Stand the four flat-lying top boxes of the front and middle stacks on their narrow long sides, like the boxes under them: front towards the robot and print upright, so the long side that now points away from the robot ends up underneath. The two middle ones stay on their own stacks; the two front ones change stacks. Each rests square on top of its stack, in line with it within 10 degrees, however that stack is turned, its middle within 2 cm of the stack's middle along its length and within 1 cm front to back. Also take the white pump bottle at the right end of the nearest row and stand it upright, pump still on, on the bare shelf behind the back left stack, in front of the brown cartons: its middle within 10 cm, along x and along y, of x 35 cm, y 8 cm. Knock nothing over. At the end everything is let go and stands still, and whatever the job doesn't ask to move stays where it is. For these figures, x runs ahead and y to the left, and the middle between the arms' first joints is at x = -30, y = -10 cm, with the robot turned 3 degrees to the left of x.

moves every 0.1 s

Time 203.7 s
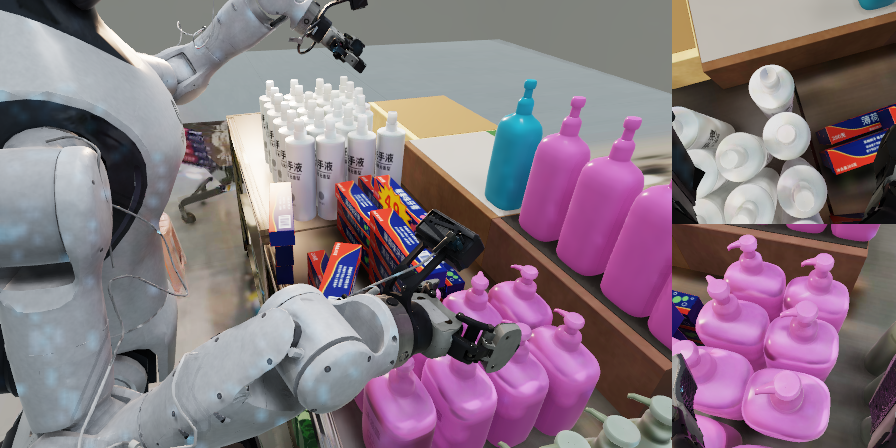C532 R546595354581530551554497416121e429620324 L521558523580560500500500400120e406566528

R499494502500500500460 L501503491501503501460
R499488505499499500460 L502507482503506503460
R498479509495496496462 L504513462506512506460
R498475510492494494481 L506517448508516507468e514491499
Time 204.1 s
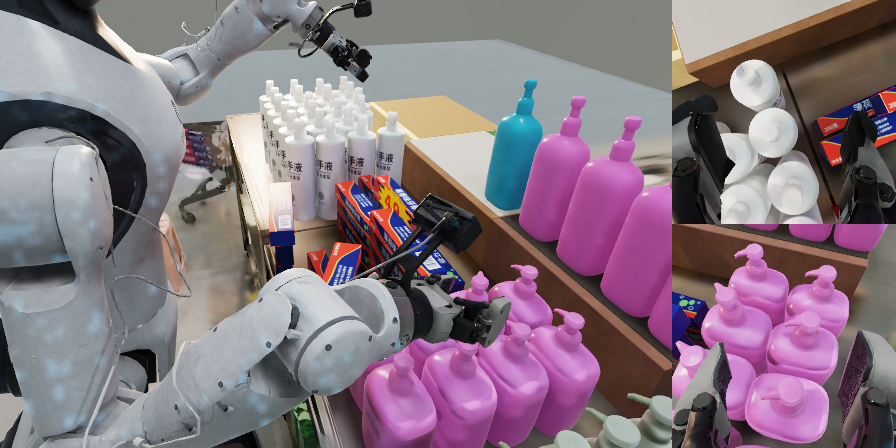C532 R546591355580530552556494417077e432620323 L521561516577564496491504400077e409566527

R498478509487490492493 L507520439509519508481e518489499
R498482507483487490500 L506521439510519509492
R498488506481486489500 L507521435510520509500
R498492508481486489500 L508520435510520508500
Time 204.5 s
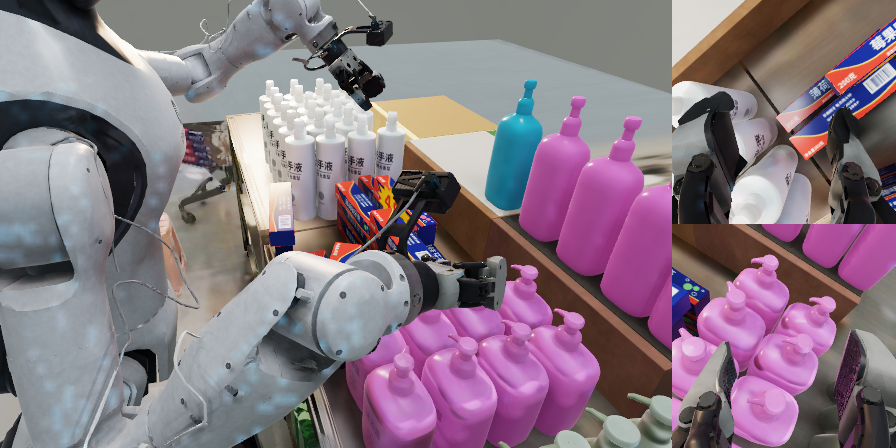C532 R544584359574533559568465435070e439615313 L524571488564576485460516410059e421563523

R497495510481487489500 L507521436510520508500e534486488
R497497512481487489500 L507521437509520509500e535480486
R496498513481486490500e508476465 L507521440510519509500
R496498513482486490500e508471461 L507521438510519509500
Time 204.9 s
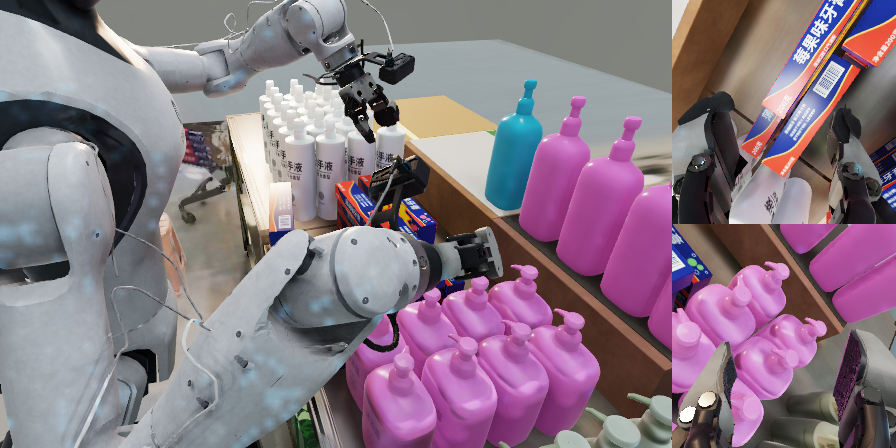C532 R543582364567538563570439463070e443608303 L526580462548585480434520427059e436559515

R495502512480486490500 L507521438510519509500
R494502513480486490500 L507521438510519509500e540478465
R495498513481486489500e513472476 L507521438510519509500e538473461
R496498513482486489500e512459466 L508521442511519508500
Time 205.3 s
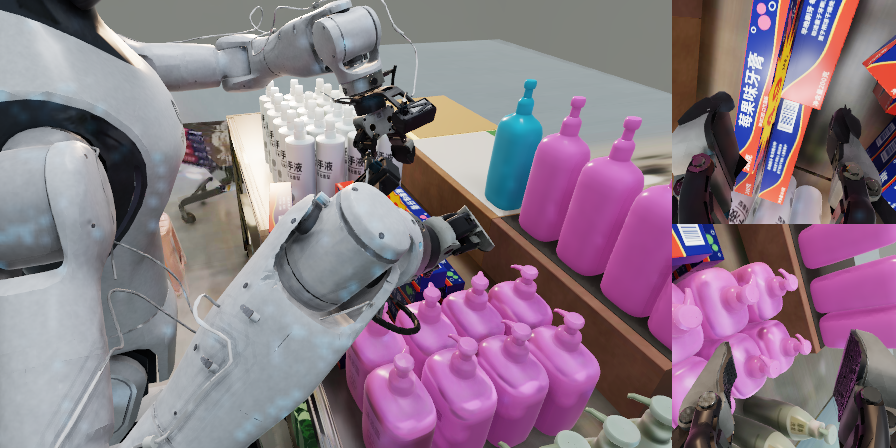C532 R541582370561547564563423496070e447597293 L528589436531593481414519452059e451552500

R496501510483488491500 L507518449509516507500
R496501509485490492500 L505516456507513506500
R498500507490493495500e507468482 L504509474505508504500e513479474
R499500503494496498500e503470484 L502504487503504502500e505476488
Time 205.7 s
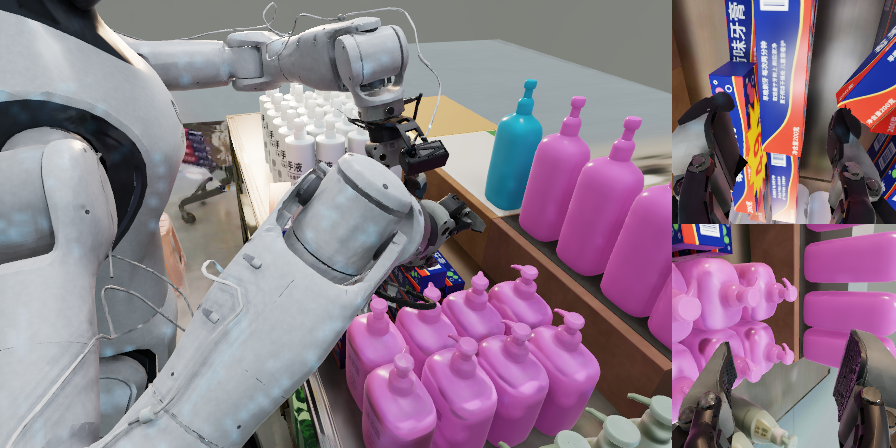C532 R539582373557553563555418518070e451585285 L529595421521597485406515468059e460548485

R500501500497499499500 L504500501
hold
hold
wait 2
L501508501
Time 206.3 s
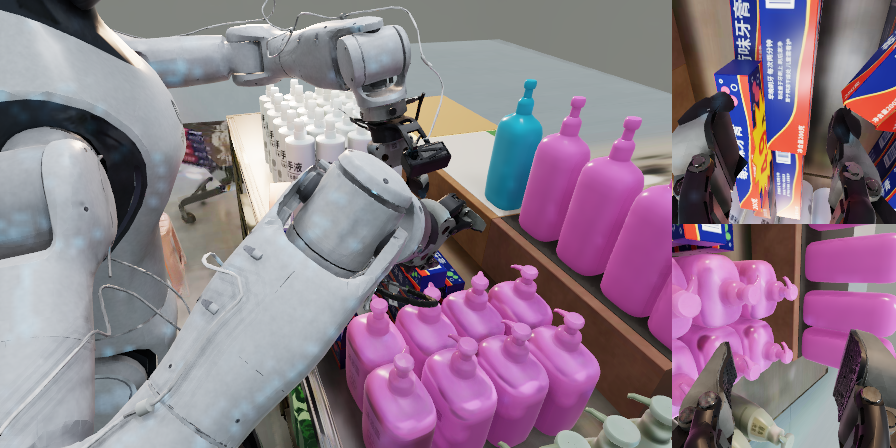C532 R540582373557553562554418520070e451581283 L530595421522597486406516469059e460545484

L502517502500501500500
Re497480490 L502531504
Re497474487 L502539506500501501500e499502504
R499503498 L500538505e499499503
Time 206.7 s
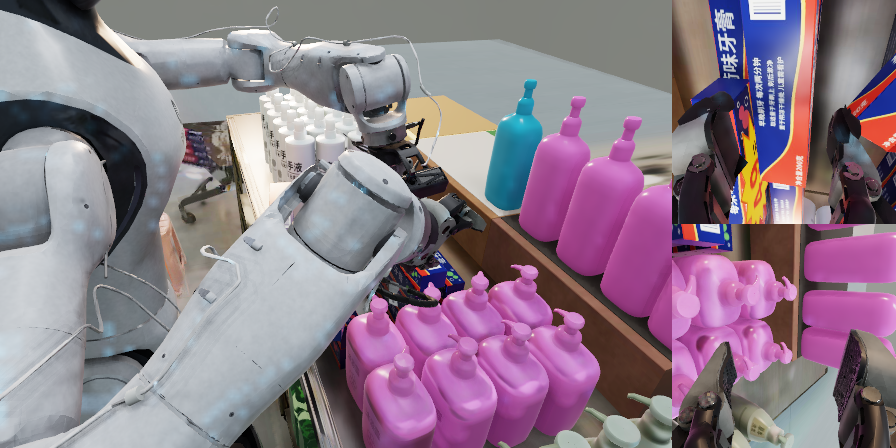C532 R540582373557553562554418519070e450575280 L531607421521597484406516471059e460548485

L501531508
Re498479492 L501525504
Re498473490 L499524502
R499502499 L498518500
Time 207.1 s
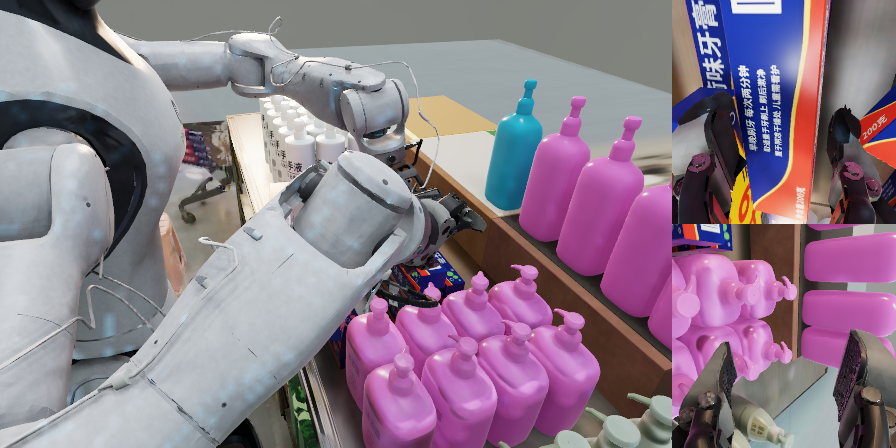C532 R540582373557553563554418519070e450569278 L532616422522597485406517471059e460550485

L496515499
Re499487497 L497509499500500501471e500497500
Re499485496 L498504499500500500471e500494500
L499502500501500500478
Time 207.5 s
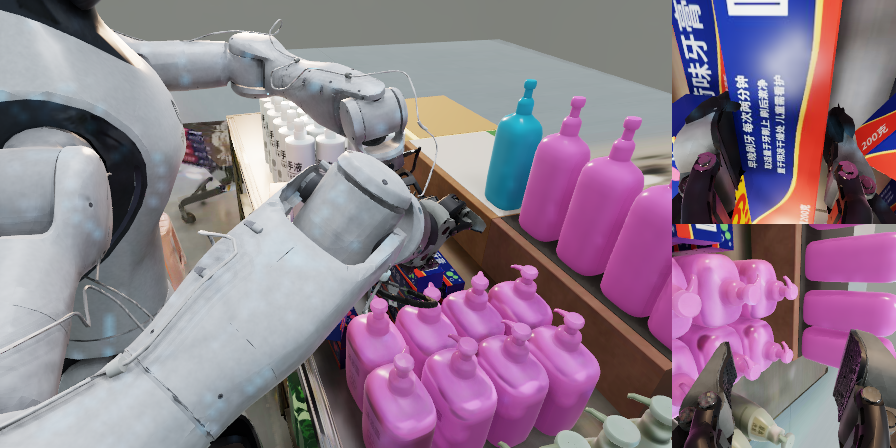C532 R540582373557553562554418520070e449565276 L531619422521597485406516470051e460550485

L498501500500501500479
L497494499500501500479
L495486499500500501479
R497499509499498496500e501486498 L494471500496498503490
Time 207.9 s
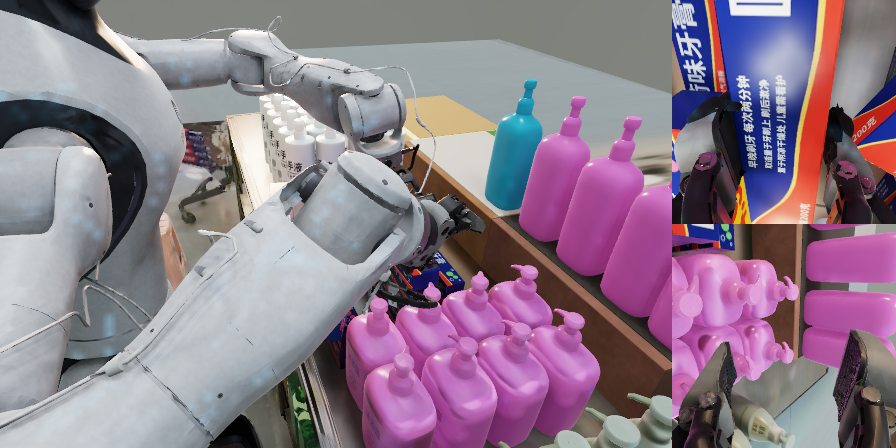C532 R539582373557553562554418520070e449565276 L530618422520597486405515471050e460549485

R495498518498497492500e503476497 L495458502492496505490
R489502530496495486500 L499451507486493509490e494479512
R486500539495494481500 L503450510481491512490e494481511
R481508544492492482500 L508458516484490510490
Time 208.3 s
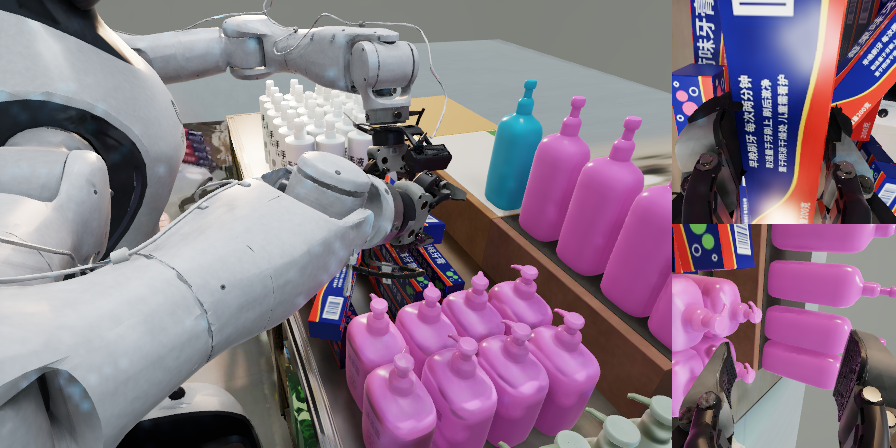C532 R538578384565541564534409523070e453542277 L527600423507594468407494463049e458542489

R481511548492492484500 L507468513486492509490
R485514544494494489500 L503482506491496505490
R486516542497496494500 L503491504496497501490e498487501
R491514531498498498500 L500497501e498485500
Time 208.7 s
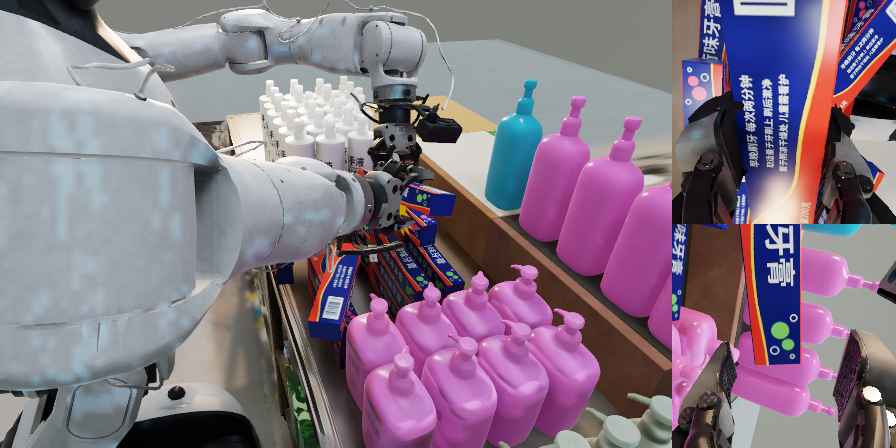C532 R533582404567533566515406532070e470524293 L528592425502589455412480457048e457539491

R494512522 L501498504
R500505509 L501499502
R501502502
R502500499
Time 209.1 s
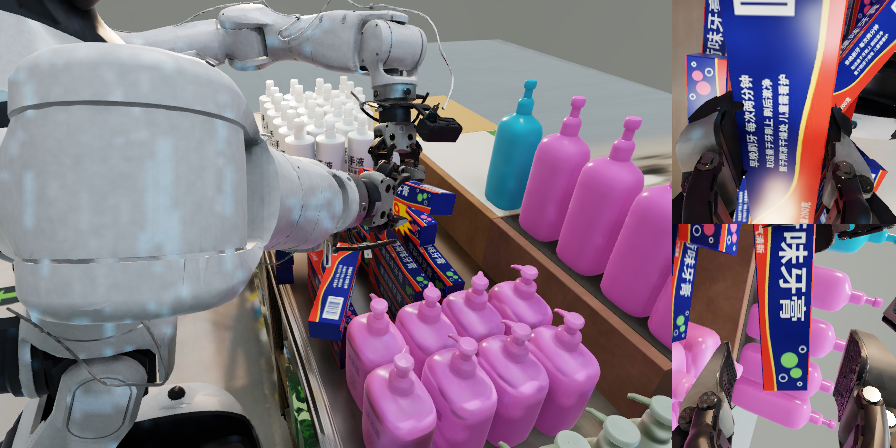C532 R531584408566534567515407533070e475522298 L529592426502590456412481457048e457537491

R502500499
R502500499
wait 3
R504502505
R508505509
R513508514
R516511517 Le500490498
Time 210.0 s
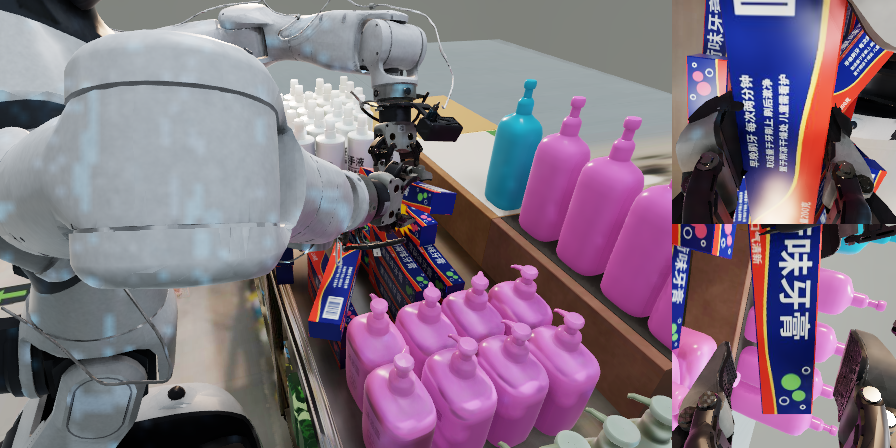C532 R536586412567534566515407532070e479522303 L529592426502589455412481457048e457537491

R513509515500500500460 Le499488497
R508506510500500500460 L500501503
R503503505500500500460
R501503501500500501478
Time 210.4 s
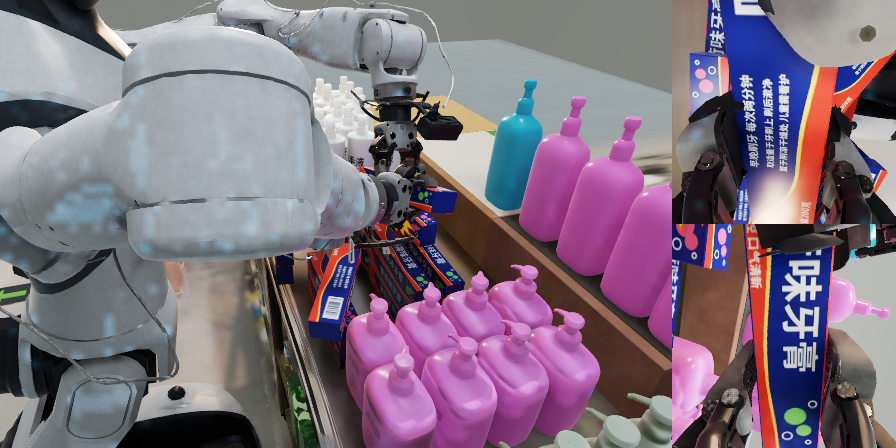C532 R539588415567533567514406532037e483523308 L529592427503590456412481456048e456534491

R500501500500500500479 L499500498
R500501499500500500480 L499500498
R500501499500500500480 L498497499500501501533
L498494501500501501533
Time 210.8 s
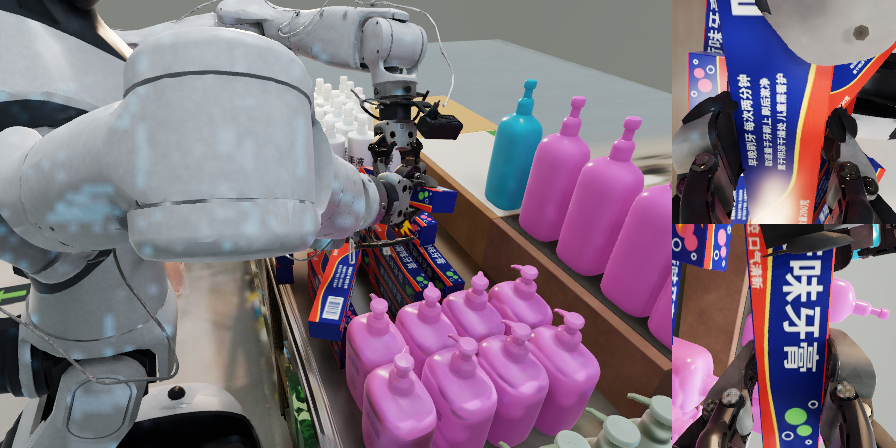C532 R539588415567533567514406532036e483523308 L529591427502589455412480457064e456533491

R500502498499501504490 L498482510501501499525
R500502498499502506490 L497474521502500499507e491479507
R502501497500505512490 L494474538504501497500e484476517
R502505495499507519490 L491481552508502496500
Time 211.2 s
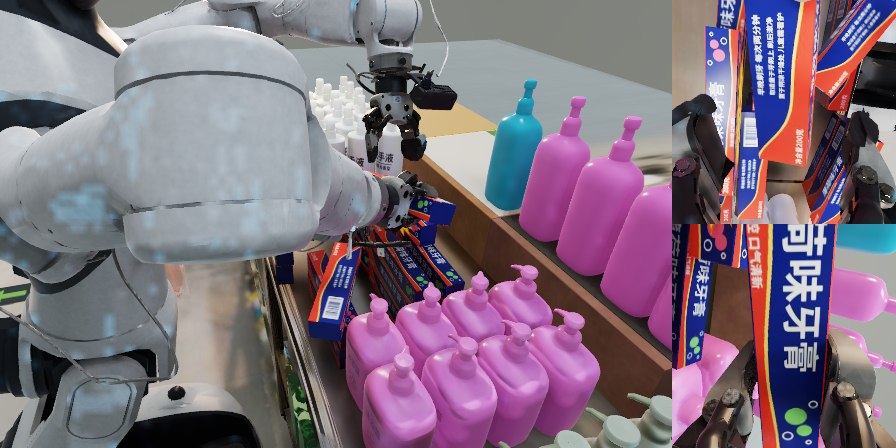C532 R538593413564546562531411534036e482522307 L527580437504591458410484458079e452527496

R502504494498509524490 L486495560510502495479
R503505494498510526490 L484507561510503494479
R504503495498510524490 L481524556510504494486
R503504495498509524490 L480534550510504494500
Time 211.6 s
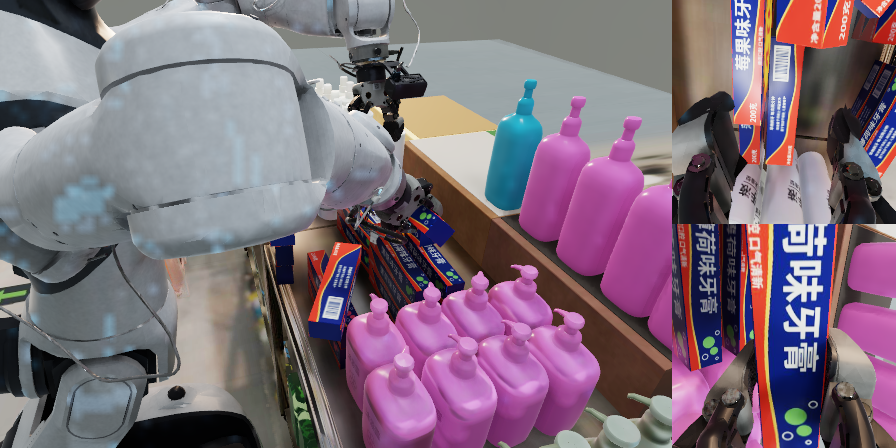C532 R538598410551569552564429531036e481521308 L523582458512594469408498461059e442525508

R503502497499507517490 L476545544510504495500
R504500498500505511490 L476551542510503495500
R501500499500502506490 L477548536508503496500
R503498501 L480543531507503497500
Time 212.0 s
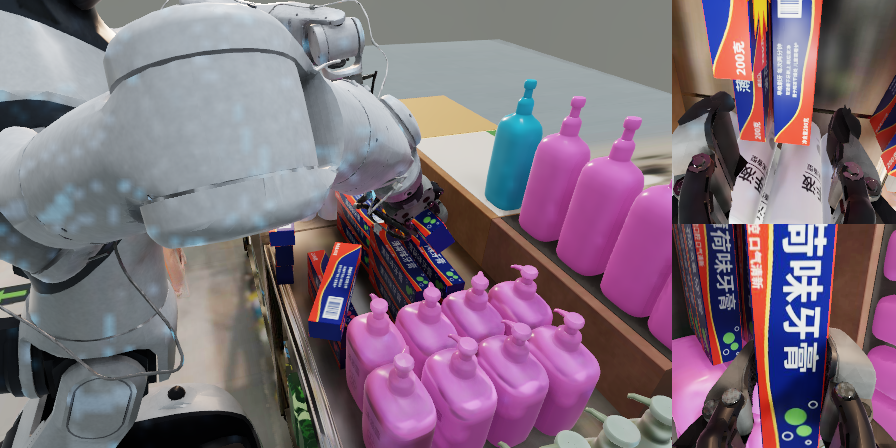C532 R538599408541578548578444526036e482520310 L515601477521596483407514467059e430532520

R501498502 L486529520505502499500
R500498502 L490519511503501500500
R500498501 L495509505
R500498501 L496506502
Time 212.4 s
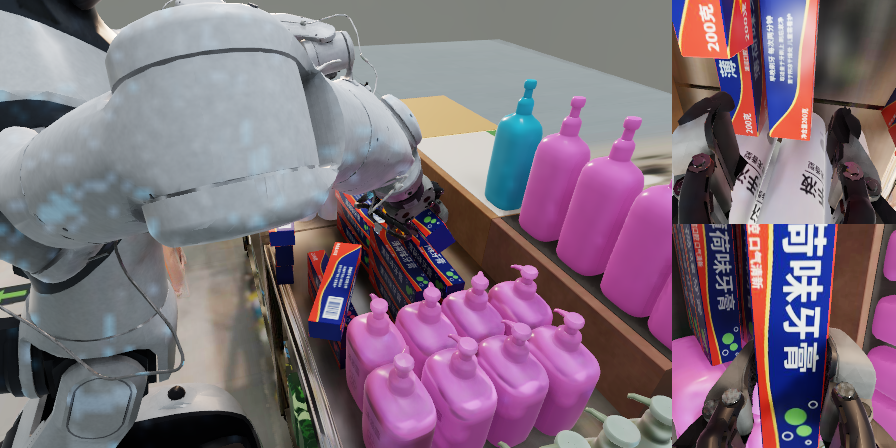C532 R538599408540578548578444526036e482520310 L512606481522596486406517469059e426535522

R500498501 L498504501
R500498501 L498504501
R500498501 L498504501
L498504501
L498504502
L498504502
L499502501
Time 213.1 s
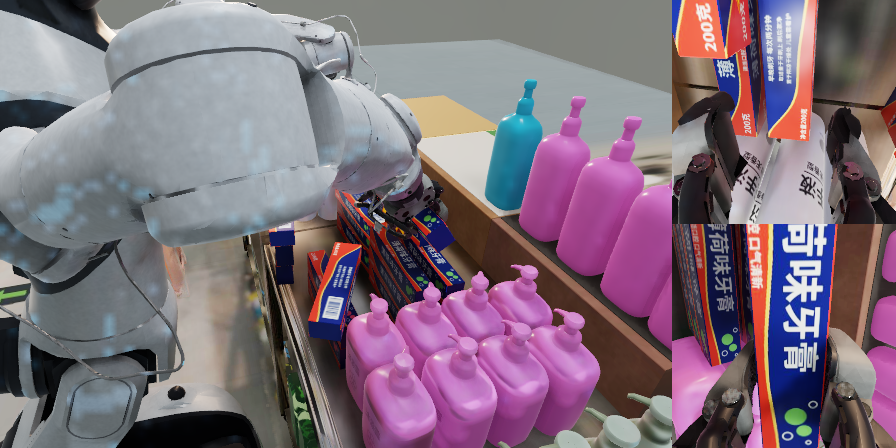C532 R538599409540578548578443526036e482520310 L512607481522597486406516469059e426536522

L499502501
L499502501
L499502501
L499502501
L499502501
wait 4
R499503500498500504490 L501509501
R498505500497500509490 L503517502
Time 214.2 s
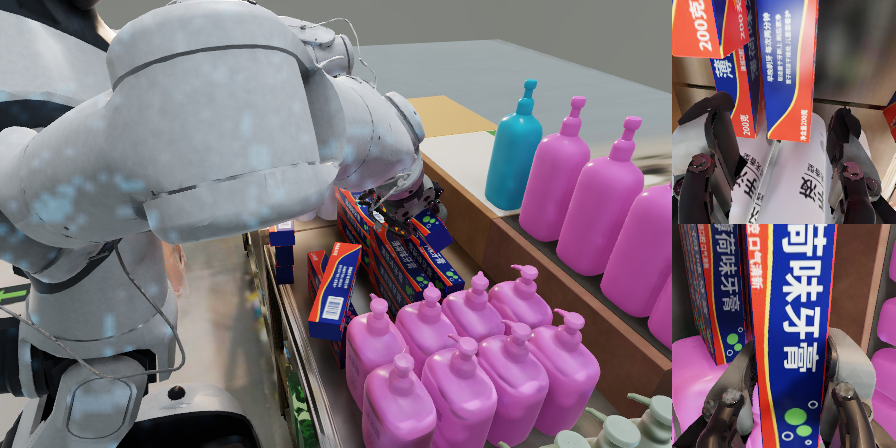C532 R537599408536580547581448527036e483520311 L512609482522597486406517469059e426537522

R497510500494501516490 L503530501
R496514499492502523490 L503538501
R497516500491502525490 L500538500
R498518500491502526490 L500532499
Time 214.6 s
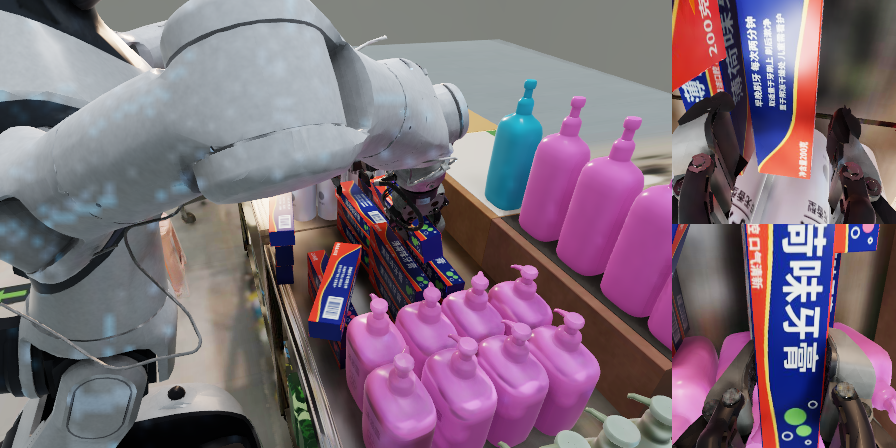C532 R533605408506592538594482529036e487519321 L513623482522597486406517469059e428542522

R498524500493501520490 L500525498
R501530499494501514490 L500522499
R499531498496501508490 L500517499
R500529499498501503490 L498515499
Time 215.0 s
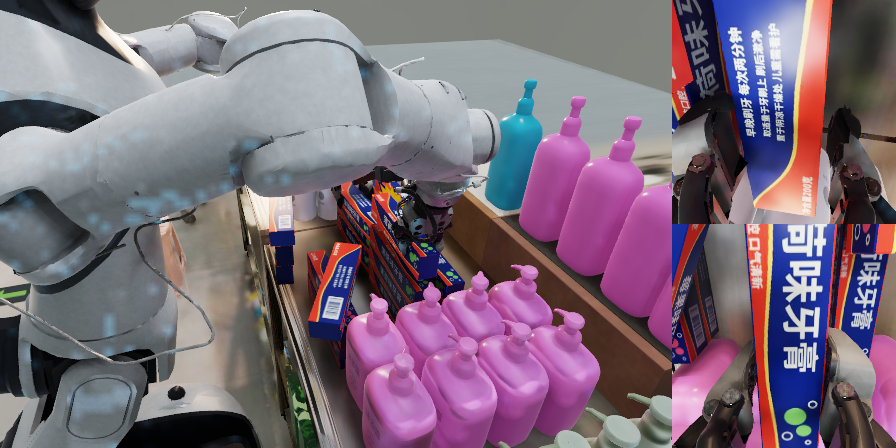C532 R533613408491594532596499529036e492523331 L514630482522597486406517469059e430545521

R499520499 L498509499499500501471
R499513499e504511498 L499504499500499501471
R499507500500500500523e502508497 L499502499500500501478
R499504500500500500523 L499501499500500500479
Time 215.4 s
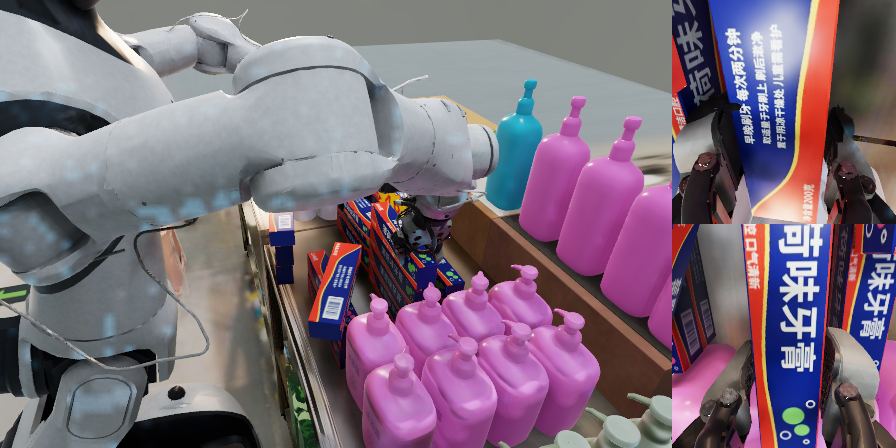C532 R533619408490594532596500528047e493527331 L513632482522597486407516468051e430546521

R499500499500499500517 L497494500500500500479
R498497498 L495487501500500500480
R498483498 L494468502
R498471499 L494452502
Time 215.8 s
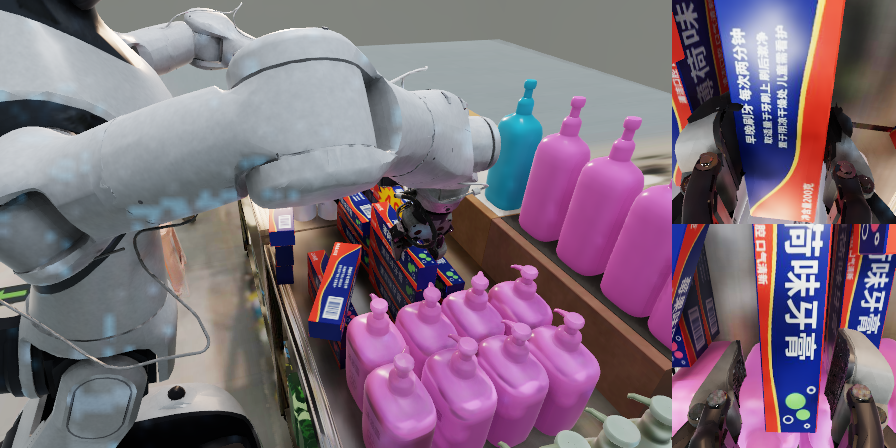C532 R533614408490594533596501529057e492525329 L510625483520597486406515468049e427542523

R500461501500499495500 L498437502
R500457502501499491500 L500432501
R495464509503497483512 L504429500
R492473516504496475512 L505428500
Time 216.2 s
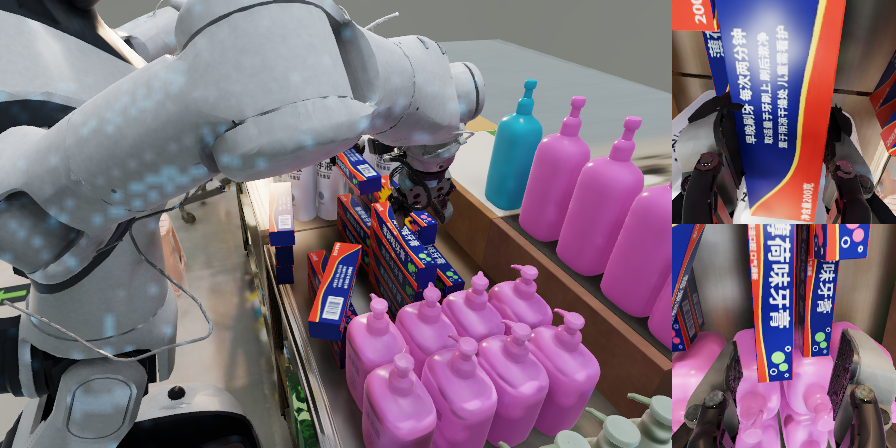C532 R534598411509593535593480529064e487517325 L508599483519597486406514468048e423533523

R482482524504495473508 L506431500
R480486528504494472500 L507434499499500498490
R478490530504493472500e497493502 L510461492494497501490
R478491530504494472500e500494512 L515485487490494502490
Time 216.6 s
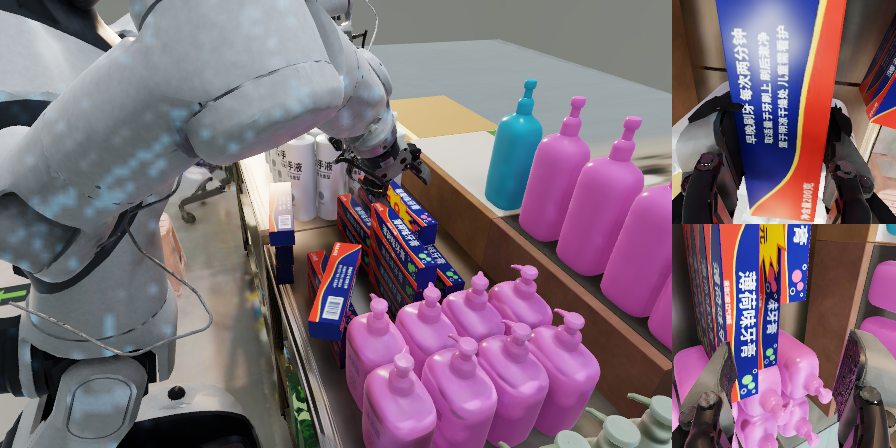C532 R530590423545578543574441531069e484512324 L511580481519596481407511465048e424525521

R477493530504494472500 L515517481486492505490
R477494530503494472500 L517536477483491506490
R478494529503494472500 L512535482487494506490
R479495529503494472500 L508523489491496504490
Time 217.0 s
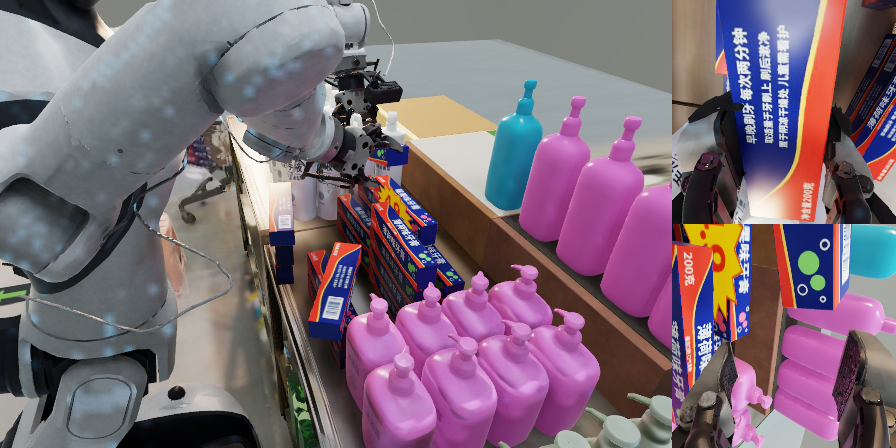C532 R524583437570548552539412529069e483508339 L516592474514593465411496455048e430530519

R481501530502495473500 L505508494495497501490
R483505531502496474500 L503501497
R488511530501497480500 L502498498
R492515529500497486500e496520549 L502498498
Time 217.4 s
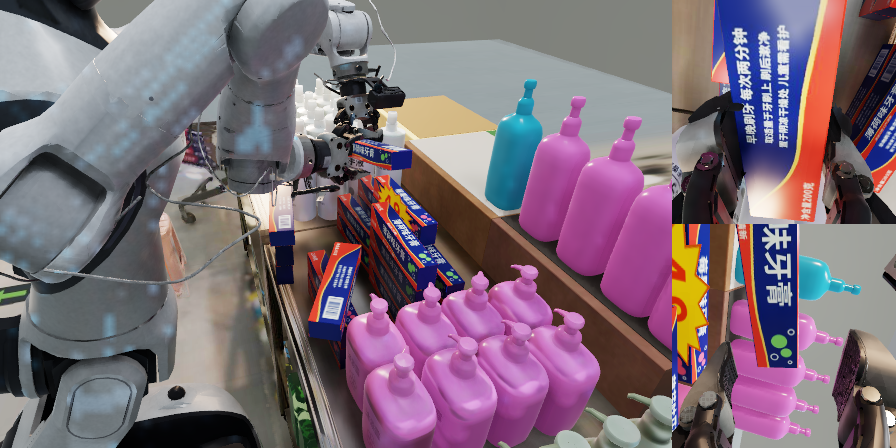C532 R519583450579520558506404526069e481508364 L516593474514592463412494453048e431532519

R496512519499499493500e503519524 L502497498
R498510509 L502497498
R499505504 L502497498
R499503501 L502497498
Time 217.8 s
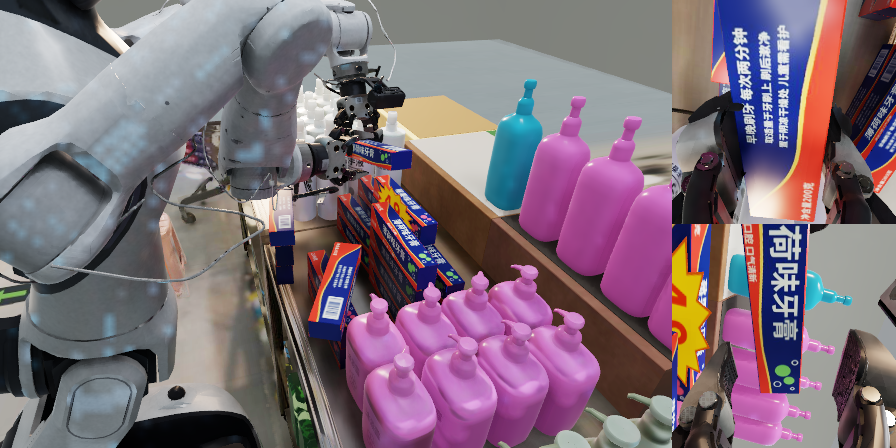C532 R519585454580518558502404526069e481513370 L516593474514592463412494453048e431532519

R500503499 L502497498
R500502499 L502497498
R500502499 L501498499
R500502499
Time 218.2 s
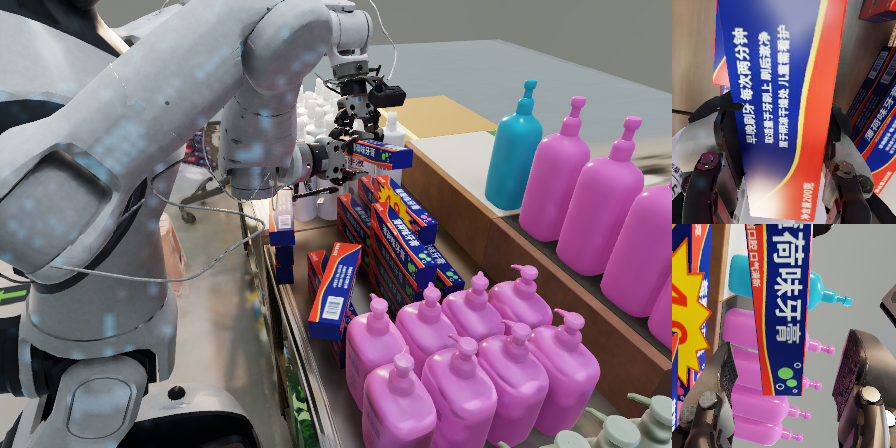C532 R519585454580518558502404526069e482513370 L517593473514592462412494453048e431532519

R500503499
R500503499
R500502499
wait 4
R505504503
R509505507500499500500
R516506511
R521507514501499501500e513518496
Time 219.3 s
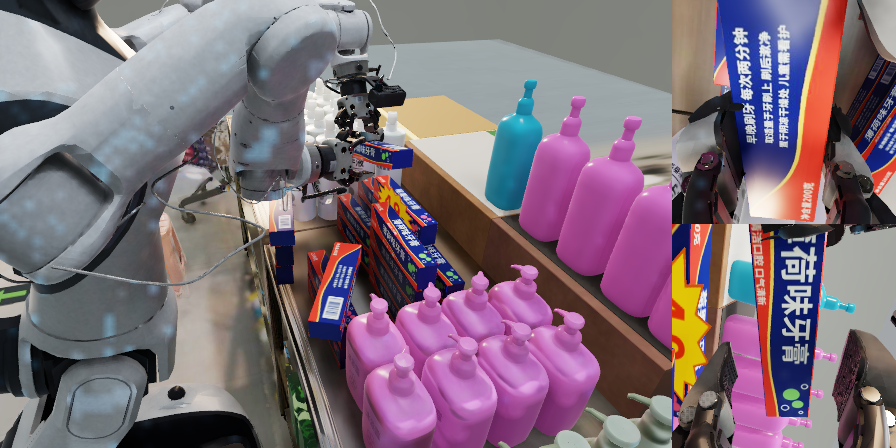C532 R523587458579518559502404527069e483516370 L517593473514592462412494453048e431532519

R518505511501500501460e512516495
R512503506501501501460
R504500504501500500460
R501500501500500500478
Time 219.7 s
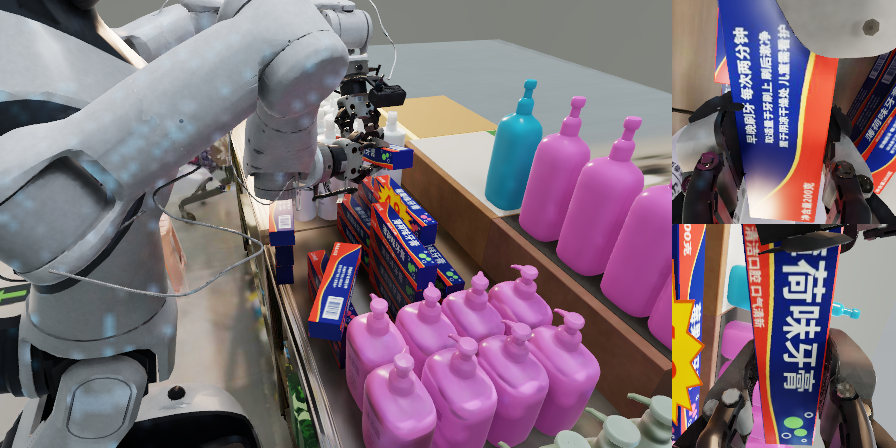C532 R527588460579518559503403526036e486519369 L517593474515592463412495453048e431532519

R501500500500500500480
R501500500500500500481
R501500500500500500481 L499496500500501500533
L498493502500501500533
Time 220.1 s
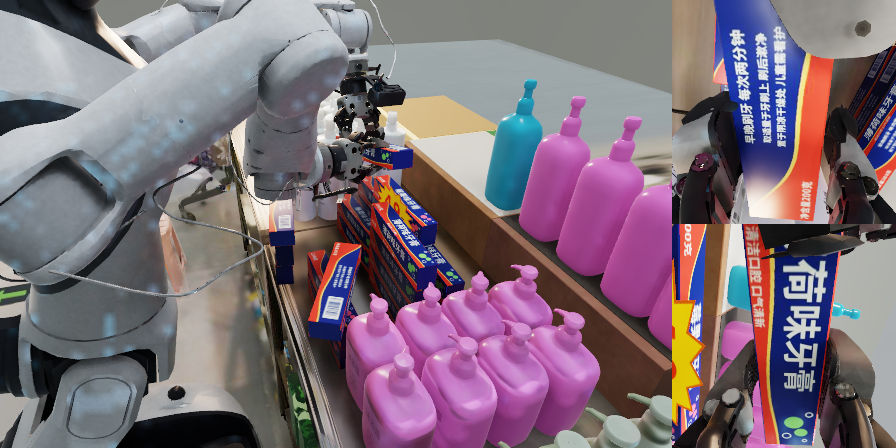C532 R527589460579518559503404526036e486520369 L516592473514591462411494454064e430531519

R500501501499501503490 L495480511501500499524
R499502503499502506490 L491472521502499498507
R496506508499504514490 L484469534504499492500
R493511511497507521490 L476472543507499487500
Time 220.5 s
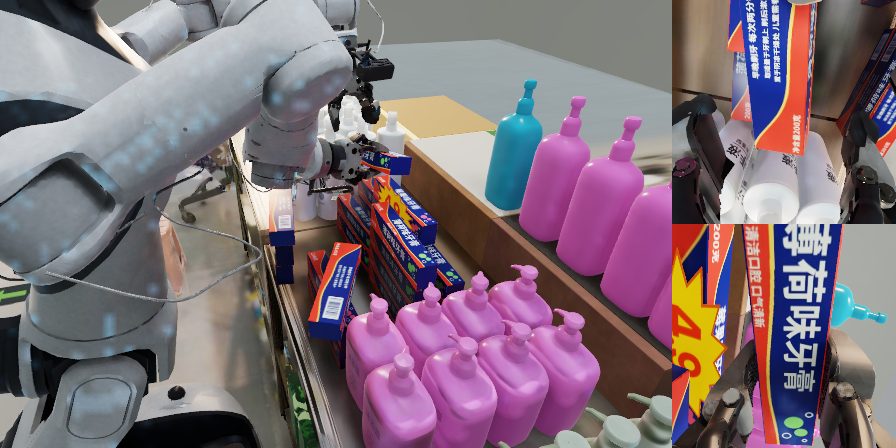C532 R526593461578533554519407530036e487521368 L511581483521591465411503454079e421529523

R491511514497508525490 L470480548508498484500
R490511516497508527490 L468487546509499482500
R491512516497509528490 L474494535507499487500
R491512517497509528490 L481496522504499492500
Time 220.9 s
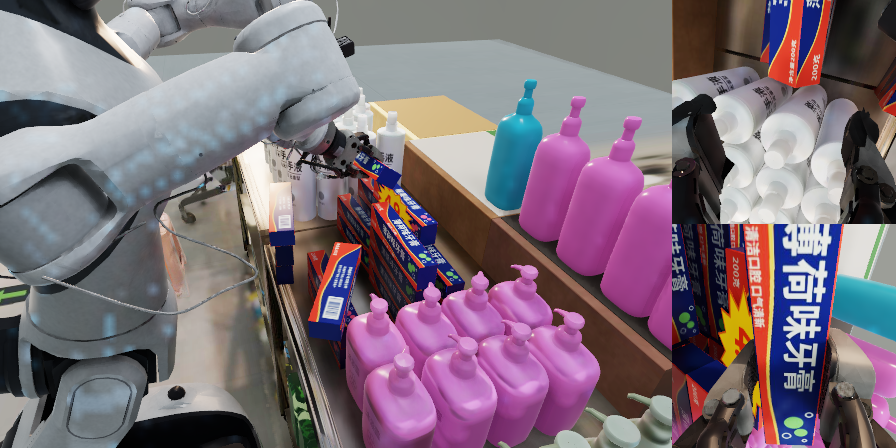C532 R522599465566562542553421532036e489525367 L502575498540588474415526455079e399533530

R492511515497508524490 L491499511502500496500
R493509513497507521490 L497501505
R496505509499504513490 L500502502
R499501506500502506490 L500502503
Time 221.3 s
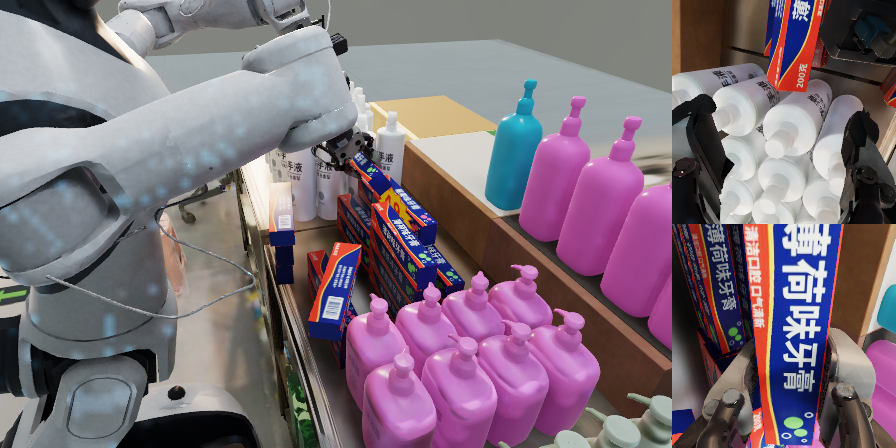C532 R519604469549581534576442528036e490531371 L500574500543587475415529455079e395535531

R499500503e495493505 L500502503
R499499502e496492504 L499502502
R501497501 L499502502
R500498501 L500502502
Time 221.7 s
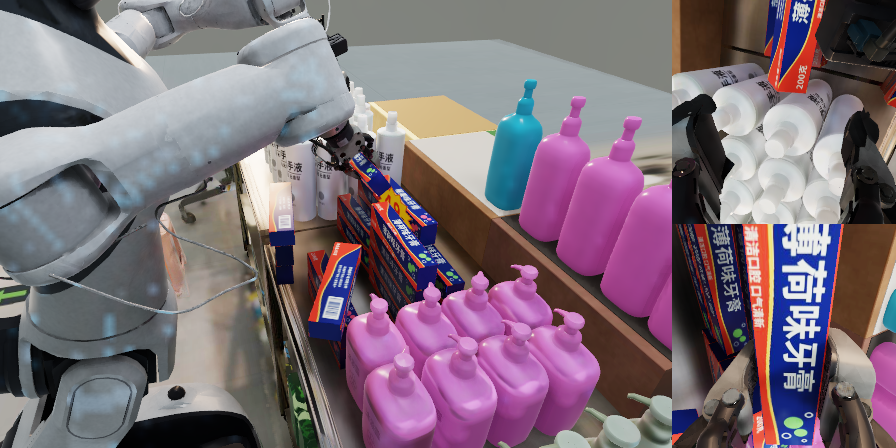C532 R518605469547582533578444528036e489530373 L500574500543587475415529456079e395535531

R500498501 L500502502
R500498501 L500502502
R500498501 L500502502
L500502502
L500502502
L500501502
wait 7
R498501499499500504490
R495502498497499508490
R494506495494499515490
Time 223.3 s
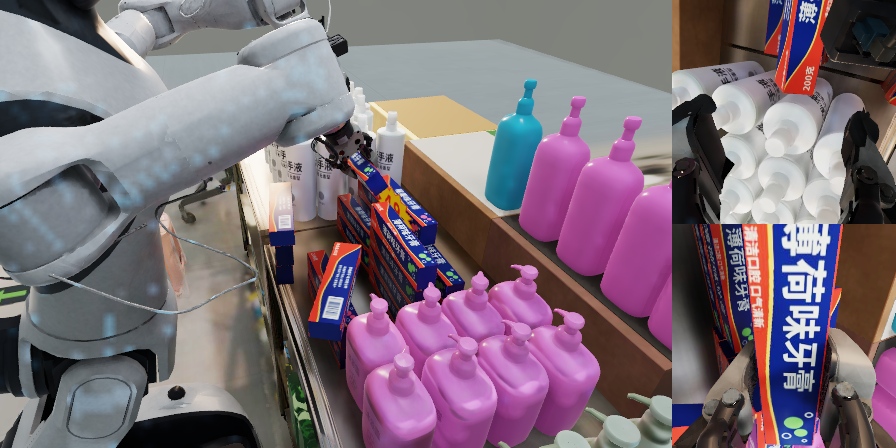C532 R516605469539587531582452532036e489530373 L500575501543587476416529455079e395535531

R493510493492499520490
R498519495495500517490e497505509
R501527497497501512490e496506510
R507536495497501504490
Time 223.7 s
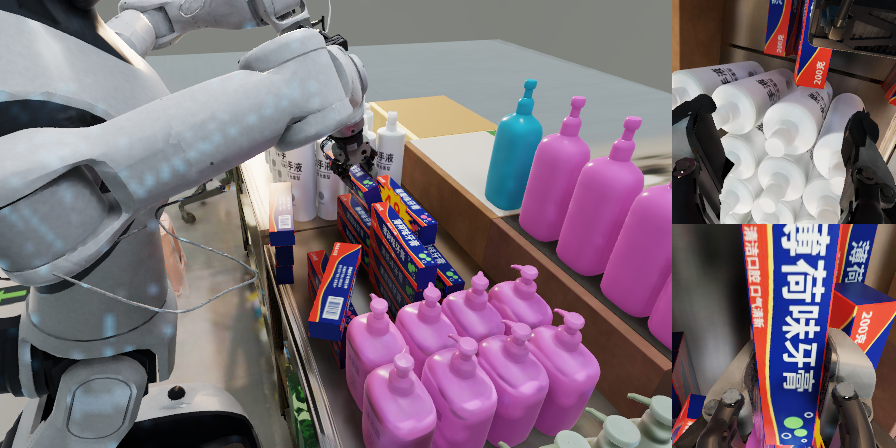C532 R514613467519595525590472535036e488533376 L500575501543587476416529455079e395535531

R508541497
R505540497
R505535497
R503524498
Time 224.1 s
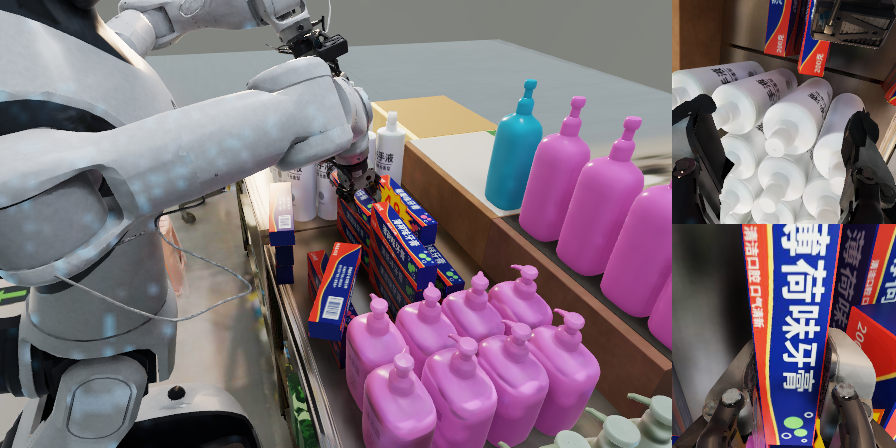C532 R517627467519595525590473535036e489540378 L500575501543587476416529455079e395535531

R502516498e497503506
R502508499499500501514e496497505
R503503498499500500512
R502501498500500500509
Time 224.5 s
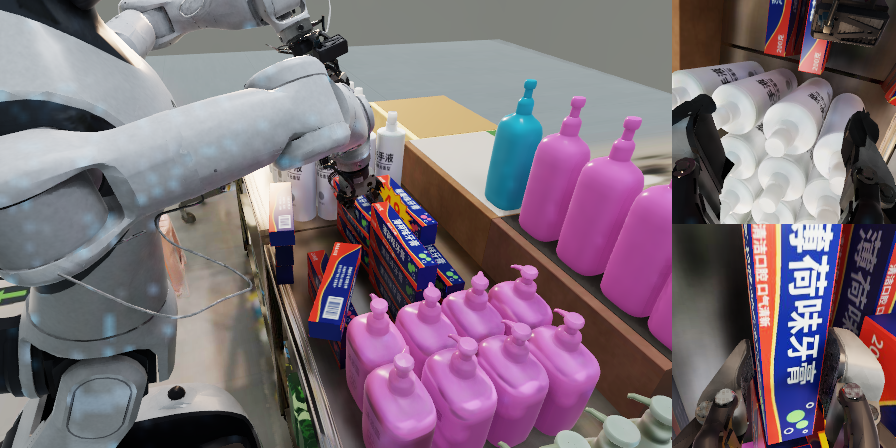C532 R517630467519595525590473535046e488540379 L500575501543587476416529455079e395535531

R500502498
R500501498
R501499498
R501491498
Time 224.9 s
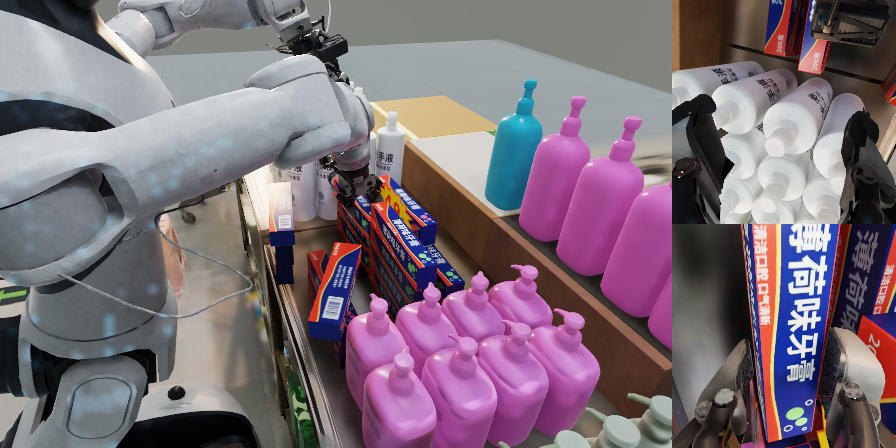C532 R517629467519595525590473535047e488540379 L500575501543587476416529455079e395535531

R500485498
R499472498
R498462497
R500451493
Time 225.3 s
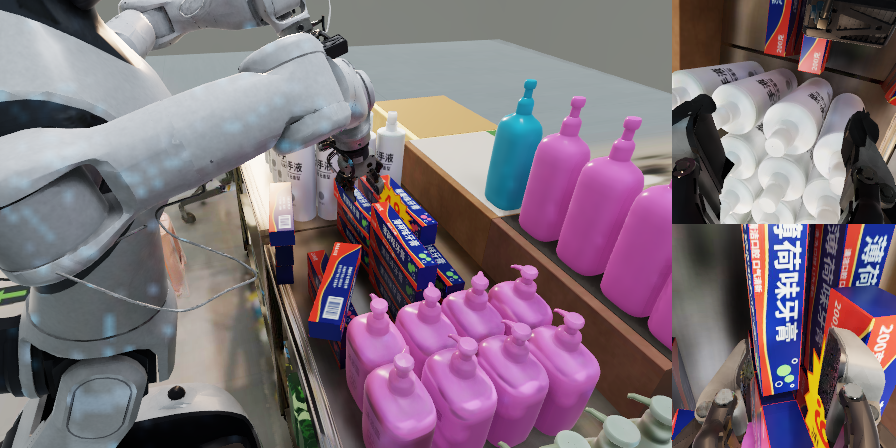C532 R516616466518595525590474535047e488533376 L500575501543587476416529455079e395535531

R500447488
R507452473502500497500 L500501498
R513460461503499495500 L500501497
R517471448505498492523 L501504482500503502500
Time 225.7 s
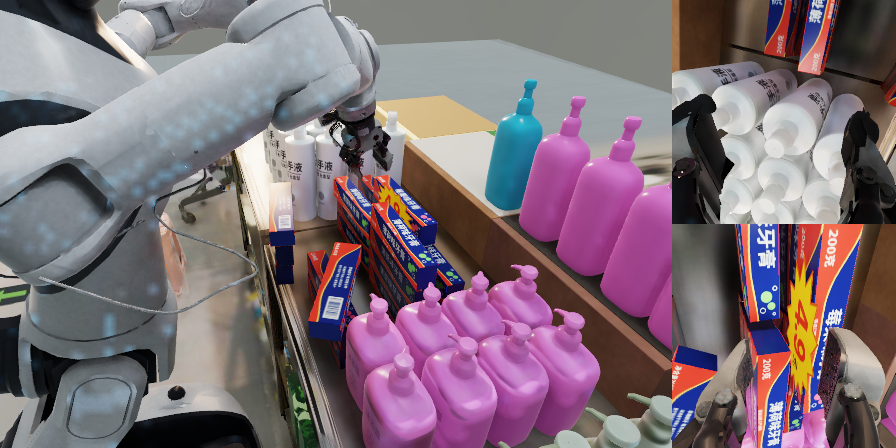C532 R519599457522594527589470535047e489522364 L500575500543587476416529455079e395535531

R517476443507498490523 L503506469501507503500
R516485436507498491513 L504510451501511505500
R515490435508498490500 L505513441501512506500
R514493433508498490500 L506515435501513506500
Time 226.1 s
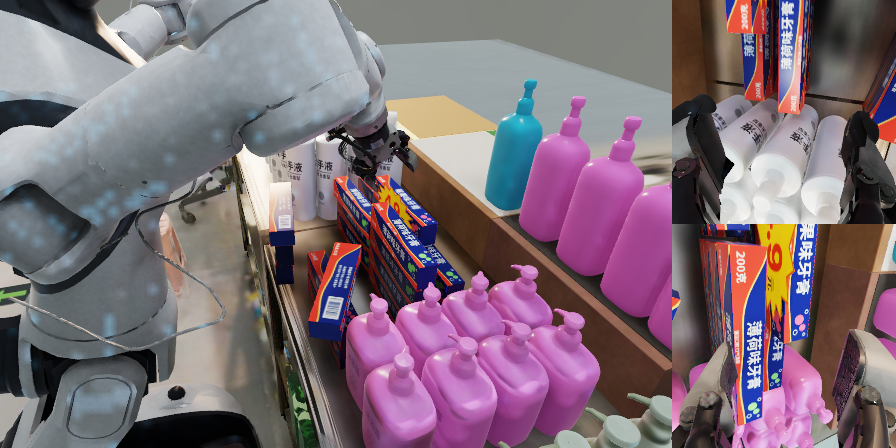C532 R527590430537584540579449533069e487517330 L502579479533590471408524468079e408531528

R511494433508498491500 L505515435501513506500
R512494433508498491500 L505515435500514507500
R512494434508498491500 L506514435500514507500
R512495435509499491500 L505517437501513506500
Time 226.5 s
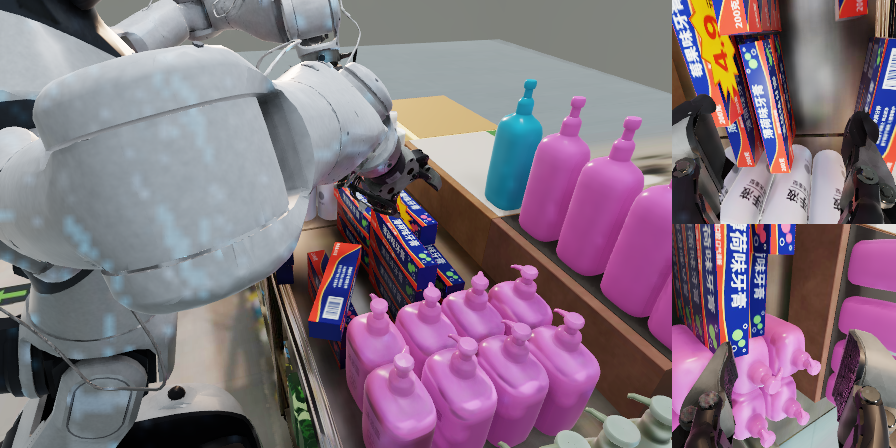C532 R533586404548571551568433530069e476526299 L504585453518593467402515487079e427528520

R512495435509499491500 L503520438501513506500e548507471
R512495436509499492500 L501525439500513507500e546514469
R512494439510499492500 L499528440500513507500
R509496452508500494500 L497530441500513506500
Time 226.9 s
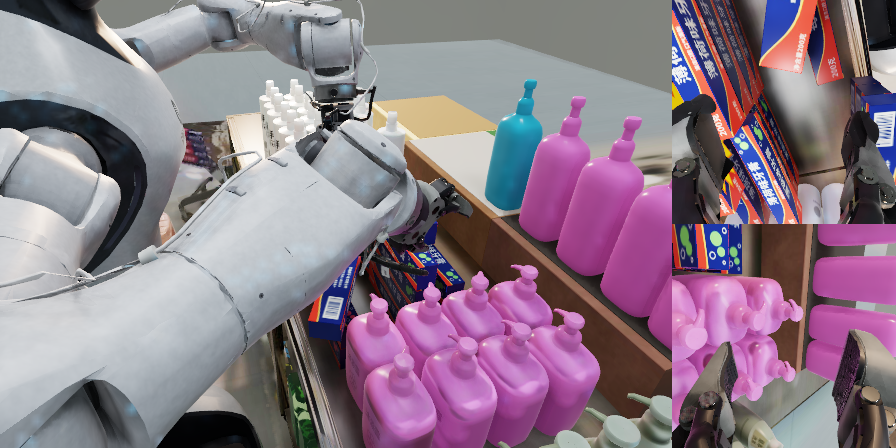C532 R538583380555557561557421523069e456547278 L504595428504594467400506506079e445531506

R507498465506501496500 L497531442500513506500
R504499482503500498500 L497527452500510506500
R502501492 L498522462500508505500
R500502498 L500513479500504502500e512514481
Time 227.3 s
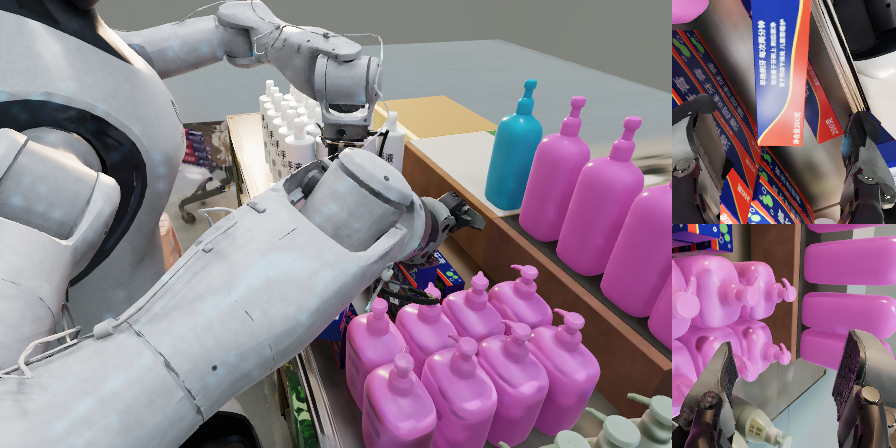C532 R539582373557553563554418520069e449555275 L502604410492594467402499520079e456536492

R500502498 L500507490500502501500e506510492
R500502499 L501501496
R500502499 L500500498
R499503499
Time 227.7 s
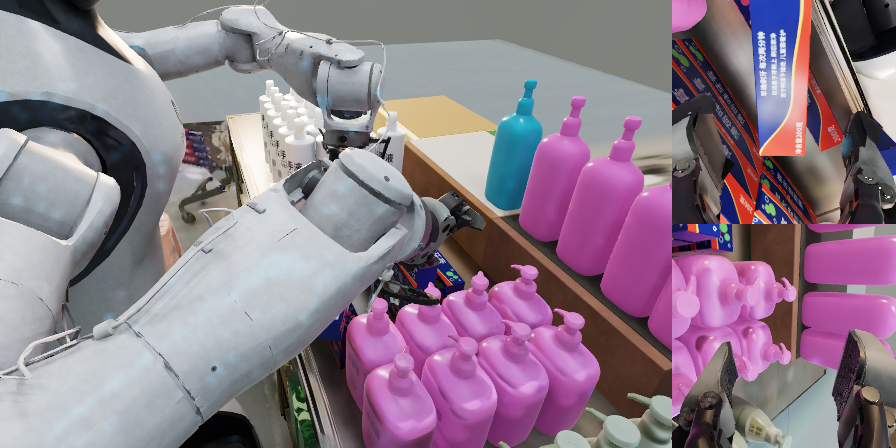C532 R540582373557553563554418520069e449555275 L502605409491594467402498521079e457539491

R499503499
R500502499
R499502499
R499503499
R499503499
R499503500
R499503500
R499503500
R499503500
R499503500
R499503499 L501509500
R500502499 L501519501
L500534500
L501545501500501501500
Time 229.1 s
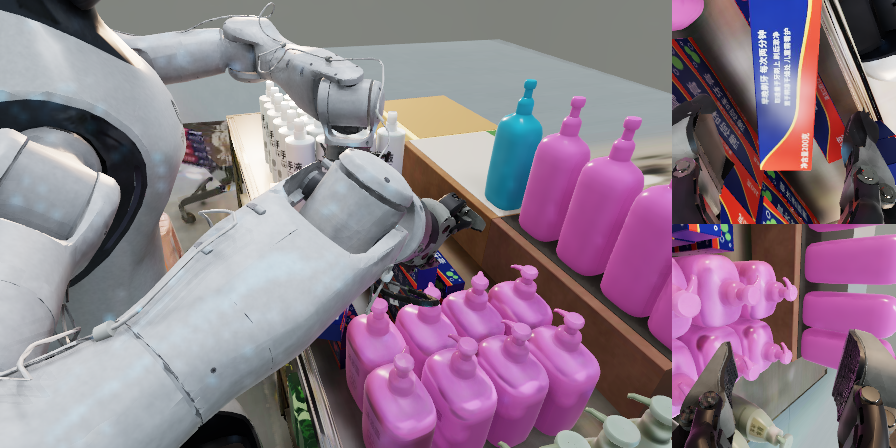C532 R539582373557553563554418520069e449555275 L503612409493594467402500521079e457543491

L498544500
L497538499
L498527499
L498520499
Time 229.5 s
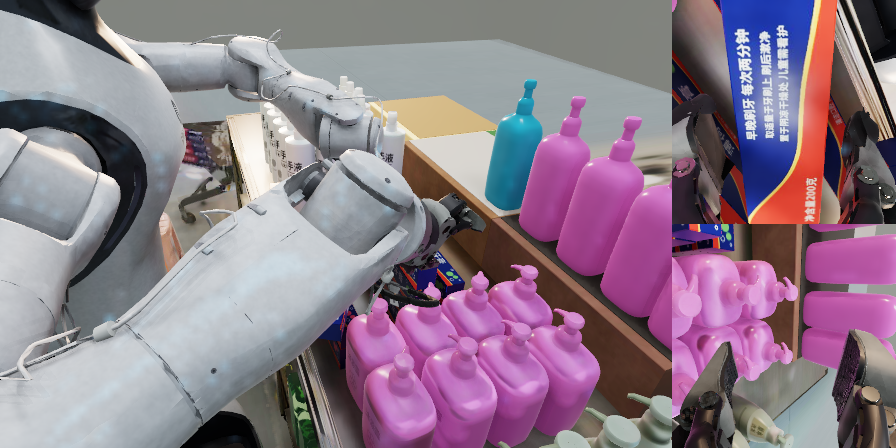C532 R540582373557553563554419520069e449555275 L503628409491594467403499522079e458553490

L500511499500500500460
L499506499500500500460
L500502499500500500466
L499501499500500501480e502491497
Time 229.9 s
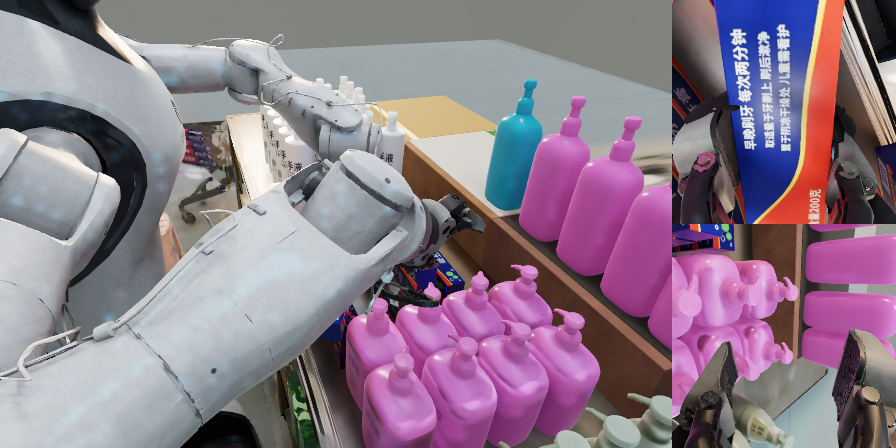C532 R540582373557553563554419520069e449555275 L503630409492594467403499522052e457554489

L498494499500500501482e502485499
L497487501501500500482
L495469501500500499483
L494455502
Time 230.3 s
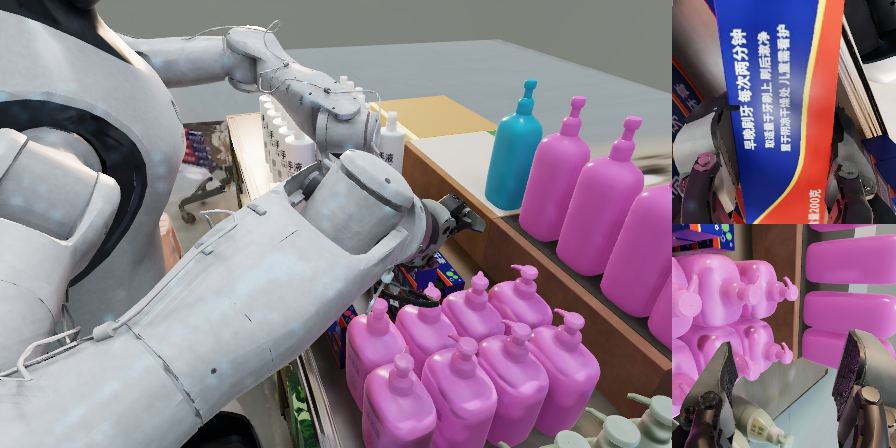C532 R540582373557553563554419520069e449555275 L501625410490594468402497522051e458548490

L498442501
L501437501500499499490
R499500501 L511447508501492498490
L520460514501486498490
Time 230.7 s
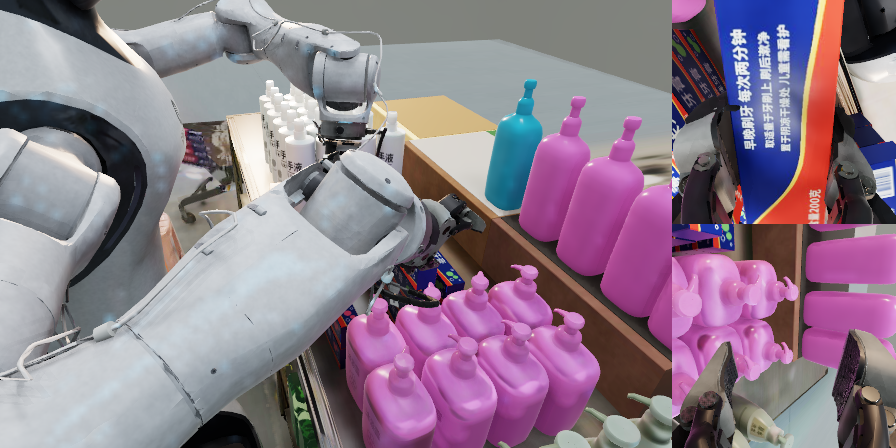C532 R540582373557554563554419520069e448556275 L502601411493594467401498514051e455533493

R495502508502500495500 L527476521500478499490
R492503515504499491500 L534486526500471499490
R483509525506497486500 L534492529501470500490e495501509
R480510531508496482500 L534492527500470500490e496502507
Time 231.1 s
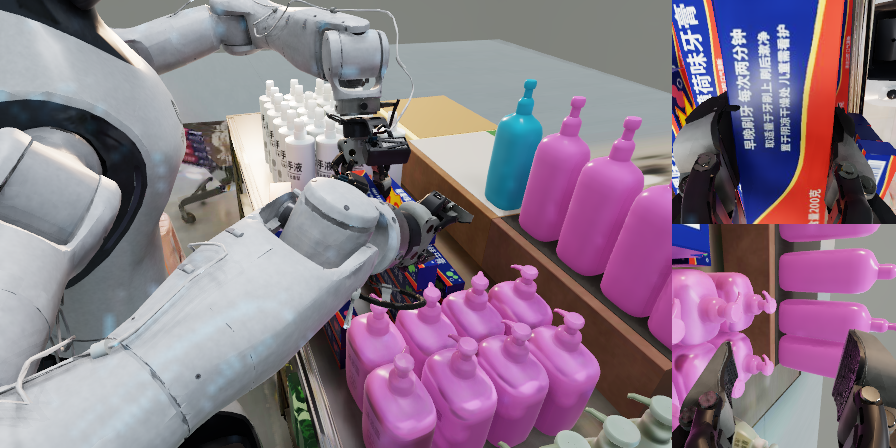C532 R539582378564540565541410516069e447558274 L513596421505595468402499479051e453530496

R473515536508495482500 L527493520499476500490
R474515536507495481500 L521494517500482499490
R474518538506495483500 L512496509500490499490
R476520538505496485500 L506497504500496500490
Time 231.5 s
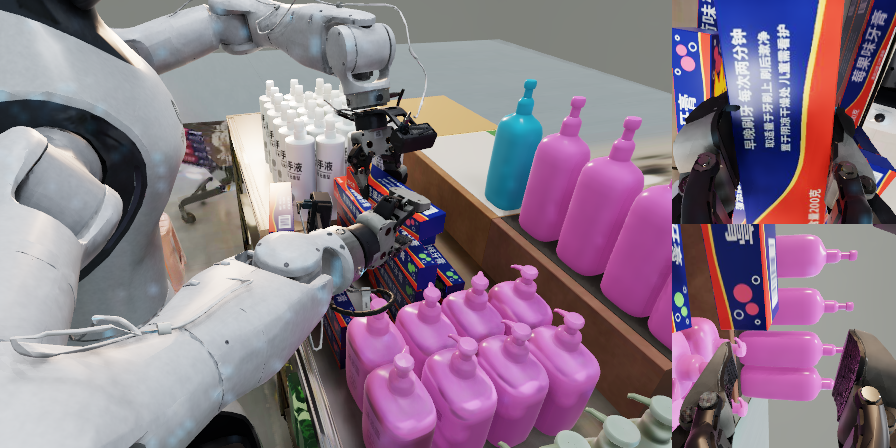C532 R530584394569507572507400504069e459551279 L522594427514594470412499453051e452530497

R480522538503496491500 L502498501
R484523538501496496500 L502498500
R490515530500498498500
R493510523
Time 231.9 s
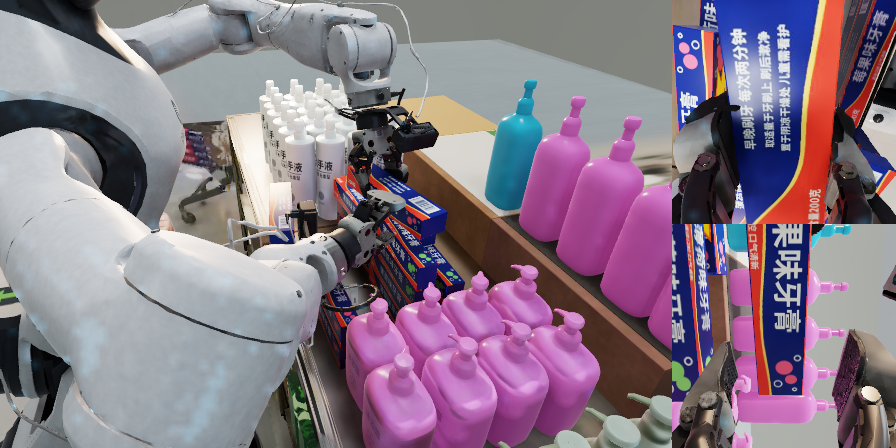C532 R525591407568502574500400502069e479545294 L522594427514594470412498453051e452530497

R497504512
R499500505
hold
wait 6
R504500504500499500500
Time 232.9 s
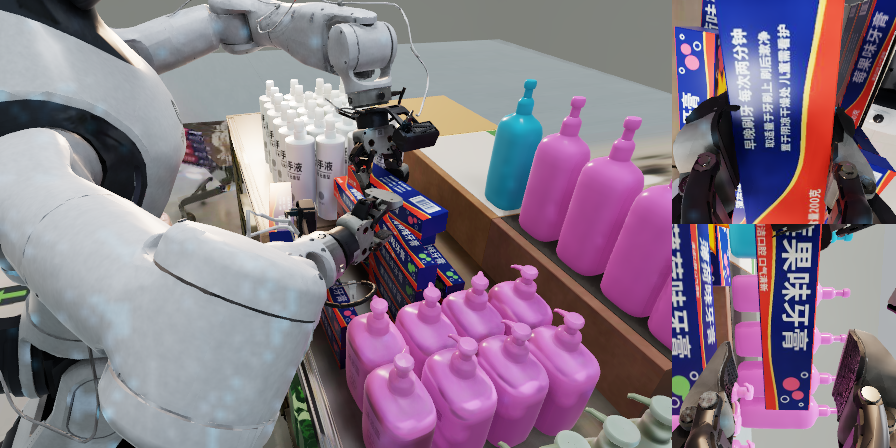C532 R525592409567502574500400502069e482545297 L522593427514594470412499453051e452530497

R509500509501498500500
R515500515
R518502519500498500500
R513501516500498500460
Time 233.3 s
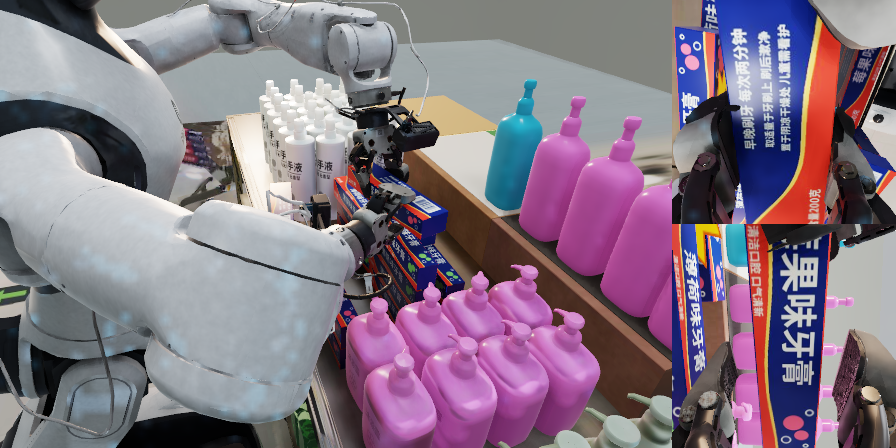C532 R531592415565501576500400501062e485544302 L522593427514594470412499453051e452530497

R508500511500499500460
R503501506500499500462
R500500502500499500479
R499499501500500500480
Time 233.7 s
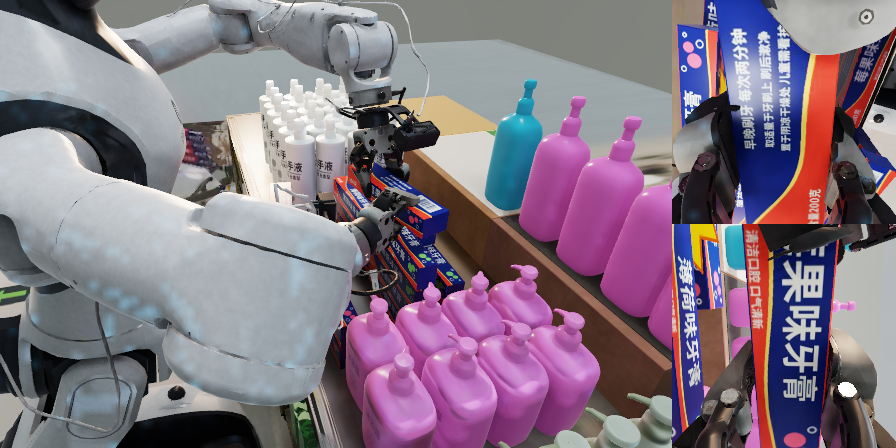C532 R533592417565501576501400501038e487544304 L523593428515594471412499452051e452530497

R499499501500500500481 L499500499
R499499501500500500481 L498497500499501500533
L498494501499501500533
R498499499499500502490 L494481508500500500524
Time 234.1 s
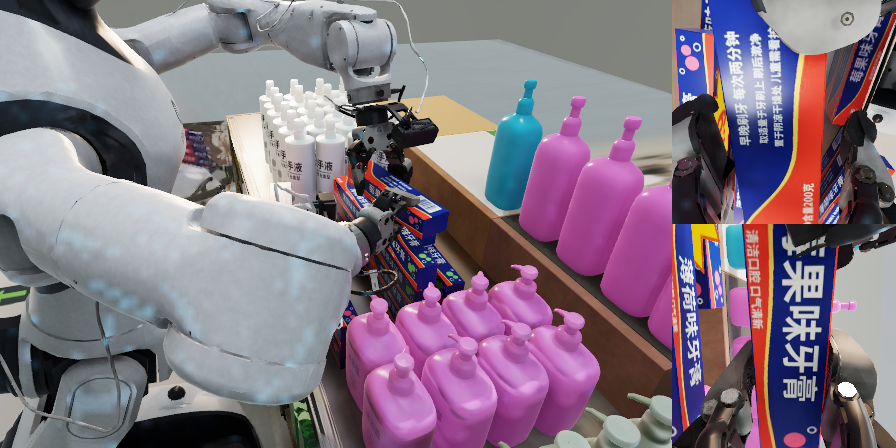C532 R533592417565502576501400502038e486544304 L521591428514594469412498453079e451529498

R497499497498500505490 L491470517501500500507e487481510
R494499491495502513490 L483467528501503499500e478479519
R491500486492504519490 L474472539503505500500
R488495484491504522490 L464491545504506501495
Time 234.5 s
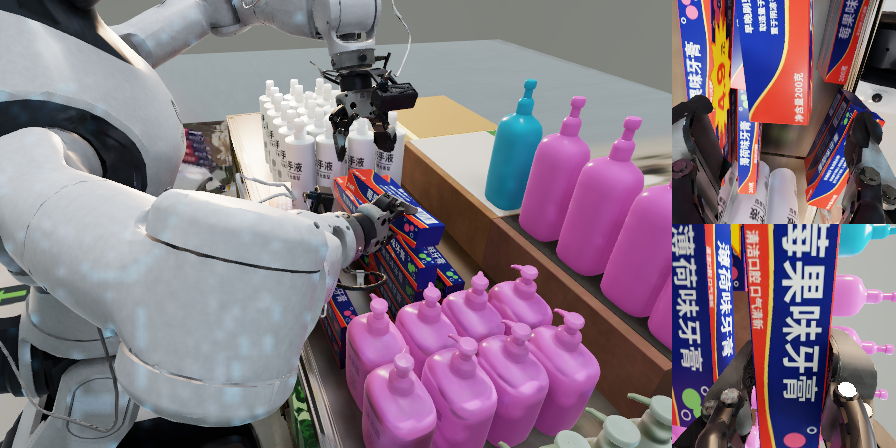C532 R531596413565522573521403510038e482540299 L514580437512595470409498458083e444522504

R488494483490504525490 L459505544504508500494
R488491484490504525490 L455521543504509501500
R489491484490504524490 L455528540504509502500
R490492483490504523490 L453533537503509502500e459509527
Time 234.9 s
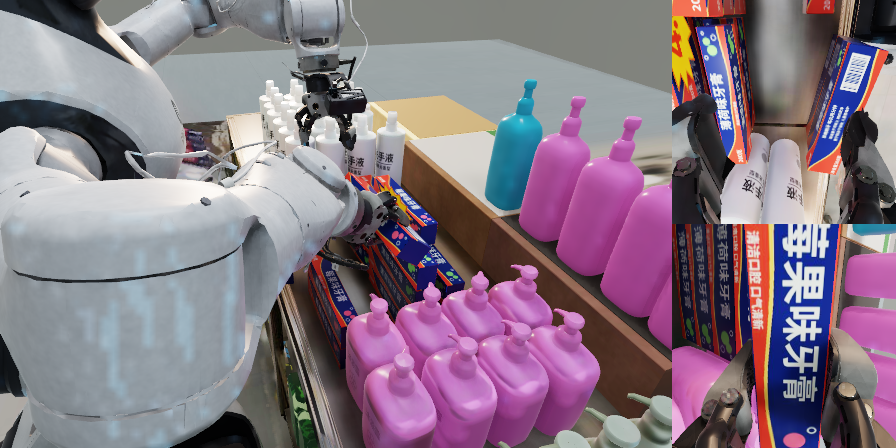C532 R523598404550562560563426525038e474534292 L495587455507596474404500472078e427526519

R492493483490505524490 L453533537503509502500e457510524
R493494483489506524490 L452533538504508502500
R494495483489505523490 L453533536504508502500
R496496486491504519490 L458529530503508502500
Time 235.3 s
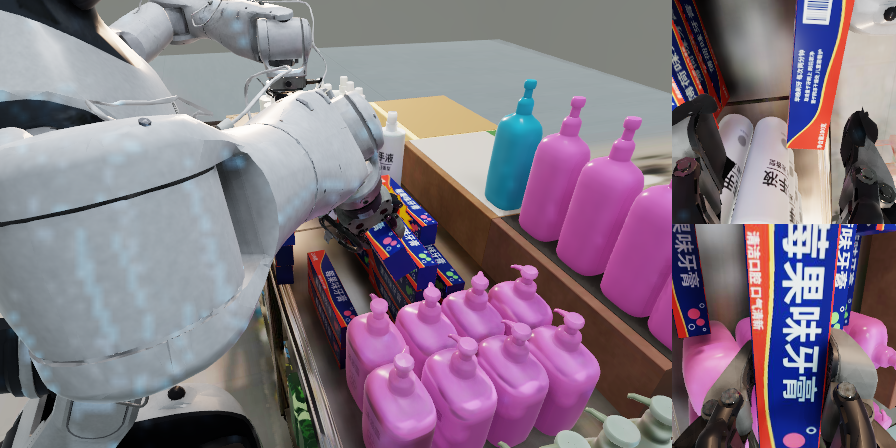C532 R517598396526586545587459529038e473527294 L477600470503598479401500486078e410531528

R498497489493503515490 L465524525502506502500
R499498495496501508490 L478515516501503501500
R502498498 L489509508
L496504503
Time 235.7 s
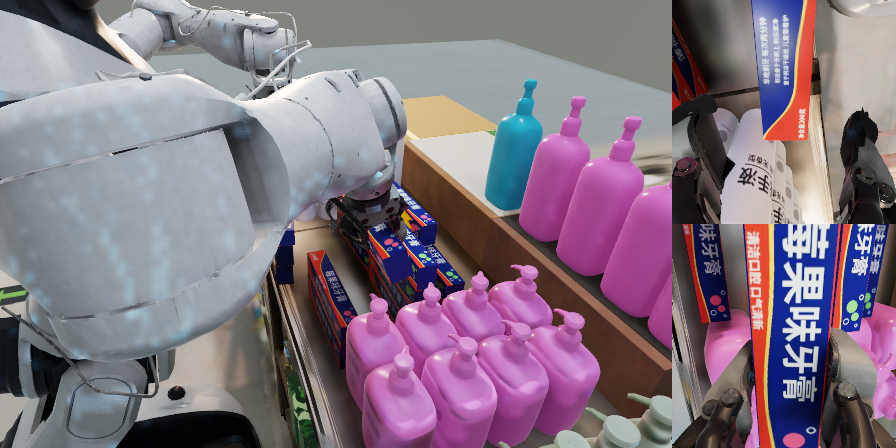C532 R516598393518590540591469529038e474524296 L470605476501598480400499491078e402535530

L498503502
L499502502
L499502502
L499502502
L499502502
L499502502
hold
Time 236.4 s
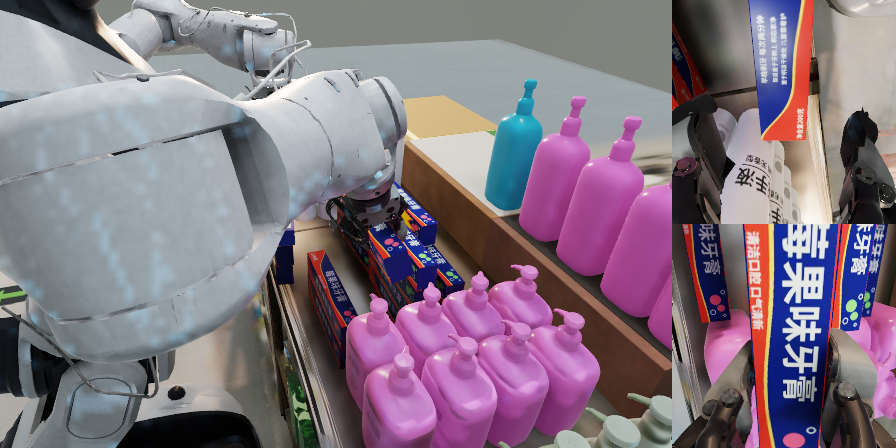C532 R517598393518590540591469529038e474525296 L469605476501598480400499491078e401535530

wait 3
L500510501
L500519501
L499533500
L499544500
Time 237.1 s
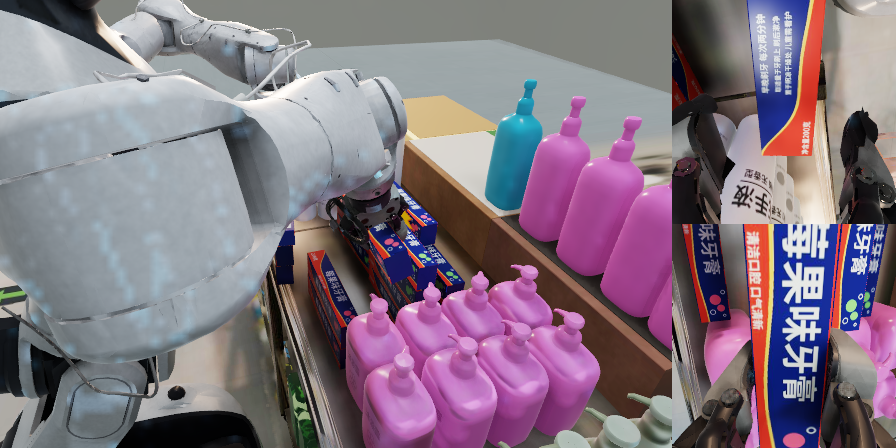C532 R517598393518590540591469529038e474525296 L470615477502598481400500490078e402538531

L497543499
L497538499
L499527499
L498519499
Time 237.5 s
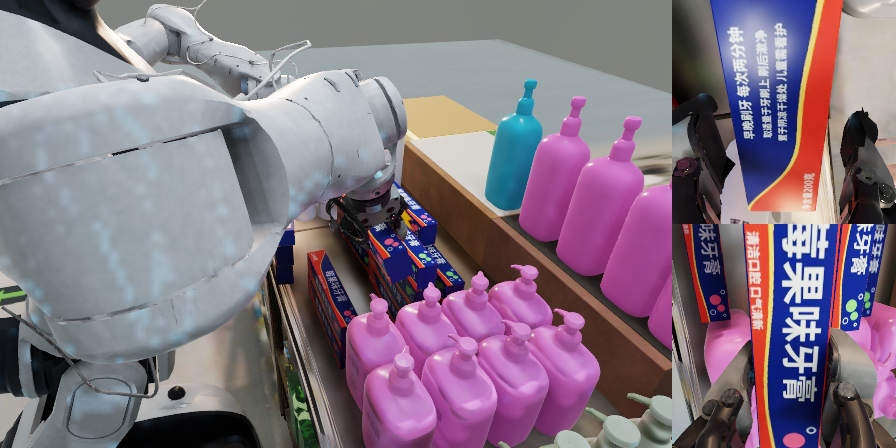C532 R517598393518590540591469529038e474525296 L469628477501598480400499490078e405543531

L500510499500501501460
L500505500500501501460
L501501500500500500468
L500500500500500500481
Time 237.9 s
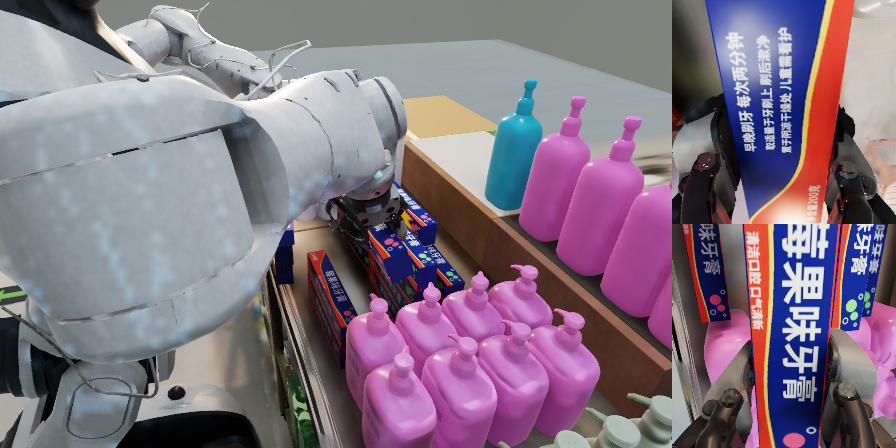C532 R517598393518590540591469529038e474525296 L469630477500598480400499491052e405543530

L500493500500500500482
L500485500500500500483
L508471501499498499483
L516460502498497498490
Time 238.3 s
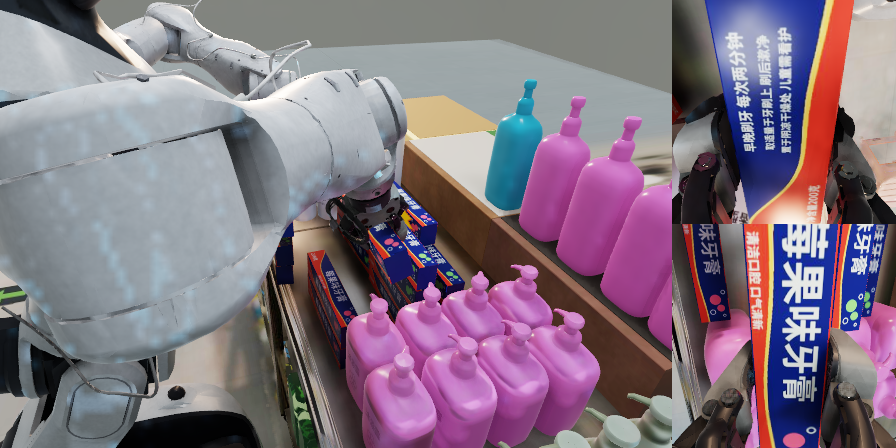C532 R517598393518590540591469529038e474524296 L470623476499598479401497489051e405541530

R499500501 L534456507496492497490
R499500502500501501490 L547457511495488496490
R494501514 L557460513494486496490
R489503525500502500490 L559462512493485496490
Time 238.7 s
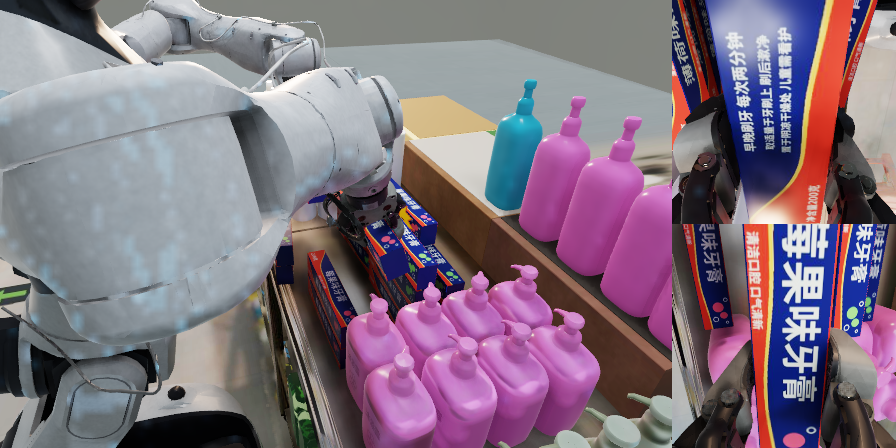C532 R516598395518590540591470527038e475524298 L484609479505596472403498475051e409537529

R479506541500503500490 L560463514494485496490
R471509551499503500490 L558464513494486496490
R467510557499502500490 L547470510495488497490
R467510558499502500490 L536476508496491497490
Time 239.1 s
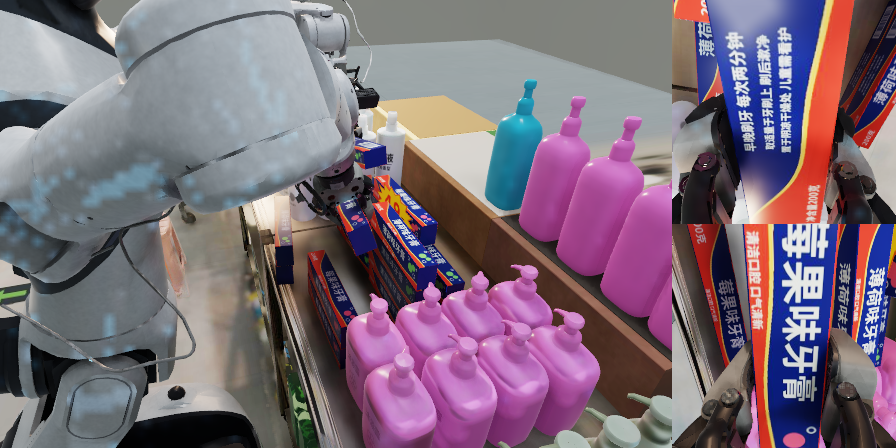C532 R507600415521590539593470521038e484517315 L506597484515593465410498457051e419533525

R468509559499502500490 L521486504498495498490
R469509559499502500490 L510492501
R469509559500503500490 L504496499
R468509560500503500490 L503496499
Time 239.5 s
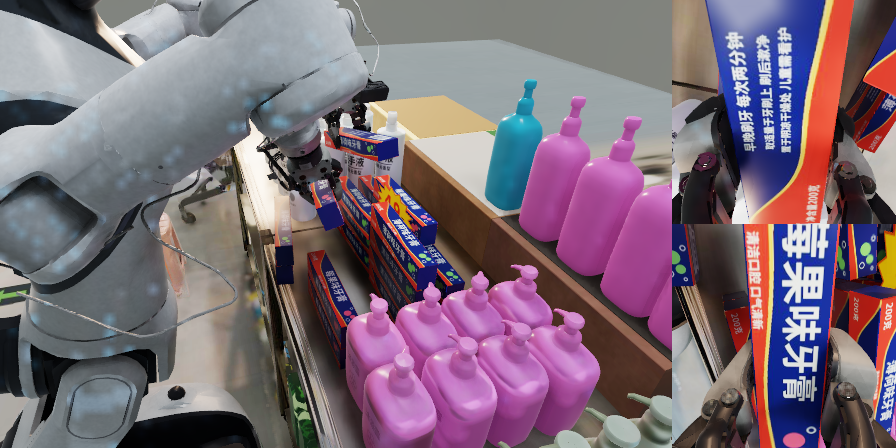C532 R494604441523590537594469515038e489515345 L511594485517592465412498453051e422532524

R469508557500503500490 L502496498
R471507555500503501490 L502496498e501505501
R478506541 L502496498e501505501
R485504529500501500490 L502497498
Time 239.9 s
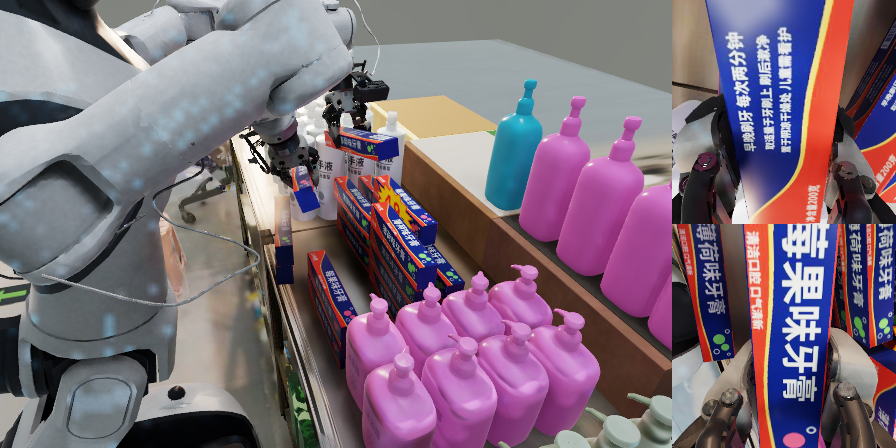C532 R484607460524590536595470512038e486518366 L511593485517592465412498453051e422533524

R494502514e492498516 L501498500
R497500506e495496507 L502497500
L501498500
L501498500
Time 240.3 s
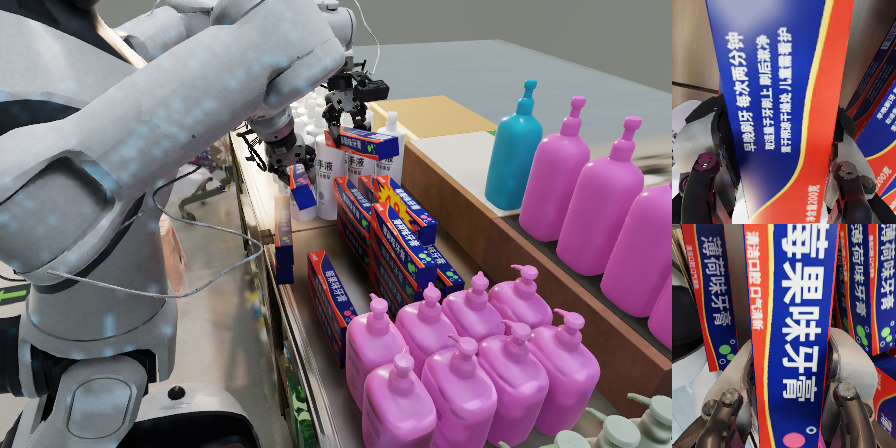C532 R483607462524590536595470512038e485518369 L511593485517592465412498453051e422533524

L501498499
L501498499
L501498499
L501498499
L501498499
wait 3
R493506499500500505490
R487512498499500509490
R478523495498500516490
R471530495498499521490
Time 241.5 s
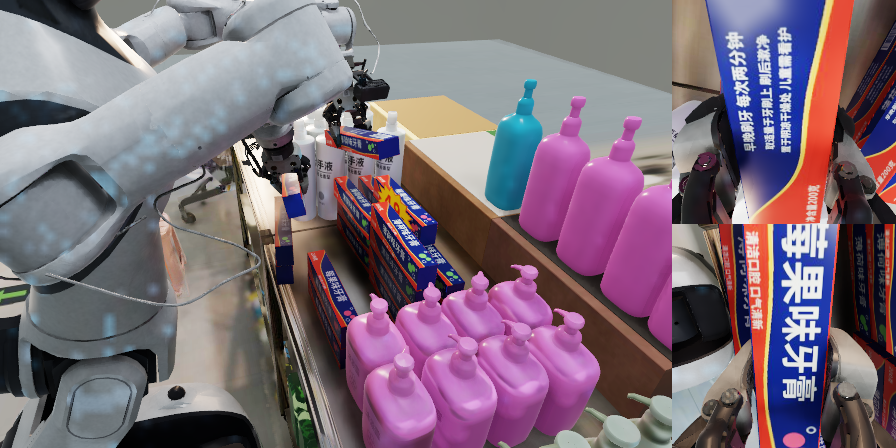C532 R476614462509593535598486513038e488523369 L511593485518592465412499453051e422533524

R476535495498499518490
R485537497499500512490e506521504
R493531498499501506490e501512506
R498524498
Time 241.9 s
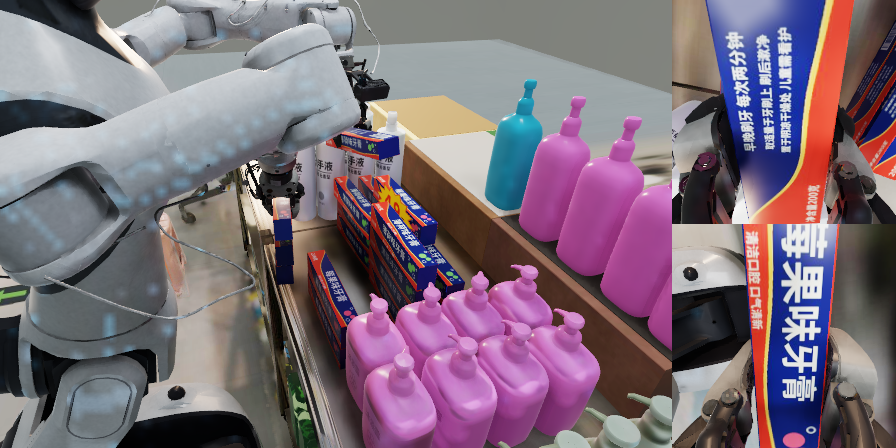C532 R470626461495594534599500513038e490531370 L511593485518592465412499453051e422533524

R499514499
R499508499
R499503500500500500523
R499502499500500500523
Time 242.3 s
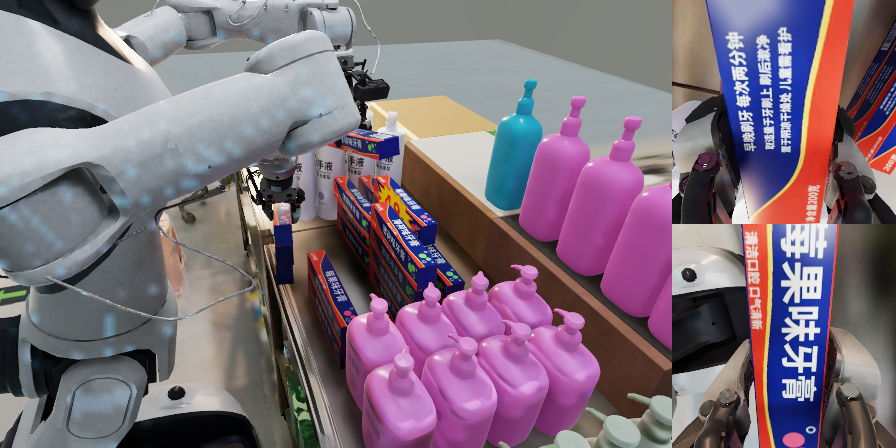C532 R470629461495594534599500513049e490532371 L511593485518592465412499453051e422533524

R499496498500499500517
R498490498
R501474496
R504463493
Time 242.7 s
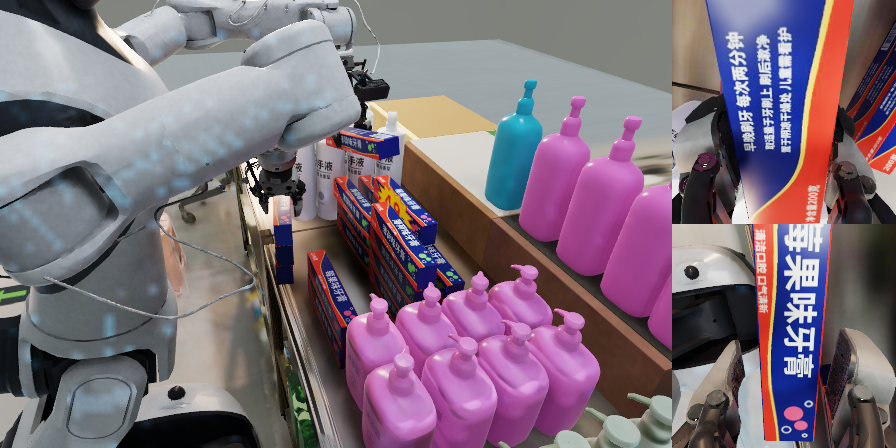C532 R470622460495594534599501513059e490528368 L511593485518592465412499453051e422533524

R514457484500500500511
R522457474500500500511e499469465
R531465467501500496506e497470460
R537474463501499491500
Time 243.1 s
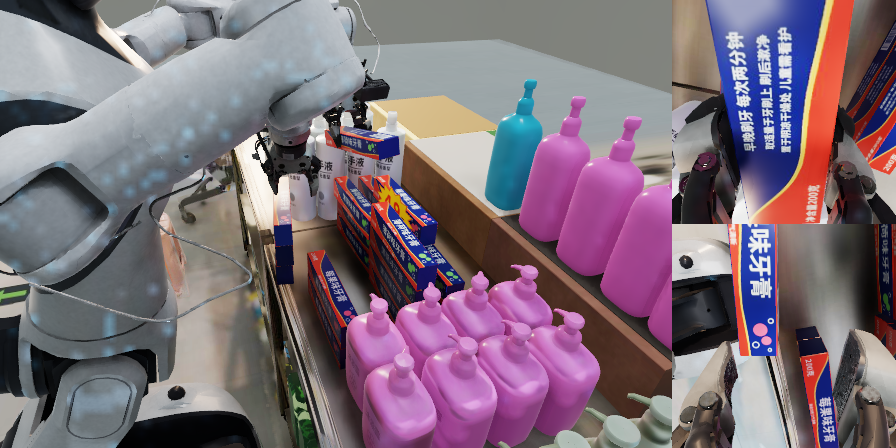C532 R480606450498594535599497514069e489517355 L511593485518592465412499453051e422533524

R534483463501497484500 Le500505501
R532487466502496477500 Le500505501
R527489468503494473500
R526489469503494472500 L500502501
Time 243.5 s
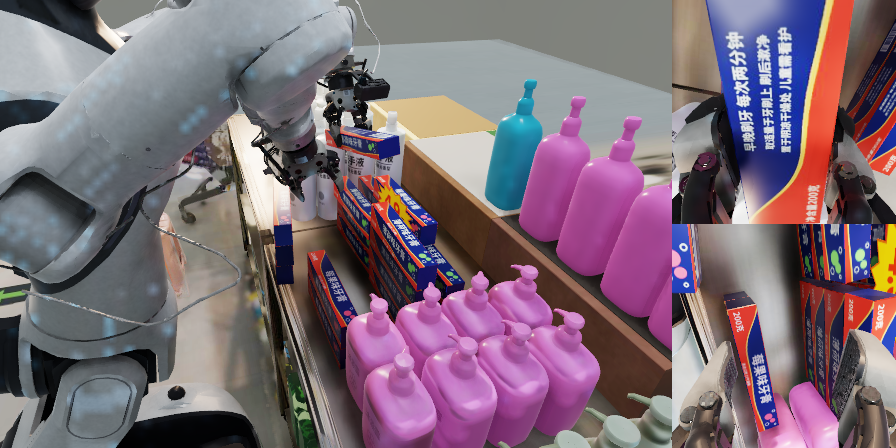C532 R495600437528587540591462519069e484508342 L511593484518592464412499453051e423534524

R524490469502494472500 L502501491500501500490
R525490469502494471500 L504501481500502500490
R525491469502493471500 L507501466500505500490
R524491468502494471500 L508501458500506500490
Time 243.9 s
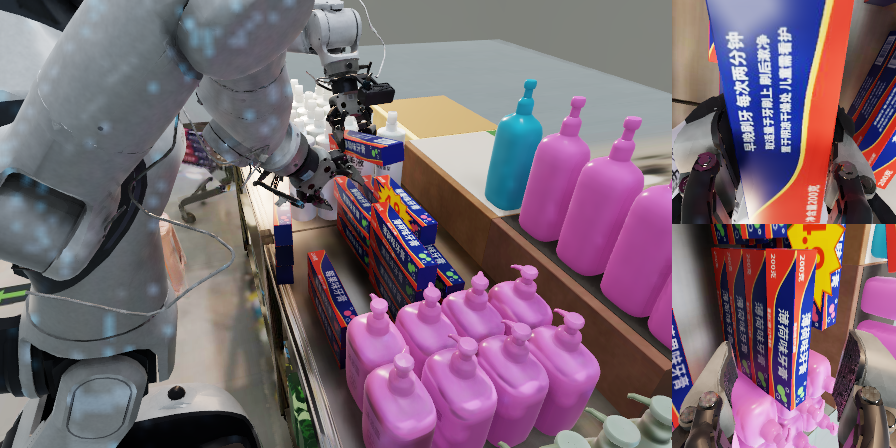C532 R507594426559565548563426523069e478501338 L513593475517592464410499456051e427534522

R524492468502495472500 L509501454500506500490
R523494468501494472500 L509501453500506501490
R520495478501494472500 L509501453500506501490
R517497488501495472500e513513538 L510500455500505500490e526505481
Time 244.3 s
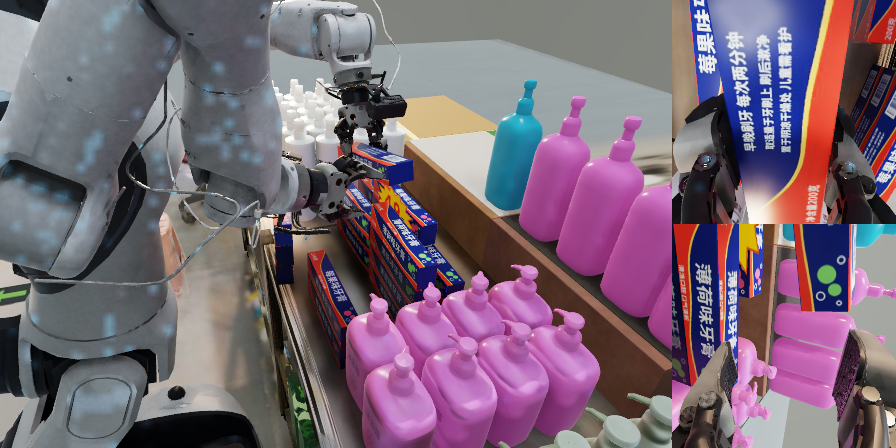C532 R517587418576533556524406523069e474497346 L517593456513592463407498463051e437533515

R508501504500496475500e532535526 L509500460500505500490e523506482
R505501516502496476500e536544528 L508501463500505500490
R501502518503497483500e527537524 L506501477
R499505513502498489500e519528515 L504501487
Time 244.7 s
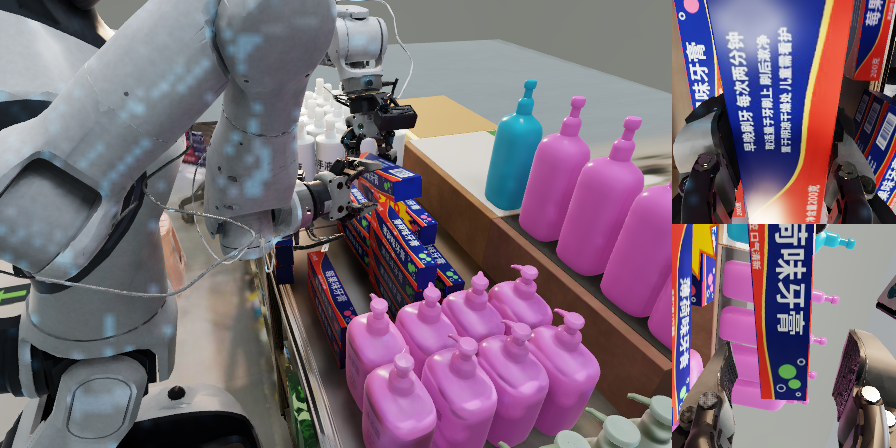C532 R520585423579509560495402521069e483508354 L519593444511592462405498468051e444534509

R498506505500499497500 L502501496
R499504500 L501501498
hold
hold
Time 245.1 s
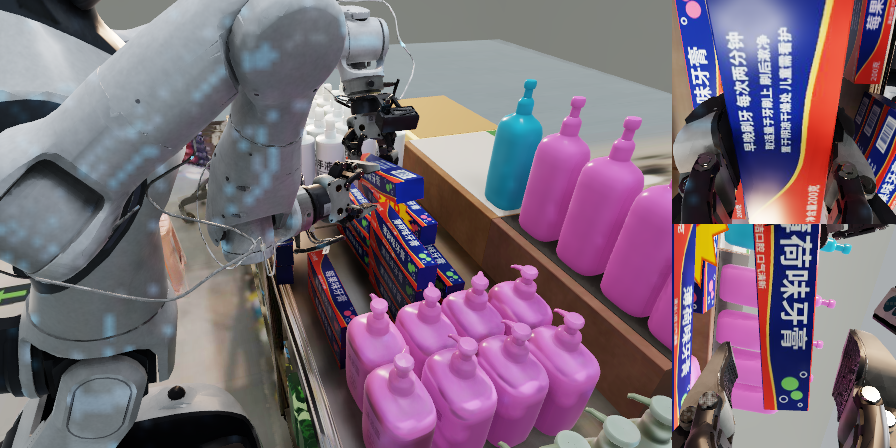C532 R519586424579508561493403522069e485511355 L520593443511592462405498468051e445534508

hold
R505502503
R509502507500499501500
R516502513501498500500e514517477
R521502516501498500500e518523473
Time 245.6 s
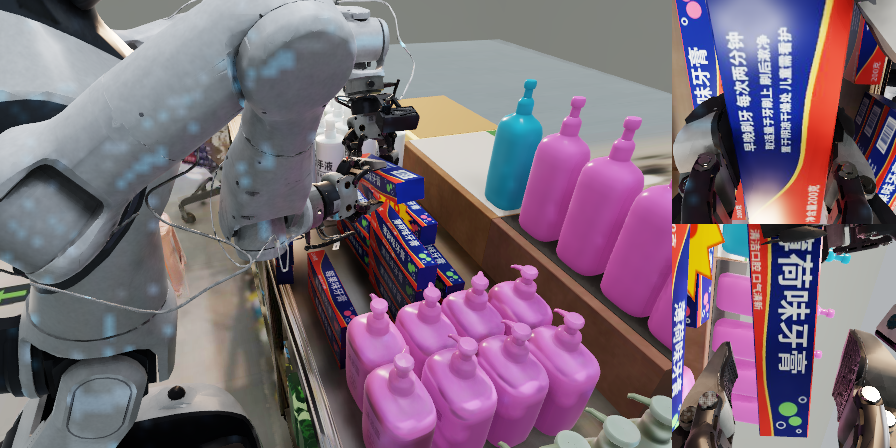C532 R524587428577508563493403522069e488514351 L520593443511592462405498468051e445534508

R518503510502500502460
R512501507501501501460
R505501504500501500462e506511490
R502500502501500500479e506510490
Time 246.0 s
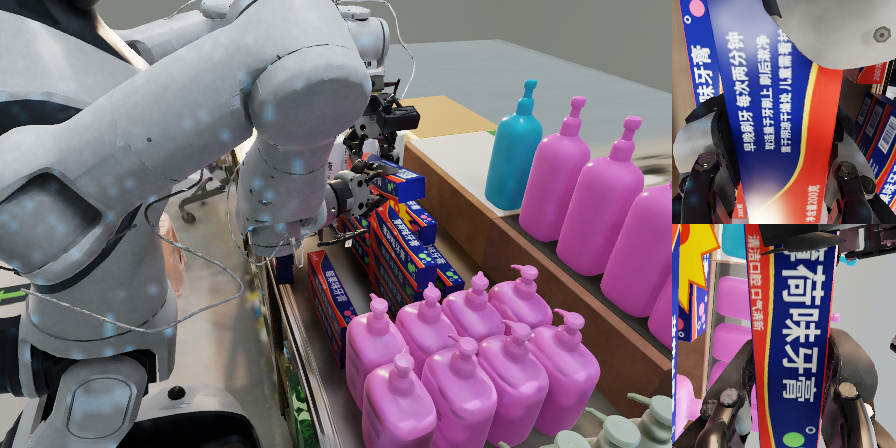C532 R528588431577509563494403521039e491519346 L520593443512592463405499468051e445534508

R501499500501500500480 L498500499
R500499500501500500480 L498500499
R500499501501500500480 L498497500500501500533
L497494501500501500533
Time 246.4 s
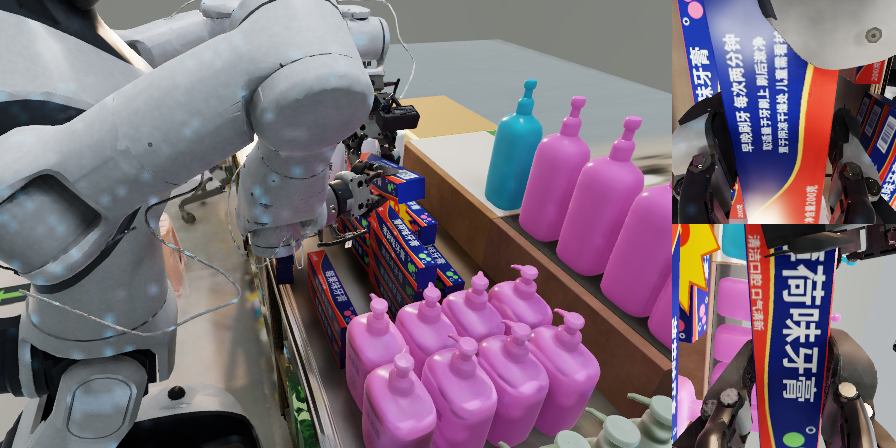C532 R528588431577509563494402521038e491520344 L520592443511592462405499469067e444533508

R500501498500500503490e504509483 L496480511500499500525
R498502496499501506490e504509476 L495469522500497499507
R495507489498503515490 L493463536498490496473
R491510487497503521490 L490464546497484494473
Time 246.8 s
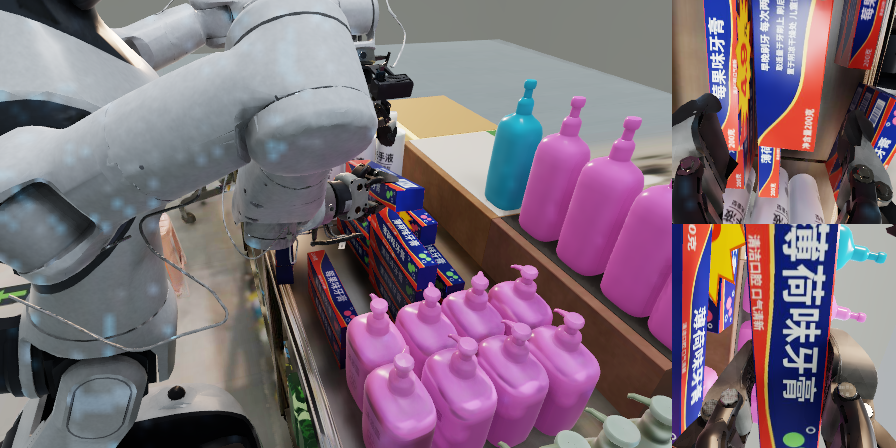C532 R526592427576524560510404525038e491521335 L517580452517590461408500460066e435530514

R490508484496503525490 L486472557496479493482
R489509482496504528490 L482479559494476492500
R489507481497504528490 L474491558494474491500
R490508482496504528490 L467498554494474491500
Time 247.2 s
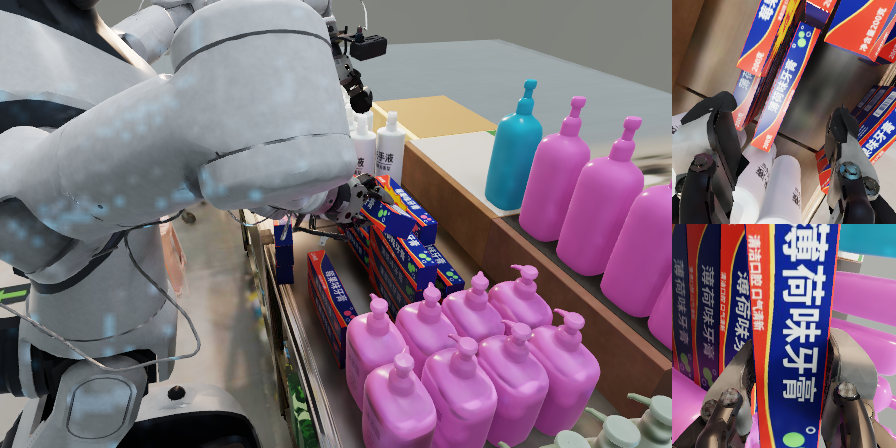C532 R520600419561559553551420531038e487520319 L510573476542583464429505430056e410533527

R491508482496505528490 L460506550494475492500
R493507482496505527490 L457510549494475492500
R494507482496505527490 L454514548494475492500
R494508482496505527490 L454515548493475492500
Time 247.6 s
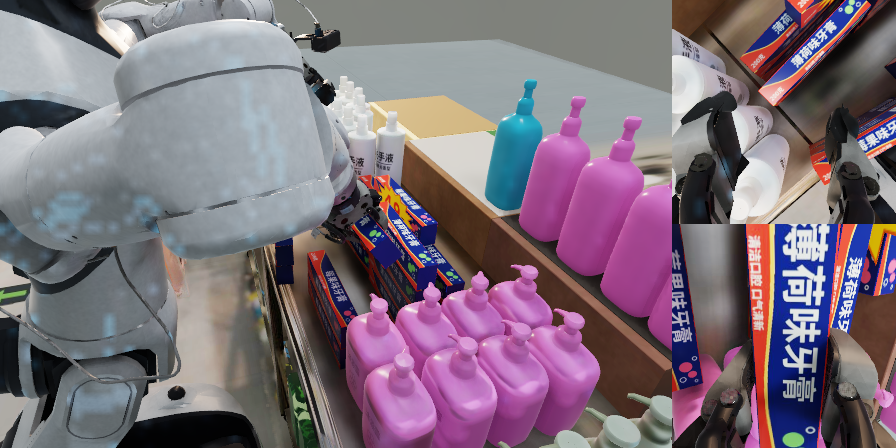C532 R514606410533584544581451532038e483522310 L493575497564573475459505409056e378542529

R497506486497504521490 L456514546493475493500
R498505489497504516490 L458514545494476494500
R499503494499502509490 L468511533496482496500
R502501498500501503490 L477509523497488497500
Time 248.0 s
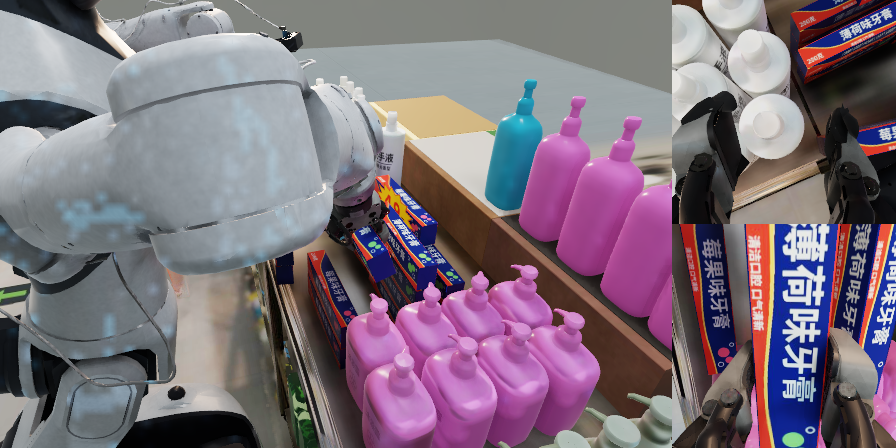C532 R512607407517590541590469530038e483523308 L479579513575565491488500401056e354548520

L488505510498494498500e484498489
L495505504e494495496
L498503501
L499502501
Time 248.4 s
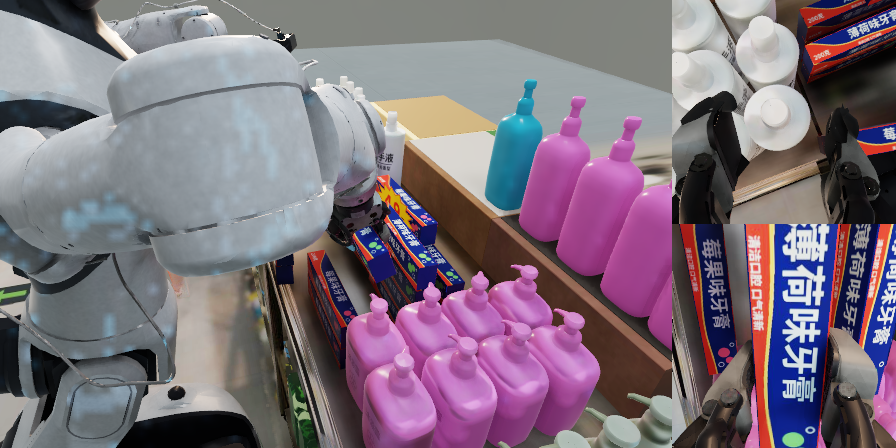C532 R512607406517590541591470530038e483523308 L477580514576564492491499400056e351548518

hold
L499501501
L499501501
L499501501
L499502501
L499502501
L499501501
L499501501
L499501501
R493505499498500504490 L502508502
R487510497497500509490 L505514502
R478521495495499515490 L509526503
R472530492493499519490 L511534504
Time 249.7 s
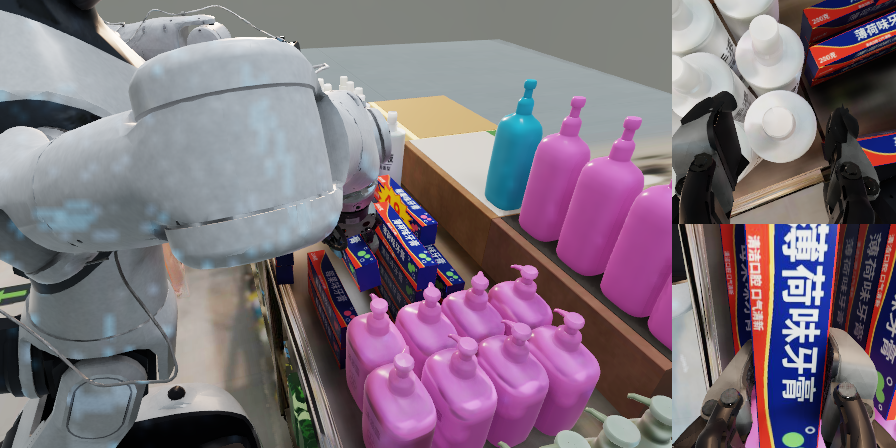C532 R505613405501593536594487532038e485524311 L481586515577564493491499400056e353547520

R477535493494499516490 L508535503
R485536495496500510490 L505532502
R492530497498500505490 L503523502500500502460
R496524498 L501516501500500502460
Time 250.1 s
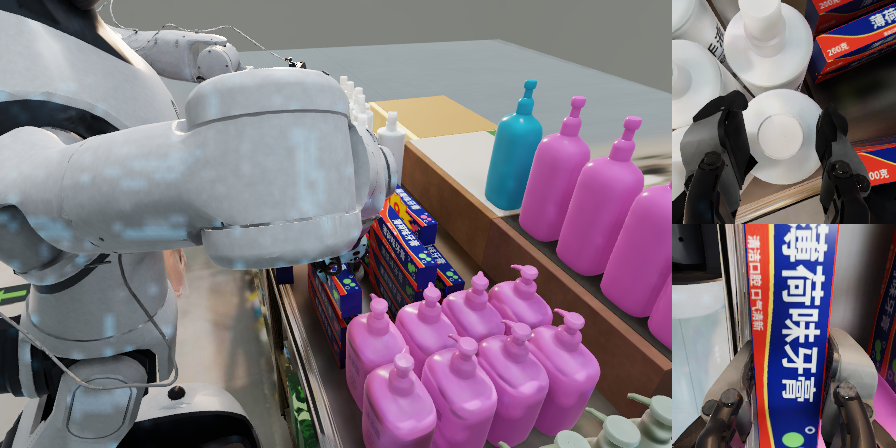C532 R499626404489594531594500533038e489528315 L483596515576565492491499400037e356546522

R500514499 L501507501500500500466
R499508499 L499505501500500501480
R500504500500501500522 L498505501500500501480
R499503499500500500522 L497504500500500501480
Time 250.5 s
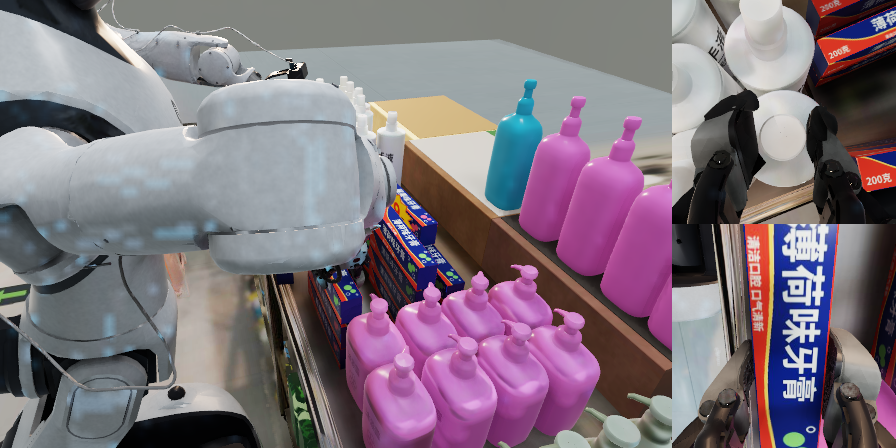C532 R499628404489594532595500532049e489530315 L483597516577564492491499400030e356546522

R499496499500500500517 L497496499
R499489499 L496487497
R500473497 L498467492500501500490
R500461496 L502447488
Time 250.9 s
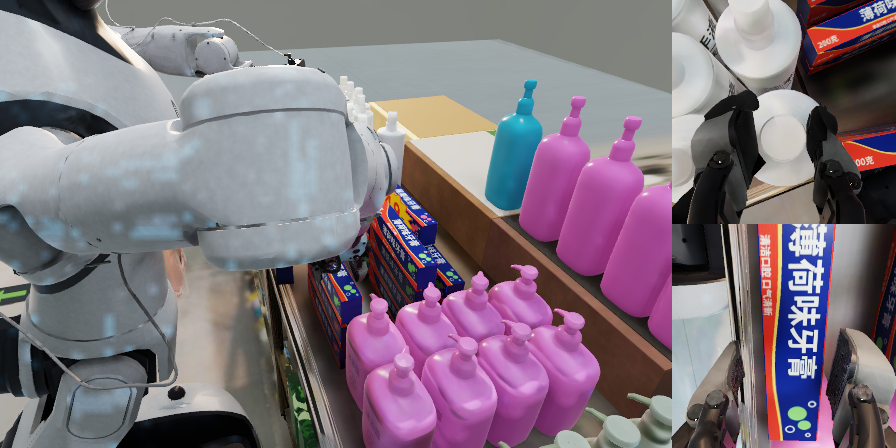C532 R499621403488594531595501532059e487527314 L481591513573568491490497401030e356546522

R503452494 L507431486502503496490
R503450492 L507427484502504496490
R504462493 L513428482502503496490
R503475495 L518430483502503496490
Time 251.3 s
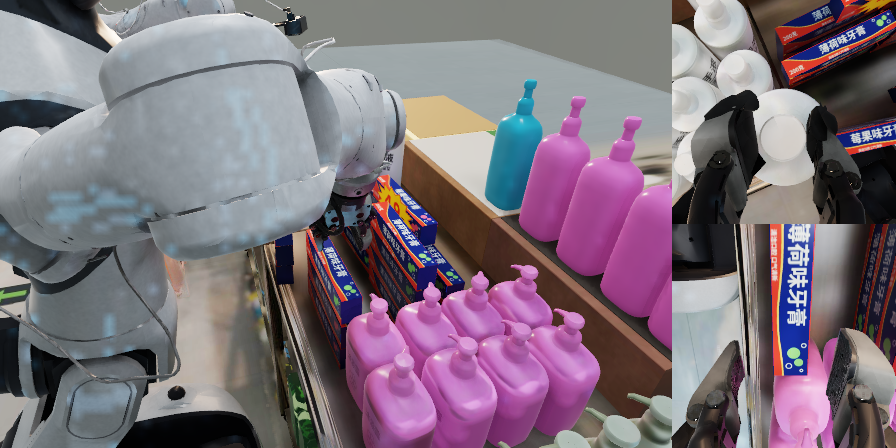C532 R500605401489594532595501532059e482521309 L482570506573568488487497401030e360546524

R501489496 L525441482502503496490
R501496498 L530451482501502496490
L524468486501502497490
L517479491501501497490
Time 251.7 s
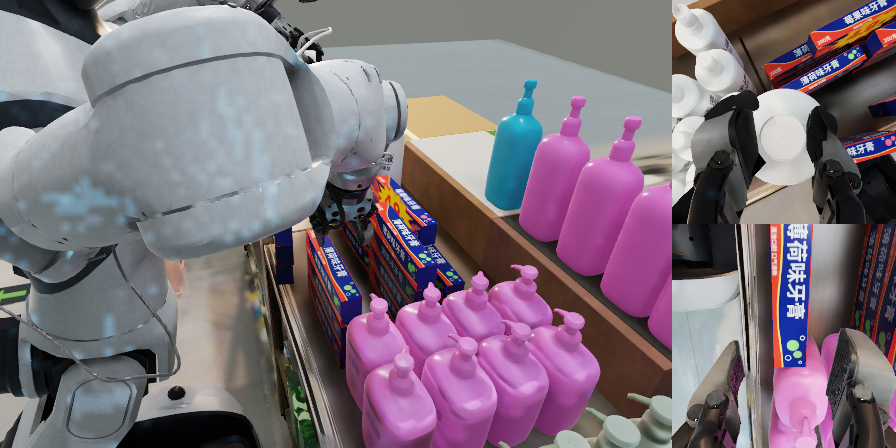C532 R500602400489594532595500532059e481520308 L492553498573567486482498402030e376541530

L509488498
L505490501
L503491503
L502492503
L502492503
L502492503
L502492503
L502492503
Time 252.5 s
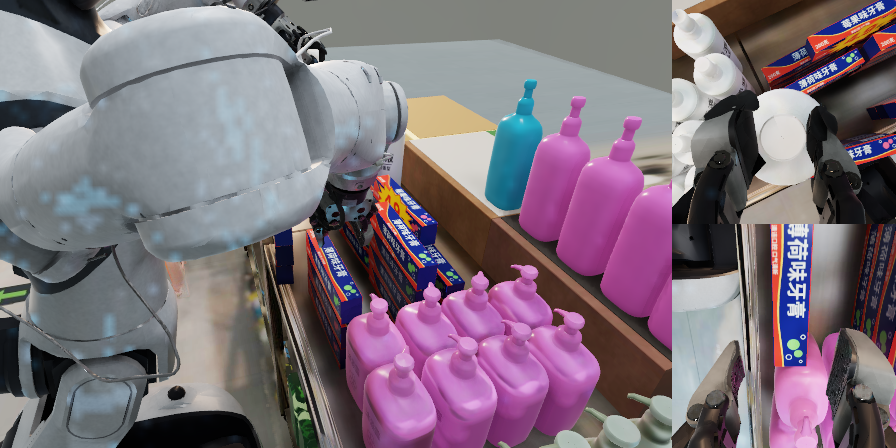C532 R500602400489594532595500532059e481520308 L493552497573567485482498402030e378540530

L502492503
L502493502
L502495501
L501498501
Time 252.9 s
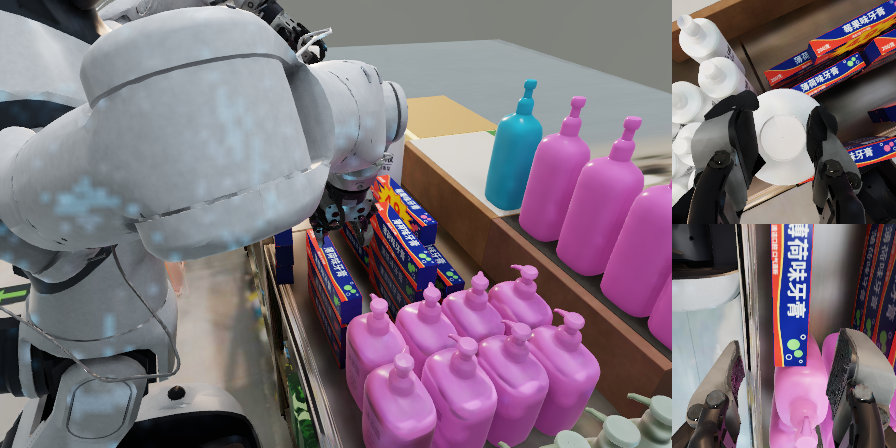C532 R500602400489594532595500532059e481520308 L493550497574566486482499402030e379540530

hold
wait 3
L509499496
L518499492
L535501485
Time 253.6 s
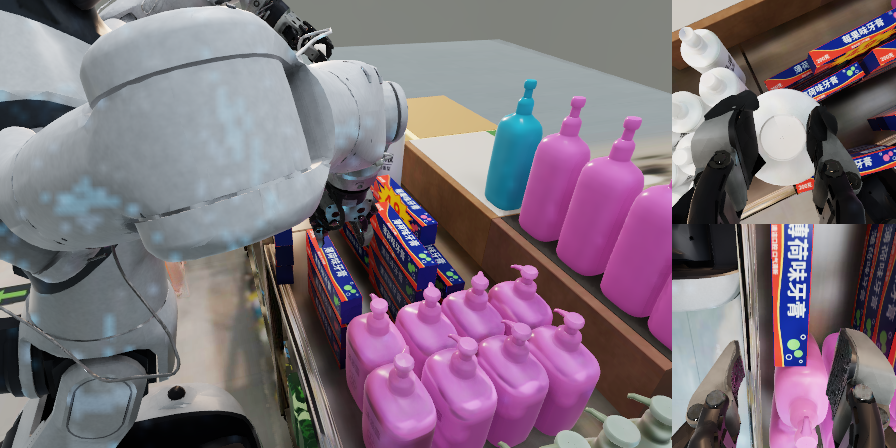C532 R500602400489594532595500532059e481520308 L499549496575565487483499401030e384538530

L548504483
L558504490499499501490
L562504500499497501490
L564504509500496501490
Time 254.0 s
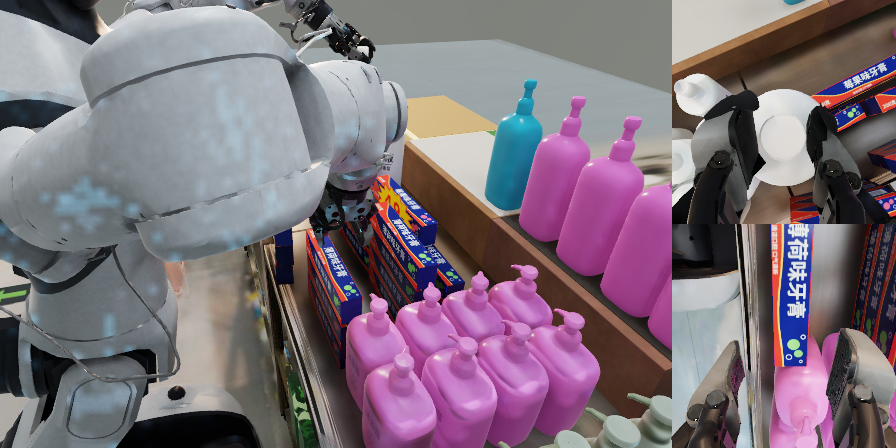C532 R500602400489594532595500532059e481520308 L522550493575565488485499401030e405533529

L564503511500496501490
L562507509500496500490
L561511507500496500490e552505480
L552526500e545512481
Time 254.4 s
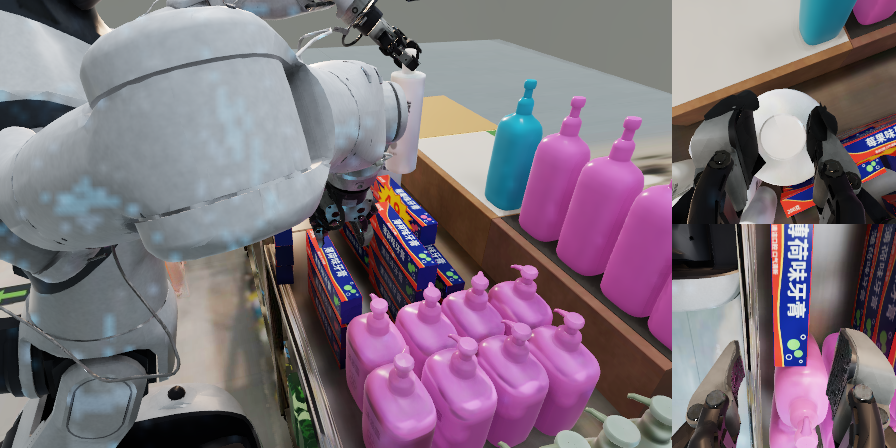C532 R500602400489594532595500532059e481520308 L548553497576564493491500400030e425533522

L543537493
L528552488
L516561488
L506566490
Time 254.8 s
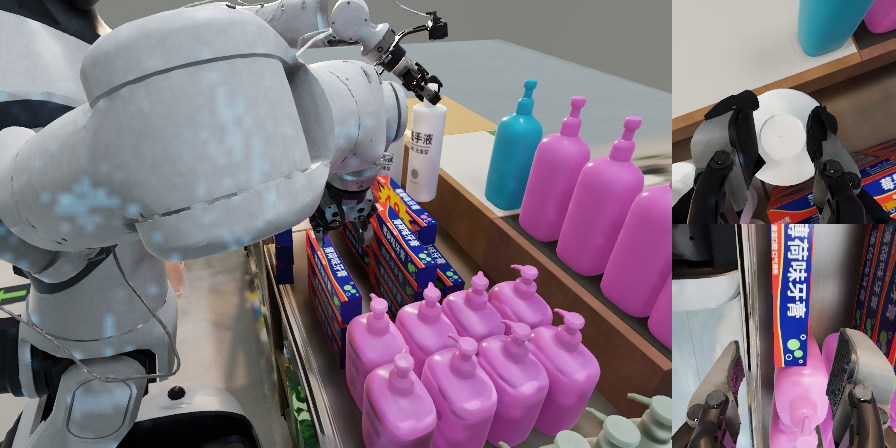C532 R500602400489594532595500532059e481520308 L559572494576564493492499400030e434540518

L501565489
L499554490
L499545492
L499531494e502518498
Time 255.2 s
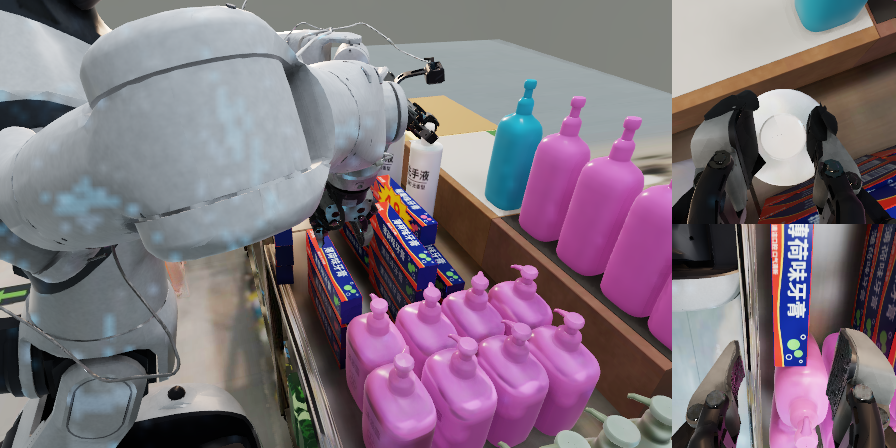C532 R500602400489594532595500532059e481520308 L559593492576565493491499400030e435548518

L499522496e501515498
L500512497
L501506496
L499505495500501501540
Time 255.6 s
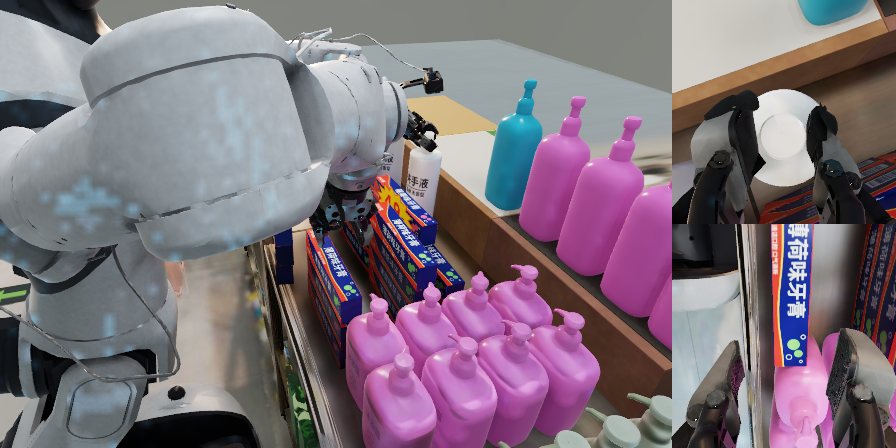C532 R500602400489594532595500532059e481520308 L559596492576564493492499400034e435551518

L499505496500501501540
L495502496500501502532
L491501497500500503512
L480487497
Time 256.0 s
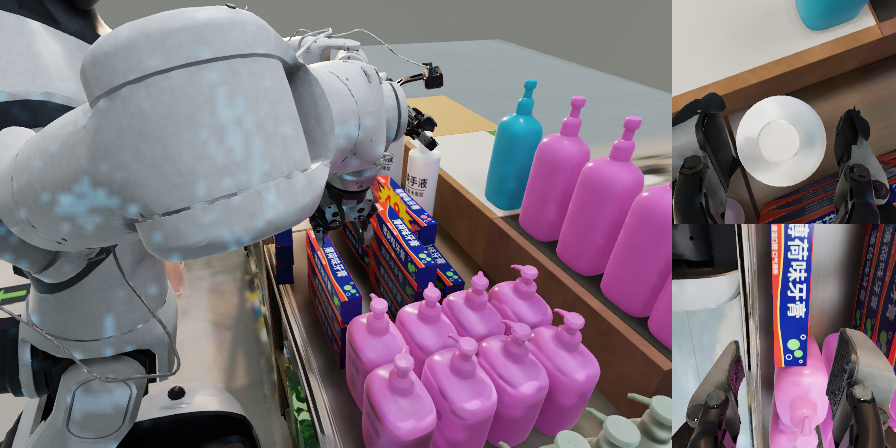C532 R500602400489594532595500532059e481520308 L559593491577564493492499400069e435550518

L472477497
L466468498
L462467498
L470476498
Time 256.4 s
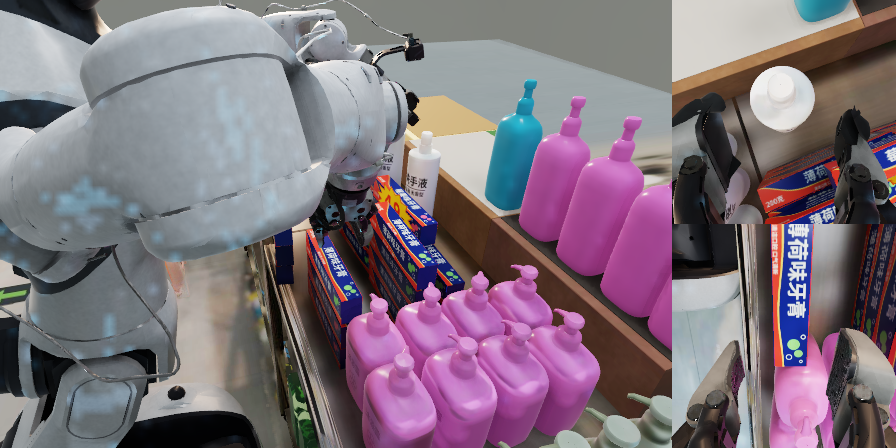C532 R500602400489594532595500532059e481520308 L547579492577564493492499400069e425545524

L480487497
L488501496
L493506497
L495510497
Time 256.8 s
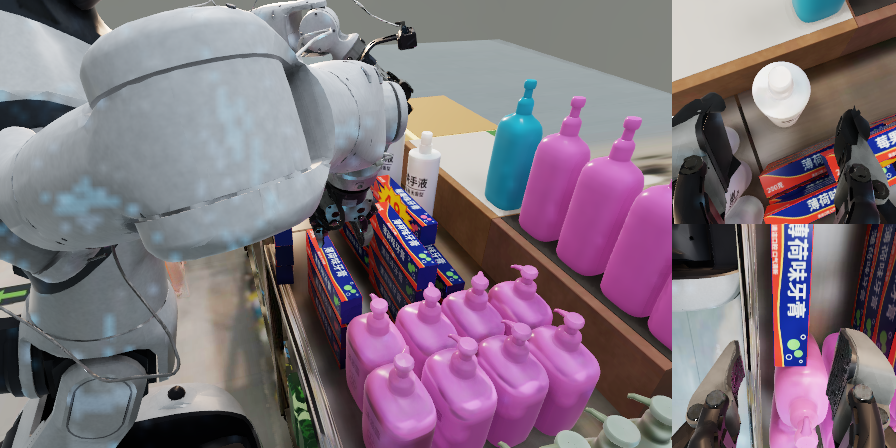C532 R500602400489594532595500532059e481520308 L543574492577563493492499400069e422543525

L496510498
L496510497
L496510497
L496510497
L496510497
L496510498
L497508498
L498506498
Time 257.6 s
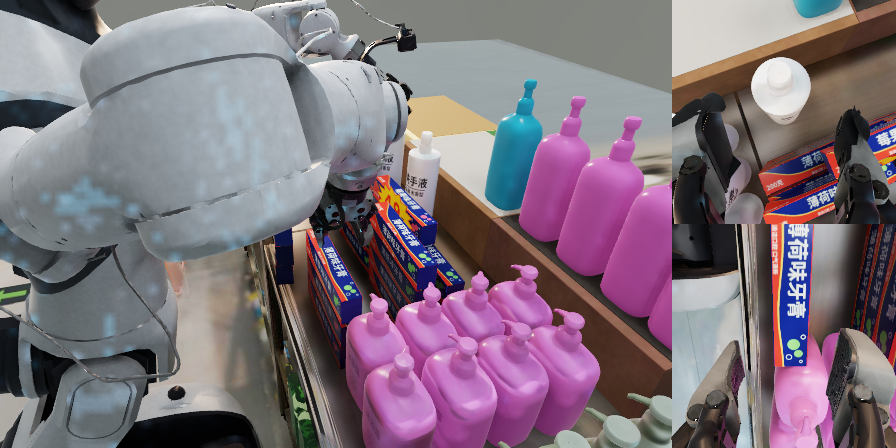C532 R500602400489594532595500532059e481520308 L542575492576564493492499400069e422543526

L498505498
L498505498
L498505498
L498505498
L498505498
L499504499
L499502499
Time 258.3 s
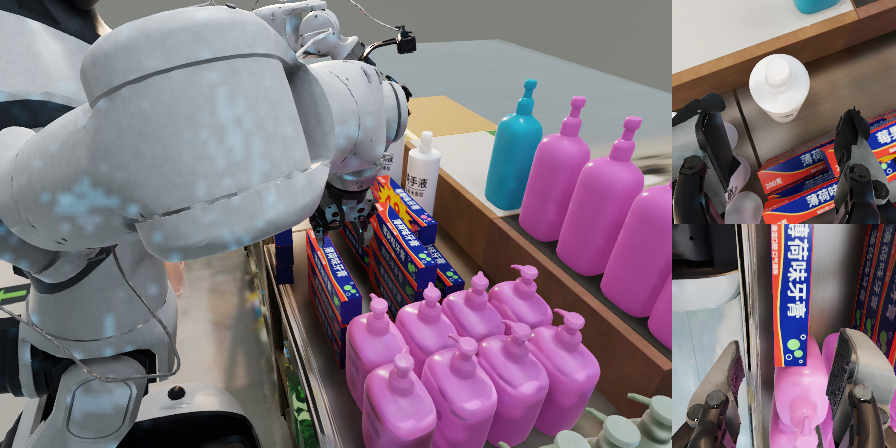C532 R500602400489594532595500532059e481520308 L542576492576565493491499400069e421543526

hold
hold
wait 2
L495502499502504501485
L489503497504508503485
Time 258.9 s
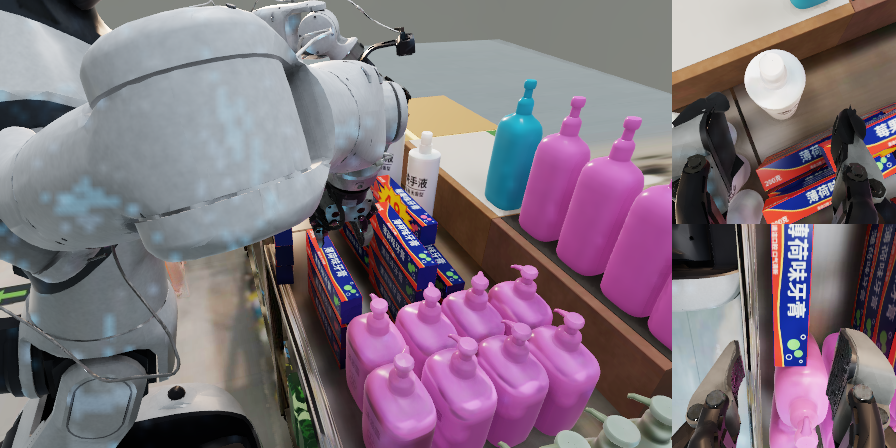C532 R500602400489594532595500532059e481520308 L540577490574567490487500401060e421543526

L478503496507515506490
L470503494509521508500
L467505495511524509500
L466506494512525510500
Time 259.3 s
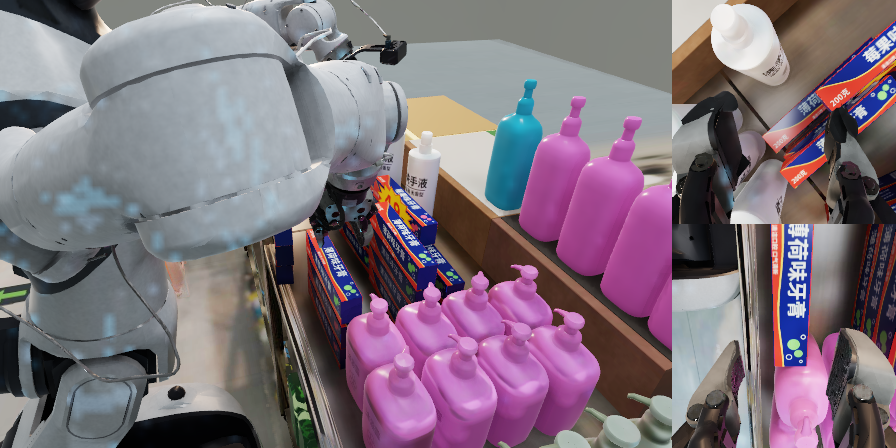C532 R500602400489594532595500532059e481520308 L528580487559578479455510411055e417541527

L471513495511525510500
L476519496511525510500
L481528499511524511500
L486532499511525510500
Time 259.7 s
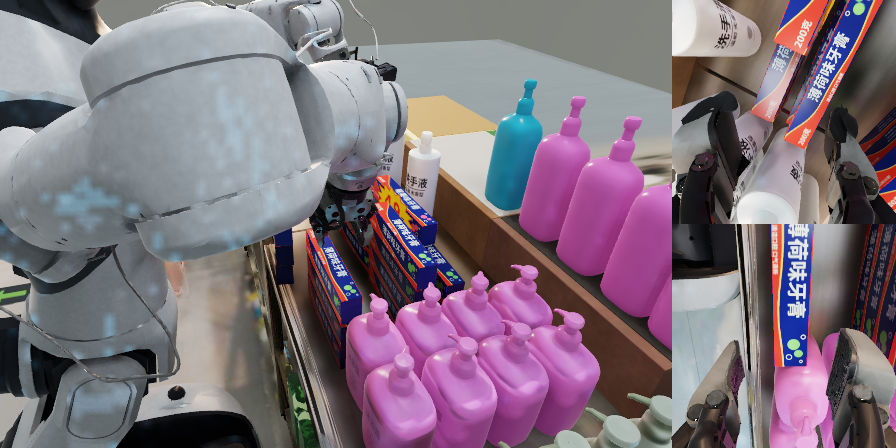C532 R500602400489594532595500532059e481520308 L518589485537589474423514437055e419540526

L487536500511524510500
L486538499511523510500
L487534499508518508500
L489530499505512506500
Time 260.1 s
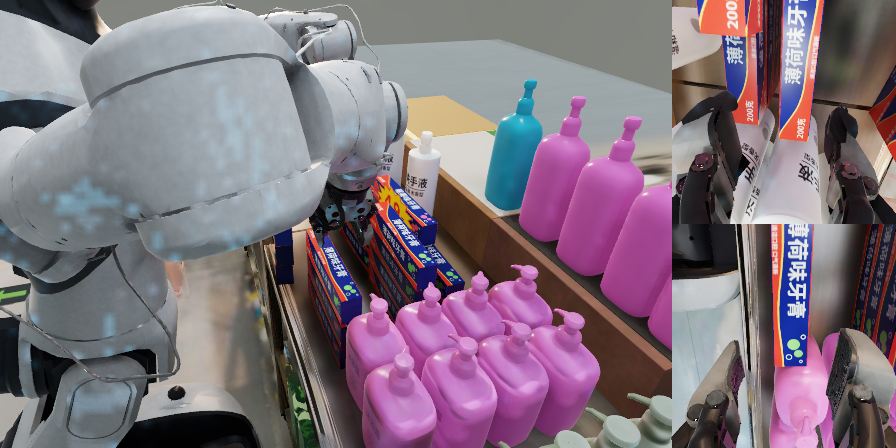C532 R500602400489594532595500532059e481520308 L512603484519596478407510465055e425542524

L493519500503506503500
L496511499
L499504499
hold
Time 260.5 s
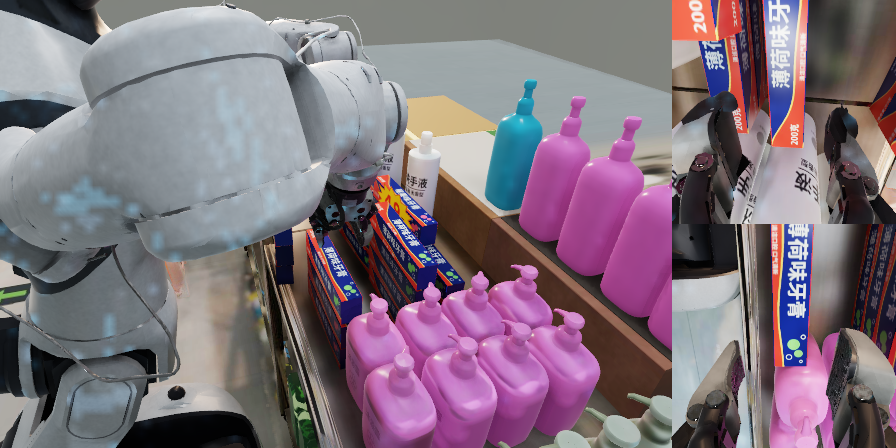C532 R500602400489594532595500532059e481520308 L511607484516597479406509468055e425543524

hold
hold
L501507502
L501515502
L501529502
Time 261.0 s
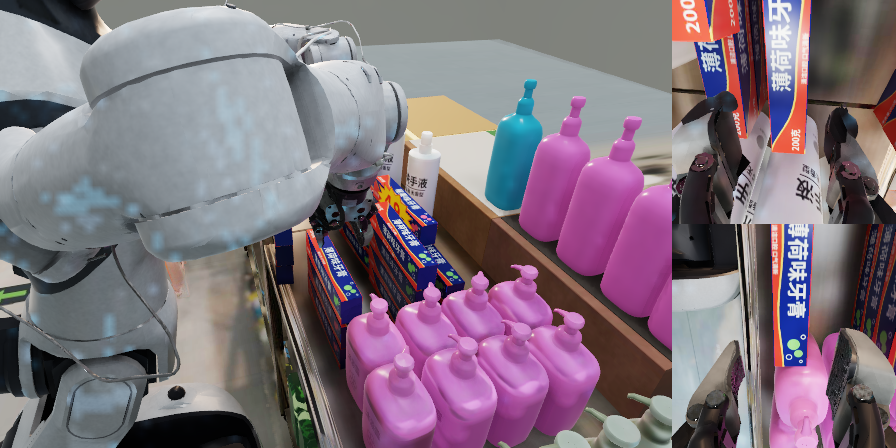C532 R500602400489594532595500532059e481520308 L511611484517596480406510468055e425545524

L502539501
L500539500
L499535499
L499526500
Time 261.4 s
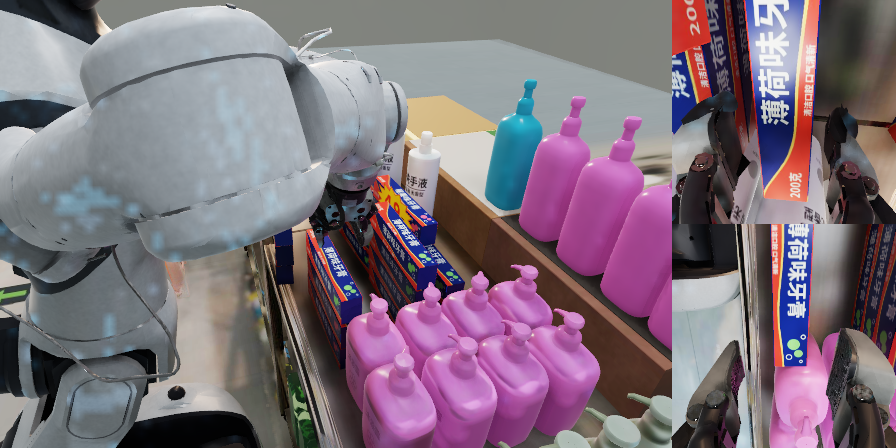C532 R500602400489594532595500532059e481520308 L511625485517596479406509468055e426551523

L499519499
L500510500500500500461
L500505499500500500461
L501501500500500500474
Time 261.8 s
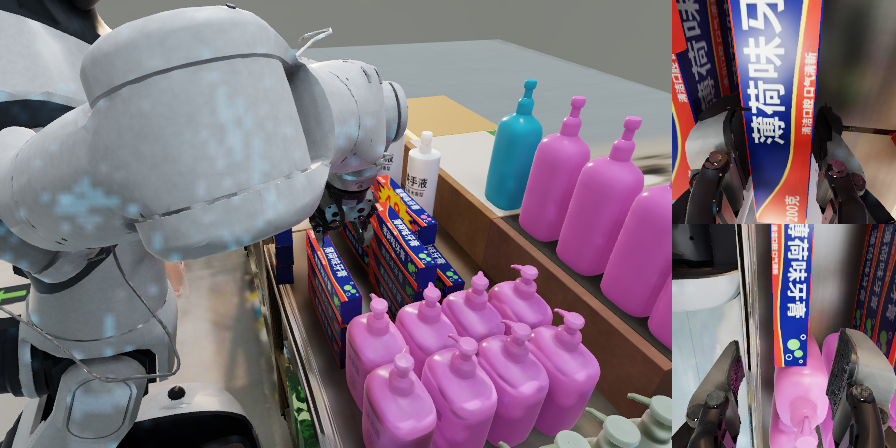C532 R500602400489594532595500532059e481520308 L511629485516596479406509468037e427553523

L500501500500500500480e502493500
L501498500500500500481e502491500
L501496500500500500481
L502494499
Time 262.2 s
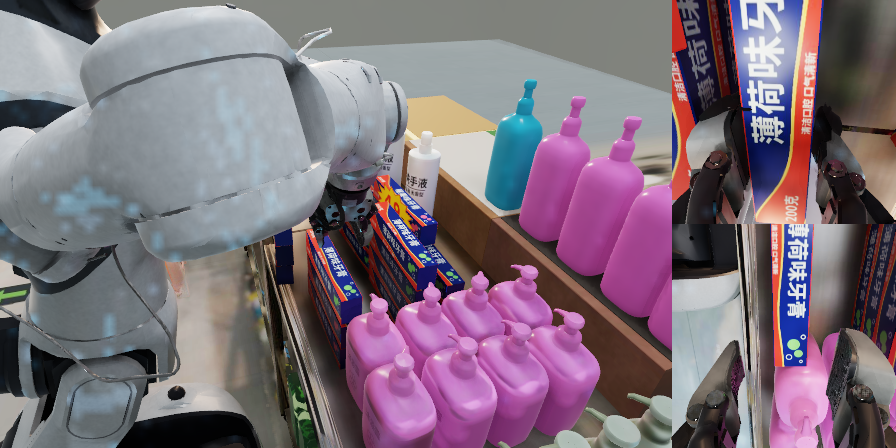C532 R500602400489594532595500532059e481520308 L511629485516596479406509468036e427551523

L503493499500499500490
L504496499
L504499499500498499490
L503501500
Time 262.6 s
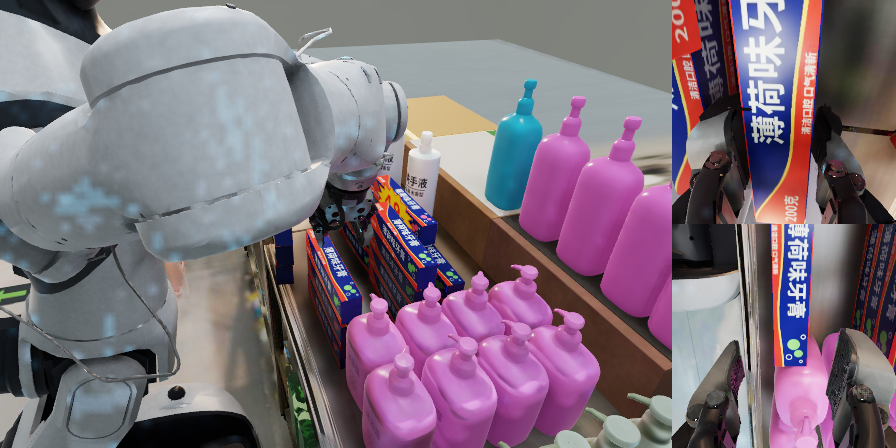C532 R500602400489594532595500532059e481520308 L512628485517596480406509466036e428550522

L501502499e503495499
Le503494499
hold
L501499499500500500514
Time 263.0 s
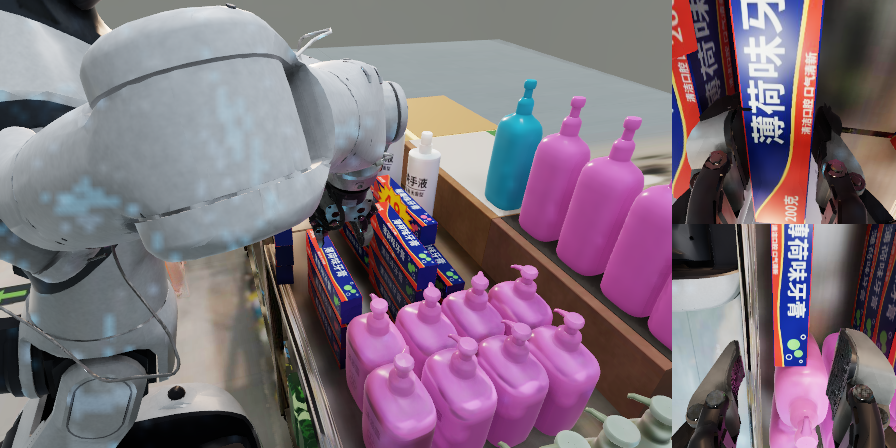C532 R500602400489594532595500532059e481520308 L512629484517596480407509466037e428549522

L501499499500500500513
L501497499500500500510
L501494500
L501483500
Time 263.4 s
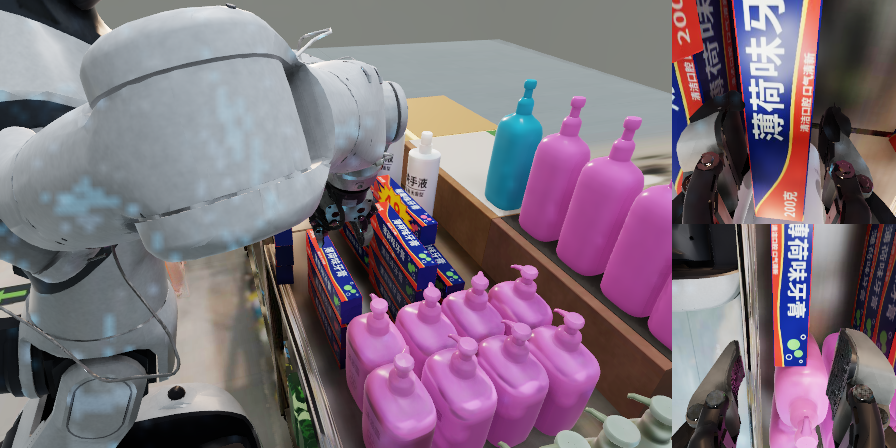C532 R500602400489594532595500532059e481520308 L512627484517596480407509465047e428548522

L501474500
L502462501
L502455501
L503457501
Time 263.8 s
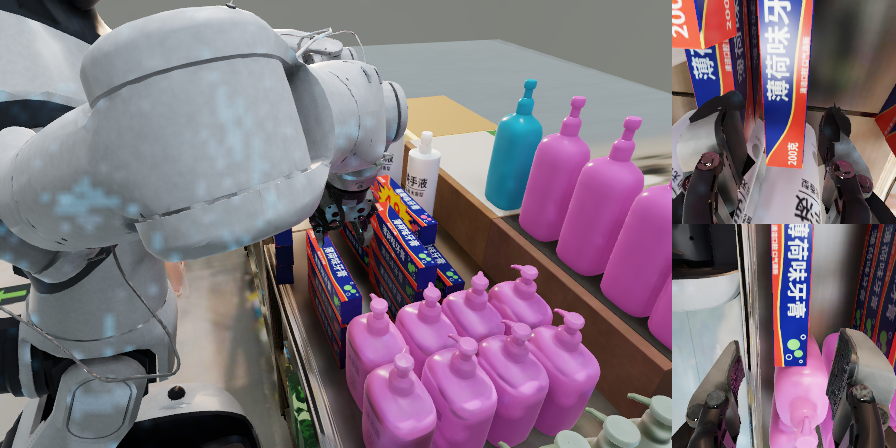C532 R500602400489594532595500532059e481520308 L512613484516597479407508465047e427543523

L503463501
L502477500
L502488500
L500496501
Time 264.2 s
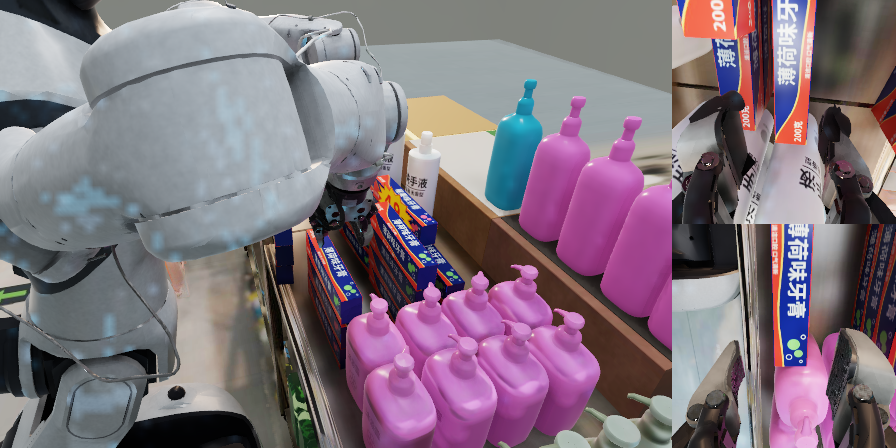C532 R500602400489594532595500532059e481520308 L512605484517596480407509465047e426539523

L500498500
hold
hold
hold
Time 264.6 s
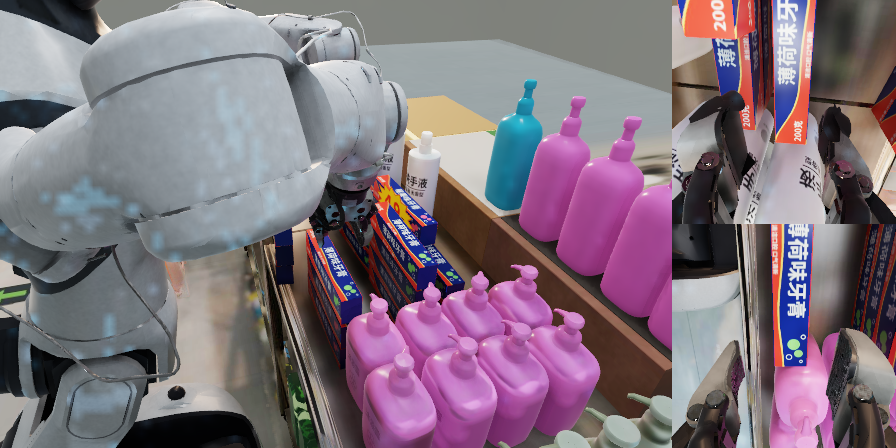C532 R500602400489594532595500532059e481520308 L512605484517596480407509466047e426539523

hold
hold
hold
hold
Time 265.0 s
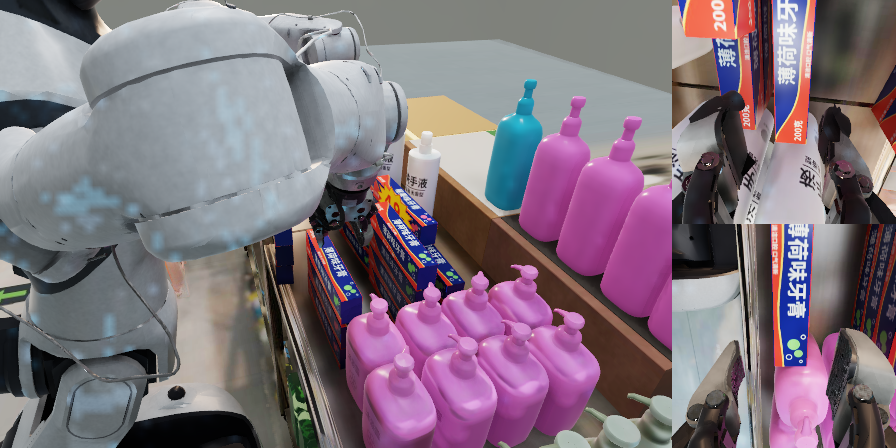C532 R500602400489594532595500532059e481520308 L512605484517596480407509466047e426539523

hold
hold
hold
hold
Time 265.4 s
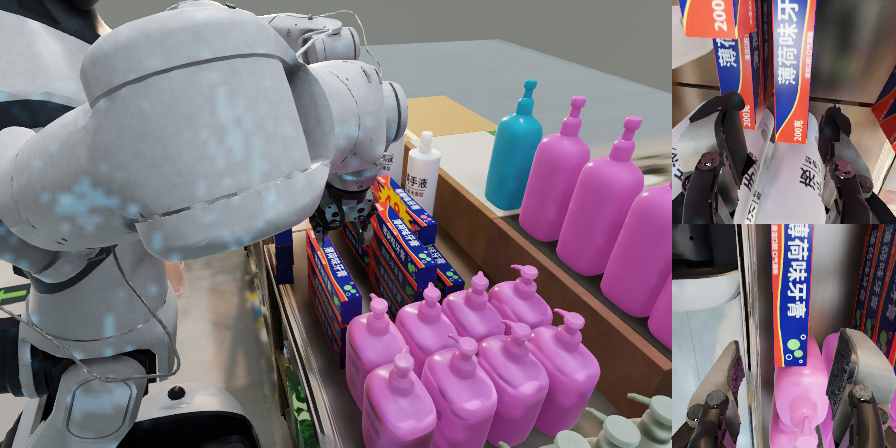C532 R500602400489594532595500532059e481520308 L512605484517596480407509466047e426539523

done
